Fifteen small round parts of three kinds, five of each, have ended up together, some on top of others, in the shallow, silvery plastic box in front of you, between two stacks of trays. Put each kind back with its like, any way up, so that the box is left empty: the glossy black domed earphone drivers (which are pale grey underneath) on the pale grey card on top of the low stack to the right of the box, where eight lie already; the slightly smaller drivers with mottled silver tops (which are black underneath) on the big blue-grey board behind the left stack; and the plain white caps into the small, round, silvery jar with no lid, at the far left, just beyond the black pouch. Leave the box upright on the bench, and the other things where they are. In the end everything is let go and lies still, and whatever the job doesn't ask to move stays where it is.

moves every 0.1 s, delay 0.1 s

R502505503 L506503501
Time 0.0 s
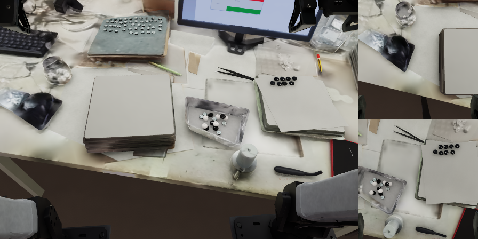C552 R568556348494588547599501510098 L431556338494588547599501510098

R505509505 L511505501
R512523512498500500492 L529512503498500500492
R518534518496500500492 L543515505499499500492
R525551525489499500479 L559521506498498500486
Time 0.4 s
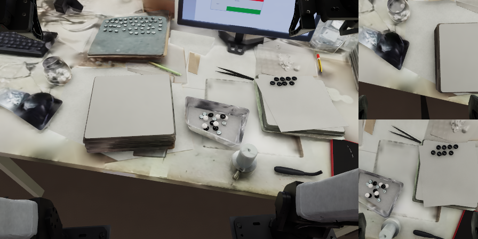C552 R572562352496588546600500509091 L440561339497590543600501505091

R529563531482498500482 L566525506497495500490
R532570534478498500475 L569528506495493500485
R534571534477498499483 L569532510493490500490
R537567533478499497476 L570535512492490500485
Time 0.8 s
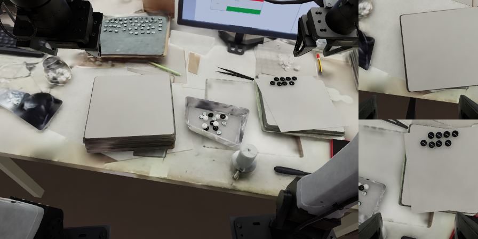C552 R581586362494597523600504509058 L466571341498593536600502500071

R540560537481499495483 L572534512493490499490
R536547534487499495483 L574530513494491498485
R532538529490499495490 L577524516496492497489
R525524522495499496494 L579523517496493496485
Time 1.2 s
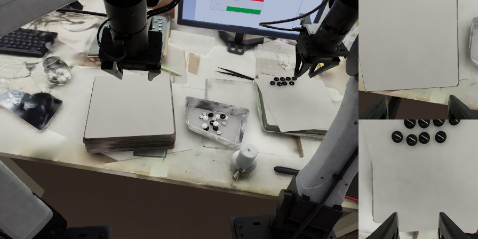C552 R590607372496600501600504508033 L491586343494597522600506503052

R520516519498499496500 L581524516495494496490
R514507512 L581528513494495496485
R510501508 L581532510493496495489
R508498507 L575541505493497495485
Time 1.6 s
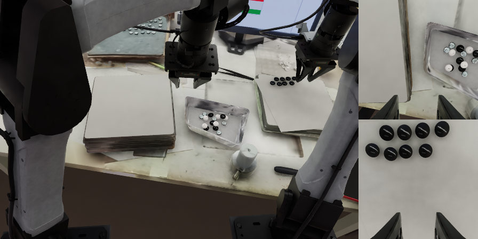C552 R593611375498600498600503509031 L517598349493599515600506505032

R507498507 L569548502494497494490
R507498506 L548548498495498495493
R507499506 L532545496497498495500
R505499505 L518531496498498496500
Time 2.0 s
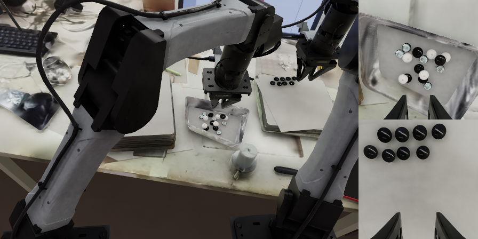C552 R594611376499600499600501509031 L534615350496599510600503506020

R503500503 L508525494497499499500
L505518494
L505513495
L505508495
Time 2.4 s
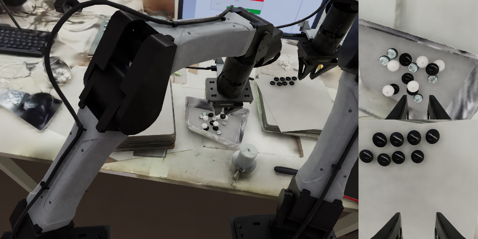C552 R595611377499600499600501509031 L534620350496599510600504507020

L505507496
L505506496
L505506496
L504506496
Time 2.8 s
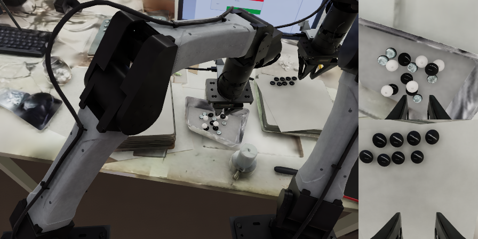C552 R595611377499600499600501509031 L535620349496600509600503507020

L503505498
L501502499
hold
hold
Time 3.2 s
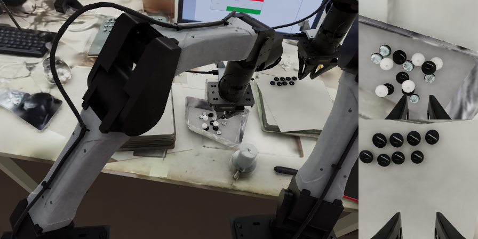C552 R595611377499600499600501509031 L536622348496600508600503506020

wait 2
L497500500501501500500
L493501499501503500500
L491500499501504500500
L492494500502506498500
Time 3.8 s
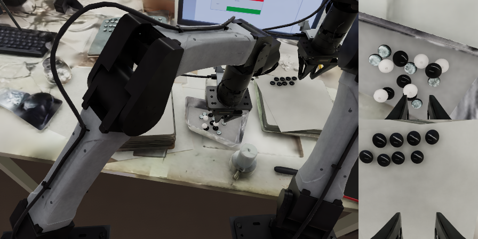C552 R595611377499600499600501509031 L534627347494600506600506505020

L495490503503505497500
L497488503503504496500
L500486505503503496500
L500487505503502496500
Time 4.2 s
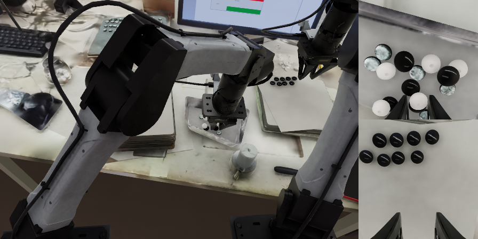C552 R595611377499600499600501509031 L533631346494600506600506502020

L501487505503502496500
L500489505503501497500
L500490505503501497500
L500490505502501497500
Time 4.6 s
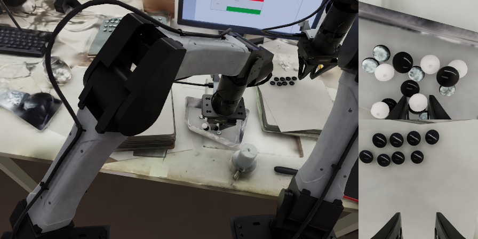C552 R595611377499600499600501509031 L533631346495600507600505501020

L500490505502501498500
L500490505502501498500
L500490505502501498500
L500490504502501498500
L500490505502501498500
L500490504502501498500
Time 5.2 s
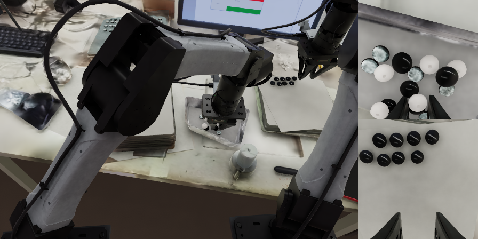C552 R595611377499600499600501509031 L533631346496600507600504500020

L499491504
L499491503
L500491503
L500494501
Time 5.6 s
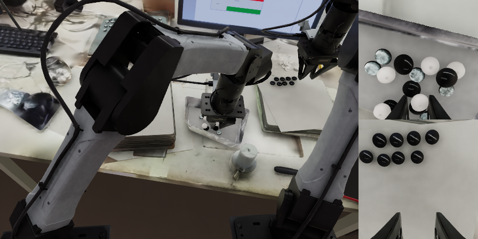C552 R595611377499600499600501509031 L533629347497600508600503500020

L501497500
hold
hold
hold
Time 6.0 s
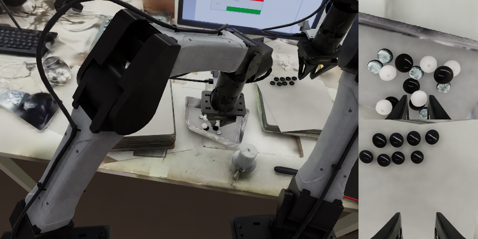C552 R595611377499600499600501509031 L533629347498600509600503500020

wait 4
L500501500500500500495
L500501500500500500495
L500501500500500500494
L500501500500500500494
L500501500500500500495
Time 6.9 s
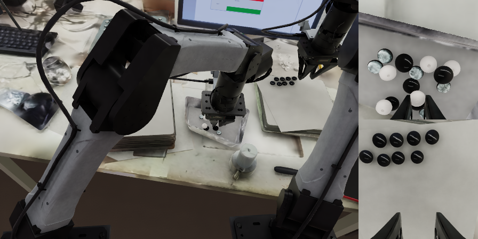C552 R595611377499600499600501509031 L533629347498600509600503500013

L500501500500500500495
L500501499500500500495
L500501499500500500495
L501494501500500500507
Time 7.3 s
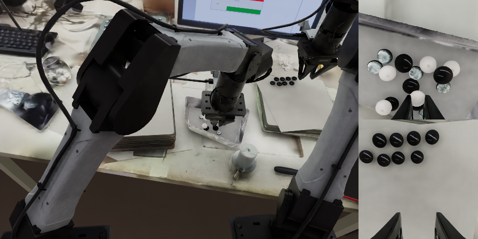C552 R595611377499600499600501509031 L533629347498600509600502500013

L502487502
L502464504
L504442508501499498500
L489431518503498496500
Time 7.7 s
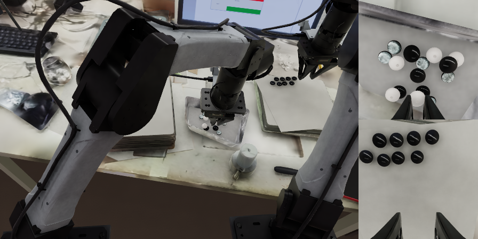C552 R595611377499600499600501509031 L532621346495600506600505500013

L471432525504496496500
L444450533503495497500
L429465539504495497500
L417481535502496499500
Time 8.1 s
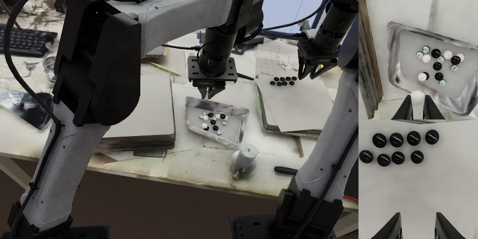C552 R595611377499600499600501509031 L516603355497600508600502508013

L415494532501498501500
L416501530500499501500
L417501530500499501500
L417499530500499500500
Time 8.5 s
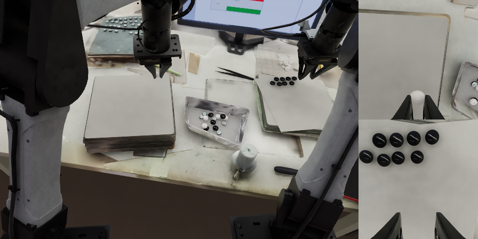C552 R595611377499600499600501509031 L486602366496600508598502517013

L417497531501499500500
L418497531501500500500
L419497533502500500500
L420499537502501499500
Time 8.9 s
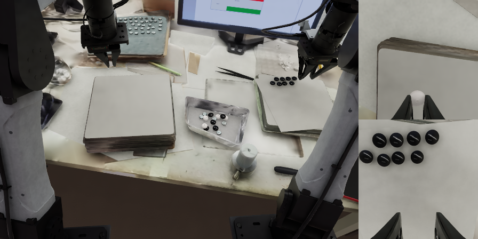C552 R595611377499600499600501509031 L456600376496599511597502526013

L419507536499501500500
L420515535497501499500
L421519536498501499500
L436527531
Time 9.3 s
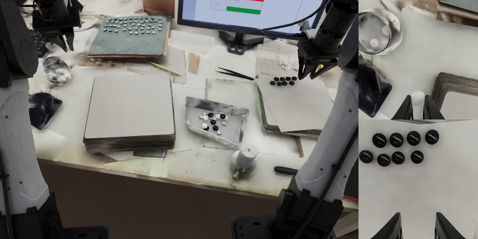C552 R595611377499600499600501509031 L426600386495599510595502531013

L451535525501503499500
L475536514499504499500
L491532508498504499500
L501523505498504498500
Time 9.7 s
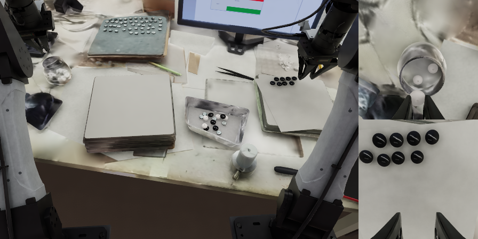C552 R595611377499600499600501509031 L412608392494599512595502531013

L504521500496503498500
L504516500497502498500
L503516500497502498500
L503514500497501498500
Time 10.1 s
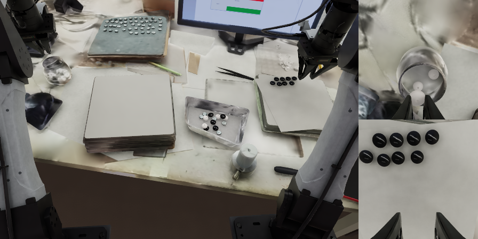C552 R595611377499600499600501509031 L412610391495599511595502530013

L503513501498501498500
L503512501
L502511500
L502509499
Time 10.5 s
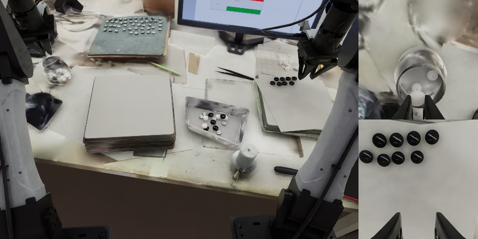C552 R595611377499600499600501509031 L413611392496599511596501530013

L501506500
L501503500
hold
hold
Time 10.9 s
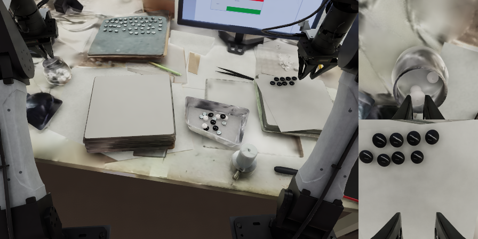C552 R595611377499600499600501509031 L413613391497600509596500529013

L500497500
L500497500
L500497501
L500497501
L500497501
L500497501
L500497501
L501501502
L502503504
L503508504
L503511505
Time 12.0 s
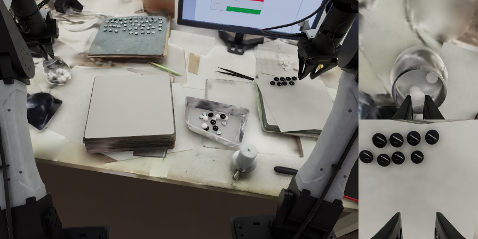C552 R595611377499600499600501509031 L413613392497599510596500529013

L502515502
L501517498
L500515497
L500511497
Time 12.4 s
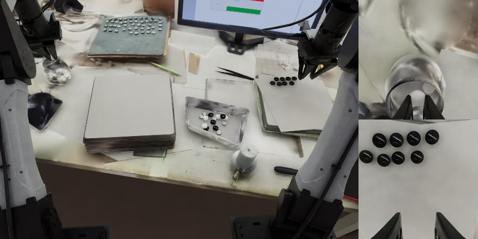C552 R595611377499600499600501509031 L414617393497599511596500528013

L500507497
L500505497
L500503497
hold
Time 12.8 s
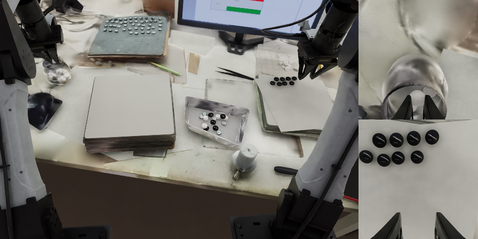C552 R595611377499600499600501509031 L414619393497599510596500528013

hold
hold
hold
L499497500
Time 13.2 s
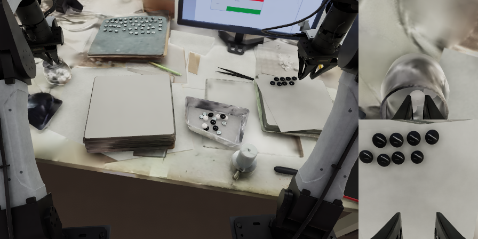C552 R595611377499600499600501509031 L414620393497600509596500528013

L499496500
L499495501
L499495500
L499495501
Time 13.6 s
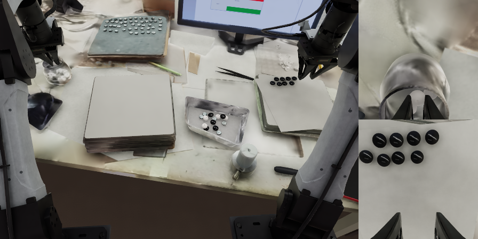C552 R595611377499600499600501509031 L414620393497600509596500529013

L499495501
L499495501501501501514
L499495501501501501508
L499495500
L499496501
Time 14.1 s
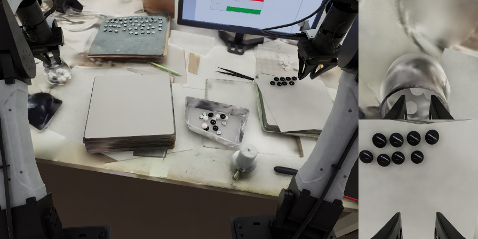C552 R595611377499600499600501509031 L414620393497600509596500529021

L499496501
L499496501
L500497500
L499491502
L499486504
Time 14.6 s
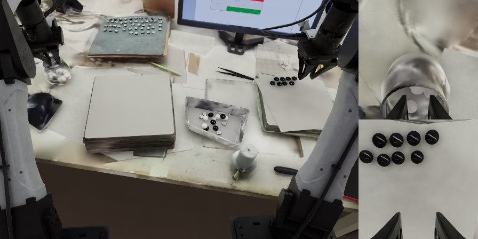C552 R595611377499600499600501509031 L414619392497600509596500529021

L505472504
L511470502501502500500
L536484491497504499500
L557497483493505499500
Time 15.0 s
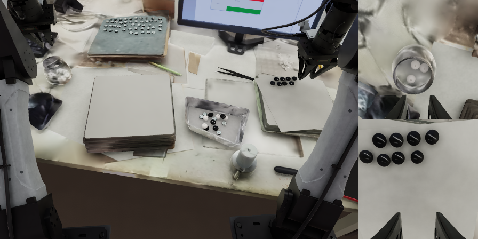C552 R595611377499600499600501509031 L417602392496599515596500527021

L575505471491506499500
L580497468496506500500
L578497464497505501500
L575502462496504501500
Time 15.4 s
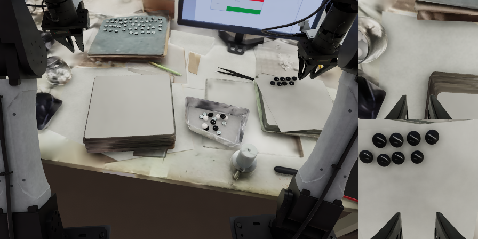C552 R595611377499600499600501509031 L445600383499600509599500514021

L574509463494504501500
L574513463493504501500
L574512464494504501500
L574510464494504501500
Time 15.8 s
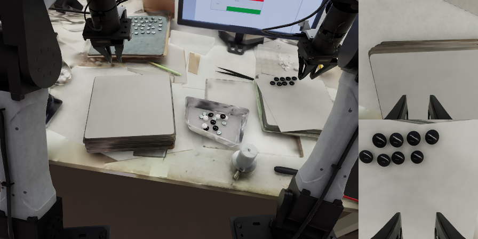C552 R595611377499600499600501509031 L473600371499600505600501503021

L574508464495504501500
L574509462495504502500
L574511463495503502500
L575513466495502501500
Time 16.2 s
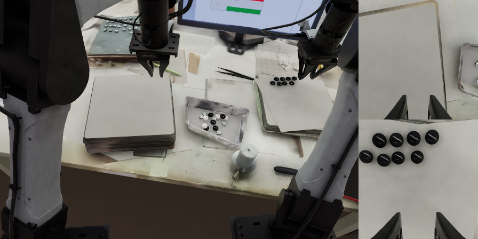C552 R595611377499600499600501509031 L500599358500600503600501491021

L570532471495501501500
L563555472493500502500
L541567479493498504500
L522572482492497505500
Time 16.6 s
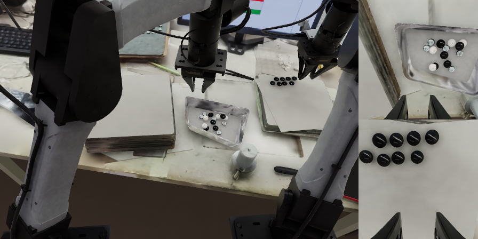C552 R595611377499600499600501509031 L523604350503600505599498484021

L505564486492496506500
L498554490492496506500
L496541492493497505500
L496533494493498505500
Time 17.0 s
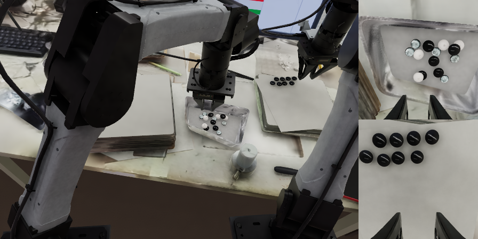C552 R595611377499600499600501509031 L525615348502600504599499486021

L495529494493498505500
L496528495494498505500
L496528495494498505500
L496528494494498505500
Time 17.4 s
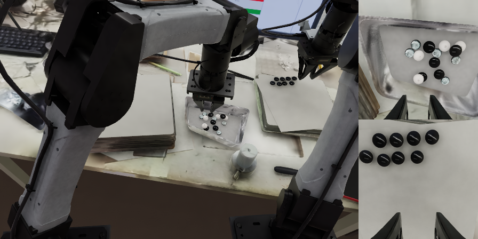C552 R595611377499600499600501509031 L525616348501600503599499486021

L496524495494499504500
L497515496496499502500
L500506498
hold
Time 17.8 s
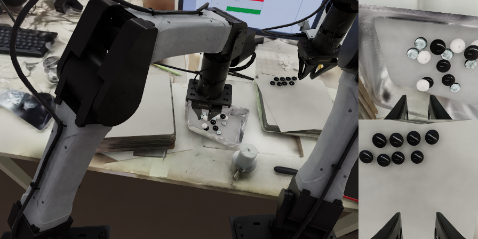C552 R595611377499600499600501509031 L524622346497600498599502487021

hold
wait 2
L501504499500503500500
L502507497500505500500
L502510496500506501500
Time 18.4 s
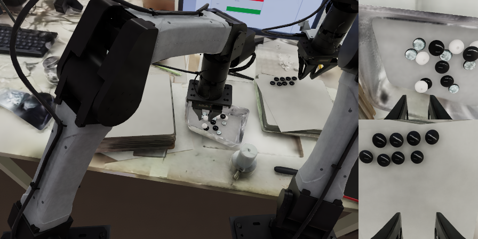C552 R595611377499600499600501509031 L524623347498600498599502487021

L503512495500507501500
L503511496500506501500
L501511496499505501500
L500509498499504501500
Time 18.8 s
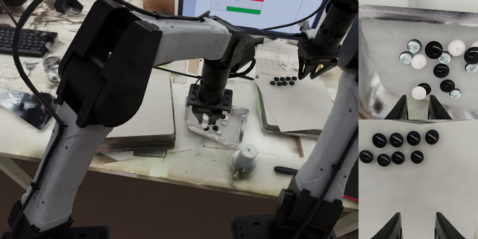C552 R595611377499600499600501509031 L525626346498600498599502484021

L501507498500503501500
L501505499
L500504498
L500503498
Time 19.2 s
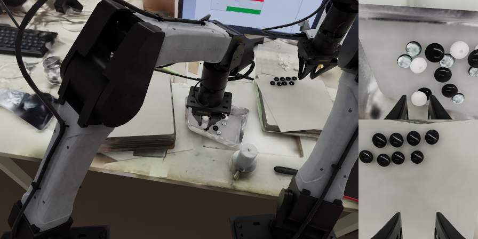C552 R595611377499600499600501509031 L525627346498600498599502483021

L500502498
hold
hold
hold
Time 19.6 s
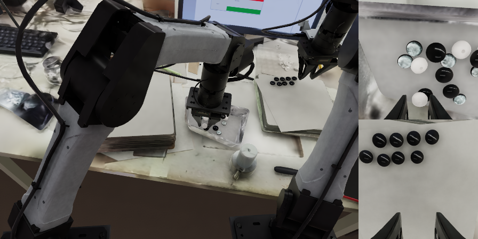C552 R595611377499600499600501509031 L525628346498600498598502482021

hold
hold
hold
hold
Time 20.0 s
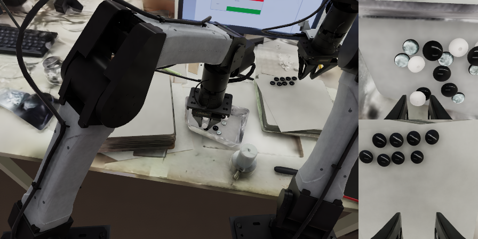C552 R595611377499600499600501509031 L525628345498600498598502481021

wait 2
L501500500500500500495
L500500500500500500495
L501500500500500500494
L501499501500500499494
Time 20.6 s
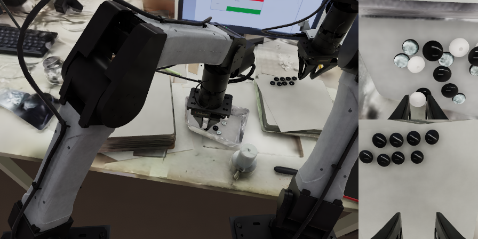C552 R595611377499600499600501509031 L525628345497600498598502481015

L501499501500500499494
L500499501500500500495
L500499501500500500495
L500499501500500500495
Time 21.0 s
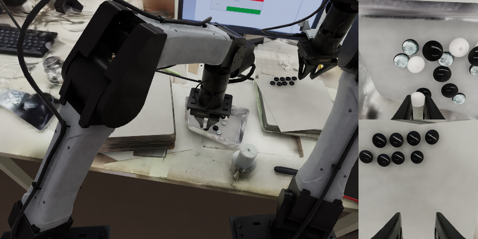C552 R595611377499600499600501509031 L525628345497600498598502481013

L502493502500500500507
L503487504
L503466506
L503448508502499498500
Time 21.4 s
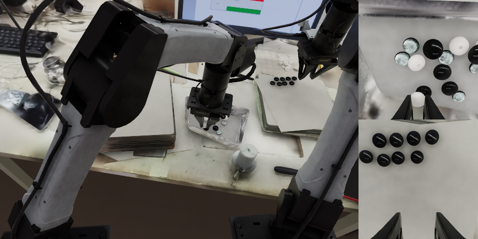C552 R595611377499600499600501509031 L525626345495600496598504480013

L489435516504497497500
L474431522505495496500
L449443531506492497500
L432452540509490495500
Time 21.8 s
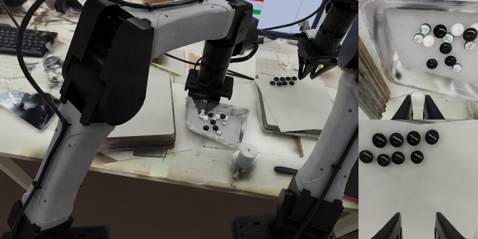C552 R595611377499600499600501509031 L518611348494600493599505484013

L420463540510490496500
L414475535508491499500
L414484533507492500500
L414488532507492501500
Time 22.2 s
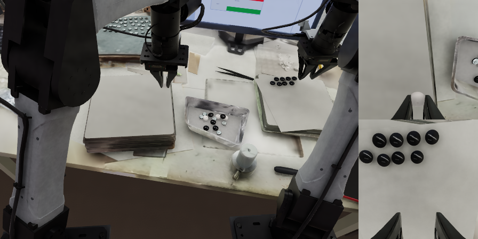C552 R595611377499600499600501509031 L491605361498600498600502499013

L413487531507492501500
L414484531508492501500
L414483531508492501500
L415483533508492501500
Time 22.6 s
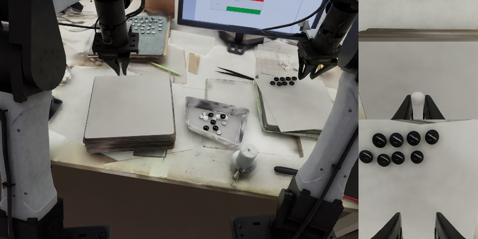C552 R595611377499600499600501509031 L462606371498600501599502513013

L416484537509493501500
L417492537506493501500
L418502533503494501500
L420506533503495501500
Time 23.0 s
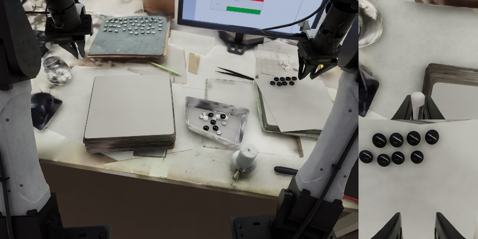C552 R595611377499600499600501509031 L434604383497600508597501525013

L437513525503498501500
L452519520504499500500
L475518511503501500500
L489514508503502500500
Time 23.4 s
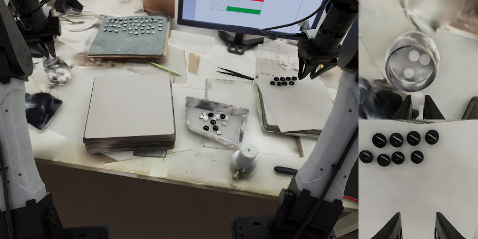C552 R595611377499600499600501509031 L414612389496600508596502529013

L498506502
L500503497
L500498498
L500496500
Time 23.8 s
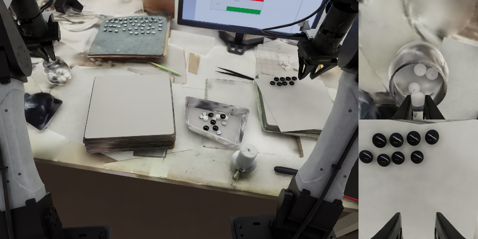C552 R595611377499600499600501509031 L414614390495600509596502527013

L500495500
L501495500
L501495500
L501495500
L500495500
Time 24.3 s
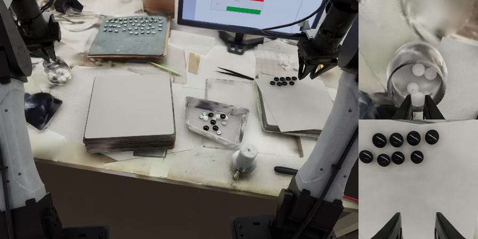C552 R595611377499600499600501509031 L414615390496600509596501527013

L500495500
L500495500
L500494501
L499494501
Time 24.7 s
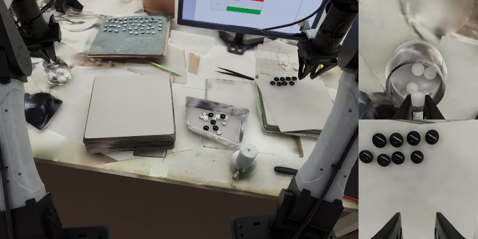C552 R595611377499600499600501509031 L415615390497600508596501527013

L499494501
L498497501
L497500501
L496506499
L496511498
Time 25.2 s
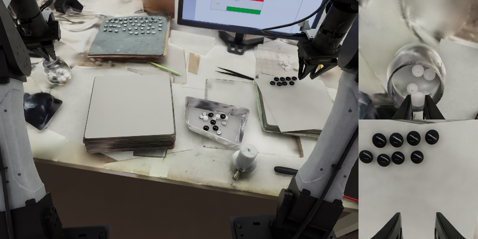C552 R595611377499600499600501509031 L414614391496599511596501527013

L496512497
L496510497
L496508497
L497505498
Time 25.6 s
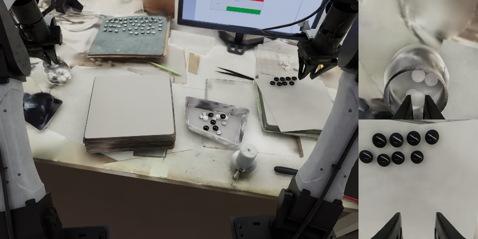C552 R595611377499600499600501509031 L414618390496599510596501526013

L497503498
L497501498
L497500498
L497500499
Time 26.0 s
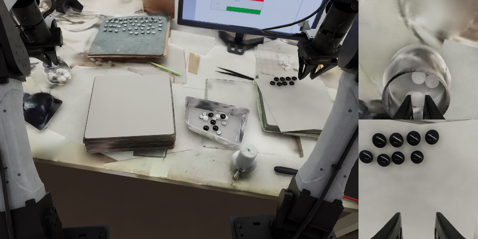C552 R595611377499600499600501509031 L414618390496599510596501527013

L497501499
L497501499
L498501499
hold
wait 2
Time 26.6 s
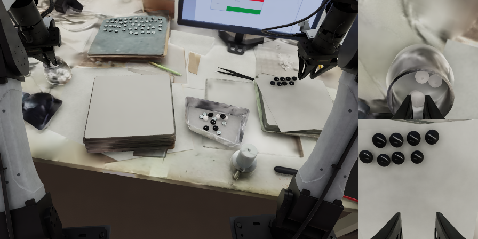C552 R595611377499600499600501509031 L413618390496599510596501527013

R493501497 L500500500500500500514
R487501494 L500500500500500500506
R465501485499499500500 L500494502
R446496478500498500500 L499489503
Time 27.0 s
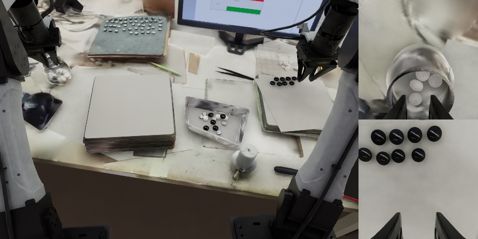C552 R593614375499600496600502509031 L413618390496599510596501527020

R424490473502497500500 L498474506502500500508
R415488470504497499500 L498466509503500501508
R413494466503498500490 L499473506503500500506
R413499465502500500490 L499487502
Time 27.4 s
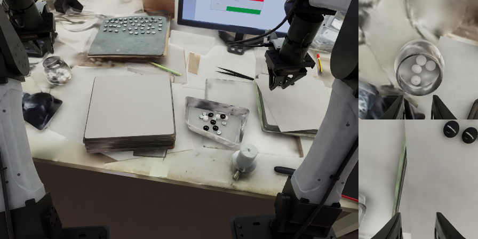C552 R566612365500600498598501519026 L413603391495599515596501527027

R428509469501503500495 L500505498497499499500
R441516474501505500500 L499507501
R465518482500506500500 L499509503
R482518487500506500500 L499509503
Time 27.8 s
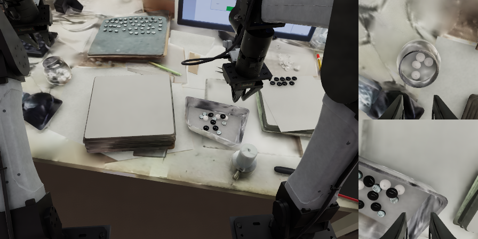C552 R544617357500600498597500522022 L414602390496599514596500527028

R492510493501505501500 L499511502
R496505493500504500500 L499511502
R497502495 L499512502
R497501495 L499511501
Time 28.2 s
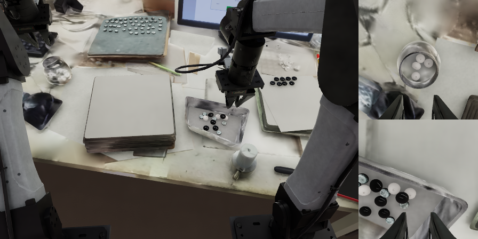C552 R543619356500600498598500518022 L413603390496599514596500527028

R497501495 L500507500
R497501495
R498500497
R499498499
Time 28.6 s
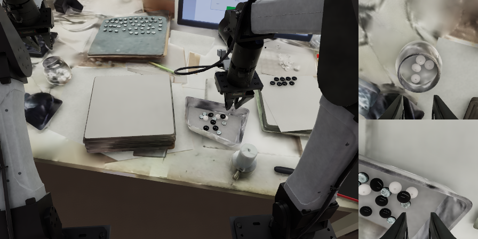C552 R543620355500600498598500518022 L413605390496599512596500527028

R499497500
R499498500
hold
hold
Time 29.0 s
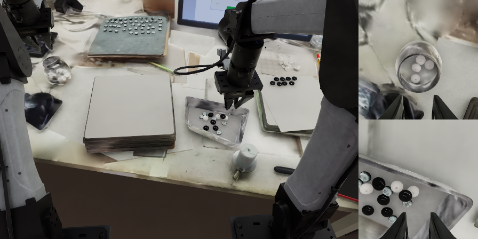C552 R542619355500600499598500517022 L413605390496599512596500528028

hold
R497501499500497500500
R493503498500495501500
R491506497499494500500
R491508497499494500500
R494512498499495500500
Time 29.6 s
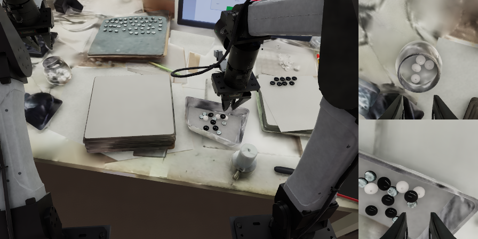C552 R540620354500600500598500521022 L413605390496599512596500528028

R497517498499496500500
R499519497498497500500
R500520496497497499500
R500519496496497499500
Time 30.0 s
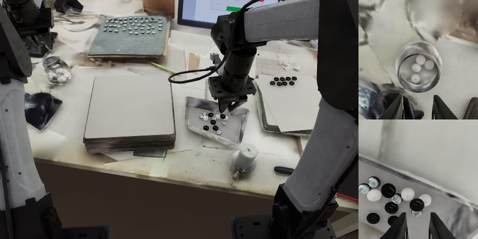C552 R539623355499600502598501522022 L413605390496599512596500528028

R501519496496497499500
R501516496496497499500
R501513497496498499500
R501511497496498499500
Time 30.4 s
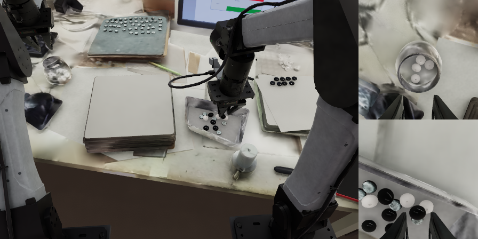C552 R539626354499600501597501523022 L413605390496599512596500528028

R500510498497498499500
R500509498497498499500
R501508497497498500500
R501509497497498500500
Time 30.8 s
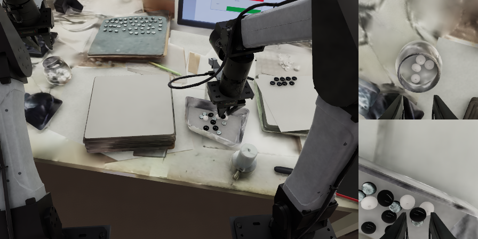C552 R539627354499600501597500523022 L414605390496599512596500528028

R501507498497498500500
R501504499
hold
hold
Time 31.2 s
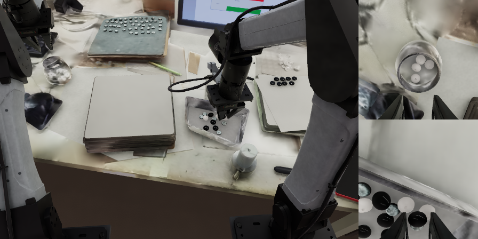C552 R539629354500600498597500525022 L414605390496599512596500528028

hold
R500499500500501500495
R499499501500501500495
R499499501500501500494
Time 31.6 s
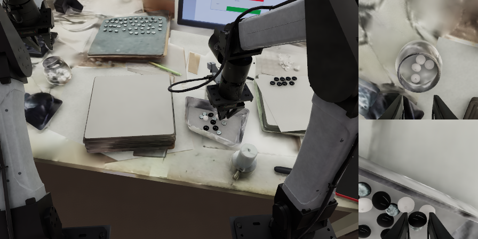C552 R539629354500600498597500525017 L414605390496599512596500528028

R499499501501500500494
R499499502501501500494
R500499501500501500495
R500499501500501500495
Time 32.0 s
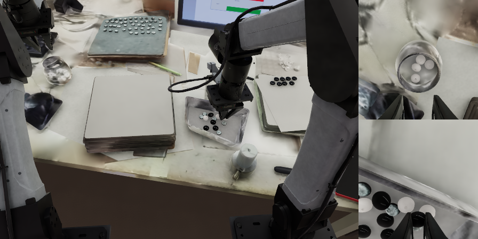C552 R539629354500600498597500525013 L414605390496599512596500528028

R500499502501501500495
R499492504501500500507
R499485505
R503468509
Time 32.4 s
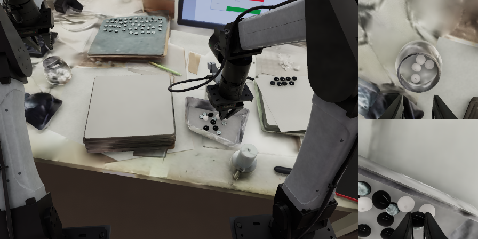C552 R539628353501600497597500525013 L414605390496599512596500528028

R508454513502501501500
R533455523504502501500
R557460533507503502500
R577474536506503501500
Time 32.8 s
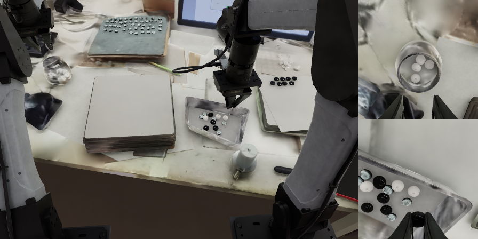C552 R548617359500600496598500519013 L414605390496599512596500528028

R583484535504501500500
R584496533502499500500
R584505530500498500500
R574512525500497500500
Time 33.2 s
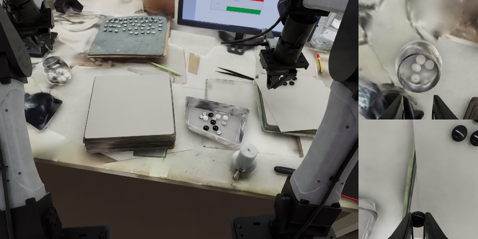C552 R577614371499600499600501509013 L414605390496599512596500528028

R564516522501496500500
R541520514501495500500
R524522509501495500500
R511518505501495500500
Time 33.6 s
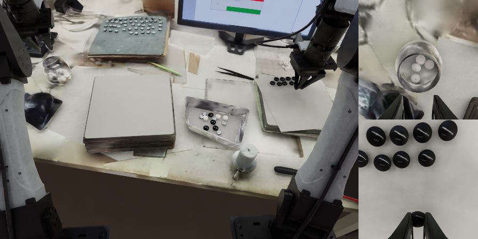C552 R595621376499600499600501508013 L414605390496599512596500528028

R504515502501496500500
R501512499500496500500
R499513495498497501500
R498511494498498501500
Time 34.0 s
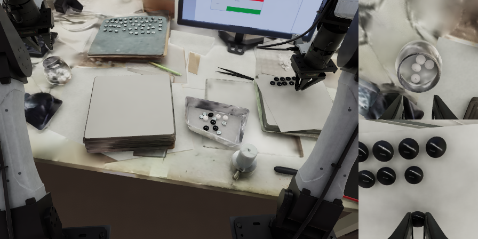C552 R596623378500600501599500511013 L414605390496599512596500528028

R499510494
R499509494498498501500
R499507495
R499507495
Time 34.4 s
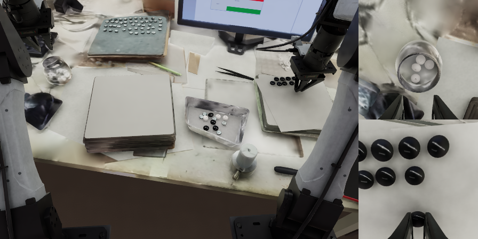C552 R596623378500600501599500511013 L414605390496599512596500528028

R499507495
R499505496
R500503497
R500502498
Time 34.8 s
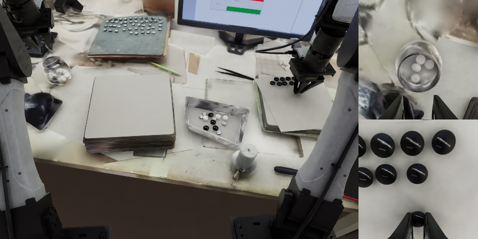C552 R595625377500600500599500512013 L414605390496599512596500528028

hold
hold
hold
hold
R500500500500500500514
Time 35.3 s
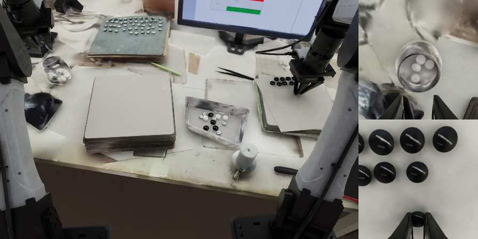C552 R595625376499600500599501513013 L414605390496599512596500528028

R500500500500500500509
hold
hold
hold
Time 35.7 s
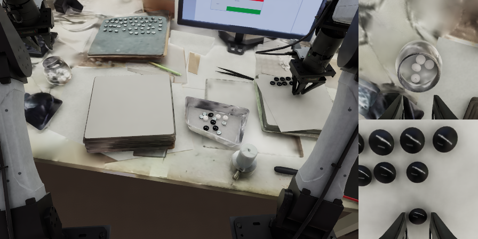C552 R595625376499600500599501513022 L414605390496599512596500528028

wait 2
R500494500
R500487500
R491474498
R484461497
R460457492503500498500
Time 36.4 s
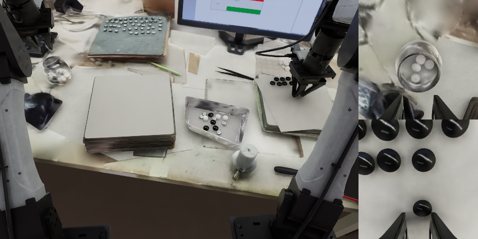C552 R594625372497600493599504512022 L414605390496599512596500528028

R438454487505501497500
R418464476503501497500
R415478468500503498500
R417488464498505498500
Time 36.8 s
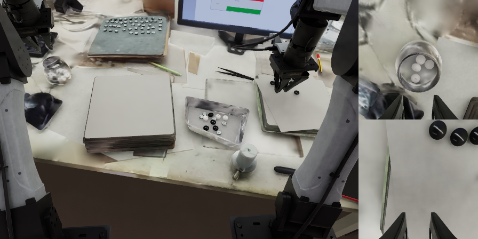C552 R570615365499600495598502518022 L414605390496599512596500528028

R418490463498507498500
R419492464499508498500
R419495464499508499500
R435505470500509499500
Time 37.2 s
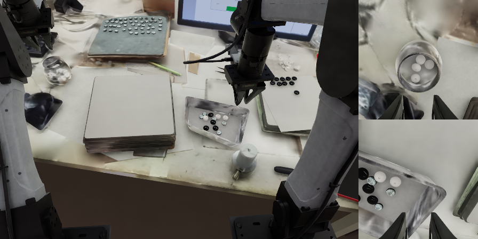C552 R542616353501599490598501520022 L414605390496599512596500528028

R449513476501509500500
R470515486502509500500
R484514492501508500500
R493508496501506499500
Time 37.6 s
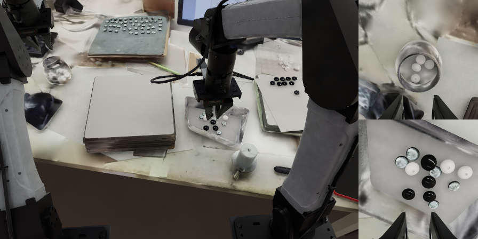C552 R529622346500599490599501516022 L414605390496599512596500528028

R496503497500504499500
R497500498
R497499499
R498499499
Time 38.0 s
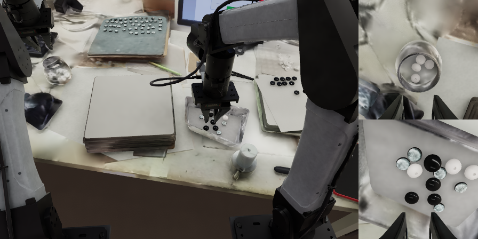C552 R529623346501599489599501513022 L414605390496599512596500528028

R498499499
R498499499
hold
hold
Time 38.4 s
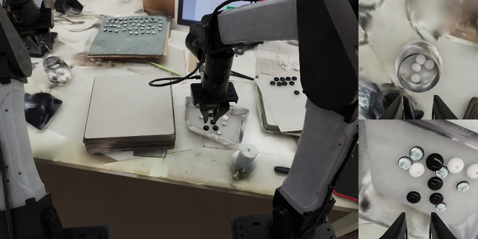C552 R528623345501599489599501512022 L414605390496599512596500528028

hold
hold
R499504500
R498508499
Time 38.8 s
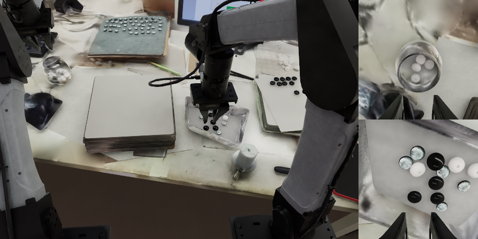C552 R528623346501599490599501512022 L414605390496599512596500528028

R497513498
R498516497
R499516497
R501514497
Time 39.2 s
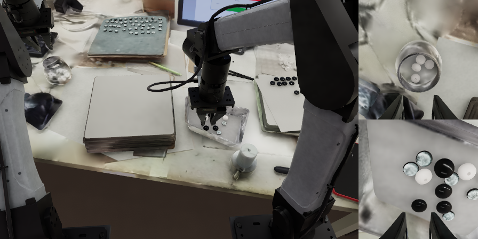C552 R527627345500600491599501512022 L414605390496599512596500528028

R501510499
R501508499
R501506500
R501505500
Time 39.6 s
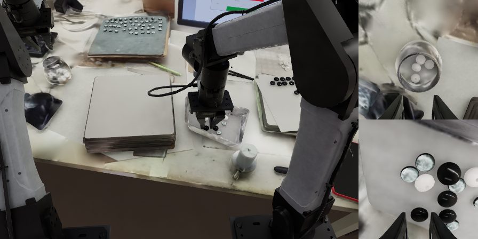C552 R527629345500600490599501512022 L414605390496599512596500528028

R501504500
R501503499
R501502499
R501502500
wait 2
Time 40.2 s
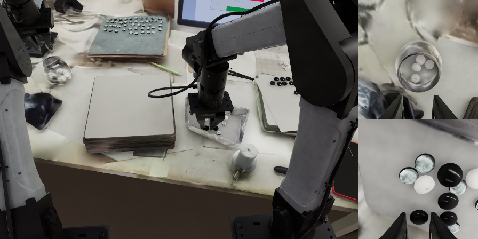C552 R527630345501599490599501512022 L414605390496599512596500528028

hold
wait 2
R500500500501500500495
R500500500501500500495
R500500499500500500494
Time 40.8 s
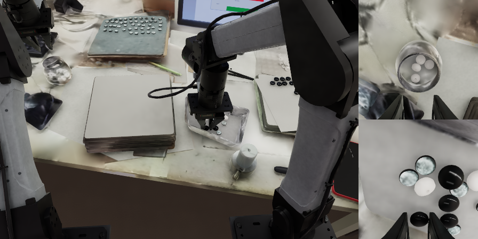C552 R527631345501599490599501512018 L414605390496599512596500528028

R500499500500500500494
R500499500500500500494
R500499500500500500495
R500499500500500500495
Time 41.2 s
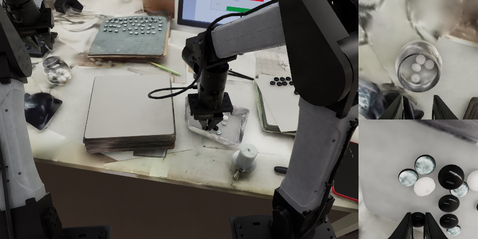C552 R527631345501599490599501512013 L414605390496599512596500528028

R500499500500500500495
R499499501500500500507
R498493502
R497486504
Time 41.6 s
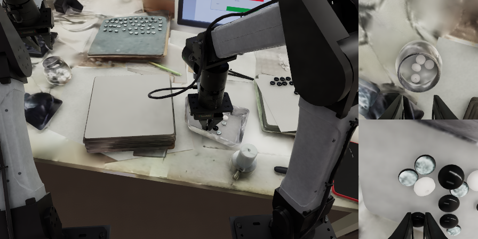C552 R527631344501599490599501512013 L414605390496599512596500528028

R500468508
R500452515504500501500
R521449527508499503500
R541451537510499504500
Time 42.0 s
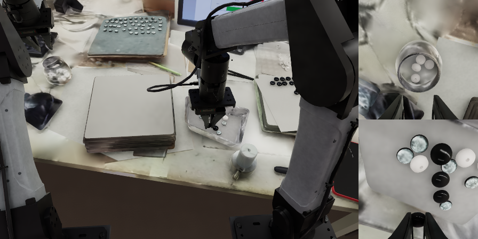C552 R528621344502599486599499512013 L414605390496599512596500528028

R565465543511499503500
R574478545511496501500
R580487543511493500500
R581489544512492499500
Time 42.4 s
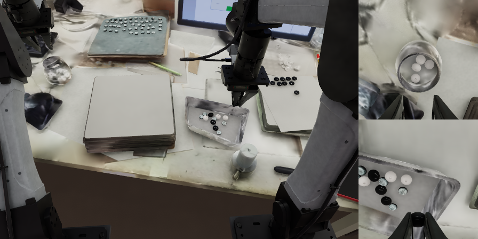C552 R552614357498600494600502505013 L414605390496599512596500528028

R581495544511491499500
R580502542508491498500
R569510536506491498500
R557515531506492499500
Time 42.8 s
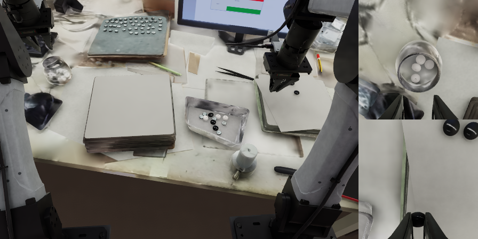C552 R578616370498600503600502506013 L414605390496599512596500528028

R536517520504492499500
R522517514503493499500
R511513509502495499500
R506511505502496500500
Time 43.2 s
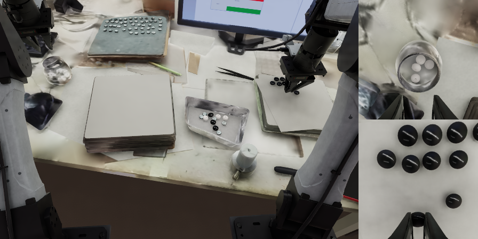C552 R587622375499600506599500510013 L414605390496599512596500528028

R505510501
R504511497
R503509496
R502507497
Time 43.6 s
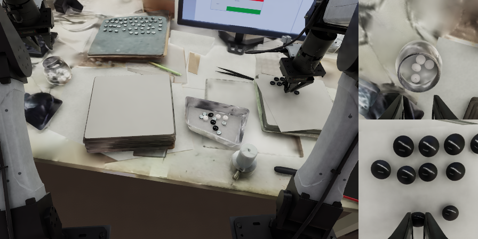C552 R587623376499600508599500512013 L414605390496599512596500528028

R502506498
R502505498
R502506498
R502505498
R502505498
R501503499
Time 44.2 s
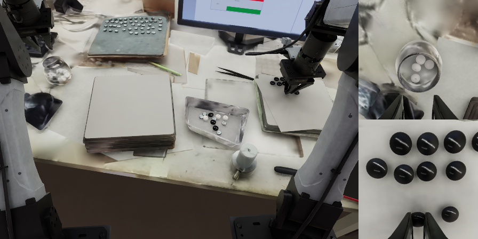C552 R588624376499600507599500512013 L414605390496599512596500528028

hold
hold
hold
hold
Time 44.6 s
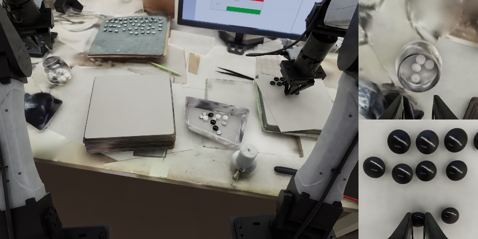C552 R588625376499600507599501513013 L414605390496599512596500528028

hold
R500500500500500500514
R500500500500500500509
hold
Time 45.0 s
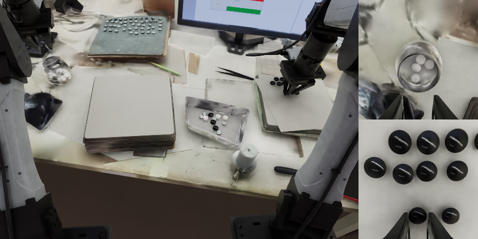C552 R588625376498600507599501513024 L414605390496599512596500528028

hold
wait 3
R500493500
R500486500
R490473496500499499500
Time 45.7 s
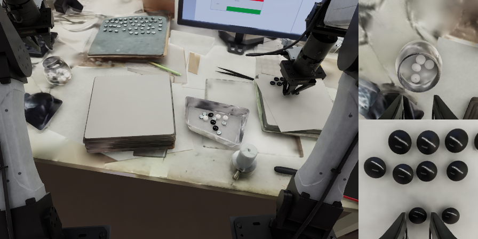C552 R588625375498600505599501513022 L414605390496599512596500528028

R482460495
R459456487504494497500
R437456480505490496500
R421469466502486497500
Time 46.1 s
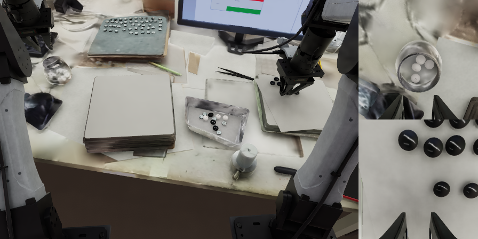C552 R576617369497600503598502520022 L414605390496599512596500528028

R419483458499486497500
R422494455498487497500
R423497456498489497500
R438505464500494497500
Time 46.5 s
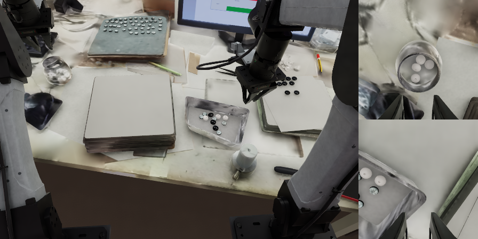C552 R547616354497600498591504541022 L414605390496599512596500528028

R452513473501498497500
R473516484502503497500
R487514493503504498500
R497508498502504498500
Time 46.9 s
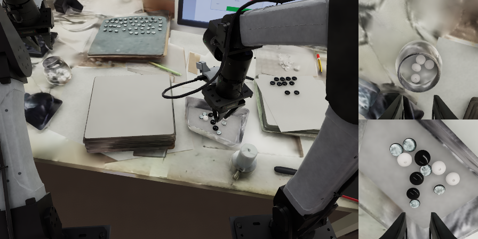C552 R534622346497600497589503545022 L414605390496599512596500528028

R501502499501503497500
R500499500502502497500
R500498500502502497500
R501498500502501497500
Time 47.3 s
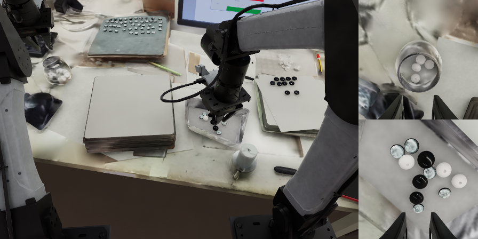C552 R534623345498600497590503544022 L414605390496599512596500528028

R501498501502501497500
R501498501
R501498501
R501498501
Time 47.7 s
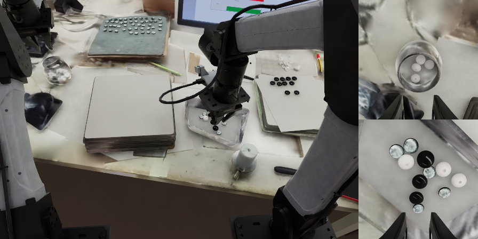C552 R534623345500600498590501543022 L414605390496599512596500528028

R500498501
R500498500
R499498500
R499498500
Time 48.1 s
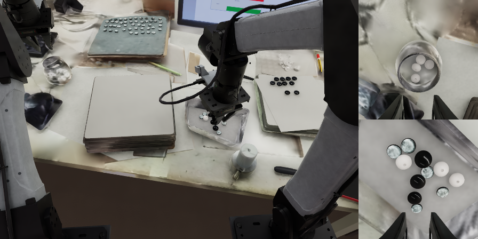C552 R534623345501600498590500543022 L414605390496599512596500528028

R499503500
R498507500
R497512499
R497515498
R499516497
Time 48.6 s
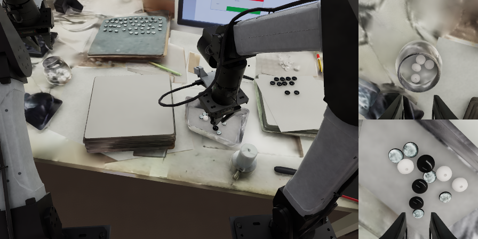C552 R533625346500600501590500543022 L414605390496599512596500528028

R500517497
R501516497
R501513497
R501511498
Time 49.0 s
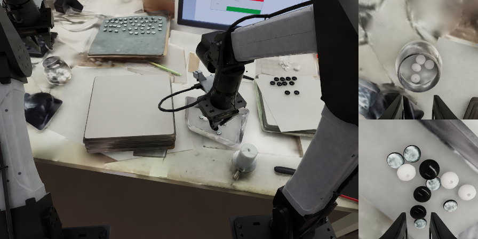C552 R533628346500600501590500543022 L414605390496599512596500528028

R501509498
R501508498
R501508498
R501507498
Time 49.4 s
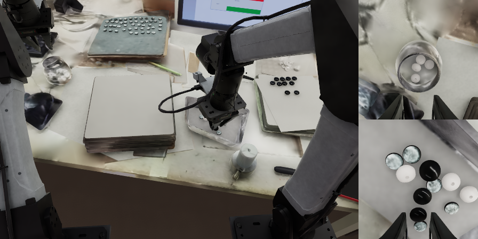C552 R533628346500600501590500543022 L414605390496599512596500528028

R501507498
R501505498
R500503499
hold
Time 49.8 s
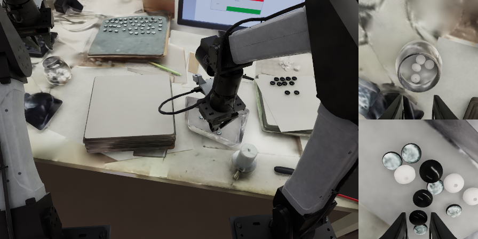C552 R533630345500600499590500543022 L414605390496599512596500528028

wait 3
R500500500500500501495
R500500500500500501495
R500500500500500501494
R500500500500500501494
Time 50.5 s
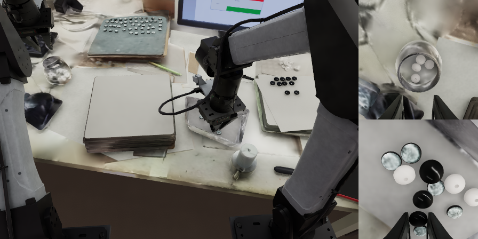C552 R533630345500600499590500543016 L414605390496599512596500528028

R500499500500500501494
R500499500500500500495
R499499500500499500495
R499499500500499500495
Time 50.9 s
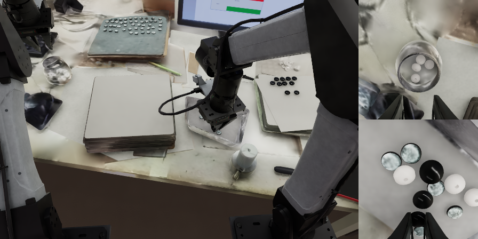C552 R533630345500600499590500543013 L414605390496599512596500528028

R499493502500500500507
R499486504
R501468509
R502450516503501502500
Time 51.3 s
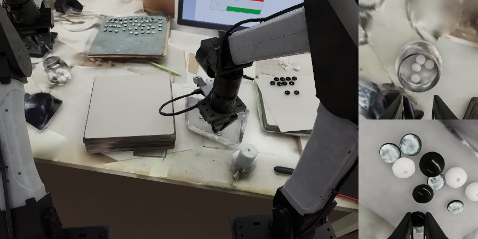C552 R534629343503600494590500543013 L414605390496599512596500528028

R521446533506505503500
R541449544508508503500
R560466551507511502500
R568480552506511501500
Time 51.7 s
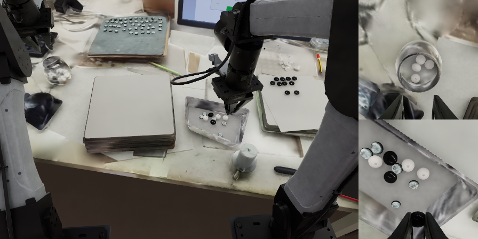C552 R547615354500600498595500532013 L414605390496599512596500528028

R573494550503511501500
R574501547501511500500
R563507540501508500500
R552511535502505500500
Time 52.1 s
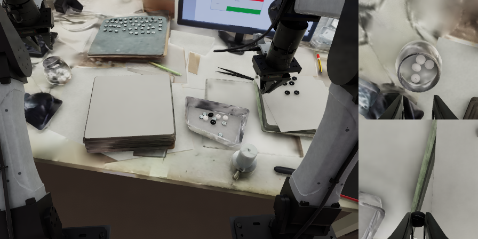C552 R572616369500600499599500514013 L414605390496599512596500528028

R533515523
R520517517502500500500
R509513511
R504510507
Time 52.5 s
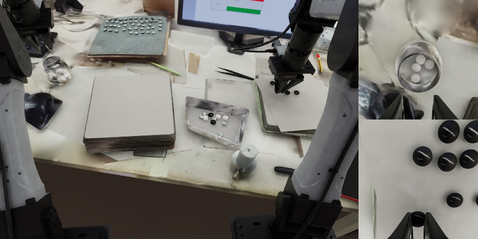C552 R580622374500600499599500512013 L414605390496599512596500528028

R503508503
R502509499
R502508497
R502506498
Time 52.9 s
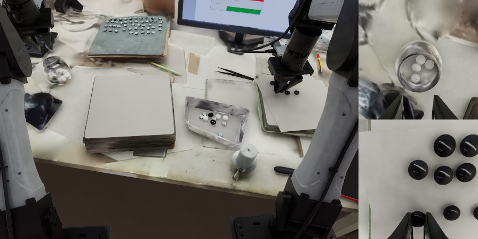C552 R580624375500600501599500512013 L414605390496599512596500528028

R502504499
R502504499
R501504499
R501504499
R501503499
R501502500
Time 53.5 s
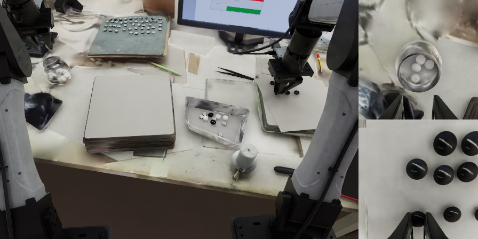C552 R581625375500600500599500512013 L414605390496599512596500528028

hold
hold
hold
hold
R499499501501500500514
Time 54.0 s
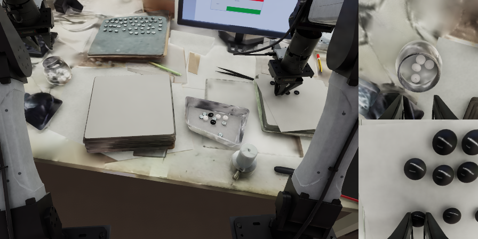C552 R581625375500600500599500512013 L414605390496599512596500528028

R499499501501500500508
hold
hold
hold
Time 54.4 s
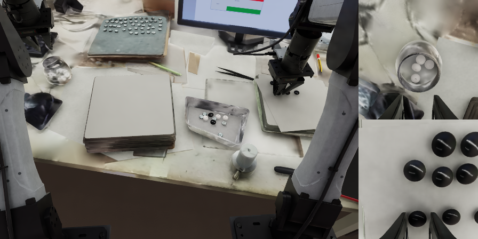C552 R581625375500600500599500512022 L414605390496599512596500528028

hold
hold
R499493500
R500486500
R493474497500501500500
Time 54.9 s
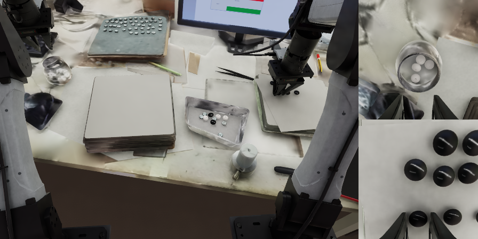C552 R581625374500600499599501512022 L414605390496599512596500528028

R487461497502502500500
R466457493505510499500
R445457488508516498500
R426470475505524499500
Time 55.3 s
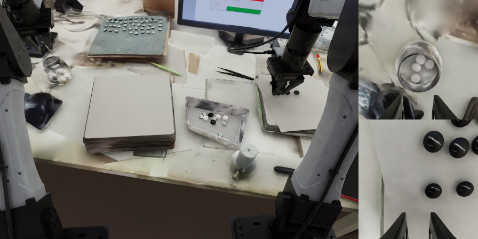C552 R572617370500600499600501508022 L414605390496599512596500528028

R422485464501532500500
R425498461499535500500
R427503462500537500500
R443510472501531499500
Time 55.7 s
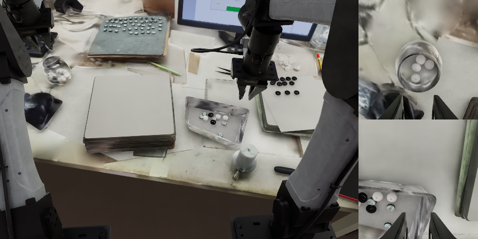C552 R545616356500600497599500486022 L414605390496599512596500528028

R457515480502525500500
R477517489502518500500
R489515493501512499500
R496507497501508499500
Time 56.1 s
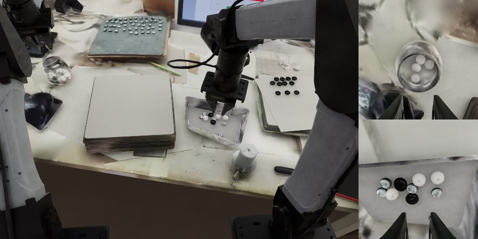C552 R534622351499600499595501469022 L414605390496599512596500528028

R498503498500505499500
R499501499500503499500
hold
hold
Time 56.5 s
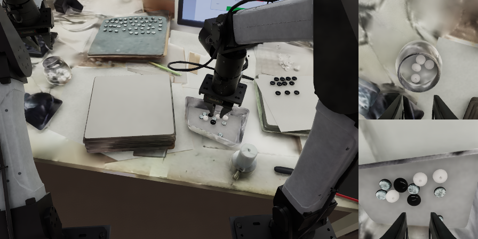C552 R533622350499600499594501466022 L414605390496599512596500528028

R498505499
R496510499
R496514498
R497517497
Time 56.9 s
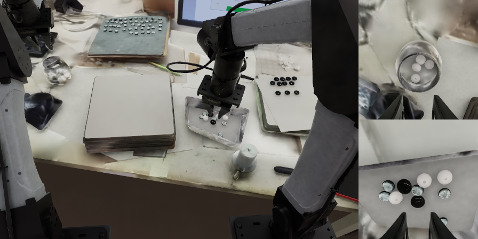C552 R532624350498600500594502465022 L414605390496599512596500528028

R499516497
R500514498
R501510498
R501508499
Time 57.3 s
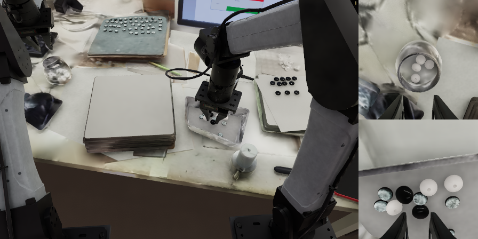C552 R532629350499600500594501465022 L414605390496599512596500528028

R501506499
R501505499
R501504499
R501503499
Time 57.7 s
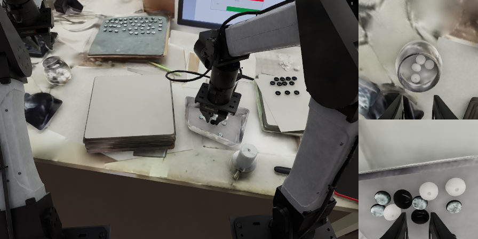C552 R532630350499600499594501465022 L414605390496599512596500528028

R500503499
R501503499
R500502499
R500502499
R500502499
R500502499
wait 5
R500502499
R500503499
R500503499
R500502499
R500502499500500499495
R500502499500500499495
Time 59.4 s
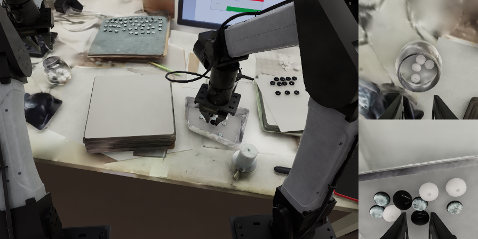C552 R531631350499600499594500465019 L414605390496599512596500528028

R501500500500500499494
R502498501501501500494
R502498501501501500494
R502498501501501500495
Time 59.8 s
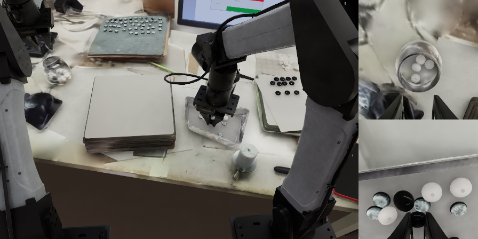C552 R531631349500600499594500466013 L414605390496599512596500528028

R502498501501501500495
R502498501501501500495
R503498501501501500507
R502492502
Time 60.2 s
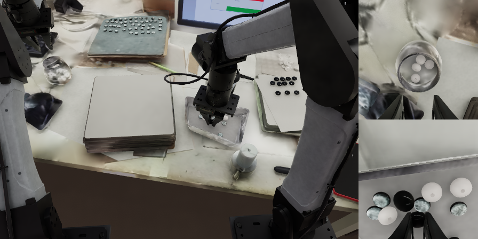C552 R531631349500600499594500466013 L414605390496599512596500528028

R501486504
R503468507
R505451510502500500500
R521443526507495503500
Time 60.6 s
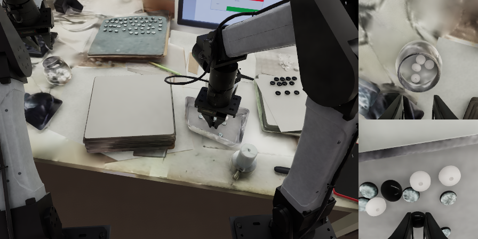C552 R533628346503600491594494466013 L414605390496599512596500528028

R540441534510491504500
R564453537509485504500
R575465537509478503500
R581475535508472503500
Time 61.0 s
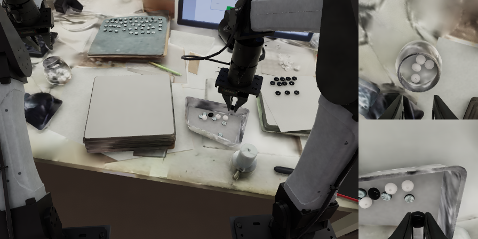C552 R550618355500600494596498471013 L414605390496599512596500528028

R583480532506469502500
R582488531505468501500
R581493529505469500500
R568499524505473500500
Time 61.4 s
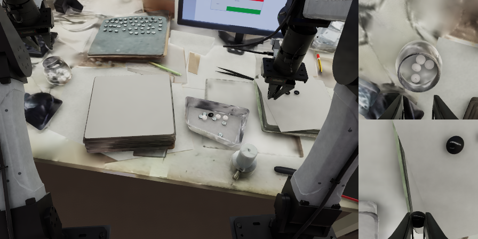C552 R577618364498600495600501492013 L414605390496599512596500528028

R556503520505478499500
R536506515505484499500
R524506513505488499500
R516501510505493498500
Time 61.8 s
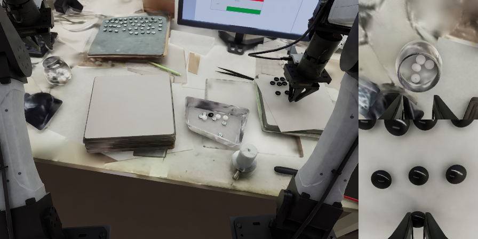C552 R589624368498600495600503508013 L414605390496599512596500528028

R512499507505496498500
R510497504504498498500
R509498500
R508496499
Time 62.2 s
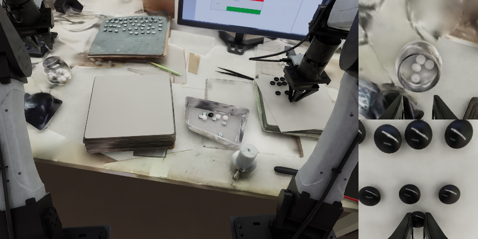C552 R590626369499600497599502512013 L414605390496599512596500528028

R508496499
R508496499
R508496499
R508496499
R508496499
R508496499
R506496499
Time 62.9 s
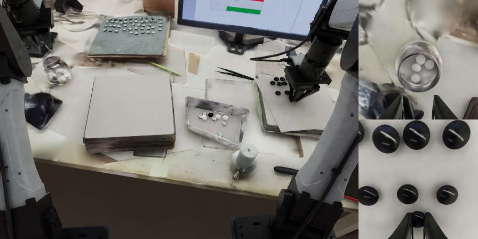C552 R591626370498600498599502512013 L414605390496599512596500528028

R505496499
R504496499
R503496499
R502496499
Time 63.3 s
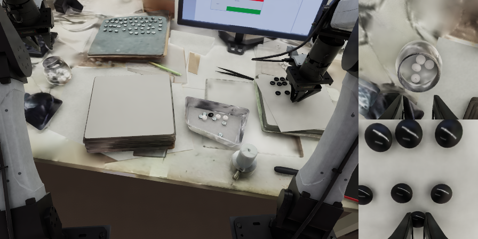C552 R592626369499600498599502512013 L414605390496599512596500528028

R501496500
R500496501
R499496502
R498496502
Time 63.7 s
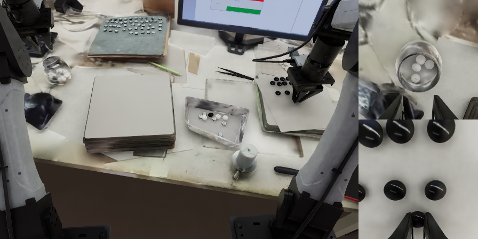C552 R593626369501600498599500512013 L414605390496599512596500528028

R497497502
R497497503
R497497502
R497498502
R498498502
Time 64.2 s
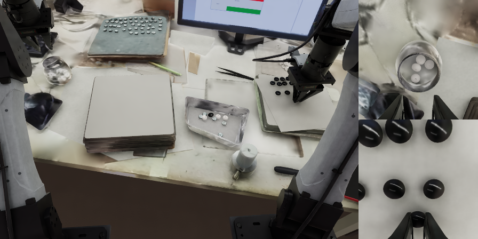C552 R593625369501600498599499512013 L414605390496599512596500528028

R498499502
R498499502
R499499502
hold
R499499502
R499499502
R499499502
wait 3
R501499501500500501514 L505497498
R501499501500500500507 L510495496500501500500
R500493502 L527493488499502500500
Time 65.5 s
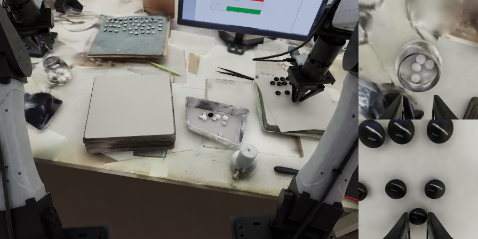C552 R593625369500600499599500512023 L414606389497599511596500528028

R500487501 L543489483500504501500
R503473502501500500508 L566487476500506501500
R505461503501500500508 L577488472499507501500
R510463507503500499507 L581493467498507501500
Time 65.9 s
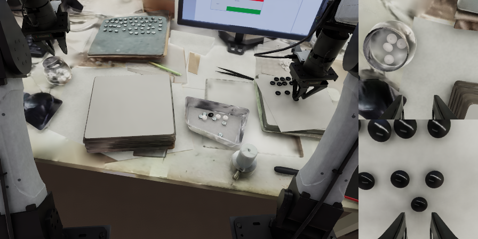C552 R592618369499600496599501512027 L433603383497599510598500520028

R516473509503500499500 L579498467497507501500
R513489504 L577500466497507501500
R508499500 L576500467497507501500
R503506498 L576499467497507501500
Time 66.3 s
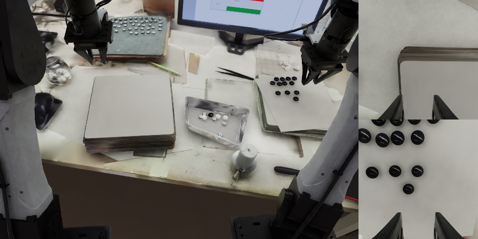C552 R596610371501600501599499511030 L461602372498600507600501508028

R502507498 L576499467497507501500
R502507498 L576500465496507502495
R502507498 L575501464496507502495
R502507499 L576500467497507501494
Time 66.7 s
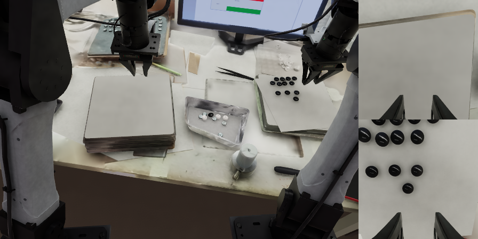C552 R596610371500600501599499512030 L489602361498600503600502494024

R501507499 L578500472498506500495
R500506499 L579507473496505501500
R500503499 L579515471495505501500
L573532473495504501500
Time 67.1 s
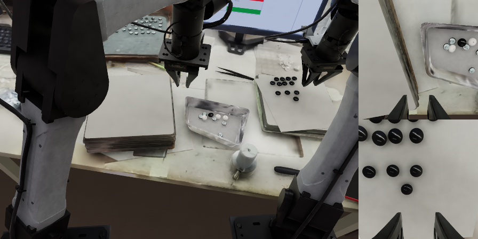C552 R596611371500600499599500512030 L516600351499600503598502482020

L566545474496503501500
L543554480495501501500
L527556487496500501500
L509547489495499502500
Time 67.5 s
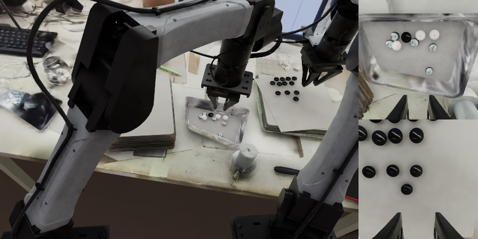C552 R596611371500600499599500512030 L535612344501600503597500477020

L500542491495499504500
L498533492495499504500
L498525494495499504500
L498520495496499503500
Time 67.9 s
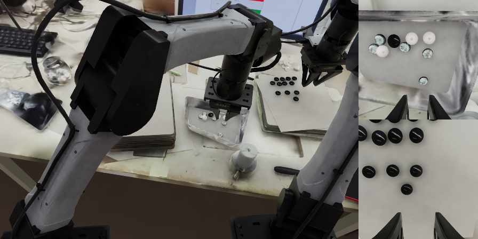C552 R596611371500600499599500512030 L534617344500600502598501478020

L499519495496500503500
L498519495496500503500
L498518495496500503500
L499516495496500503500
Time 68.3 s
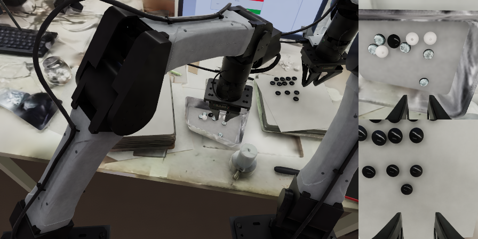C552 R596611371500600499599500512030 L534620344499600501598502479020

L500511496497500501500
L500504498
hold
L501498500
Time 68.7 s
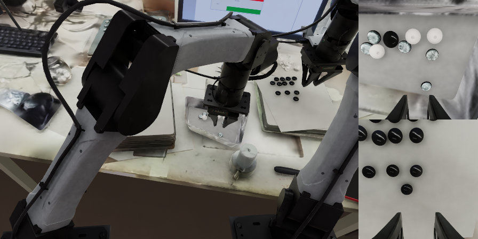C552 R596611371500600499599500512030 L534623343497600498598502479020

hold
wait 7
L502500498501506500500
L504501495501512500500
L504504493500516501500
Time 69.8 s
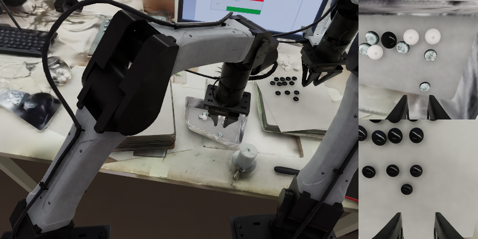C552 R596611371500600499599500512030 L535623342498600498597502476020

L504506492500518501500
L502510494500515500500
L500514496500512501500
L498513496500508501500
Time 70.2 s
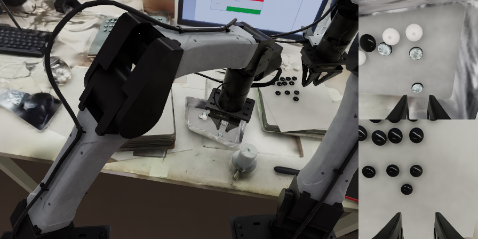C552 R596611371500600499599500512030 L536626341498600499593501463020

L499512498500505501500
L498511497500503501500
L499509498
L498508498
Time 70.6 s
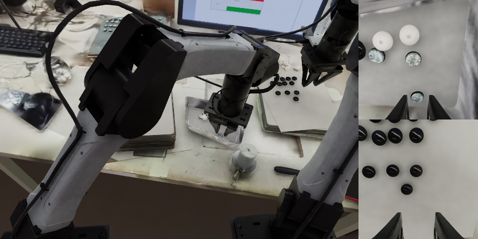C552 R596611371500600499599500512030 L536629340498600499592501461020

L499505499
L499504499
L499504499
L499504499
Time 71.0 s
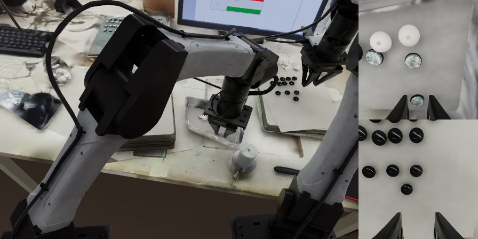C552 R596611371500600499599500512030 L536630340499600499592501460020

L499503498
L498504498
L499503499
L499503499
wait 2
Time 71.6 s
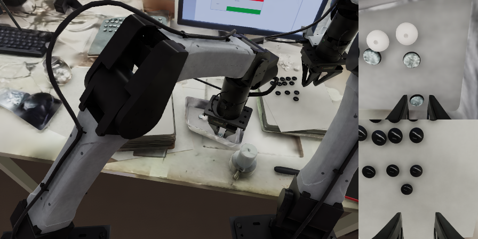C552 R596611371500600499599500512030 L536630340498600499591501459020

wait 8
L500501500
hold
hold
L500500500500500500495
L500500501500500500495
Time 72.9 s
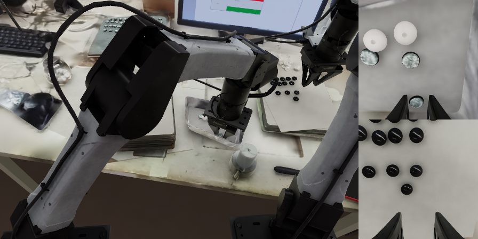C552 R596611371500600499599500512030 L536631340498600499591501459018

L500500501500500500494
L500500501500500500494
L500500501500500500495
L500499501500500500495
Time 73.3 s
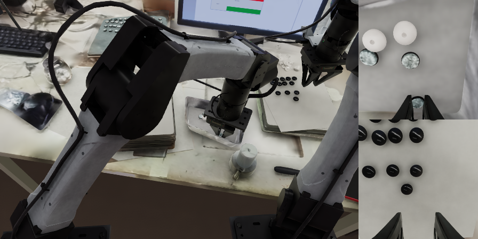C552 R596611371500600499599500512030 L536631340498600498591501459012

L500499501500500500495
L500499501500500500495
L501497502500500500507
L502496502
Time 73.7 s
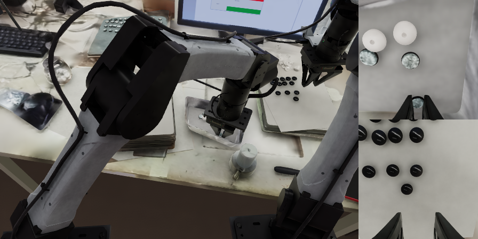C552 R596611371500600499599500512030 L536631340498600498591501459012

L504493504
L506491505
L507488506
L508485507
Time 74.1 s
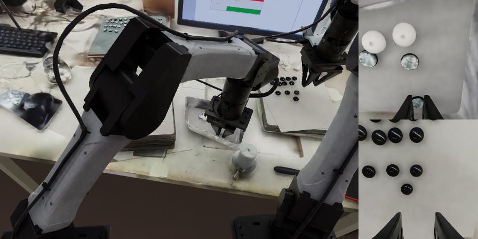C552 R596611371500600499599500512030 L536631340496600497591502459012

L507483507
L506483505
L504482504
L504481504
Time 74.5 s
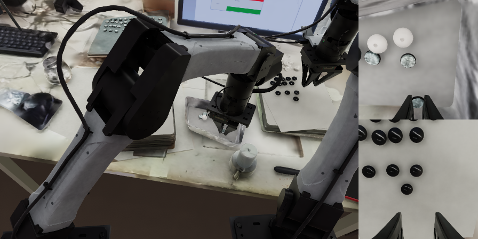C552 R596611371500600499599500512030 L537627341496600497591502459012

L504479504
L504479504
L504483504
L504487504
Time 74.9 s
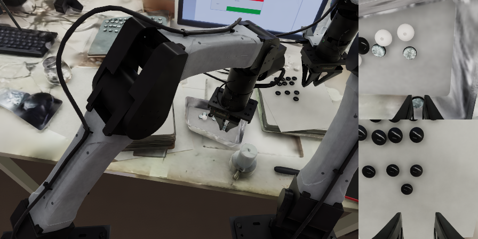C552 R596611371500600499599500512030 L537624341496600497591502459012

L503490503
L503491503
L503491503
L503491503
L502492503
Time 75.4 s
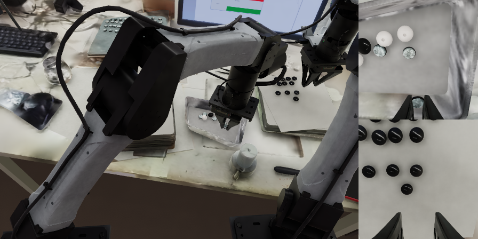C552 R596611371500600499599500512030 L538623341497600498591502459012

L501495502
L501496501
L501496501
L500497501
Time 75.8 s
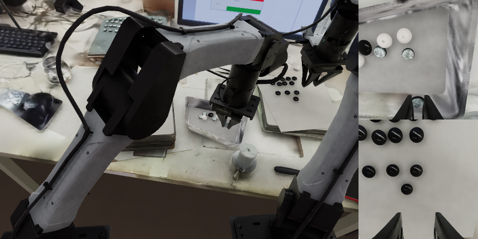C552 R596611371500600499599500512030 L538622341498600498591502459012

L500497501
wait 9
L502492501
L503486502
L501469508502499499500
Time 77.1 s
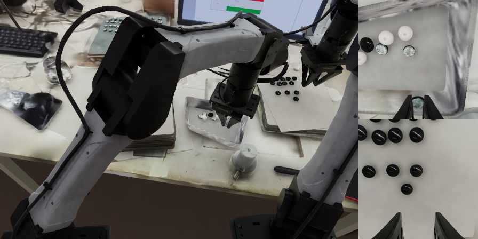C552 R596611371500600499599500512030 L538618342498600499591501459012

L495459512
L478462529504496499500
L461473547506494499500
L440491559506492502500
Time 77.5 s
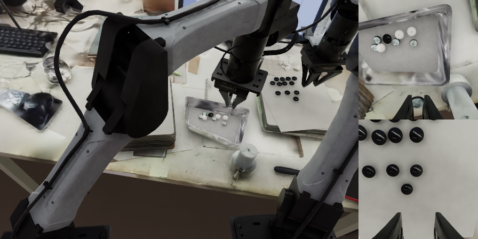C552 R596611371500600499599500512030 L534604347500600501592500461012

L432492565509492502500
L429493563511493501500
L428495560511493501500
L427499557510493501500
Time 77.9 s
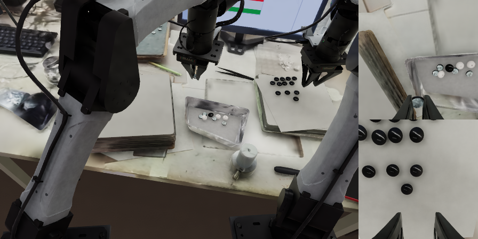C552 R596611371500600499599500512030 L512602370501599511596502473012

L428501557510493501500
L428502556510493501500
L429502555510493501500
L430504556509493501500
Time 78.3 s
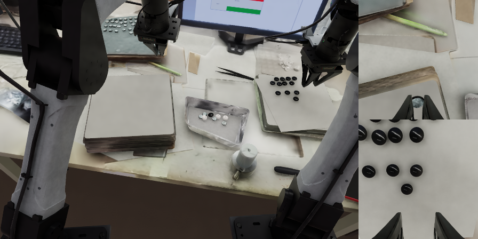C552 R596611371500600499599500512030 L487601390502597524599502485012

L431506559508493500500
L434518562508494499500
L436533559507495498500
L450548546503498498500
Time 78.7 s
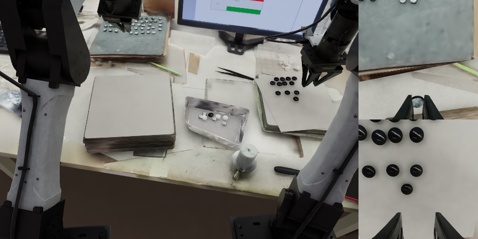C552 R596611371500600499599500512030 L463600410499593538600503496012

L464555535501499498500
L484552519498501498500
L495547508496502498500
L503541500495502498500
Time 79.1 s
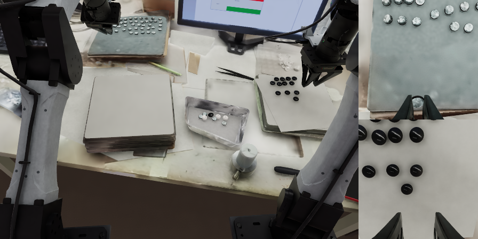C552 R596611371500600499599500512030 L452610419498591542600502499012

L503541496494502498500
L503536495494501499500
L503527495495501499500
L502520497497501499500
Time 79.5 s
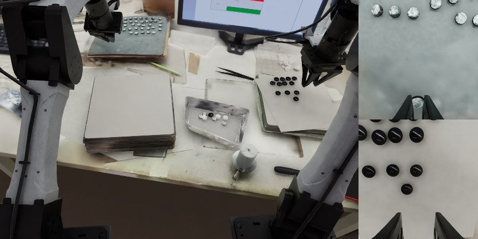C552 R596611371500600499599500512030 L452616419499592540600502499012

L502519497497501499500
L502517496497501499500
L502514497
L502513497497500498500
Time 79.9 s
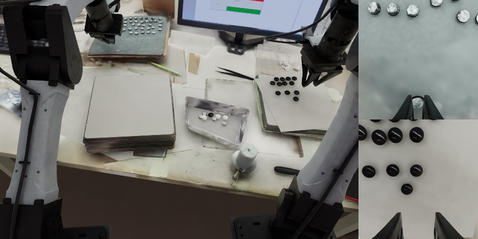C552 R596611371500600499599500512030 L452619419499592539600502498012

L502508498
L502506499
L501506499
L500506499
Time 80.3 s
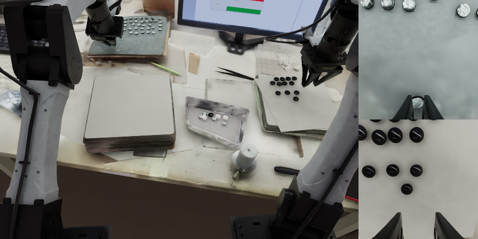C552 R596611371500600499599500512030 L453620418500592538600501498012

L500505499
L500505499
L500505499
L500505499
L500505499
L500505499
L499505499
L500504499
L500503499
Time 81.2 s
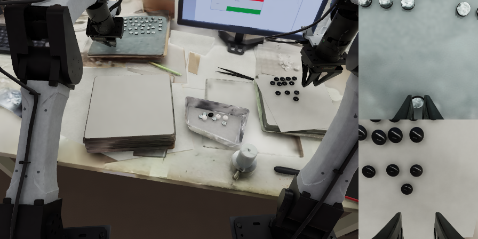C552 R596612371500600499599500512030 L453621418501593538600500498012

L500501500
hold
hold
L500498501
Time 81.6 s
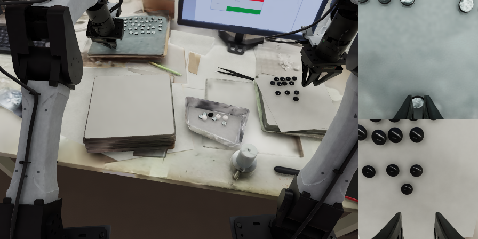C552 R596612371500600499599500512030 L453622418501593537600500498012

L500498501
L500498501
L500498501
L499498501
L500498501
L500498501501500501514
L500498501501500500511
L499498501501500500505
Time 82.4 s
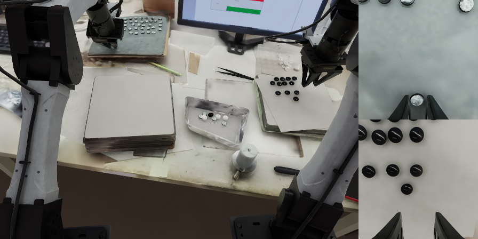C552 R596612371500600499599500512030 L453622418501593537600500498023

hold
hold
hold
L500492499
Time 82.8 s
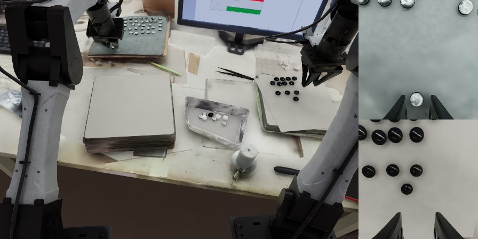C552 R596612371500600499599500512030 L453622418501593537600500498023

L500485499
L505467497501502501500
L510449499505503501500
L530449486503509502500
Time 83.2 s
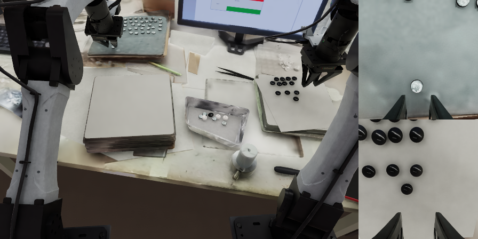C552 R596612371500600499599500512030 L453615416501593536600500498023

L551455470498514504500
L569460456497521505500
L576459453501524505500
L574463450502527504500
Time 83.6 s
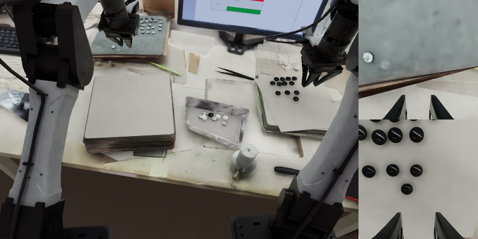C552 R596612371500600499599500512030 L474610403504596526598501479023

L569471449500528505500
L567479449499529505500
L567485447498531504500
L568485446498531503500
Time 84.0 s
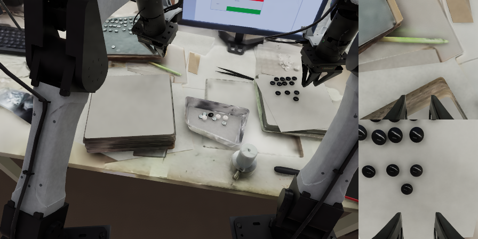C552 R596612371500600499599500512030 L499607387508598520587503450023

L568481446499531501500
L569481446499530500500
L571482446500529498500
L569496452501526496500
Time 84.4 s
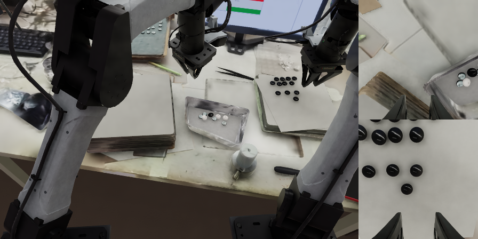C552 R596612371500600499599500512030 L522607369509599511566503425023

L564515456500523495500
L543533468499516497500
L522546476497511500500
L508539485497506501500
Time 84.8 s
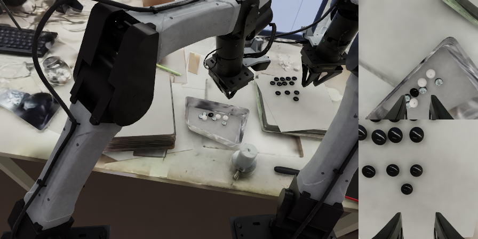C552 R596612371500600499599500512030 L541616357516598511549502413023

L501529492497504501500
L501516495498503500500
L501509496498502500500
L500506497
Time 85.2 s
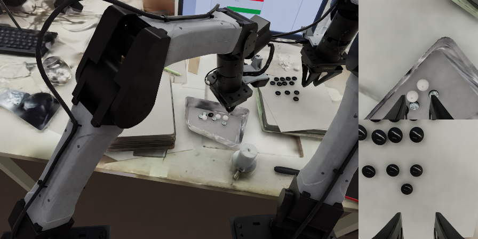C552 R596612371500600499599500512030 L540622356516598510548501412023

L501504497
L501504497
L501504497
L501504498
L500504499
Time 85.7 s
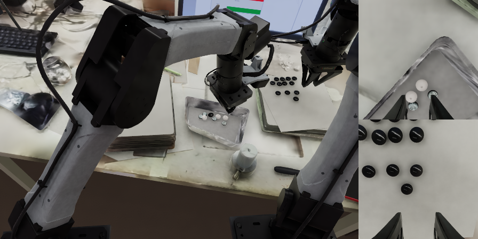C552 R596612371500600499599500512030 L541622356516598509548500412023

L500503499
hold
hold
hold
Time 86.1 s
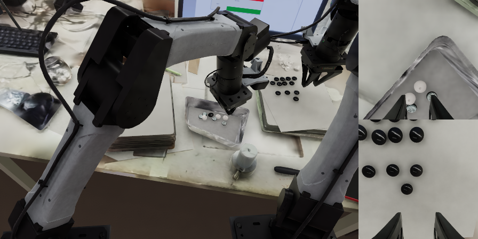C552 R596612371500600499599500512030 L541623356516598508547500412023

L500504499
L501508499
L501513498
L501515498
L500516498
L500514498
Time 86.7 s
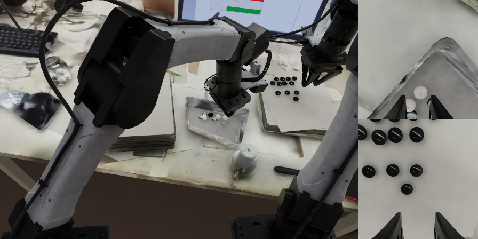C552 R596612371500600499599500512030 L541627356516598508547500412023

L500511498
L500508499
L501506499
L501505499
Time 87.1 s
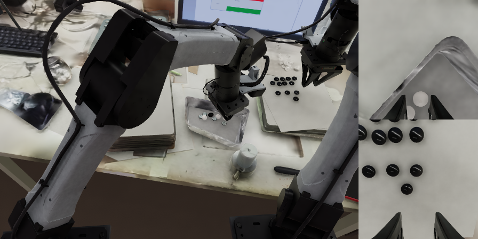C552 R596612371500600499599500512030 L541629355516598508547500412023

L500504499
L500503499
L500503499
L501502499
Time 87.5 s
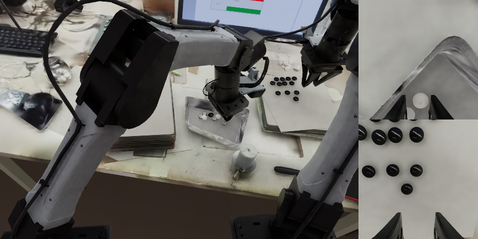C552 R596612371500600499599500512030 L540630355516598508547500412023

L501502499
hold
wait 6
L499500500500500500495
L499500500500500500495
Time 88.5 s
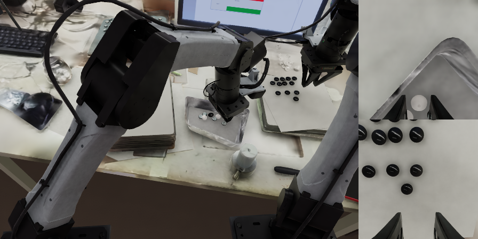C552 R596612371500600499599500512030 L541631355516598508547500412021

L499500500500500501494
L500499501500500500494
L500499501500500500494
L500498501500500500495
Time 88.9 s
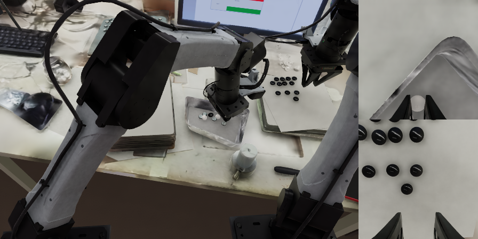C552 R596612371500600499599500512030 L541631355516598508547500412013

L500498501501500500495
L500498501501500500495
L500498501500500500495
L501492502500500500507
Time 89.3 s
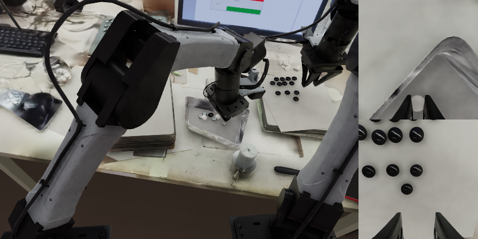C552 R596612371500600499599500512030 L541631355516598508547499412013

L503486503
L504466506
L506448508502498498500
L493432514503492497500
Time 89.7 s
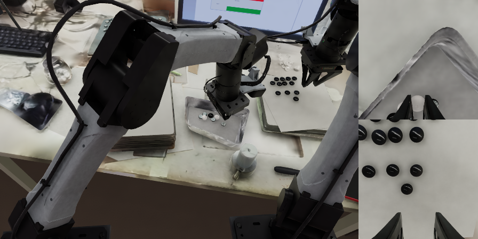C552 R596612371500600499599500512030 L540624354512599504547498412013

L480426519503487497500
L455440524502482498500
L436449535504477497500
L419463536503473498500
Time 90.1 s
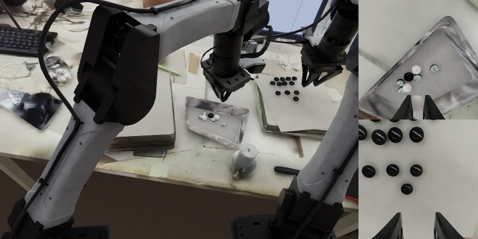C552 R596612371500600499599500512030 L530609359511599505560497420013

L412472530502472499500
L412479526502471500500
L414483527502471501500
L413484527503470501500
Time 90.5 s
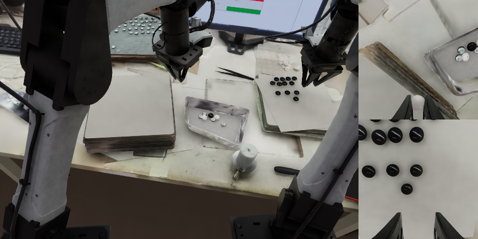C552 R596612371500600499599500512030 L501606368508600504582496443013

L412483526503469501500
L412483525504468501500
L412482525505468502500
L412482524505470502500
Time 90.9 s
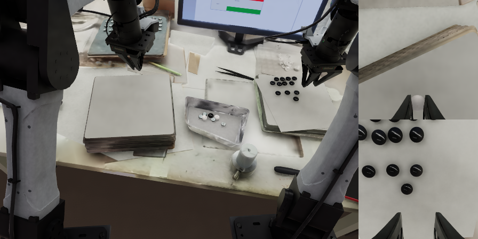C552 R596612371500600499599500512030 L472606377505600505597497475013

L413482525505471502500
L413484529505472503500
L413493530503473503500
L414504528502477503500
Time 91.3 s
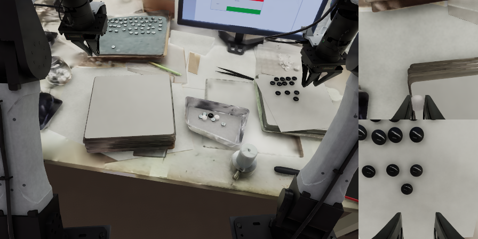C552 R596612371500600499599500512030 L443602385501600509600498506013

L415508527503479503500
L432514520503485502500
L448520516503489502500
L471519509502495502500
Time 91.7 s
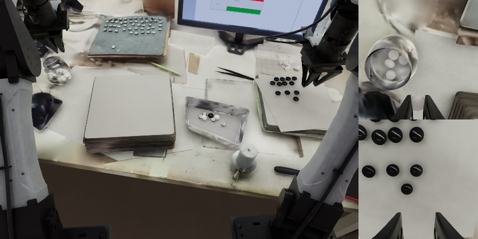C552 R596612371500600499599500512030 L419609391499600509596499526013

L485516507503498502500
L494507501
L497500496
L496489499
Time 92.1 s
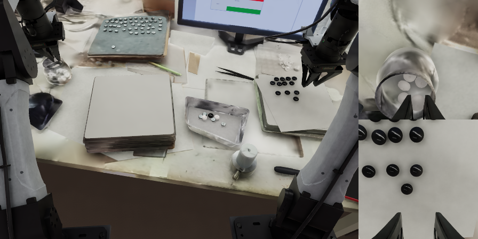C552 R596612371500600499599500512030 L416617392499600508596499528013

L496487501503500502500
L495487500503500502500
L495486500503500502500
L496487500503500502500
L497487500502500502500
L498488501
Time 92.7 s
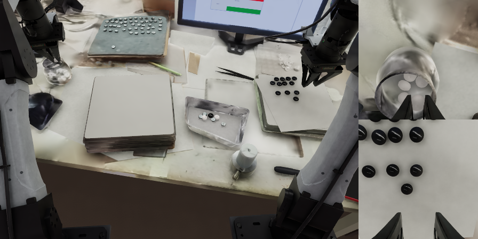C552 R596612371500600499599500512030 L416615392498600510596499528013

L499492501
L499493502
L499494502
L500495502
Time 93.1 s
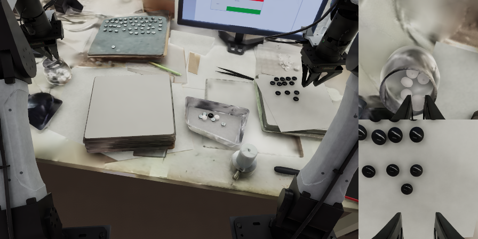C552 R596612371500600499599500512030 L416614392497599510596500528013

L500498501
hold
hold
hold
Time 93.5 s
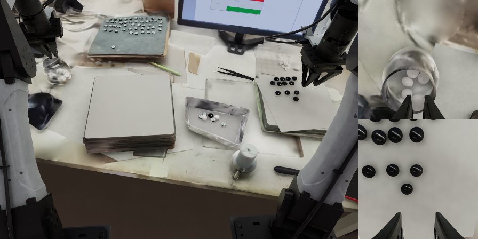C552 R596612371500600499599500512030 L416613392497599511596500528013

hold
L499504499
L498506499
L498510498
L498514497
L498516495
L498517495
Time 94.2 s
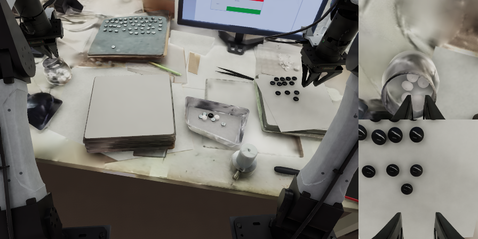C552 R596612371500600499599500512030 L415615393496599512596500527013

L499514495
L498512495
L498508495
L498507495
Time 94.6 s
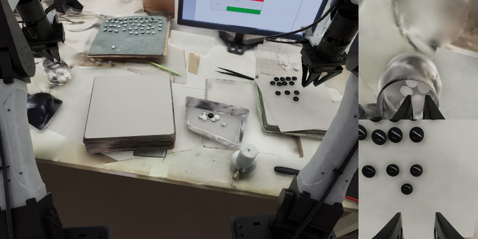C552 R596612371500600499599500512030 L416617393497599512596500527013

L498506496
L498506496
L498506496
L498506496
L498506496
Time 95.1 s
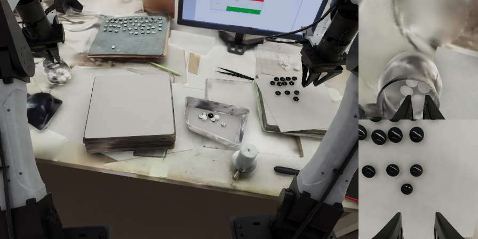C552 R596612371500600499599500512030 L415618393497599511596500527013

L499504497
L500502499
hold
hold
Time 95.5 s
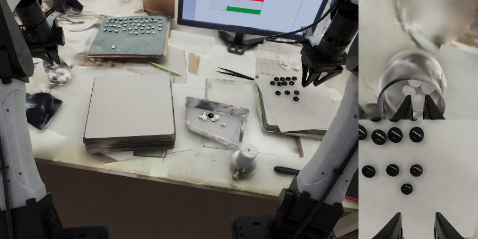C552 R596612371500600499599500512030 L415619392497599510596500528013

hold
L501499501501500500514
L501499500501500500508
hold
hold
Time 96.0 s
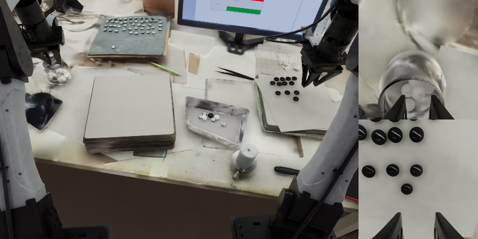C552 R596612371500600499599500512030 L415618392497599511596500528021

L501502500
L500502500
L500502500
L500495502
L499489504
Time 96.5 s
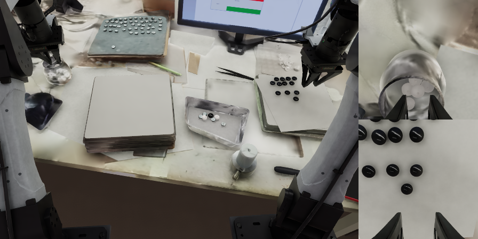C552 R596612371500600499599500512030 L415618392497599511596500528021

L507472504500502500500
L515465504500505500500
L541476496498511500500
L565489491498517501500
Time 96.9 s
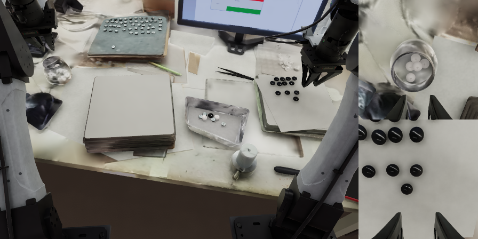C552 R596612371500600499599500512030 L417603391496599512597500526021

L586498481496523501500
L592491476498526501500
L588490474499528501500
L585495473499529501500
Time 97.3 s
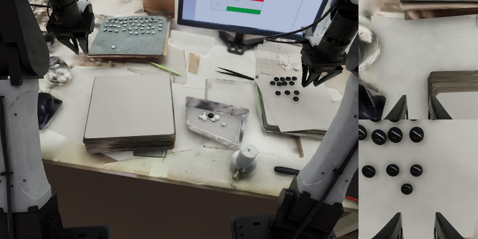C552 R596612371500600499599500512030 L448602384499600509600501498021

L585501473498531501500
L586503473497532501500
L586502473498533500500
L585501472498533500500
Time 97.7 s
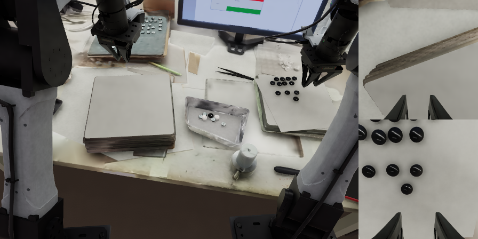C552 R596612371500600499599500512030 L478602376501600507593502463021

L585501471498533500500
L586501472499532500500
L589505476499530499500
L590515475497529500500
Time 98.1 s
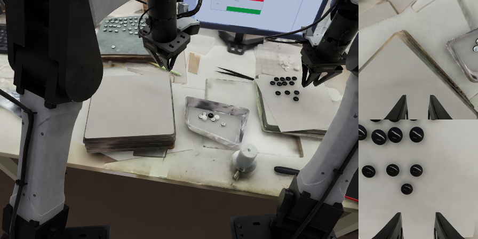C552 R596612371500600499599500512030 L506598367504600509574503433021

L583535475496525500500
L577549476497522500500
L554558481496516500500
L535561486496511500500
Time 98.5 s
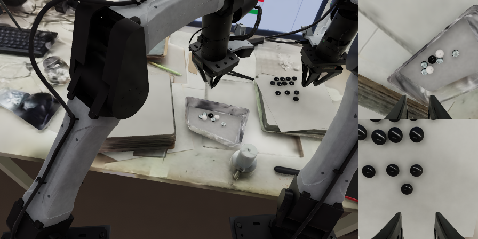C552 R596612371500600499599500512030 L532607360507599508554503416021

L515554488495506502500
L503548489494503503500
L502533492495502502500
L500523492495501502500
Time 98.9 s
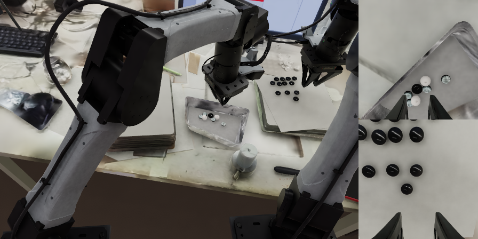C552 R596612371500600499599500512030 L535619358507599507551502414021

L502515495496501501500
L502514495496501501500
L503513495496501501500
L503513495496501501500
L502513496497501501500
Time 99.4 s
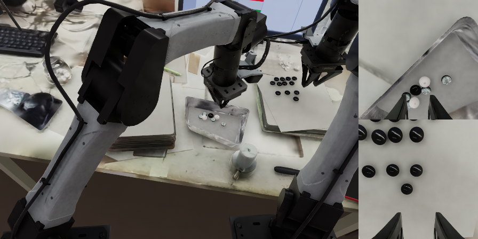C552 R596612371500600499599500512030 L535619358507600506551502414021

L501512497497501501500
L501508498
L501505499
hold
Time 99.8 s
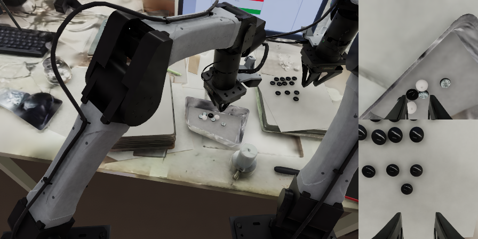C552 R596612371500600499599500512030 L535623357506600503550500413021

L501498500
L501497501
L501497500
L501497500
L501497500
L501497501
L501497501
L501497501
hold
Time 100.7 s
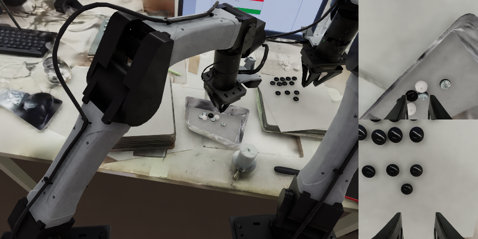C552 R596612371500600499599500512030 L535623357506600503550500413021

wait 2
L500500499500506501500
L500502497500512502500
L500506497500516502500
L500510496499517503500
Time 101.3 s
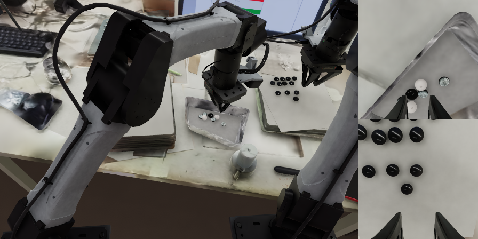C552 R596612371500600499599500512030 L536622356506600503543500410021

L498515497498513503500
L499519498499510503500
L498520498499506502500
L498521498499503502500
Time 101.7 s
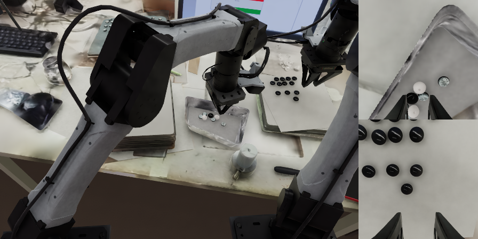C552 R596612371500600499599500512030 L536624356506600503532501405021

L495522496498502503500
L494522495497501503500
L494521495497500503500
L494520495497500503500
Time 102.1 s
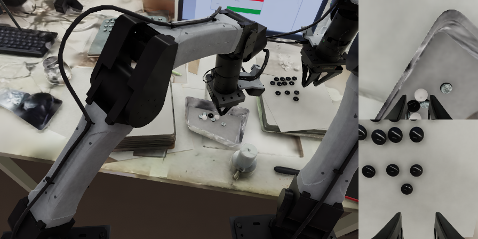C552 R596612371500600499599500512030 L536626357506600503531501405021

L494518495497500503500
L494516495497500503500
L495516495497500503500
L495516496498500503500
L495515496498500502500
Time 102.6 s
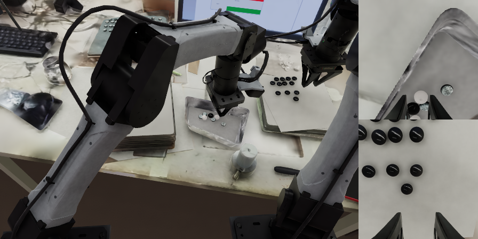C552 R596612371500600499599500512030 L536627356506600502531501405021

L495512496498500502500
L497507497
L499503499
hold
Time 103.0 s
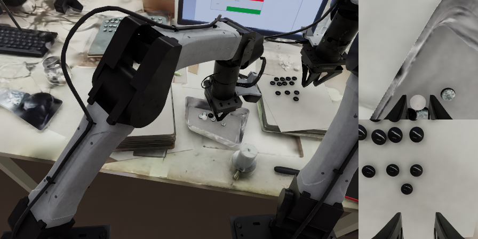C552 R596612371500600499599500512030 L535630355504600501531499405021

hold
hold
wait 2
L500499501500500500495
L500498501500500500495
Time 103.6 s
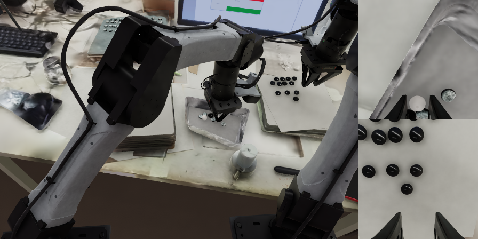C552 R596612371500600499599500512030 L535631355504600501531499405019

L500498501500500500494
L500498501500500500494
L500498501500500500494
L500498501500500500495
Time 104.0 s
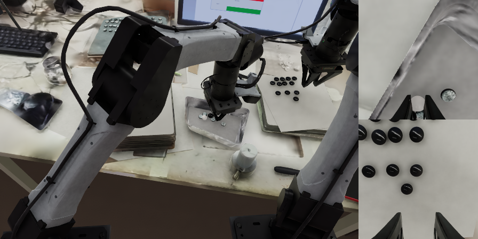C552 R596612371500600499599500512030 L535631355504600500531499405013

L501499501500500500495
L501498501501500499495
L503492503501500499507
L503487503
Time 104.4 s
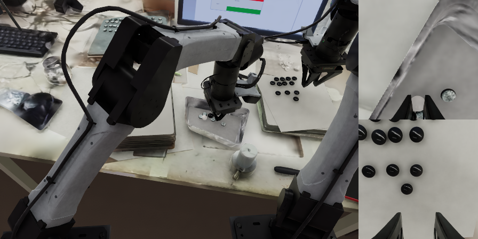C552 R596612371500600499599500512030 L535631355504600500531499405013

L504467505501499499500
L503453506501497499500
L492439511503491498500
L480433517505485496500
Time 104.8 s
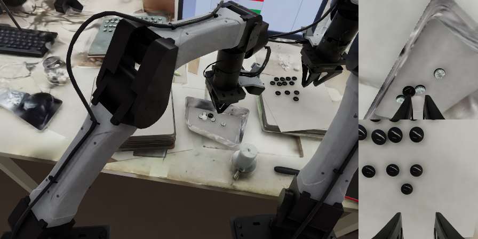C552 R596612371500600499599500512030 L535617355502600499531498405013

L456447522504478498500
L435457530504473499500
L418466531504468499500
L412473529505467500500
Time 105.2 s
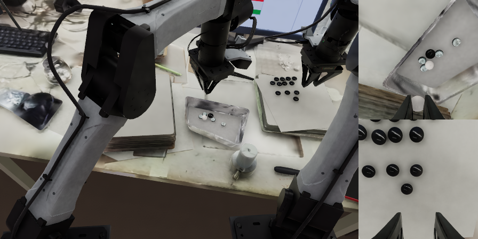C552 R596612371500600499599500512030 L517607362501600498553497415013

L413479526506465500500
L413484524506464501500
L413486524506463501500
L412486524506462501500
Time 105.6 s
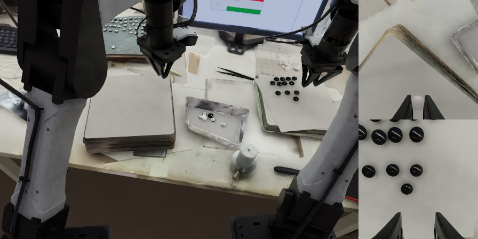C552 R596612371500600499599500512030 L489606370502600500580499440013

L412486524507462501500
L412486523507463501500
L413485522507464501500
L413485523507464501500
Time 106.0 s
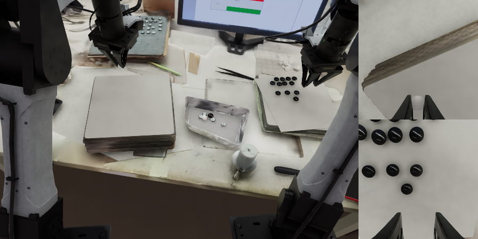C552 R596612371500600499599500512030 L461606378501600503597499476013

L414485527508466501500
L414491528506468501500
L416505524502472501500
L418512523502475501500
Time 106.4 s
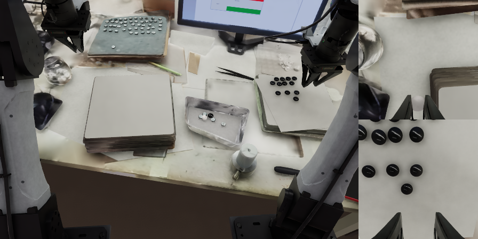C552 R596612371500600499599500512030 L432602387500600510599499510013

L435518519502481501500
L450522514502487501500
L472520507501492502500
L486517503502496502500
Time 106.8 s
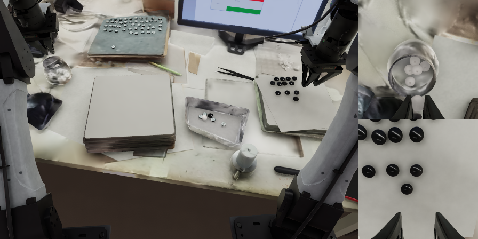C552 R596612371500600499599500512030 L413611391498600510596499527013

L495509501501497502500
L498500494
L496488498502498502500
L496488498502498502500
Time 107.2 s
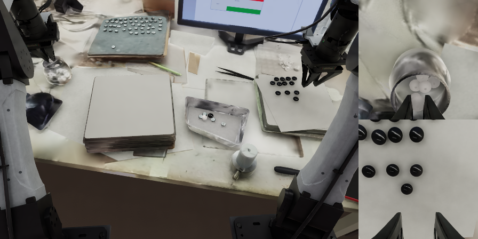C552 R596612371500600499599500512030 L413616392498600509596499527013

L496489498502498502500
L497488498502498502500
L497489498502498502500
L497488500503499502500
L498489501503499502500
L499493500
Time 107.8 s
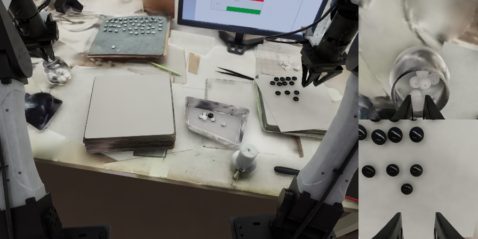C552 R596612371500600499599500512030 L413614391498599511596499528013

hold
L499503500
L499503500
L500502500
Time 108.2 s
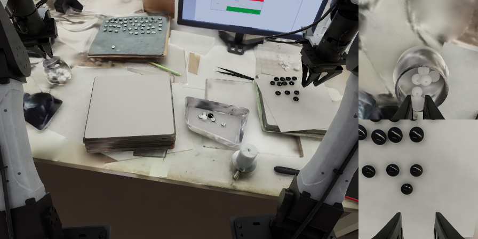C552 R596612371500600499599500512030 L412613391496599511596500528013

L500502501
L500502500
L500502500
L500502500
L500502500
L500502500
L500505500
L499508500
L499512499
L500513498
L500511498
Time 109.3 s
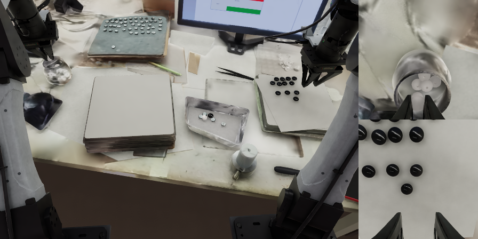C552 R596612371500600499599500512030 L412616392496599511596500528013

L500508498
L500504499
L501502498
hold
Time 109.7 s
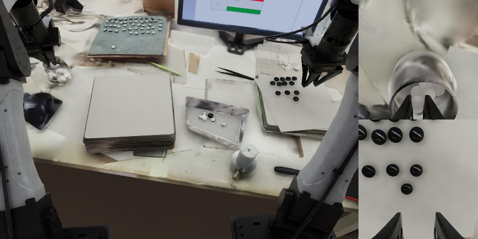C552 R596612371500600499599500512030 L412620391497599510596500528013

L501496499
L500493500
L500492501
L500492501
L500492501
L500492501
L500493501
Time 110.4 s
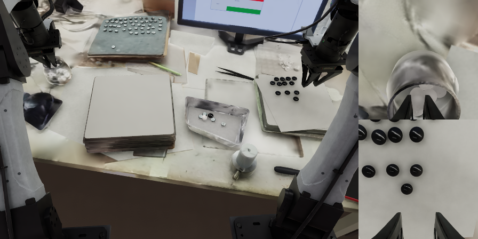C552 R596612371500600499599500512030 L412620391497599510596500528013

L500495500
hold
hold
L500502499
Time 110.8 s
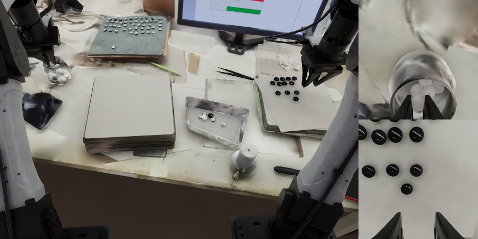C552 R596612371500600499599500512030 L412619391496599511596500528013

L500502499
L501502500
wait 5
L500501500499500500514
L500501500499500500508
hold
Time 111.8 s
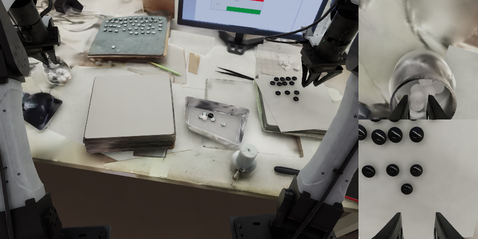C552 R596612371500600499599500512030 L412619391497599511596500528024

hold
L499501501
L499502501
L499503501
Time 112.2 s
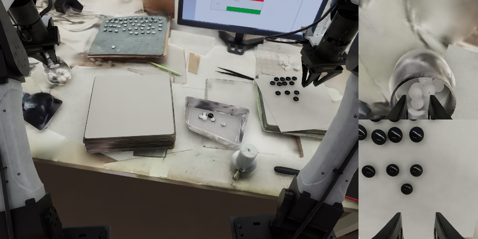C552 R596612371500600499599500512030 L412618391496599511596500528021

L499497502
L499492503
L505480502499502500500
L511472500499503500500
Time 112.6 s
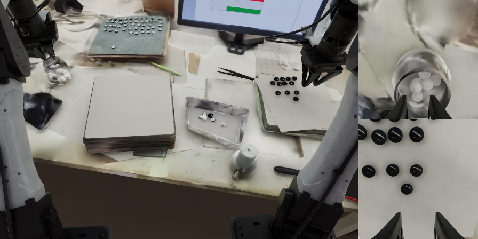C552 R596612371500600499599500512030 L412612391497599511596500528021

L534471493499507500500
L557475489499510501500
L578484478497515501500
L585481474499516502500
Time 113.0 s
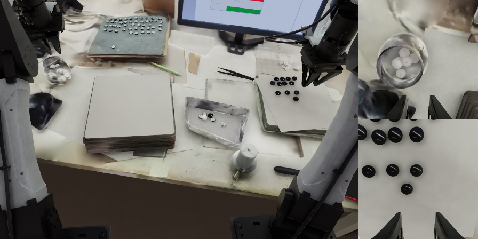C552 R596612371500600499599500512030 L427606388497600507599501517021

L583483470500516502500
L580489468499516502500
L578496467498516501500
L578498467497517501500
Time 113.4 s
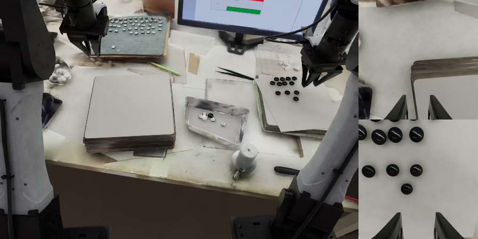C552 R596612371500600499599500512030 L457602379497600506600503494021

L578498467497518501500
L578497467497518501500
L578497465497518501500
L577496467497518501500
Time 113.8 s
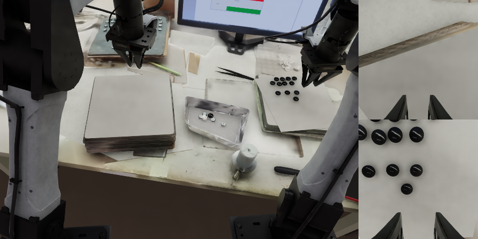C552 R596612371500600499599500512030 L485603370497600502595503469021

L579496471498518500500
L580502474498517500500
L580513472498515499500
L580517472499514497500
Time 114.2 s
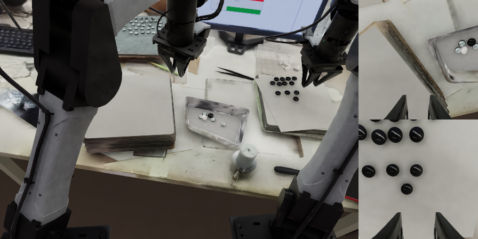C552 R596612371500600499599500512030 L513599361499600504585503447021

L572530472498512498500
L564542473496510500500
L542553478493506503500
L526556484493503503500
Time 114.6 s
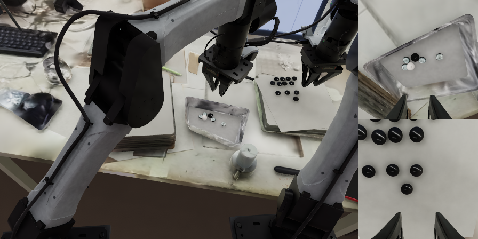C552 R596612371500600499599500512030 L535609352498600503575503434021

L513544490495500502500
L503536491495498502500
L499527492495498502500
L497520492495498502500
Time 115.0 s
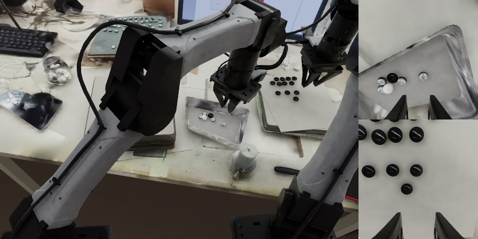C552 R596612371500600499599500512030 L538619352498600502574503433021

L498514493496498501500
L498512494496498501500
L498511494496498501500
L499510494496498501500
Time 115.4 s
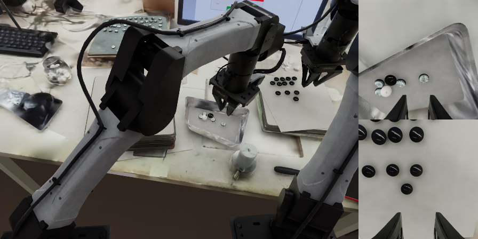C552 R596612371500600499599500512030 L538620351498600501575503434021

L499509494496499501500
L499508496
L499507497
L499506498
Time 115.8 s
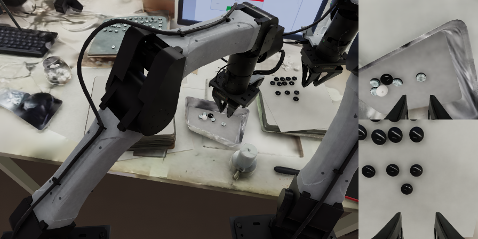C552 R596612371500600499599500512030 L538621350498600499575501434021

L499505499
L499502499
hold
hold
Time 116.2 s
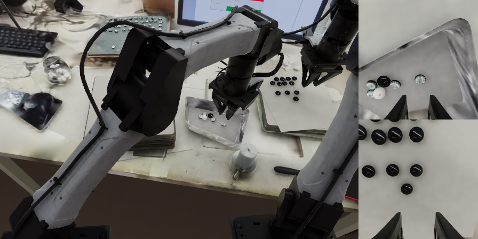C552 R596612371500600499599500512030 L538622350497600498575501434021

hold
L500505499
L500510498
L500513498
L502511499
L503507500502500498500
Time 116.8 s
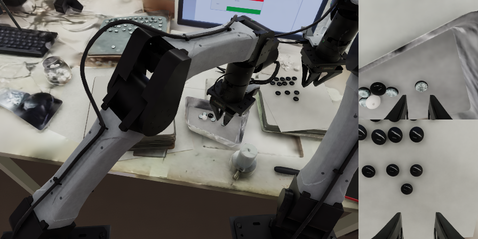C552 R596612371500600499599500512030 L537629349495600496575501434021

L504503501503500498500
L504499501503500498500
L504498501503500498500
L504499501502500498500
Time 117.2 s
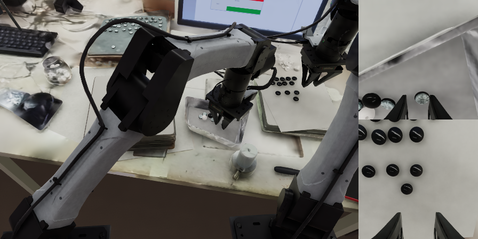C552 R596612371500600499599500512030 L537631349495600496576501435021

L504499501
L503499501
L504499501
L504499501
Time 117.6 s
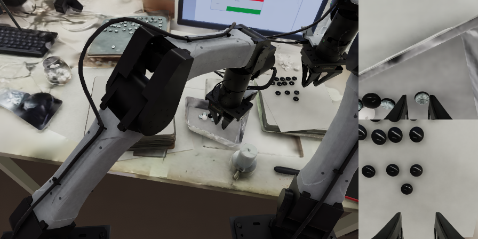C552 R596612371500600499599500512030 L537631349495600496576501435021

L504499501
L504499501
L504499501
L504499501
L504499501
L504499501
L504499501
L504499501
L503499501
L503499501
L503499501502500499495
L503499501502500499495
L503499501502500499494
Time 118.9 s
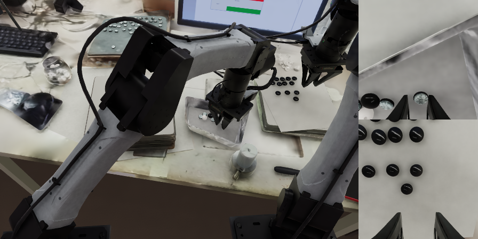C552 R596612371500600499599500512030 L537631348496600496576501435017

L502499502502500499494
L501499502502500499494
L500499502502500500495
L500499502502500500495
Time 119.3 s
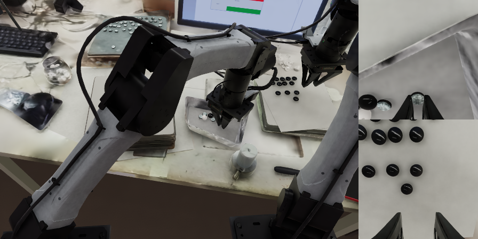C552 R596612371500600499599500512030 L538631348497600497576500435011

L500499502501500500495
L500499501501500500495
L502493502501500500507
L503486503
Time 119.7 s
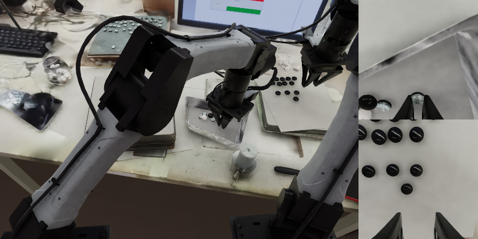C552 R596612371500600499599500512030 L538631348497600497576500435011

L504465505
L505446508503499499500
L497432521508496495500
L485427530513492492500
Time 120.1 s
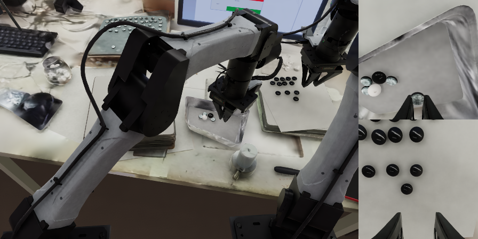C552 R596612371500600499599500512030 L538618349497600497576500435011

L463443543513489495500
L443447557513486496500
L430456566513484497500
L425468565511484499500
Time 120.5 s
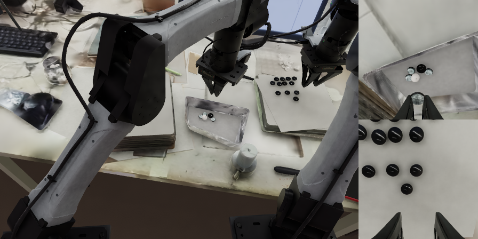C552 R596612371500600499599500512030 L524608364500600506585503448011

L427478561512486498500
L429481559513487497500
L428479556513487497500
L428475557514486496500
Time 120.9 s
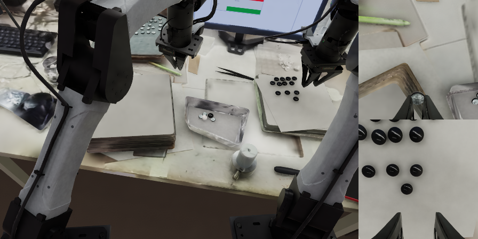C552 R596612371500600499599500512030 L500609385500599516594505466011

L429475557514487495500
L430477558514488495500
L434486561515490495500
L437504561513491495500
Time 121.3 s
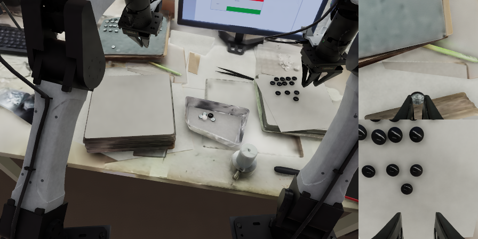C552 R596612371500600499599500512030 L476603405500595532599505485011

L451526544506494496500
L465536532503497496500
L483530517502500496500
L494524506501501497500
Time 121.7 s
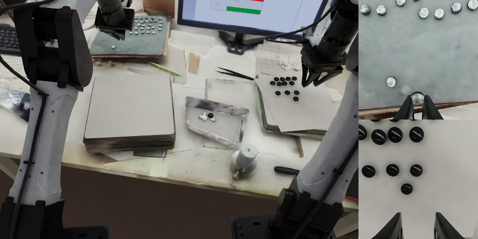C552 R596612371500600499599500512030 L459615418499592539600503495011

L501519497498502498500
L501503497500502498500
L501493500502502498500
L500495498501502498500
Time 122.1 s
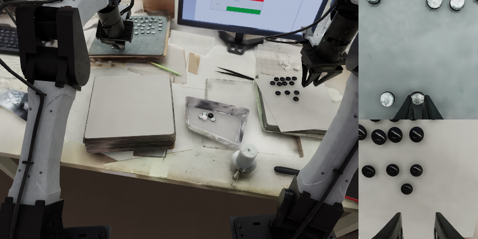C552 R596612371500600499599500512030 L459623418500593537600502495011

L501494498
L501494498
L501494498
L502494498
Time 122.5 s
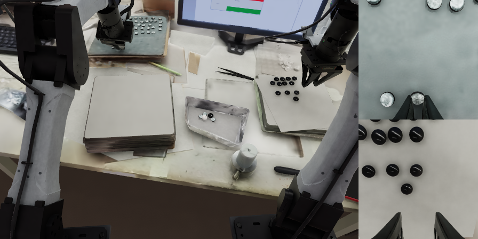C552 R596612371500600499599500512030 L459623418500593538600502495011

L502494498500503498500
L502494498500503498500
L503495498
L502495499
L501495500
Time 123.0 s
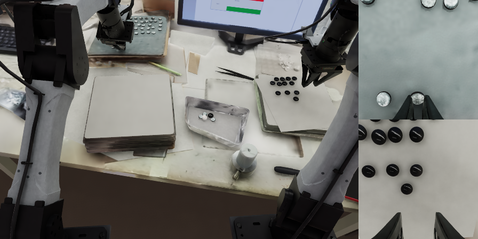C552 R596612371500600499599500512030 L460623417502593537600500492011

L500495500
L499495500
L498495501
L498495501
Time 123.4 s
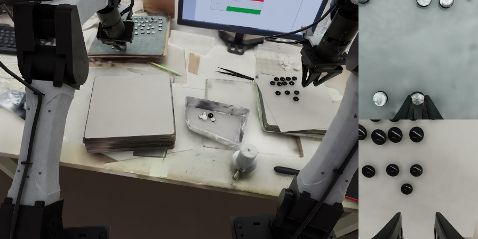C552 R596612371500600499599500512030 L461623417503593537600500492011

L498495501
L498495502
L498495502
L498495502501499501514
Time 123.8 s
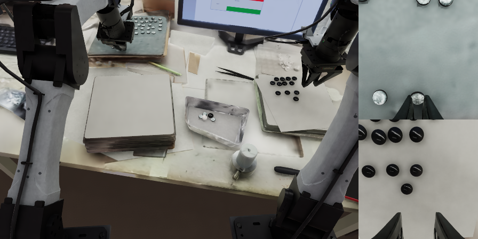C552 R596612371500600499599500512030 L461623417503593537600500492011

L498495502502499501507
L498495503
L498496503
L498498502
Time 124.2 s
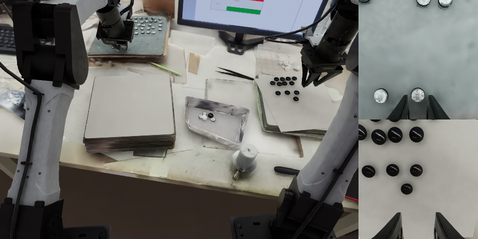C552 R596612371500600499599500512030 L461621417504593538600500492019

L499502500
L499503500
L499496499
L500488500
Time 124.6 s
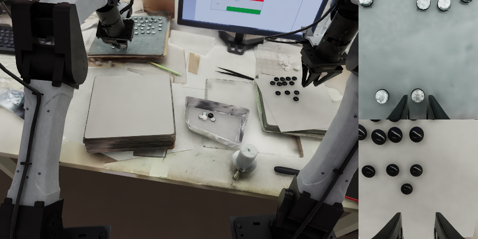C552 R596612371500600499599500512030 L461621417503592538600500492019

L505469496500499500500
L510450497502498499500
L530450482500495498500
L549461467497492498500
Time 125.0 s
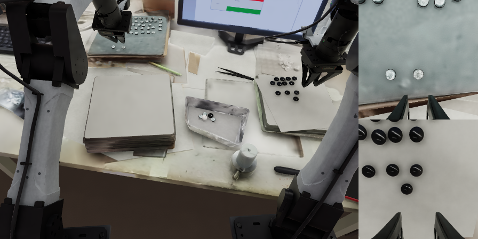C552 R596612371500600499599500512030 L461608413503593537600499494019

L569484448490490497500
L576493439488488497500
L572500437487484497500
L565503437486480497500
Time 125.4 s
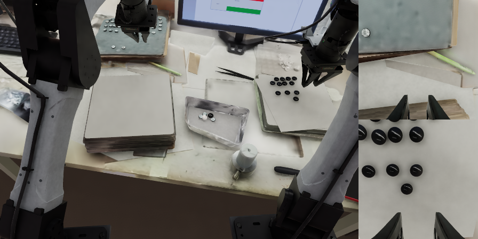C552 R596612371500600499599500512030 L486602395503597525600497500019

L563504438486478498500
L564504438487478499500
L567503440489478498500
L570502443492478497500
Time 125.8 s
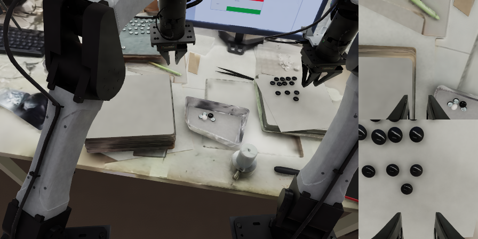C552 R596612371500600499599500512030 L508602372499600510599499517019

L566520447491479498500
L562540448488481500500
L543559461488484502500
L527572472488487504500
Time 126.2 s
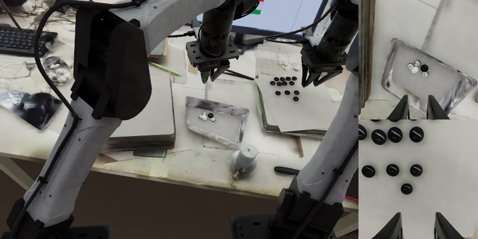C552 R596612371500600499599500512030 L529604357502600507595496531019

L512566482490491504500
L503554488491494504500
L501539490493497504500
L500529492494498504500
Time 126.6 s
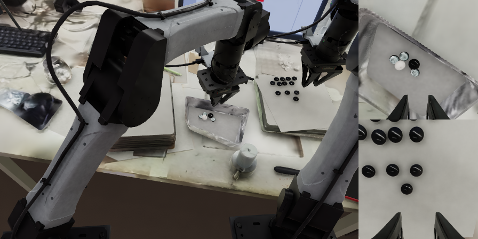C552 R596612371500600499599500512030 L532616354500600503593499537019

L500524493494499503500
L500523494495499503500
L500523494495499503500
L500522494495499503500
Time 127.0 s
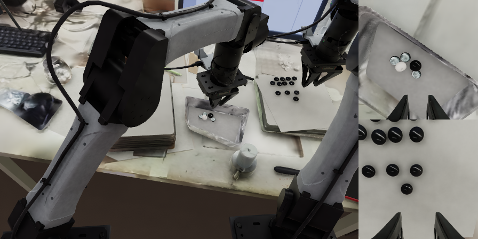C552 R596612371500600499599500512030 L531617354500600502592499538019

L500520495495500503500
L500516496496500502500
L501507498
L501500499
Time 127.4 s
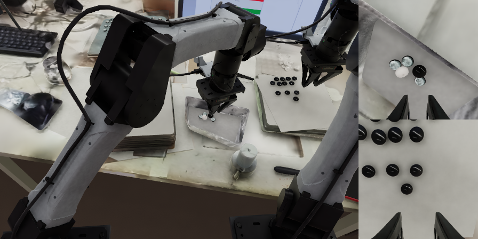C552 R596612371500600499599500512030 L531623353497600498592503538019

L501498500
L501498500
L501498500
L501498500
L501498501
L501498501
L501498501
L501498501
L501498501
L502503499
L503508498
L502514497
L499519494
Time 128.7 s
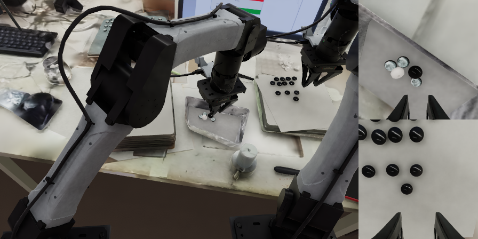C552 R596612371500600499599500512030 L533624353499600499592501538019

L497519493
L496517494
L497514495
L496512495
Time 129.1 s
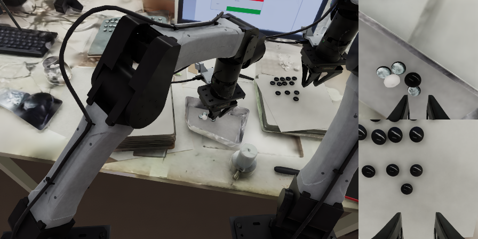C552 R596612371500600499599500512030 L533628353499600499592501538019

L497511496
L496510495
L497508496
L496508495
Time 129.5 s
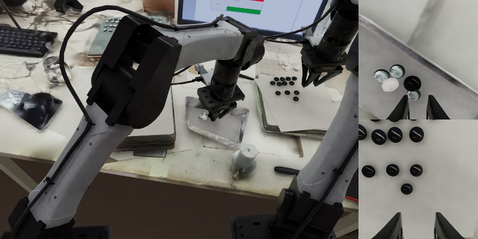C552 R596612371500600499599500512030 L533629353499600499592501539019

L496507495
L496507495
L497507496
L498505497
L499503498
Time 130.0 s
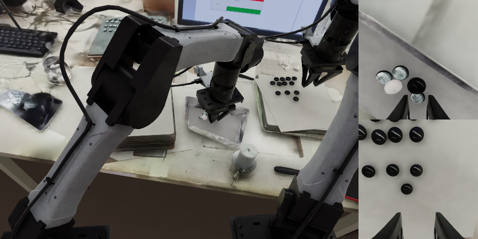C552 R596612371500600499599500512030 L532630352498600498592502538019

L499502499
hold
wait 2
L500500500500500500495
L500500500500500500495
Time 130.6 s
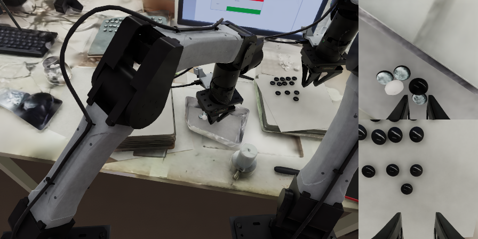C552 R596612371500600499599500512030 L532631351498600498592503538016

L500500500500500500494
L500500500500500500495
L500500500500500500495
L500500500500500500495
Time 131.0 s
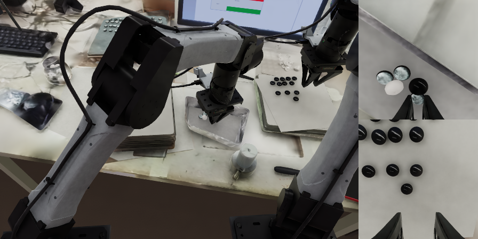C552 R596612371500600499599500512030 L532631351498600498592503538012

L500500500500500500495
L500500500500500500507
L501493502
L503486503
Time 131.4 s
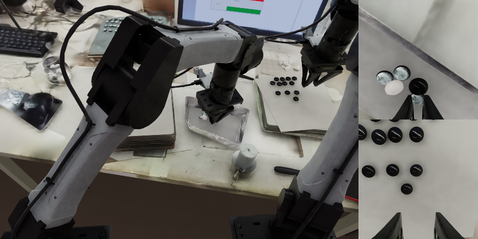C552 R596612371500600499599500512030 L532631351498600498592503538011

L504464506502501499500
L505445510503502498500
L495431522508505496500
L485428534512508494500
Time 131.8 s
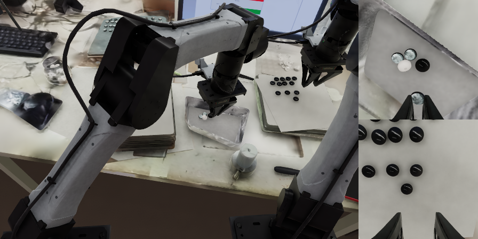C552 R596612371500600499599500512030 L532617352497600497593503537011

L463446549512512497500
L444458566514513498500
L431474574515516501500
L428480573516519503500
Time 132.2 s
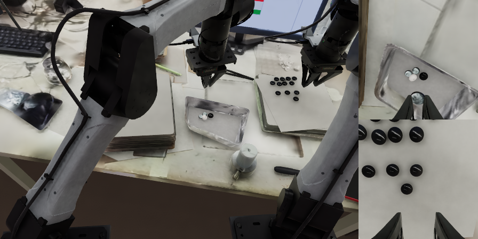C552 R596612371500600499599500512030 L519607369501600506595497530011

L430480569518522503500
L430481565518523504500
L429479563517523505500
L429476563517522506500
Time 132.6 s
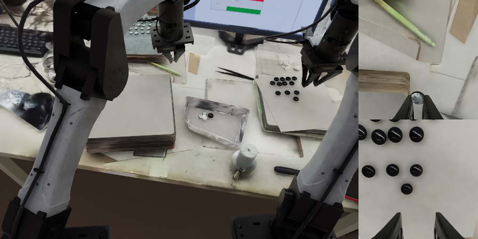C552 R596612371500600499599500512030 L496608391503598520599494513011

L432483566519521506500
L436499568518520506500
L448524551510517507500
L460537539505515506500
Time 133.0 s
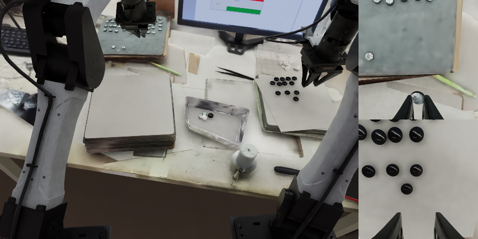C552 R596612371500600499599500512030 L473607413503593538600498499011

L479533521502512504500
L491524512503509502500
L499514503502507500500
L498506496501504500500
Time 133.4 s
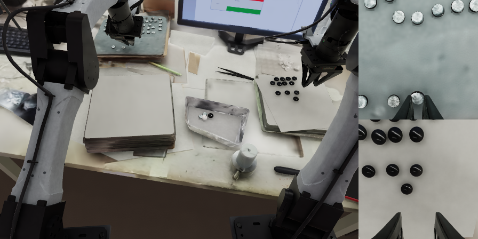C552 R596612371500600499599500512030 L467622418502593537600501491011

L499493498502503499500
L498495498
L498495498
L499495497
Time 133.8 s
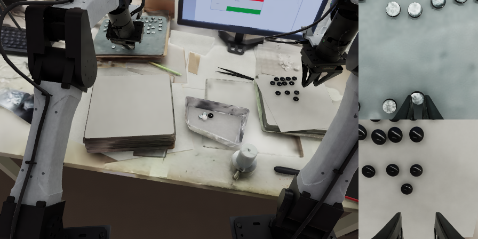C552 R596612371500600499599500512030 L467622418503592539600501490011

L500495497
L500495497
L500495497
L499494498
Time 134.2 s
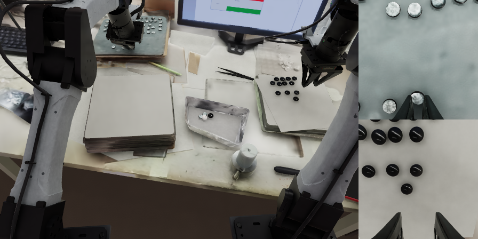C552 R596612371500600499599500512030 L467622418503592539599501490011

L500495498
L501494498
L501495498
L500495499
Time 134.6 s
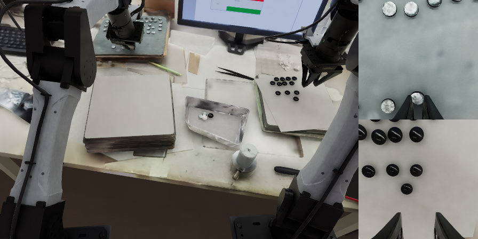C552 R596612371500600499599500512030 L468622418505592539599500488011

L499495500
L499495501
L498495501
L498495502
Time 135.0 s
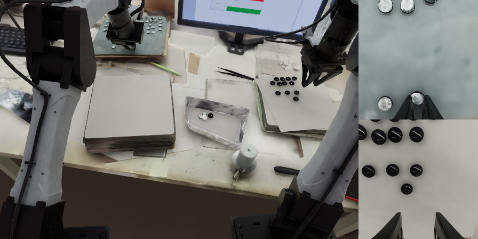C552 R596612371500600499599500512030 L468622417505592538599500487011

R494500499500498500500 L498495501502500501514
R488500498500496500500 L498495502502499501507
R468501492500487500500 L498489503
R450500489500478500500 L499483504
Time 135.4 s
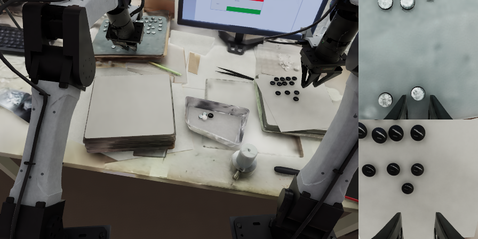C552 R594613369499600497599501514030 L468622416505593537599500487019

R429495487502462500500 L499467505504499500508
R420494486503451500500 L499453509508499500508
R414495483502442500495 L500456510508499500507
R414498482502438500495 L500462508507499500500
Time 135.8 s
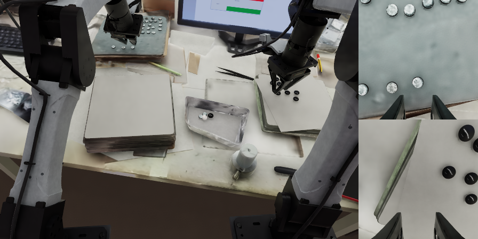C552 R567613365500600497582501558029 L468613416505592538599500487027

R417503482501441500494 L500474509507499500500
R419507481501446500494 L499492507504499500500
R436516484501461501500 L499501505
R451523486501474500500 L499501504
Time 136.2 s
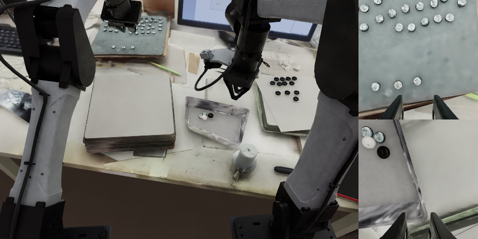C552 R538615359500600500535500594021 L468606417506590542599500487029

R473525488499486500500 L499501504
R488525491498494499500 L499502504
R496519492497497499500 L499502503
R499513493497499499500 L499503502
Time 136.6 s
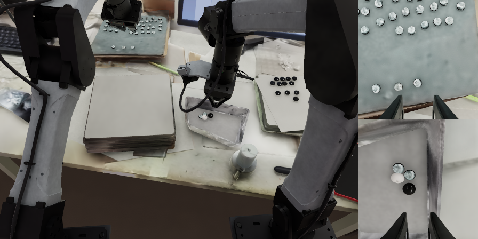C552 R532621358500600501525499597021 L468606418506590543599500487029

R499508495 L498503501
R498507496 L499503501
R498507495 L499503501
R498507495 L499503500
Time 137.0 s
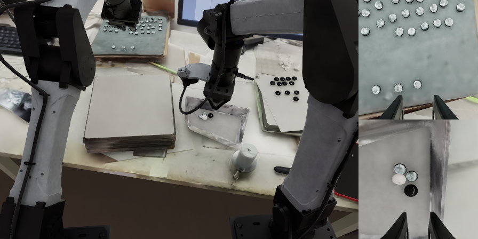C552 R532621357500600501525499597021 L468605418506590544599500487029

R499506496 L500503500
R500504498 L500503500
R500502499 L500503500
L500503500
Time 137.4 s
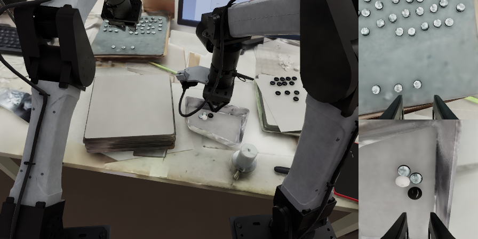C552 R532622357501600499524501597021 L468605418506590544599499487029

L500503500
L500503500
L500503500
R498505499 L500502500
R498509499 L500503500
R498514497 L500502500
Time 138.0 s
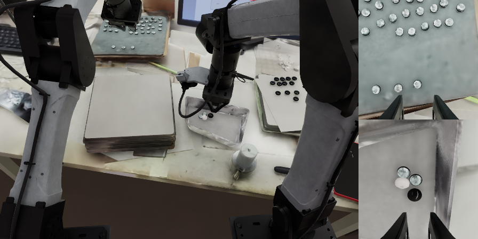C552 R531624357500600500524500597021 L468605418506590544599500488029

R499515497 L500502500
R499514498 L500502500
R500511499 L500502500
R500508499 L500502500
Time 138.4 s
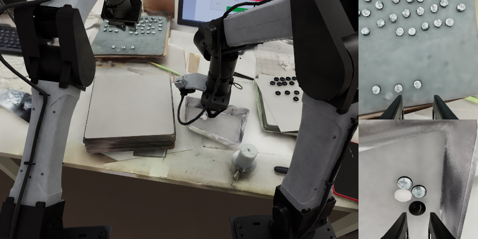C552 R531629356501600500523500597021 L468605418506590544599500488029

R500506499 L500502500
R500505499 L500502500
R500504499
hold
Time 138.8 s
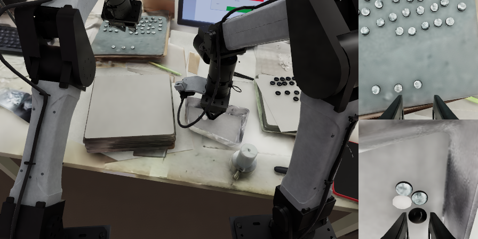C552 R531630356501600499523500597021 L468606418506590543599500488029

hold
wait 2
R500500500500501500495
R500500500500500500495
R500500500500500500494
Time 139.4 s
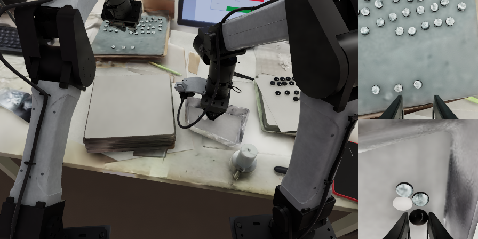C552 R531631356501600499524501597016 L468606418506590543599500488029

R500500500500500500494
R500500500500500500495
R500500500500500500495
R500500500500500500495
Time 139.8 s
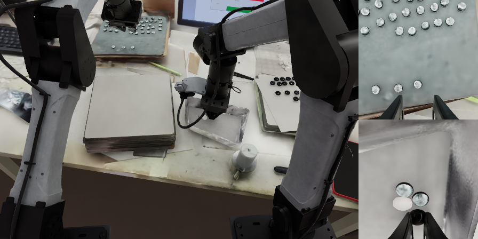C552 R531631356501600499524501597013 L468606418506590543599500488029

R500500500500500500495
R499493502500500500507
R499487504
R502468507500503500500
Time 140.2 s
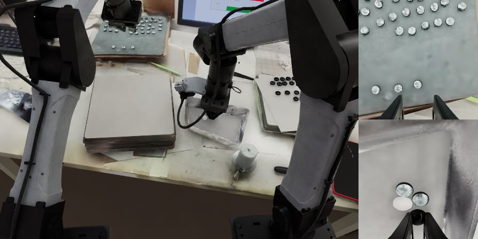C552 R532630355501600498524502597013 L468606418506590543599500488029

R504450512502505501500
R526446522506520502500
R549448527508533502500
R573460529508550501500
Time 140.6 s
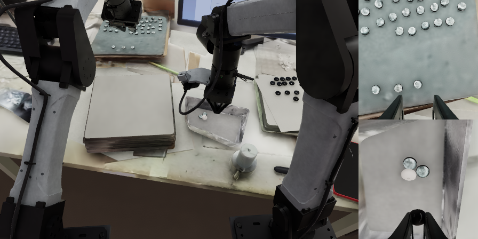C552 R539620356502600494538505592013 L468606418506590543599500488029

R580472529507559500500
R584483525506563500500
R585489524505564499500
R574501520503553499500
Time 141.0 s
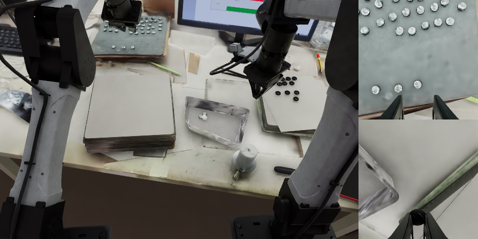C552 R567615364500600498586501550013 L468606418506590543599500488029

R563510516502543500500
R541514511502527500500
R526514511504517499500
R514510508503509499500
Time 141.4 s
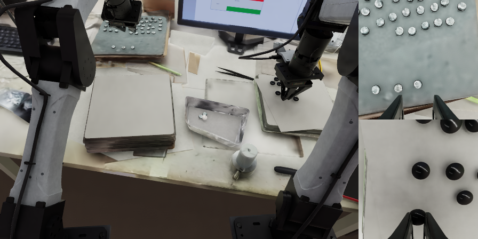C552 R584621367500600498599501516013 L468606418506590543599500488029

R507509502501504500500
R505509497
R505508497
R505504498
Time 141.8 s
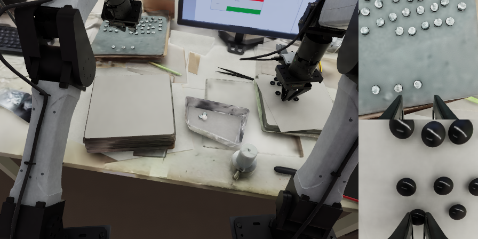C552 R584624368500600499599500514013 L468606418506590543599500488029

R505502498
R505500499
R505500499
R505500499
R505500499
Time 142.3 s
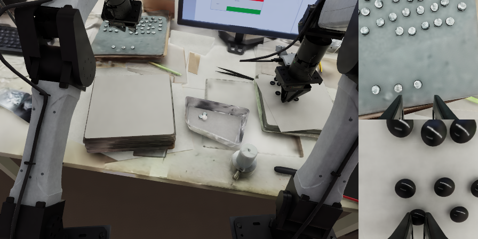C552 R584625368500600499599500514013 L468606418506590543599500488029

R503500499
hold
hold
hold
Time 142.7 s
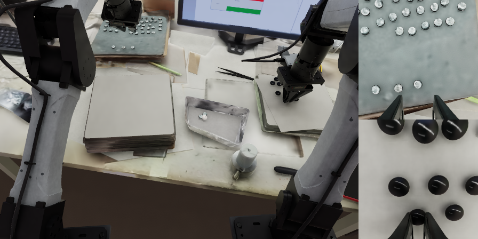C552 R585625368500600499599500513013 L468606418506590543599500488029

R500500500500500500514 L503497497
R500500500500500500507 L506494494499501501500
R500494500 L519492480497502501500
R500489500 L530489468497502502500
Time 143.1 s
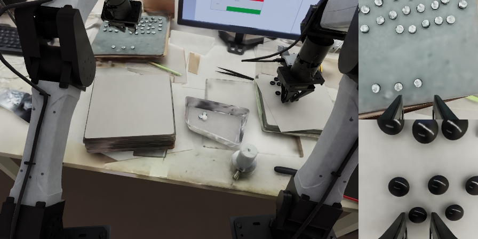C552 R585625368500600499599500513020 L468607416505591541599500488029

R503474502 L549486451495504502500
R507460505 L561473442496505502500
R520457517505500499509 L564467439496506501500
R530461522507500498509 L560472436494505502500
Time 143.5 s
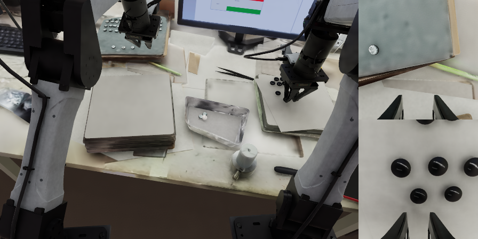C552 R587618366499600495599502511024 L487608400504595531598502480029

R531473520505499498506 L556480435492504502495
R525487515503498499500 L555486435490504503495
R514494510501497499500 L555489435491504502494
R506493506501497499500 L558489439493504501500
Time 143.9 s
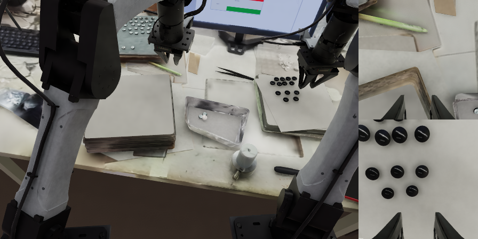C552 R595614371499600498600501510030 L507607378501599515596503472023

R502491506502497499500 L553503446494503499500
R502490506502497499500 L548518452495502499500
R502490506502498499500 L531534465495500499500
R502491506502498499500 L516540475495499500500
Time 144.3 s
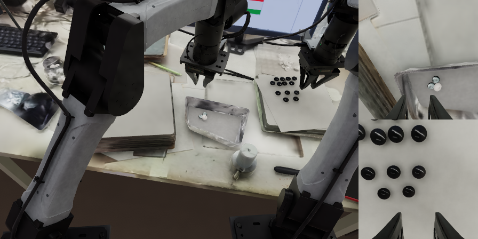C552 R596613371499600498599501511030 L524613363500599511594503466022

R501494505 L506532484496499500500
R500497502 L501524488497499499500
R500498501 L500514490497499499500
L499507490497499500500
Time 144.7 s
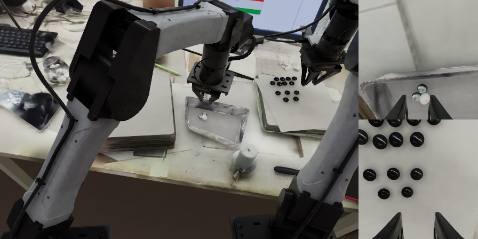C552 R596611372500600499599500512030 L526622360500600509594503467022

L500501493
L500500493
L500500493
L500500493
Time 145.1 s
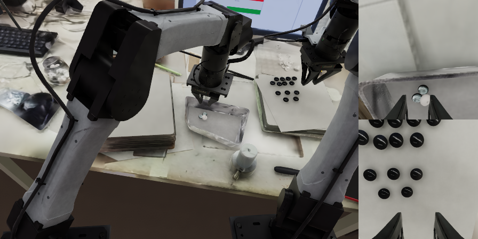C552 R596611372500600499599500512030 L526622360500600509595503468022

L500500494
L501498496
L501497497
L501497498
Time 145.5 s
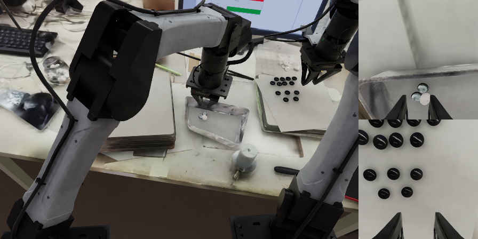C552 R596611372500600499599500512030 L525624359499600507595503468022

L501496499
L502494500
L502494501
L503499500
L503504500
L503510499
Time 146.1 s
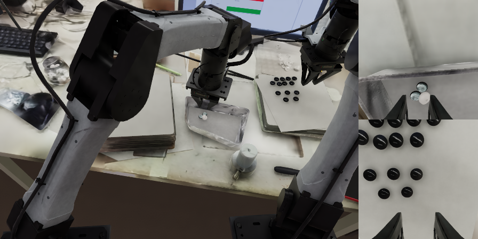C552 R596611372500600499599500512030 L526624359500600507595502468022

L502514499501501499500
L501513499
L500511499
L501507500
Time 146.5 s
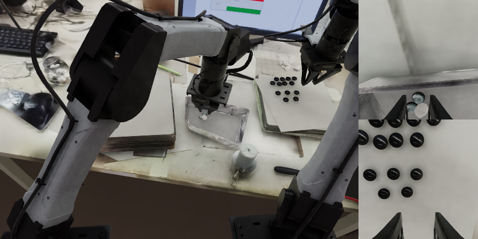C552 R596611372500600499599500512030 L526629358501600508595502468022

L501506501
L500505500
L500505500
L500503500
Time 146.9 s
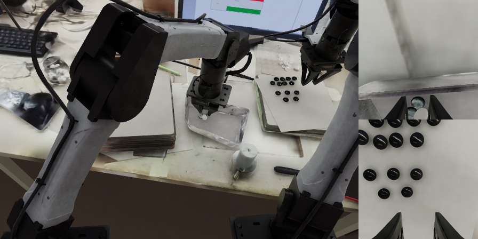C552 R596611372500600499599500512030 L526630358501600508595502468022

L500503500
L500503500
L500502500
hold
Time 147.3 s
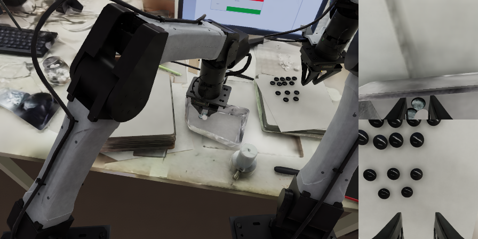C552 R596611372500600499599500512030 L526631358501600508595502468022

hold
L500502501
L500504500
L500504500
L499504499
L499503499499500501495
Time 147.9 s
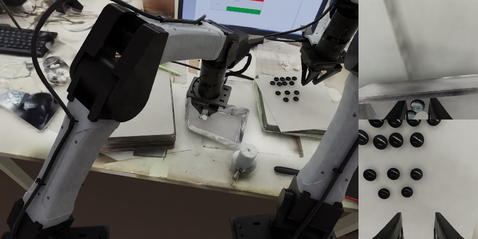C552 R596611372500600499599500512030 L527631358501600509595501468022

L499503499499500501495
L499503499499500501494
L499503499499500501494
L499503500499500501494
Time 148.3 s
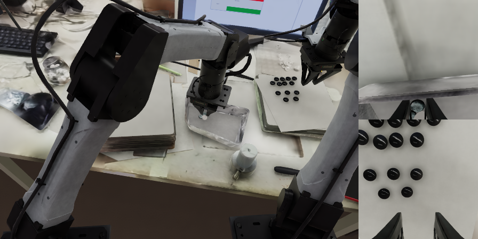C552 R596611372500600499599500512030 L527631358501600509595501468013

L500503500499500501495
L500503500499500501495
L500502501500500500495
L501502501500500500495
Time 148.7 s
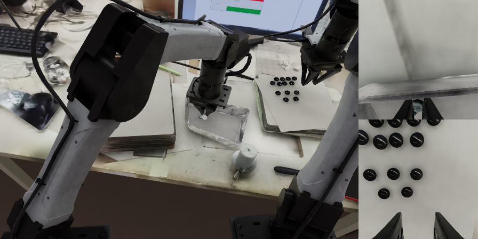C552 R596611372500600499599500512030 L526631358501600509595501468011

L500502500499500500507
L500502500
L501502501
L501502501
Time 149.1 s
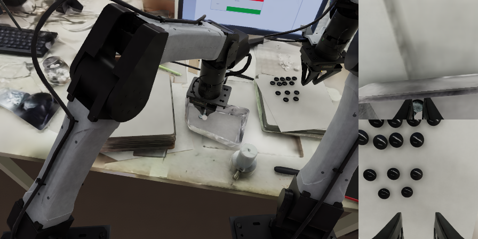C552 R596611372500600499599500512030 L527631358501600508595501468011

L500502501
L500502500
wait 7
L500500501
L501497501
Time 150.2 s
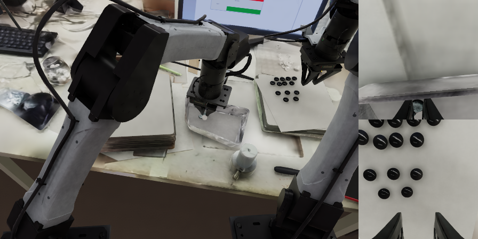C552 R596611372500600499599500512030 L527631358501600508595501468011

L502495502
L503493503
L503490504
L504487505
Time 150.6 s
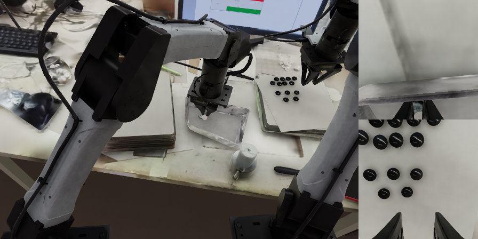C552 R596611372500600499599500512030 L527631359501600506595501467011

L503484506
L502483505
L501482504
L501480503
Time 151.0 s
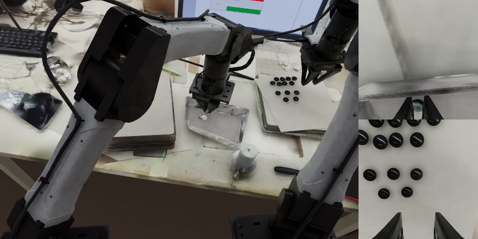C552 R596611372500600499599500512030 L528628359501600506595501467011

L501478504503500499500
L501478504503500499500
L501482503503500499500
L501485504503500499500
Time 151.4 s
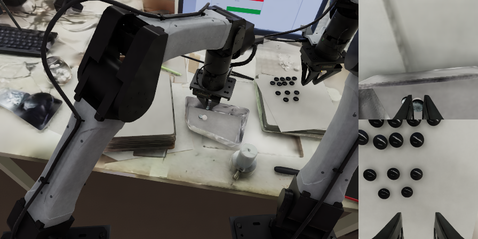C552 R596611372500600499599500512030 L528624359501600506595501467011

L501488503503500499500
L501489504503500499500
L500490503503500499500
L500490503503500500500
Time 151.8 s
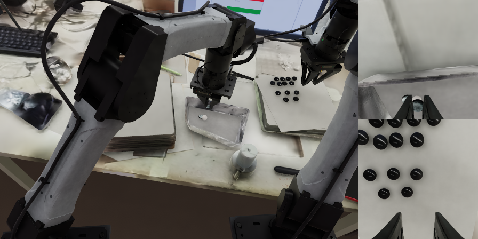C552 R596611372500600499599500512030 L528624359501600506595501467011

L499490502
L500490503
L500492503
L500492503
L500493502
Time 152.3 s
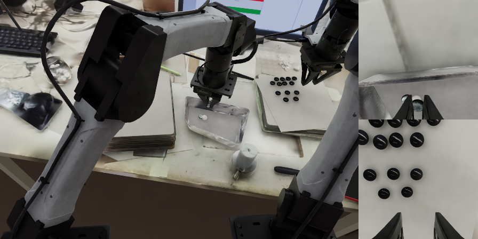C552 R596611372500600499599500512030 L529623360501600506595501467011

L499494502
L499494501
L500494501
L500495501
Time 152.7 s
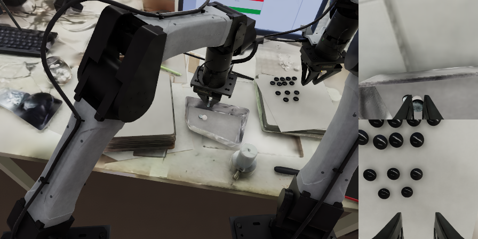C552 R596611372500600499599500512030 L528623360501600507595501467011

L500496500
L500498500
hold
hold
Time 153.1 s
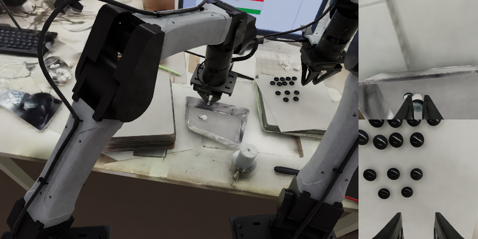C552 R596611372500600499599500512030 L528621360502600508595501467011

L499502499
L499502499
L500502499
L500502499
L500502499
L500502499
hold
L501495501
L502489502
L502470509502499498500
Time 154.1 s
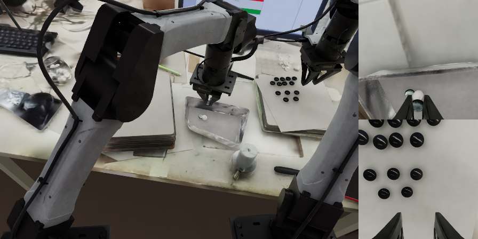C552 R596611372500600499599500512030 L527619359500600506595502467011

L501458514503499498500
L485458531505498498500
L472467548508497497500
L451494565507495500500
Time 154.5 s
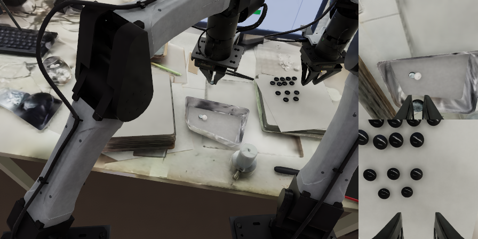C552 R596611372500600499599500512030 L526598365507599515595498468011

L440513572506495502500
L439522572507496502500
L442523572509497501500
L443520570510498500500
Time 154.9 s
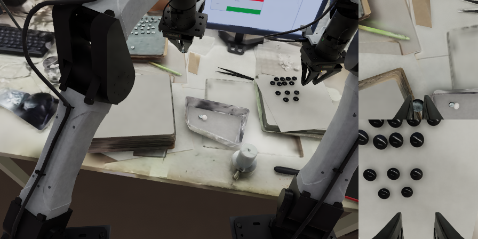C552 R596611372500600499599500512030 L505596389507596527597500477011

L442521569511498499500
L443530569511499499500
L444538565510499498500
L457554548503500499500
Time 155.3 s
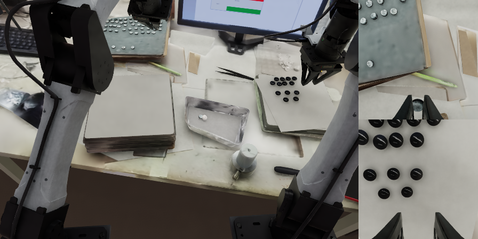C552 R596611372500600499599500512030 L484597413506588546599502484011

L471566532497502499500
L488568515492503500500
L498564505491503499500
L504550501492503499500
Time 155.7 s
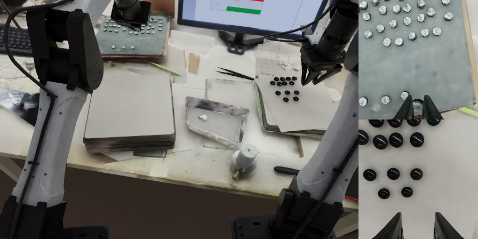C552 R596611372500600499599500512030 L474610421504589546599503485011

L503540499494502498500
L503537499494502498500
L503536497494502498500
L503530497495502498500
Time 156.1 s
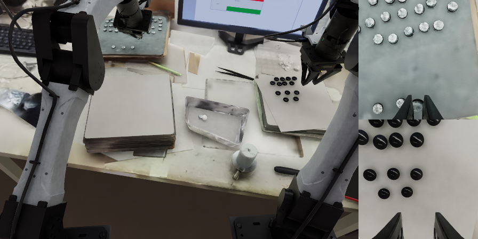C552 R596611372500600499599500512030 L474614421505589545599503485011

L503529497495502498500
L503522498496502498500
L503519499497502498500
L503519499497501498500
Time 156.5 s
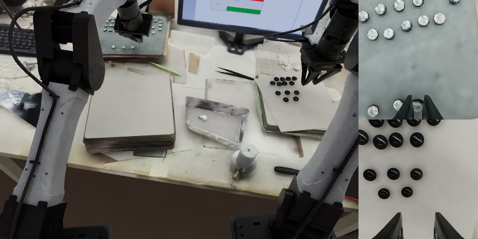C552 R596611372500600499599500512030 L475616421505590544599502484011

L503518498496501499500
L502515498497501499500
L501512499
L501507500
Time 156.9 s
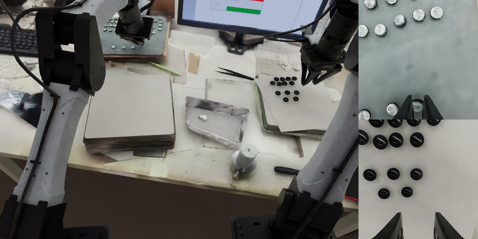C552 R596611372500600499599500512030 L475620420507591542598500483011

L500505500
L499505500
L499503500
hold
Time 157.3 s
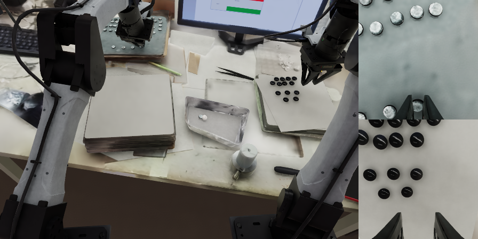C552 R596611372500600499599500512030 L476621420507591541598500482011

hold
hold
hold
hold
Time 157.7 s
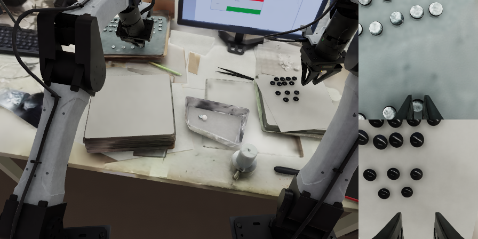C552 R596611372500600499599500512030 L476621420507591541598500482011

hold
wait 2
L500498500500500500514
L500498500500500500509
L500498500
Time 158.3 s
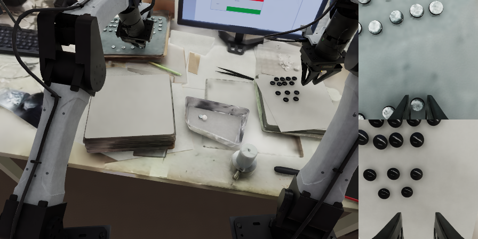C552 R596611372500600499599500512030 L476621420507591541598500482022

L500498500
L500498500
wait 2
L500492500
L500486501
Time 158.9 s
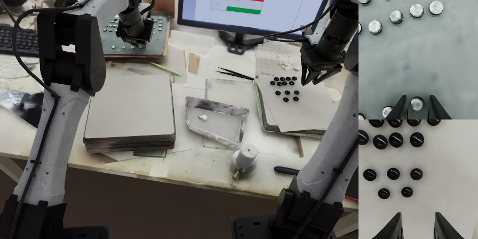C552 R596611372500600499599500512030 L475622419507592540598500482021

L503469501504502501500
L506457499507504502500
L519454478503514508500
L531443461500523514500
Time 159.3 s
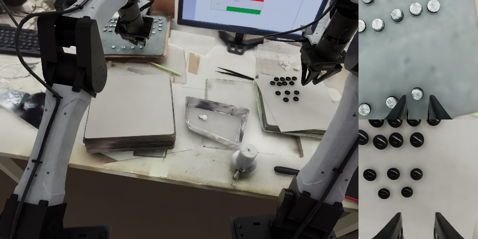C552 R596611372500600499599500512030 L476618417507593537598502479021

L546442446498536521500
L554448443499545523500
L551459443499551524500
L544470440497554524500
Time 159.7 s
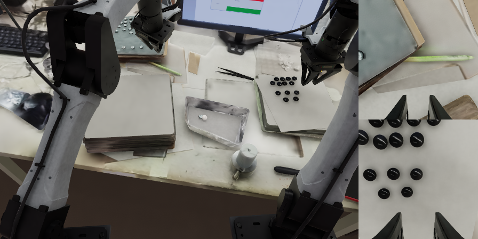C552 R596611372500600499599500512030 L495608396501597524577514438021

L539478440495556524500
L538482439493557522500
L541485439493557519500
L544487438494557515500
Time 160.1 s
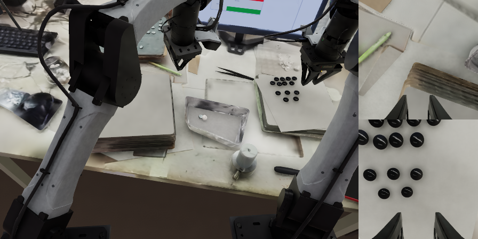C552 R596611372500600499599500512030 L510607375490599511525514404021

L540503443492551512500
L534516447490545511500
L520525466492532508500
L511532480494521506500
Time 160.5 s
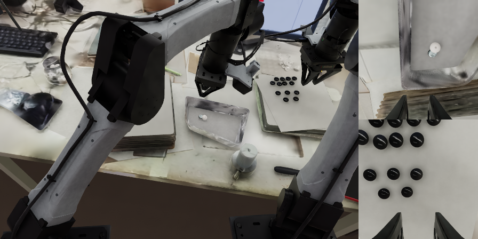C552 R596611372500600499599500512030 L525613356484599506474501403021

L502529492497511504500
L499523497498505503500
L497514498499502502500
L498508499
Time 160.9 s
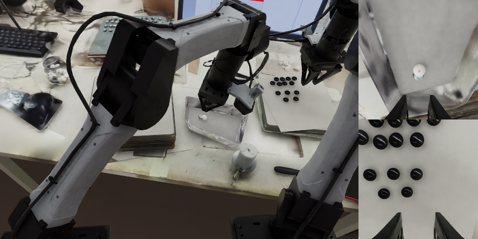C552 R596611372500600499599500512030 L526621355483598505466498406021

L497506499
L498503500
L498503500
L498503500
L498503500
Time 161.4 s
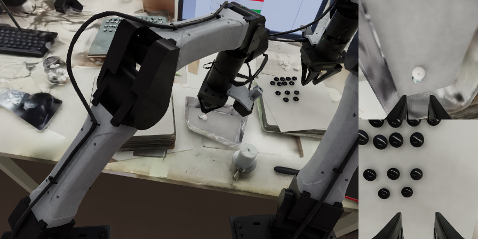C552 R596611372500600499599500512030 L526622355482598504466498406021

L499502500
hold
hold
hold
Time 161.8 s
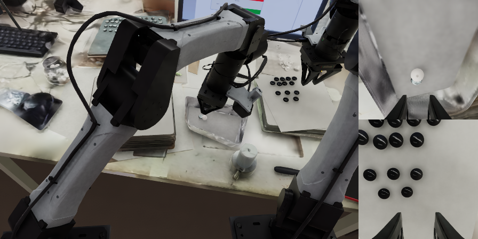C552 R596611372500600499599500512030 L526622354482598504466497406021

L501504501
L503509500
L503513500
L502517499
L501517498
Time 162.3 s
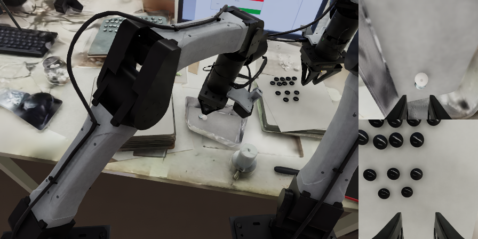C552 R596611372500600499599500512030 L527624355483598505466499406021

L500517497
L500514497
L500512497
L500510497
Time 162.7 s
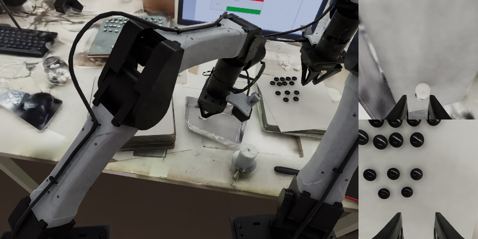C552 R596611372500600499599500512030 L526628355483598505466499406021

L500509497
L501506498
L501505498
L501505498
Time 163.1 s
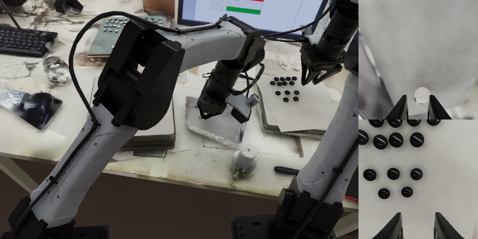C552 R596611372500600499599500512030 L526629355483598504466498406021

L501505498
L501504498
L501504498
L501504499
L500503499
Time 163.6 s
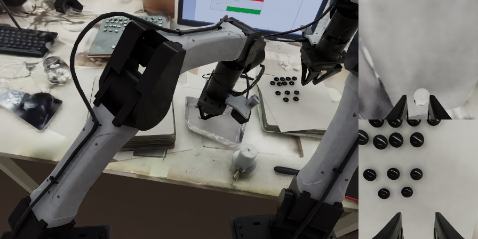C552 R596611372500600499599500512030 L526630355481598504466498406021

hold
L501496501
L501496501
L501496501
L501496501
L501496501501500499495
L501496501501500499495
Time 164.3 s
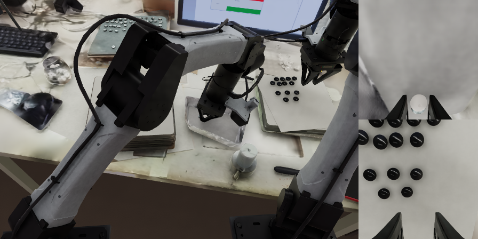C552 R596611372500600499599500512030 L526631355481598504466497406019

L501496500501500500494
L501496499500500500494
L501496500500500499494
L502496501501500499495
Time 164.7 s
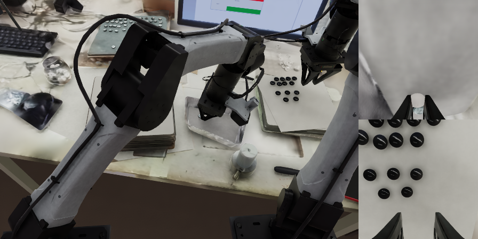C552 R596611372500600499599500512030 L526631355480598504466498406013

L502496500501500499495
L501496500500500499495
L502490501500501499507
L504484503
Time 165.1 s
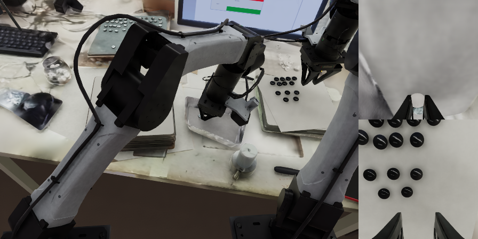C552 R596611372500600499599500512030 L526631355480598504466497406012

L505465505501498498500
L504452506502496498500
L490445511506486495500
L475448516509478492500
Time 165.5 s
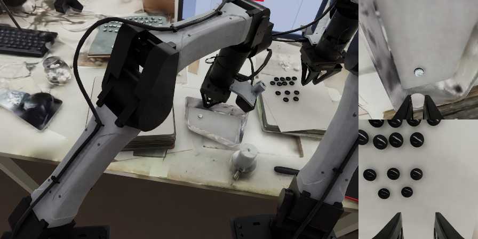C552 R596611372500600499599500512030 L527614356483598507469501405013

L448460520507467495500
L426462527505458496500
L413477531506451495500
L411493530506448495500
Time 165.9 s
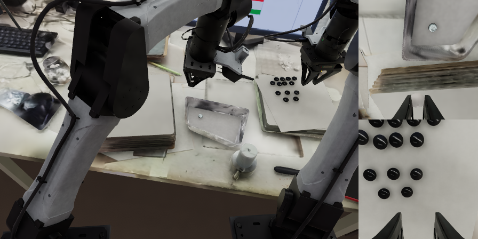C552 R596611372500600499599500512030 L507602363485599508507509401013

L412500526506446493500
L414500524506444492500
L415498523507442491500
L416497523507442490500
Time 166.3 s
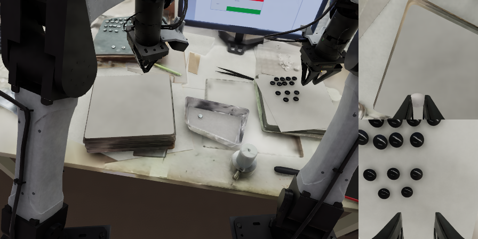C552 R596611372500600499599500512030 L477603373487599508561514422013

L417498523507443490500
L417499523506444489500
L417499524506446489500
L419499529506449489500
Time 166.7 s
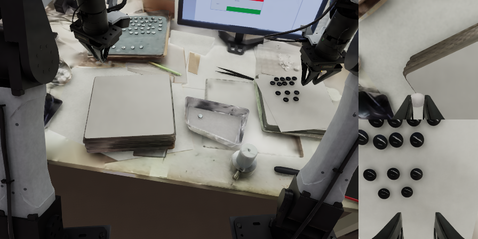C552 R596611372500600499599500512030 L448601380491599509595511472013

L421510529504455490500
L422522527501460490500
L438532520499470492500
L453537517500478494500
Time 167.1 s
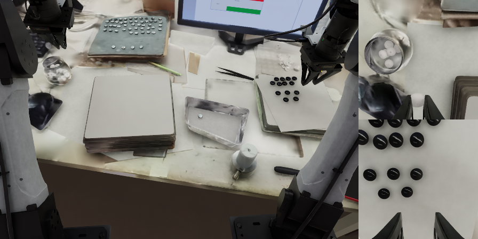C552 R596611372500600499599500512030 L421603389494599512598504518013

L475535509499488496500
L490530507500495497500
L497522502499498498500
L499519496496499498500
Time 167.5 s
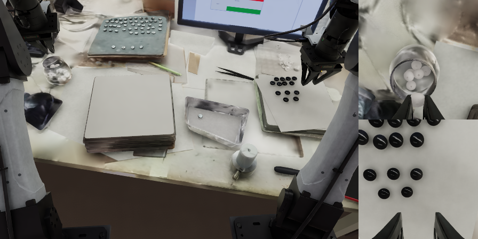C552 R596611372500600499599500512030 L415610391495599513596501527013

L498513496497499499500
L498511497
L497511497
L497510497
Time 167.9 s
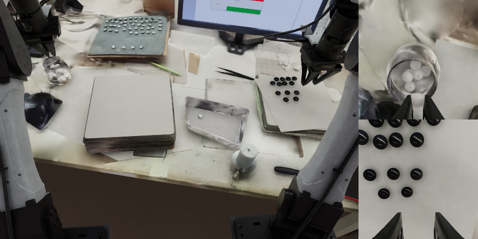C552 R596611372500600499599500512030 L415611391495599512596501527013

L498509498
L499509499
L500507499
L500507499
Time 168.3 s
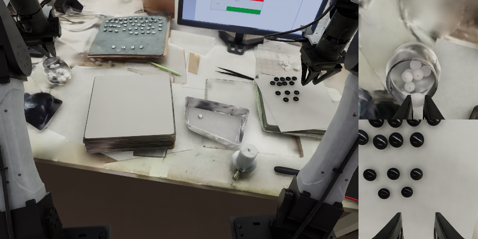C552 R596611372500600499599500512030 L416612391495599512596501527013

L500506499
L500504500
L500502500
hold
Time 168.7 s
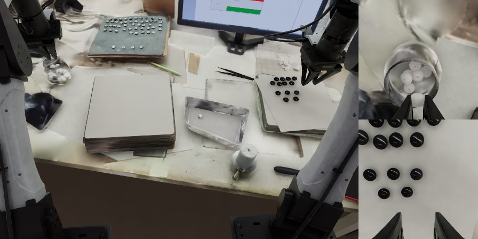C552 R596611372500600499599500512030 L416613390496599510596501527013

hold
hold
L498502500
L497505500
L497509499
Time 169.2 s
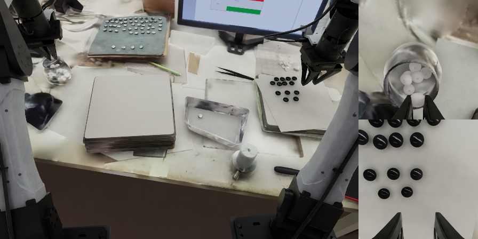C552 R596611372500600499599500512030 L416614391496599511596501527013

L496510498
L496509497
L496507497
L497503498
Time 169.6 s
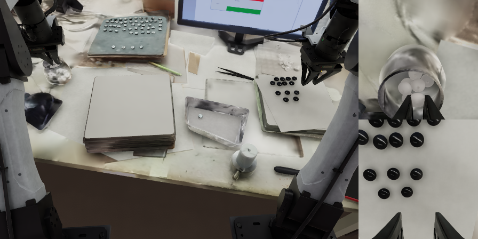C552 R596611372500600499599500512030 L415619390496599509596501528013

L497499499
L497495500
L497494499
L498494499
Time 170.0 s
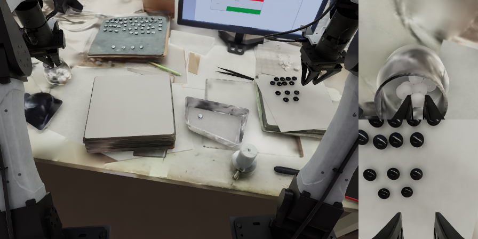C552 R596611372500600499599500512030 L415620390496600509596501528013

L497494499
L498493499
L498493499
L499493500
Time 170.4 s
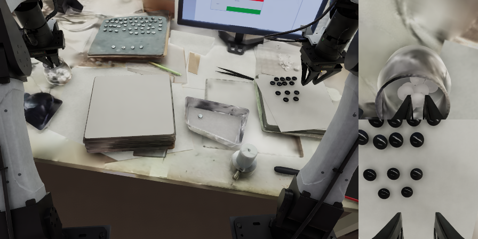C552 R596611372500600499599500512030 L415621390496600509596501528013

L499493500
L500493500
L500493500
L500493501
L500493501
L500494501
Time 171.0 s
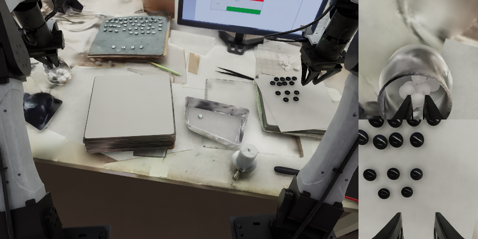C552 R596611372500600499599500512030 L415620390496600509596501527013

L500495501
L500497501
hold
hold
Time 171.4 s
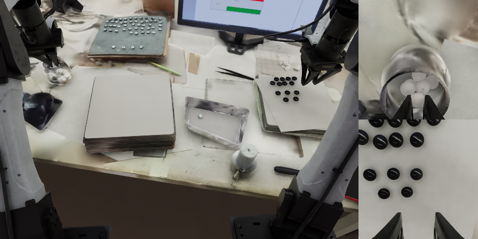C552 R596611372500600499599500512030 L415619390496599510596501527013

hold
L500500501500500500514
L500500501500500500508
hold
hold
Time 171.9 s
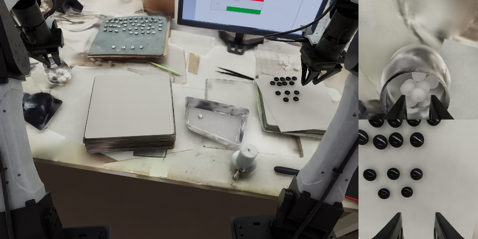C552 R596611372500600499599500512030 L415619390496599510596501527021

hold
hold
hold
L499494503
L499488504
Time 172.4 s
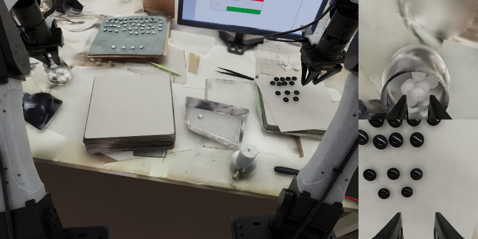C552 R596611372500600499599500512030 L415618390496599510596501527021

L508475503500501500500
L517470499499502500500
L543478490497505500500
L568486485496508500500
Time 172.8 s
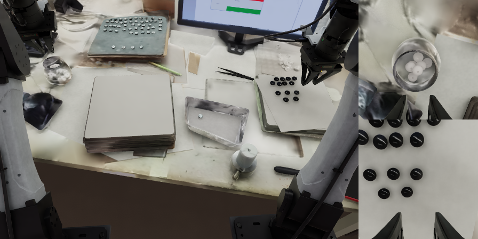C552 R596611372500600499599500512030 L417605389496599512597501526021

L588493476494512500500
L592492472496512501500
L588496469497512502500
L584501468496511502500
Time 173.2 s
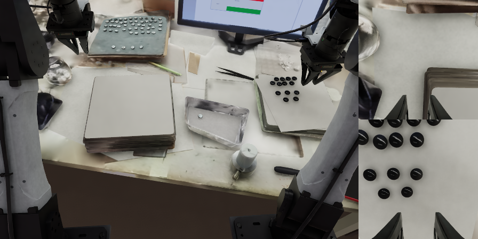C552 R596611372500600499599500512030 L449601382499600507600500508021

L584505467495512502500
L583506467495512502500
L583506466495512503500
L582504465495512503500
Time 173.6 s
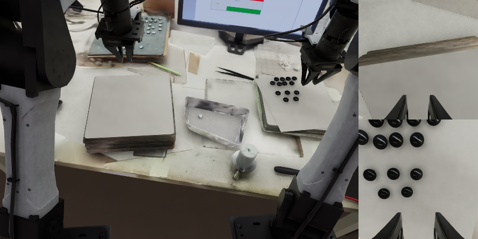C552 R596611372500600499599500512030 L480601373500600504599500489021

L583505467496511502500
L584509473497510501500
L579532474495508502500
L573551473494507503500
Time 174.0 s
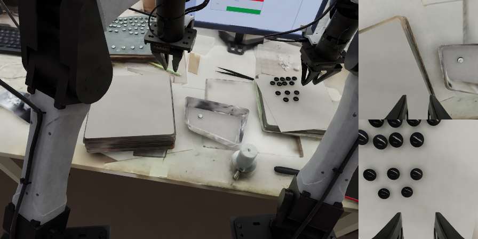C552 R596611372500600499599500512030 L509599363501600503596500472021

L550563477494504504500
L532565485496501503500
L511557487495499504500
L499551489494498506500
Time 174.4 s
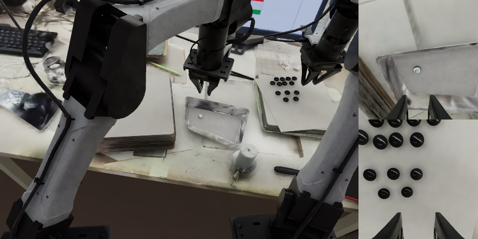C552 R596611372500600499599500512030 L524613358502600503594499466021

L497538491494498505500
L496530492495498505500
L496526493495498505500
L496525493495499505500
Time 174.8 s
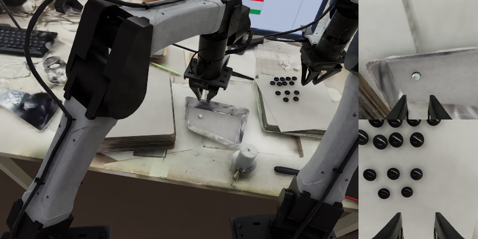C552 R596611372500600499599500512030 L524616358501600502594499467021

L496525493495499504500
L496525493495499504500
L497521494496499504500
L498513496498499503500
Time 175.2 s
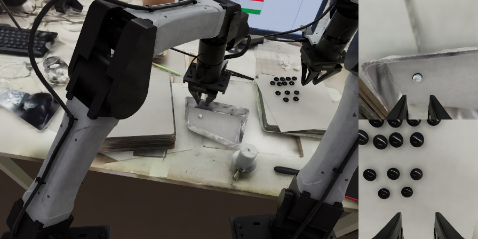C552 R596611372500600499599500512030 L523621356498600498595501468021

L500504499
hold
hold
hold
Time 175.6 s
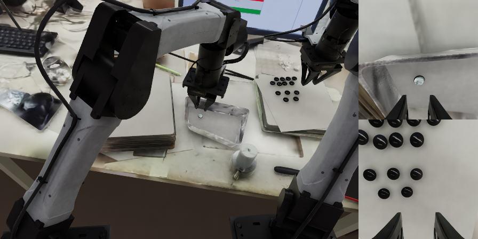C552 R596611372500600499599500512030 L523622356497600497595502468021

L501504500501498500500
L501509500501496500500
L499514498500495500500
L498515497499494501500
L498513497499496501500
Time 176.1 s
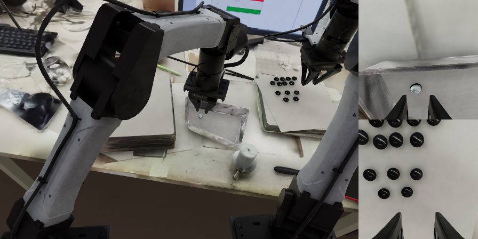C552 R596611372500600499599500512030 L523627356498600498596501472021

L499512499
L499511498
L498510498
L498508498
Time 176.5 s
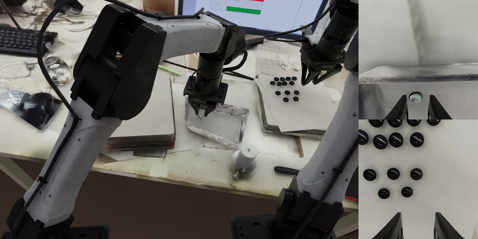C552 R596611372500600499599500512030 L524629356498600498597501474021

L498506498
L498505499
L499504499
L499503499
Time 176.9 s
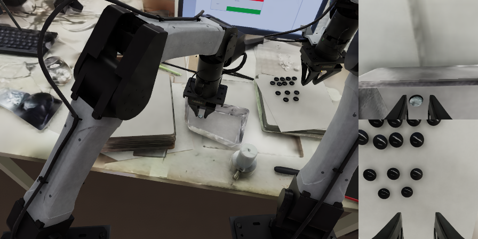C552 R596611372500600499599500512030 L523630356498600498597501474021

L499503499
L499502499
L499502499
L499502499
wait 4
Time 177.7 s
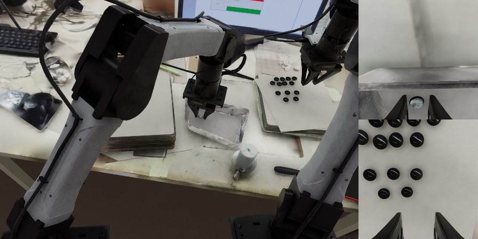C552 R596611372500600499599500512030 L523631355498600497597502474021

hold
hold
L500501500
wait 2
L500500500500500500495
L500500500500500500495
L500500500500500500494
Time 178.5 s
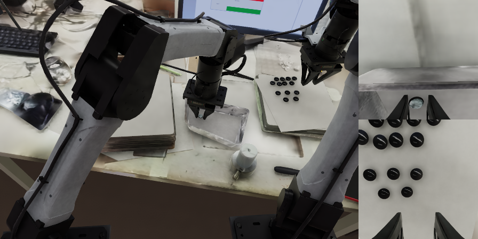C552 R596611372500600499599500512030 L523631355498600497597502474017

L500500501500500500494
L500500501500500500494
L500500501500500500495
L500500501500500500495
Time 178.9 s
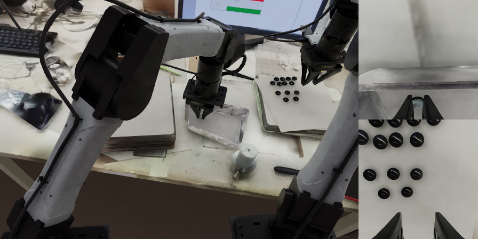C552 R596611372500600499599500512030 L523631355498600497597502474011

L500500501500499500495
L500500501500499500495
L501498501500500500507
L501496502
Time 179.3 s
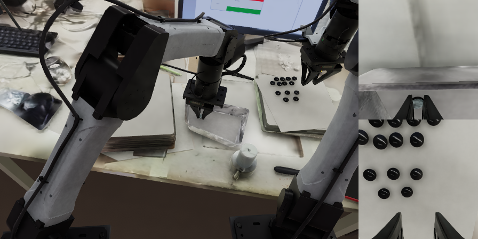C552 R596611372500600499599500512030 L523631355498600497597502474011

L502493503
L504491505
L505488507
L506486508
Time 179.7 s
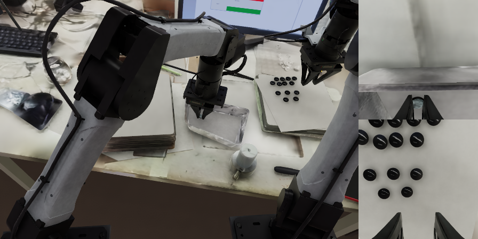C552 R596611372500600499599500512030 L523631355497600496597502474011

L506483507502500498500
L505481506502500498500
L504480505502500498500
L504479505502500498500
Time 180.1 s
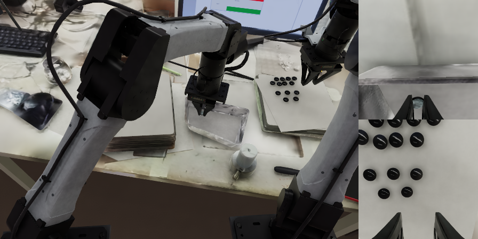C552 R596611372500600499599500512030 L524628356497600496597502474011

L503479504502500498500
L504478505502500498500
L503483504502500498500
L504487505503500497500
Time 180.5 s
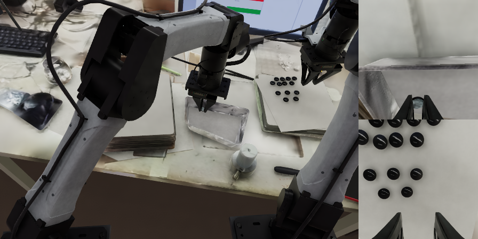C552 R596611372500600499599500512030 L524624356497600496597502474011

L502490504502500498500
L501491503
L501491503
L502491503
L502491503
L502491503
L502492503
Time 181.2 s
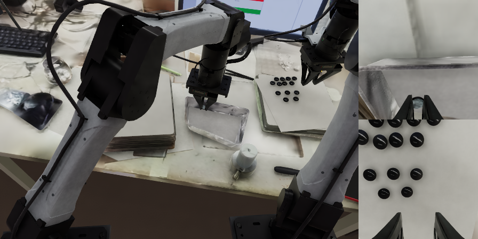C552 R596611372500600499599500512030 L525623357497600497597502474011

L501494501
L500496500
L500497500
L499497500
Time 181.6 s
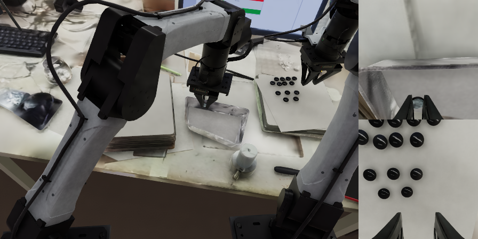C552 R596611372500600499599500512030 L525622357498600498597502474011

L500497500
L500497500
L500497500
L500497500
L500497500
L500497500
L500497500
L500497500
L501492501
L502486503
L502470509503500499500
L501460514504500498500
L488463531508499497500
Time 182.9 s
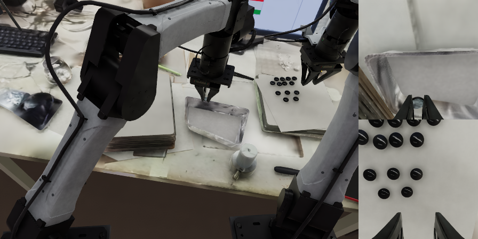C552 R596611372500600499599500512030 L525609357499600499597500474011

L477474549512499496500
L458497564512498499500
L449508573512499502500
L448513575513500502500
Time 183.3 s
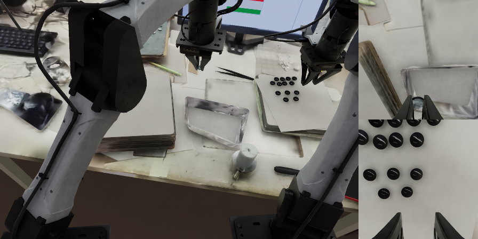C552 R596611372500600499599500512030 L515598375507599515597497477011

L450517575514501502500
L451525573513502502500
L451530572512502502500
L452539569511502502500
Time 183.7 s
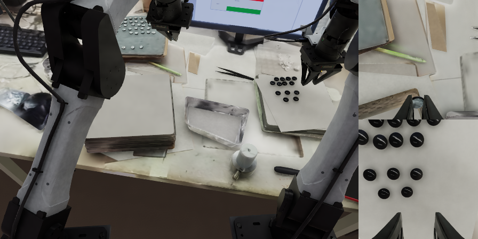C552 R596611372500600499599500512030 L498596400510593536598498479011

L454546567510502501500
L465558547503502502500
L476568531497503502500
L491565515494503501500
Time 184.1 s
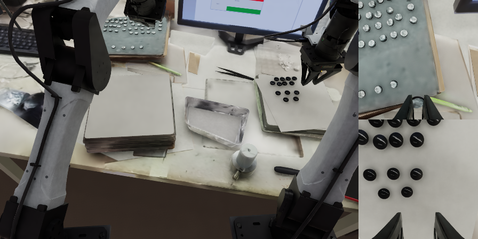C552 R596611372500600499599500512030 L483604419508587549598501481011

L499559505493503501500
L503552498493503500500
L502549496492502500500
L501541494493502500500
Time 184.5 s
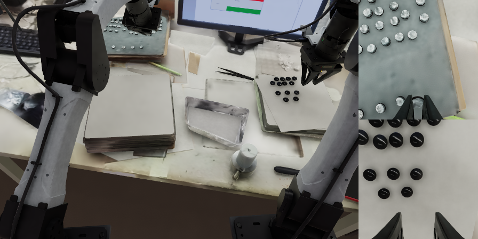C552 R596611372500600499599500512030 L482613421508588547598502480011

L502531497495501500500
L502530495495501500500
L502523497496501500500
L501523496496501500500
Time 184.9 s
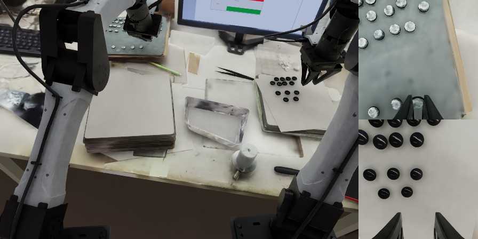C552 R596611372500600499599500512030 L482616421508588546598501479011

L501519497496501500500
L501519497496501500500
L502516497497501500500
L501516498497501500500
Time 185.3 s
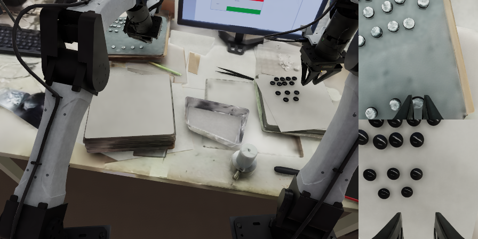C552 R596611372500600499599500512030 L482617420509589546598501479011

L501516498497500500500
L501512499
L500511499
L500508500
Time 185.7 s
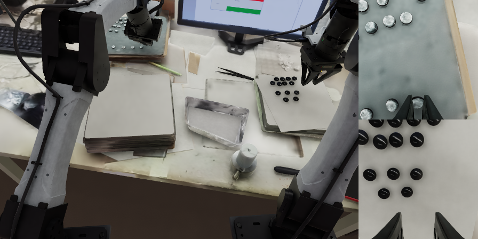C552 R596611372500600499599500512030 L482620420509590544598501479011

L500504500
hold
hold
hold
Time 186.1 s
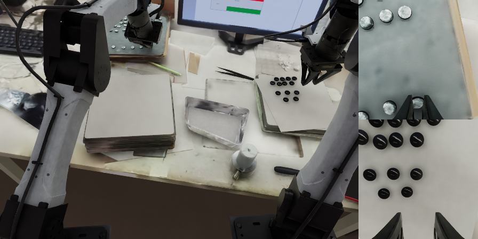C552 R596611372500600499599500512030 L482621420509590543598501479011

hold
L500499500500500500514
L500499500500500500507
hold
hold
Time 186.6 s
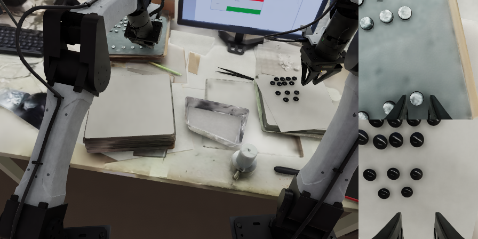C552 R596611372500600499599500512030 L482621420509590543598501479019

hold
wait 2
L500493500
L500486500
L500470502503500499509
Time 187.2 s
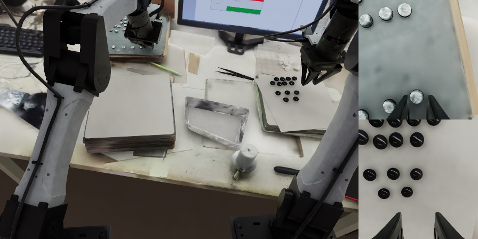C552 R596611372500600499599500512030 L482621419508591541598501479019

L501455505507500498509
L501454505508500498507
L502455505508500498500
L501463503507500498500
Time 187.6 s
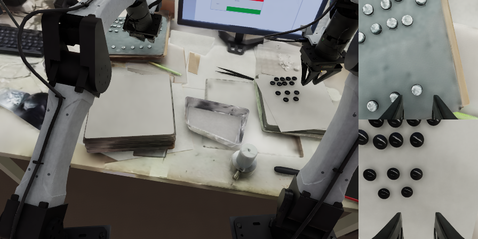C552 R596611372500600499599500512030 L482614419509590543598501479029

L501470504507500498500
L500479502504500499500
L500478499504500499500
L501475501505500499500
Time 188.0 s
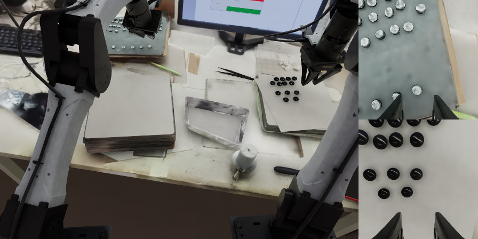C552 R596611372500600499599500512030 L482612420509589545598501479029

L501477501504500499500
L500476500504500499500
L500476502505500499500
L500482503504500499500
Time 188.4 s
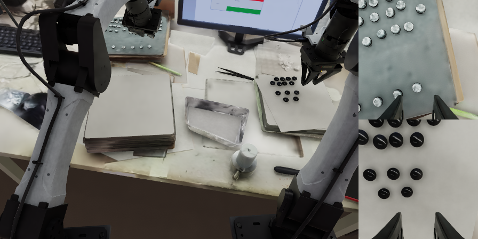C552 R596611372500600499599500512030 L482609420510588547598501479029

L500491501
hold
L500504499
L500504499
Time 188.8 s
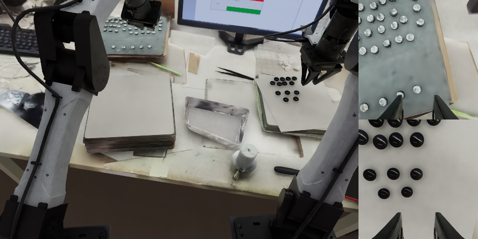C552 R596611372500600499599500512030 L482605420510587549598501479029

L500504500
L500505500
L500505500
L500505500
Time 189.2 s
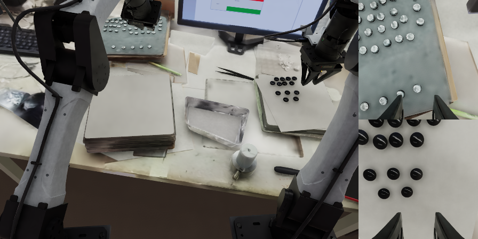C552 R596611372500600499599500512030 L482605420510587549598501479029

L500505500
L500505500
L500504500
L500504500
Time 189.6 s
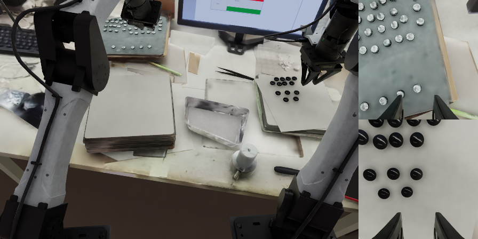C552 R596611372500600499599500512030 L482605420510587549598501479029

L500504500
L500504500
L500504500
L500504500
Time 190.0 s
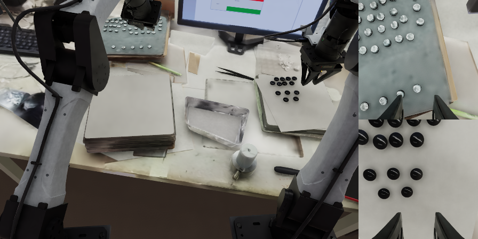C552 R596611372500600499599500512030 L482605420510587549598501479029

L500504500
L500504500
L500504500
L500504500
L500504500
done
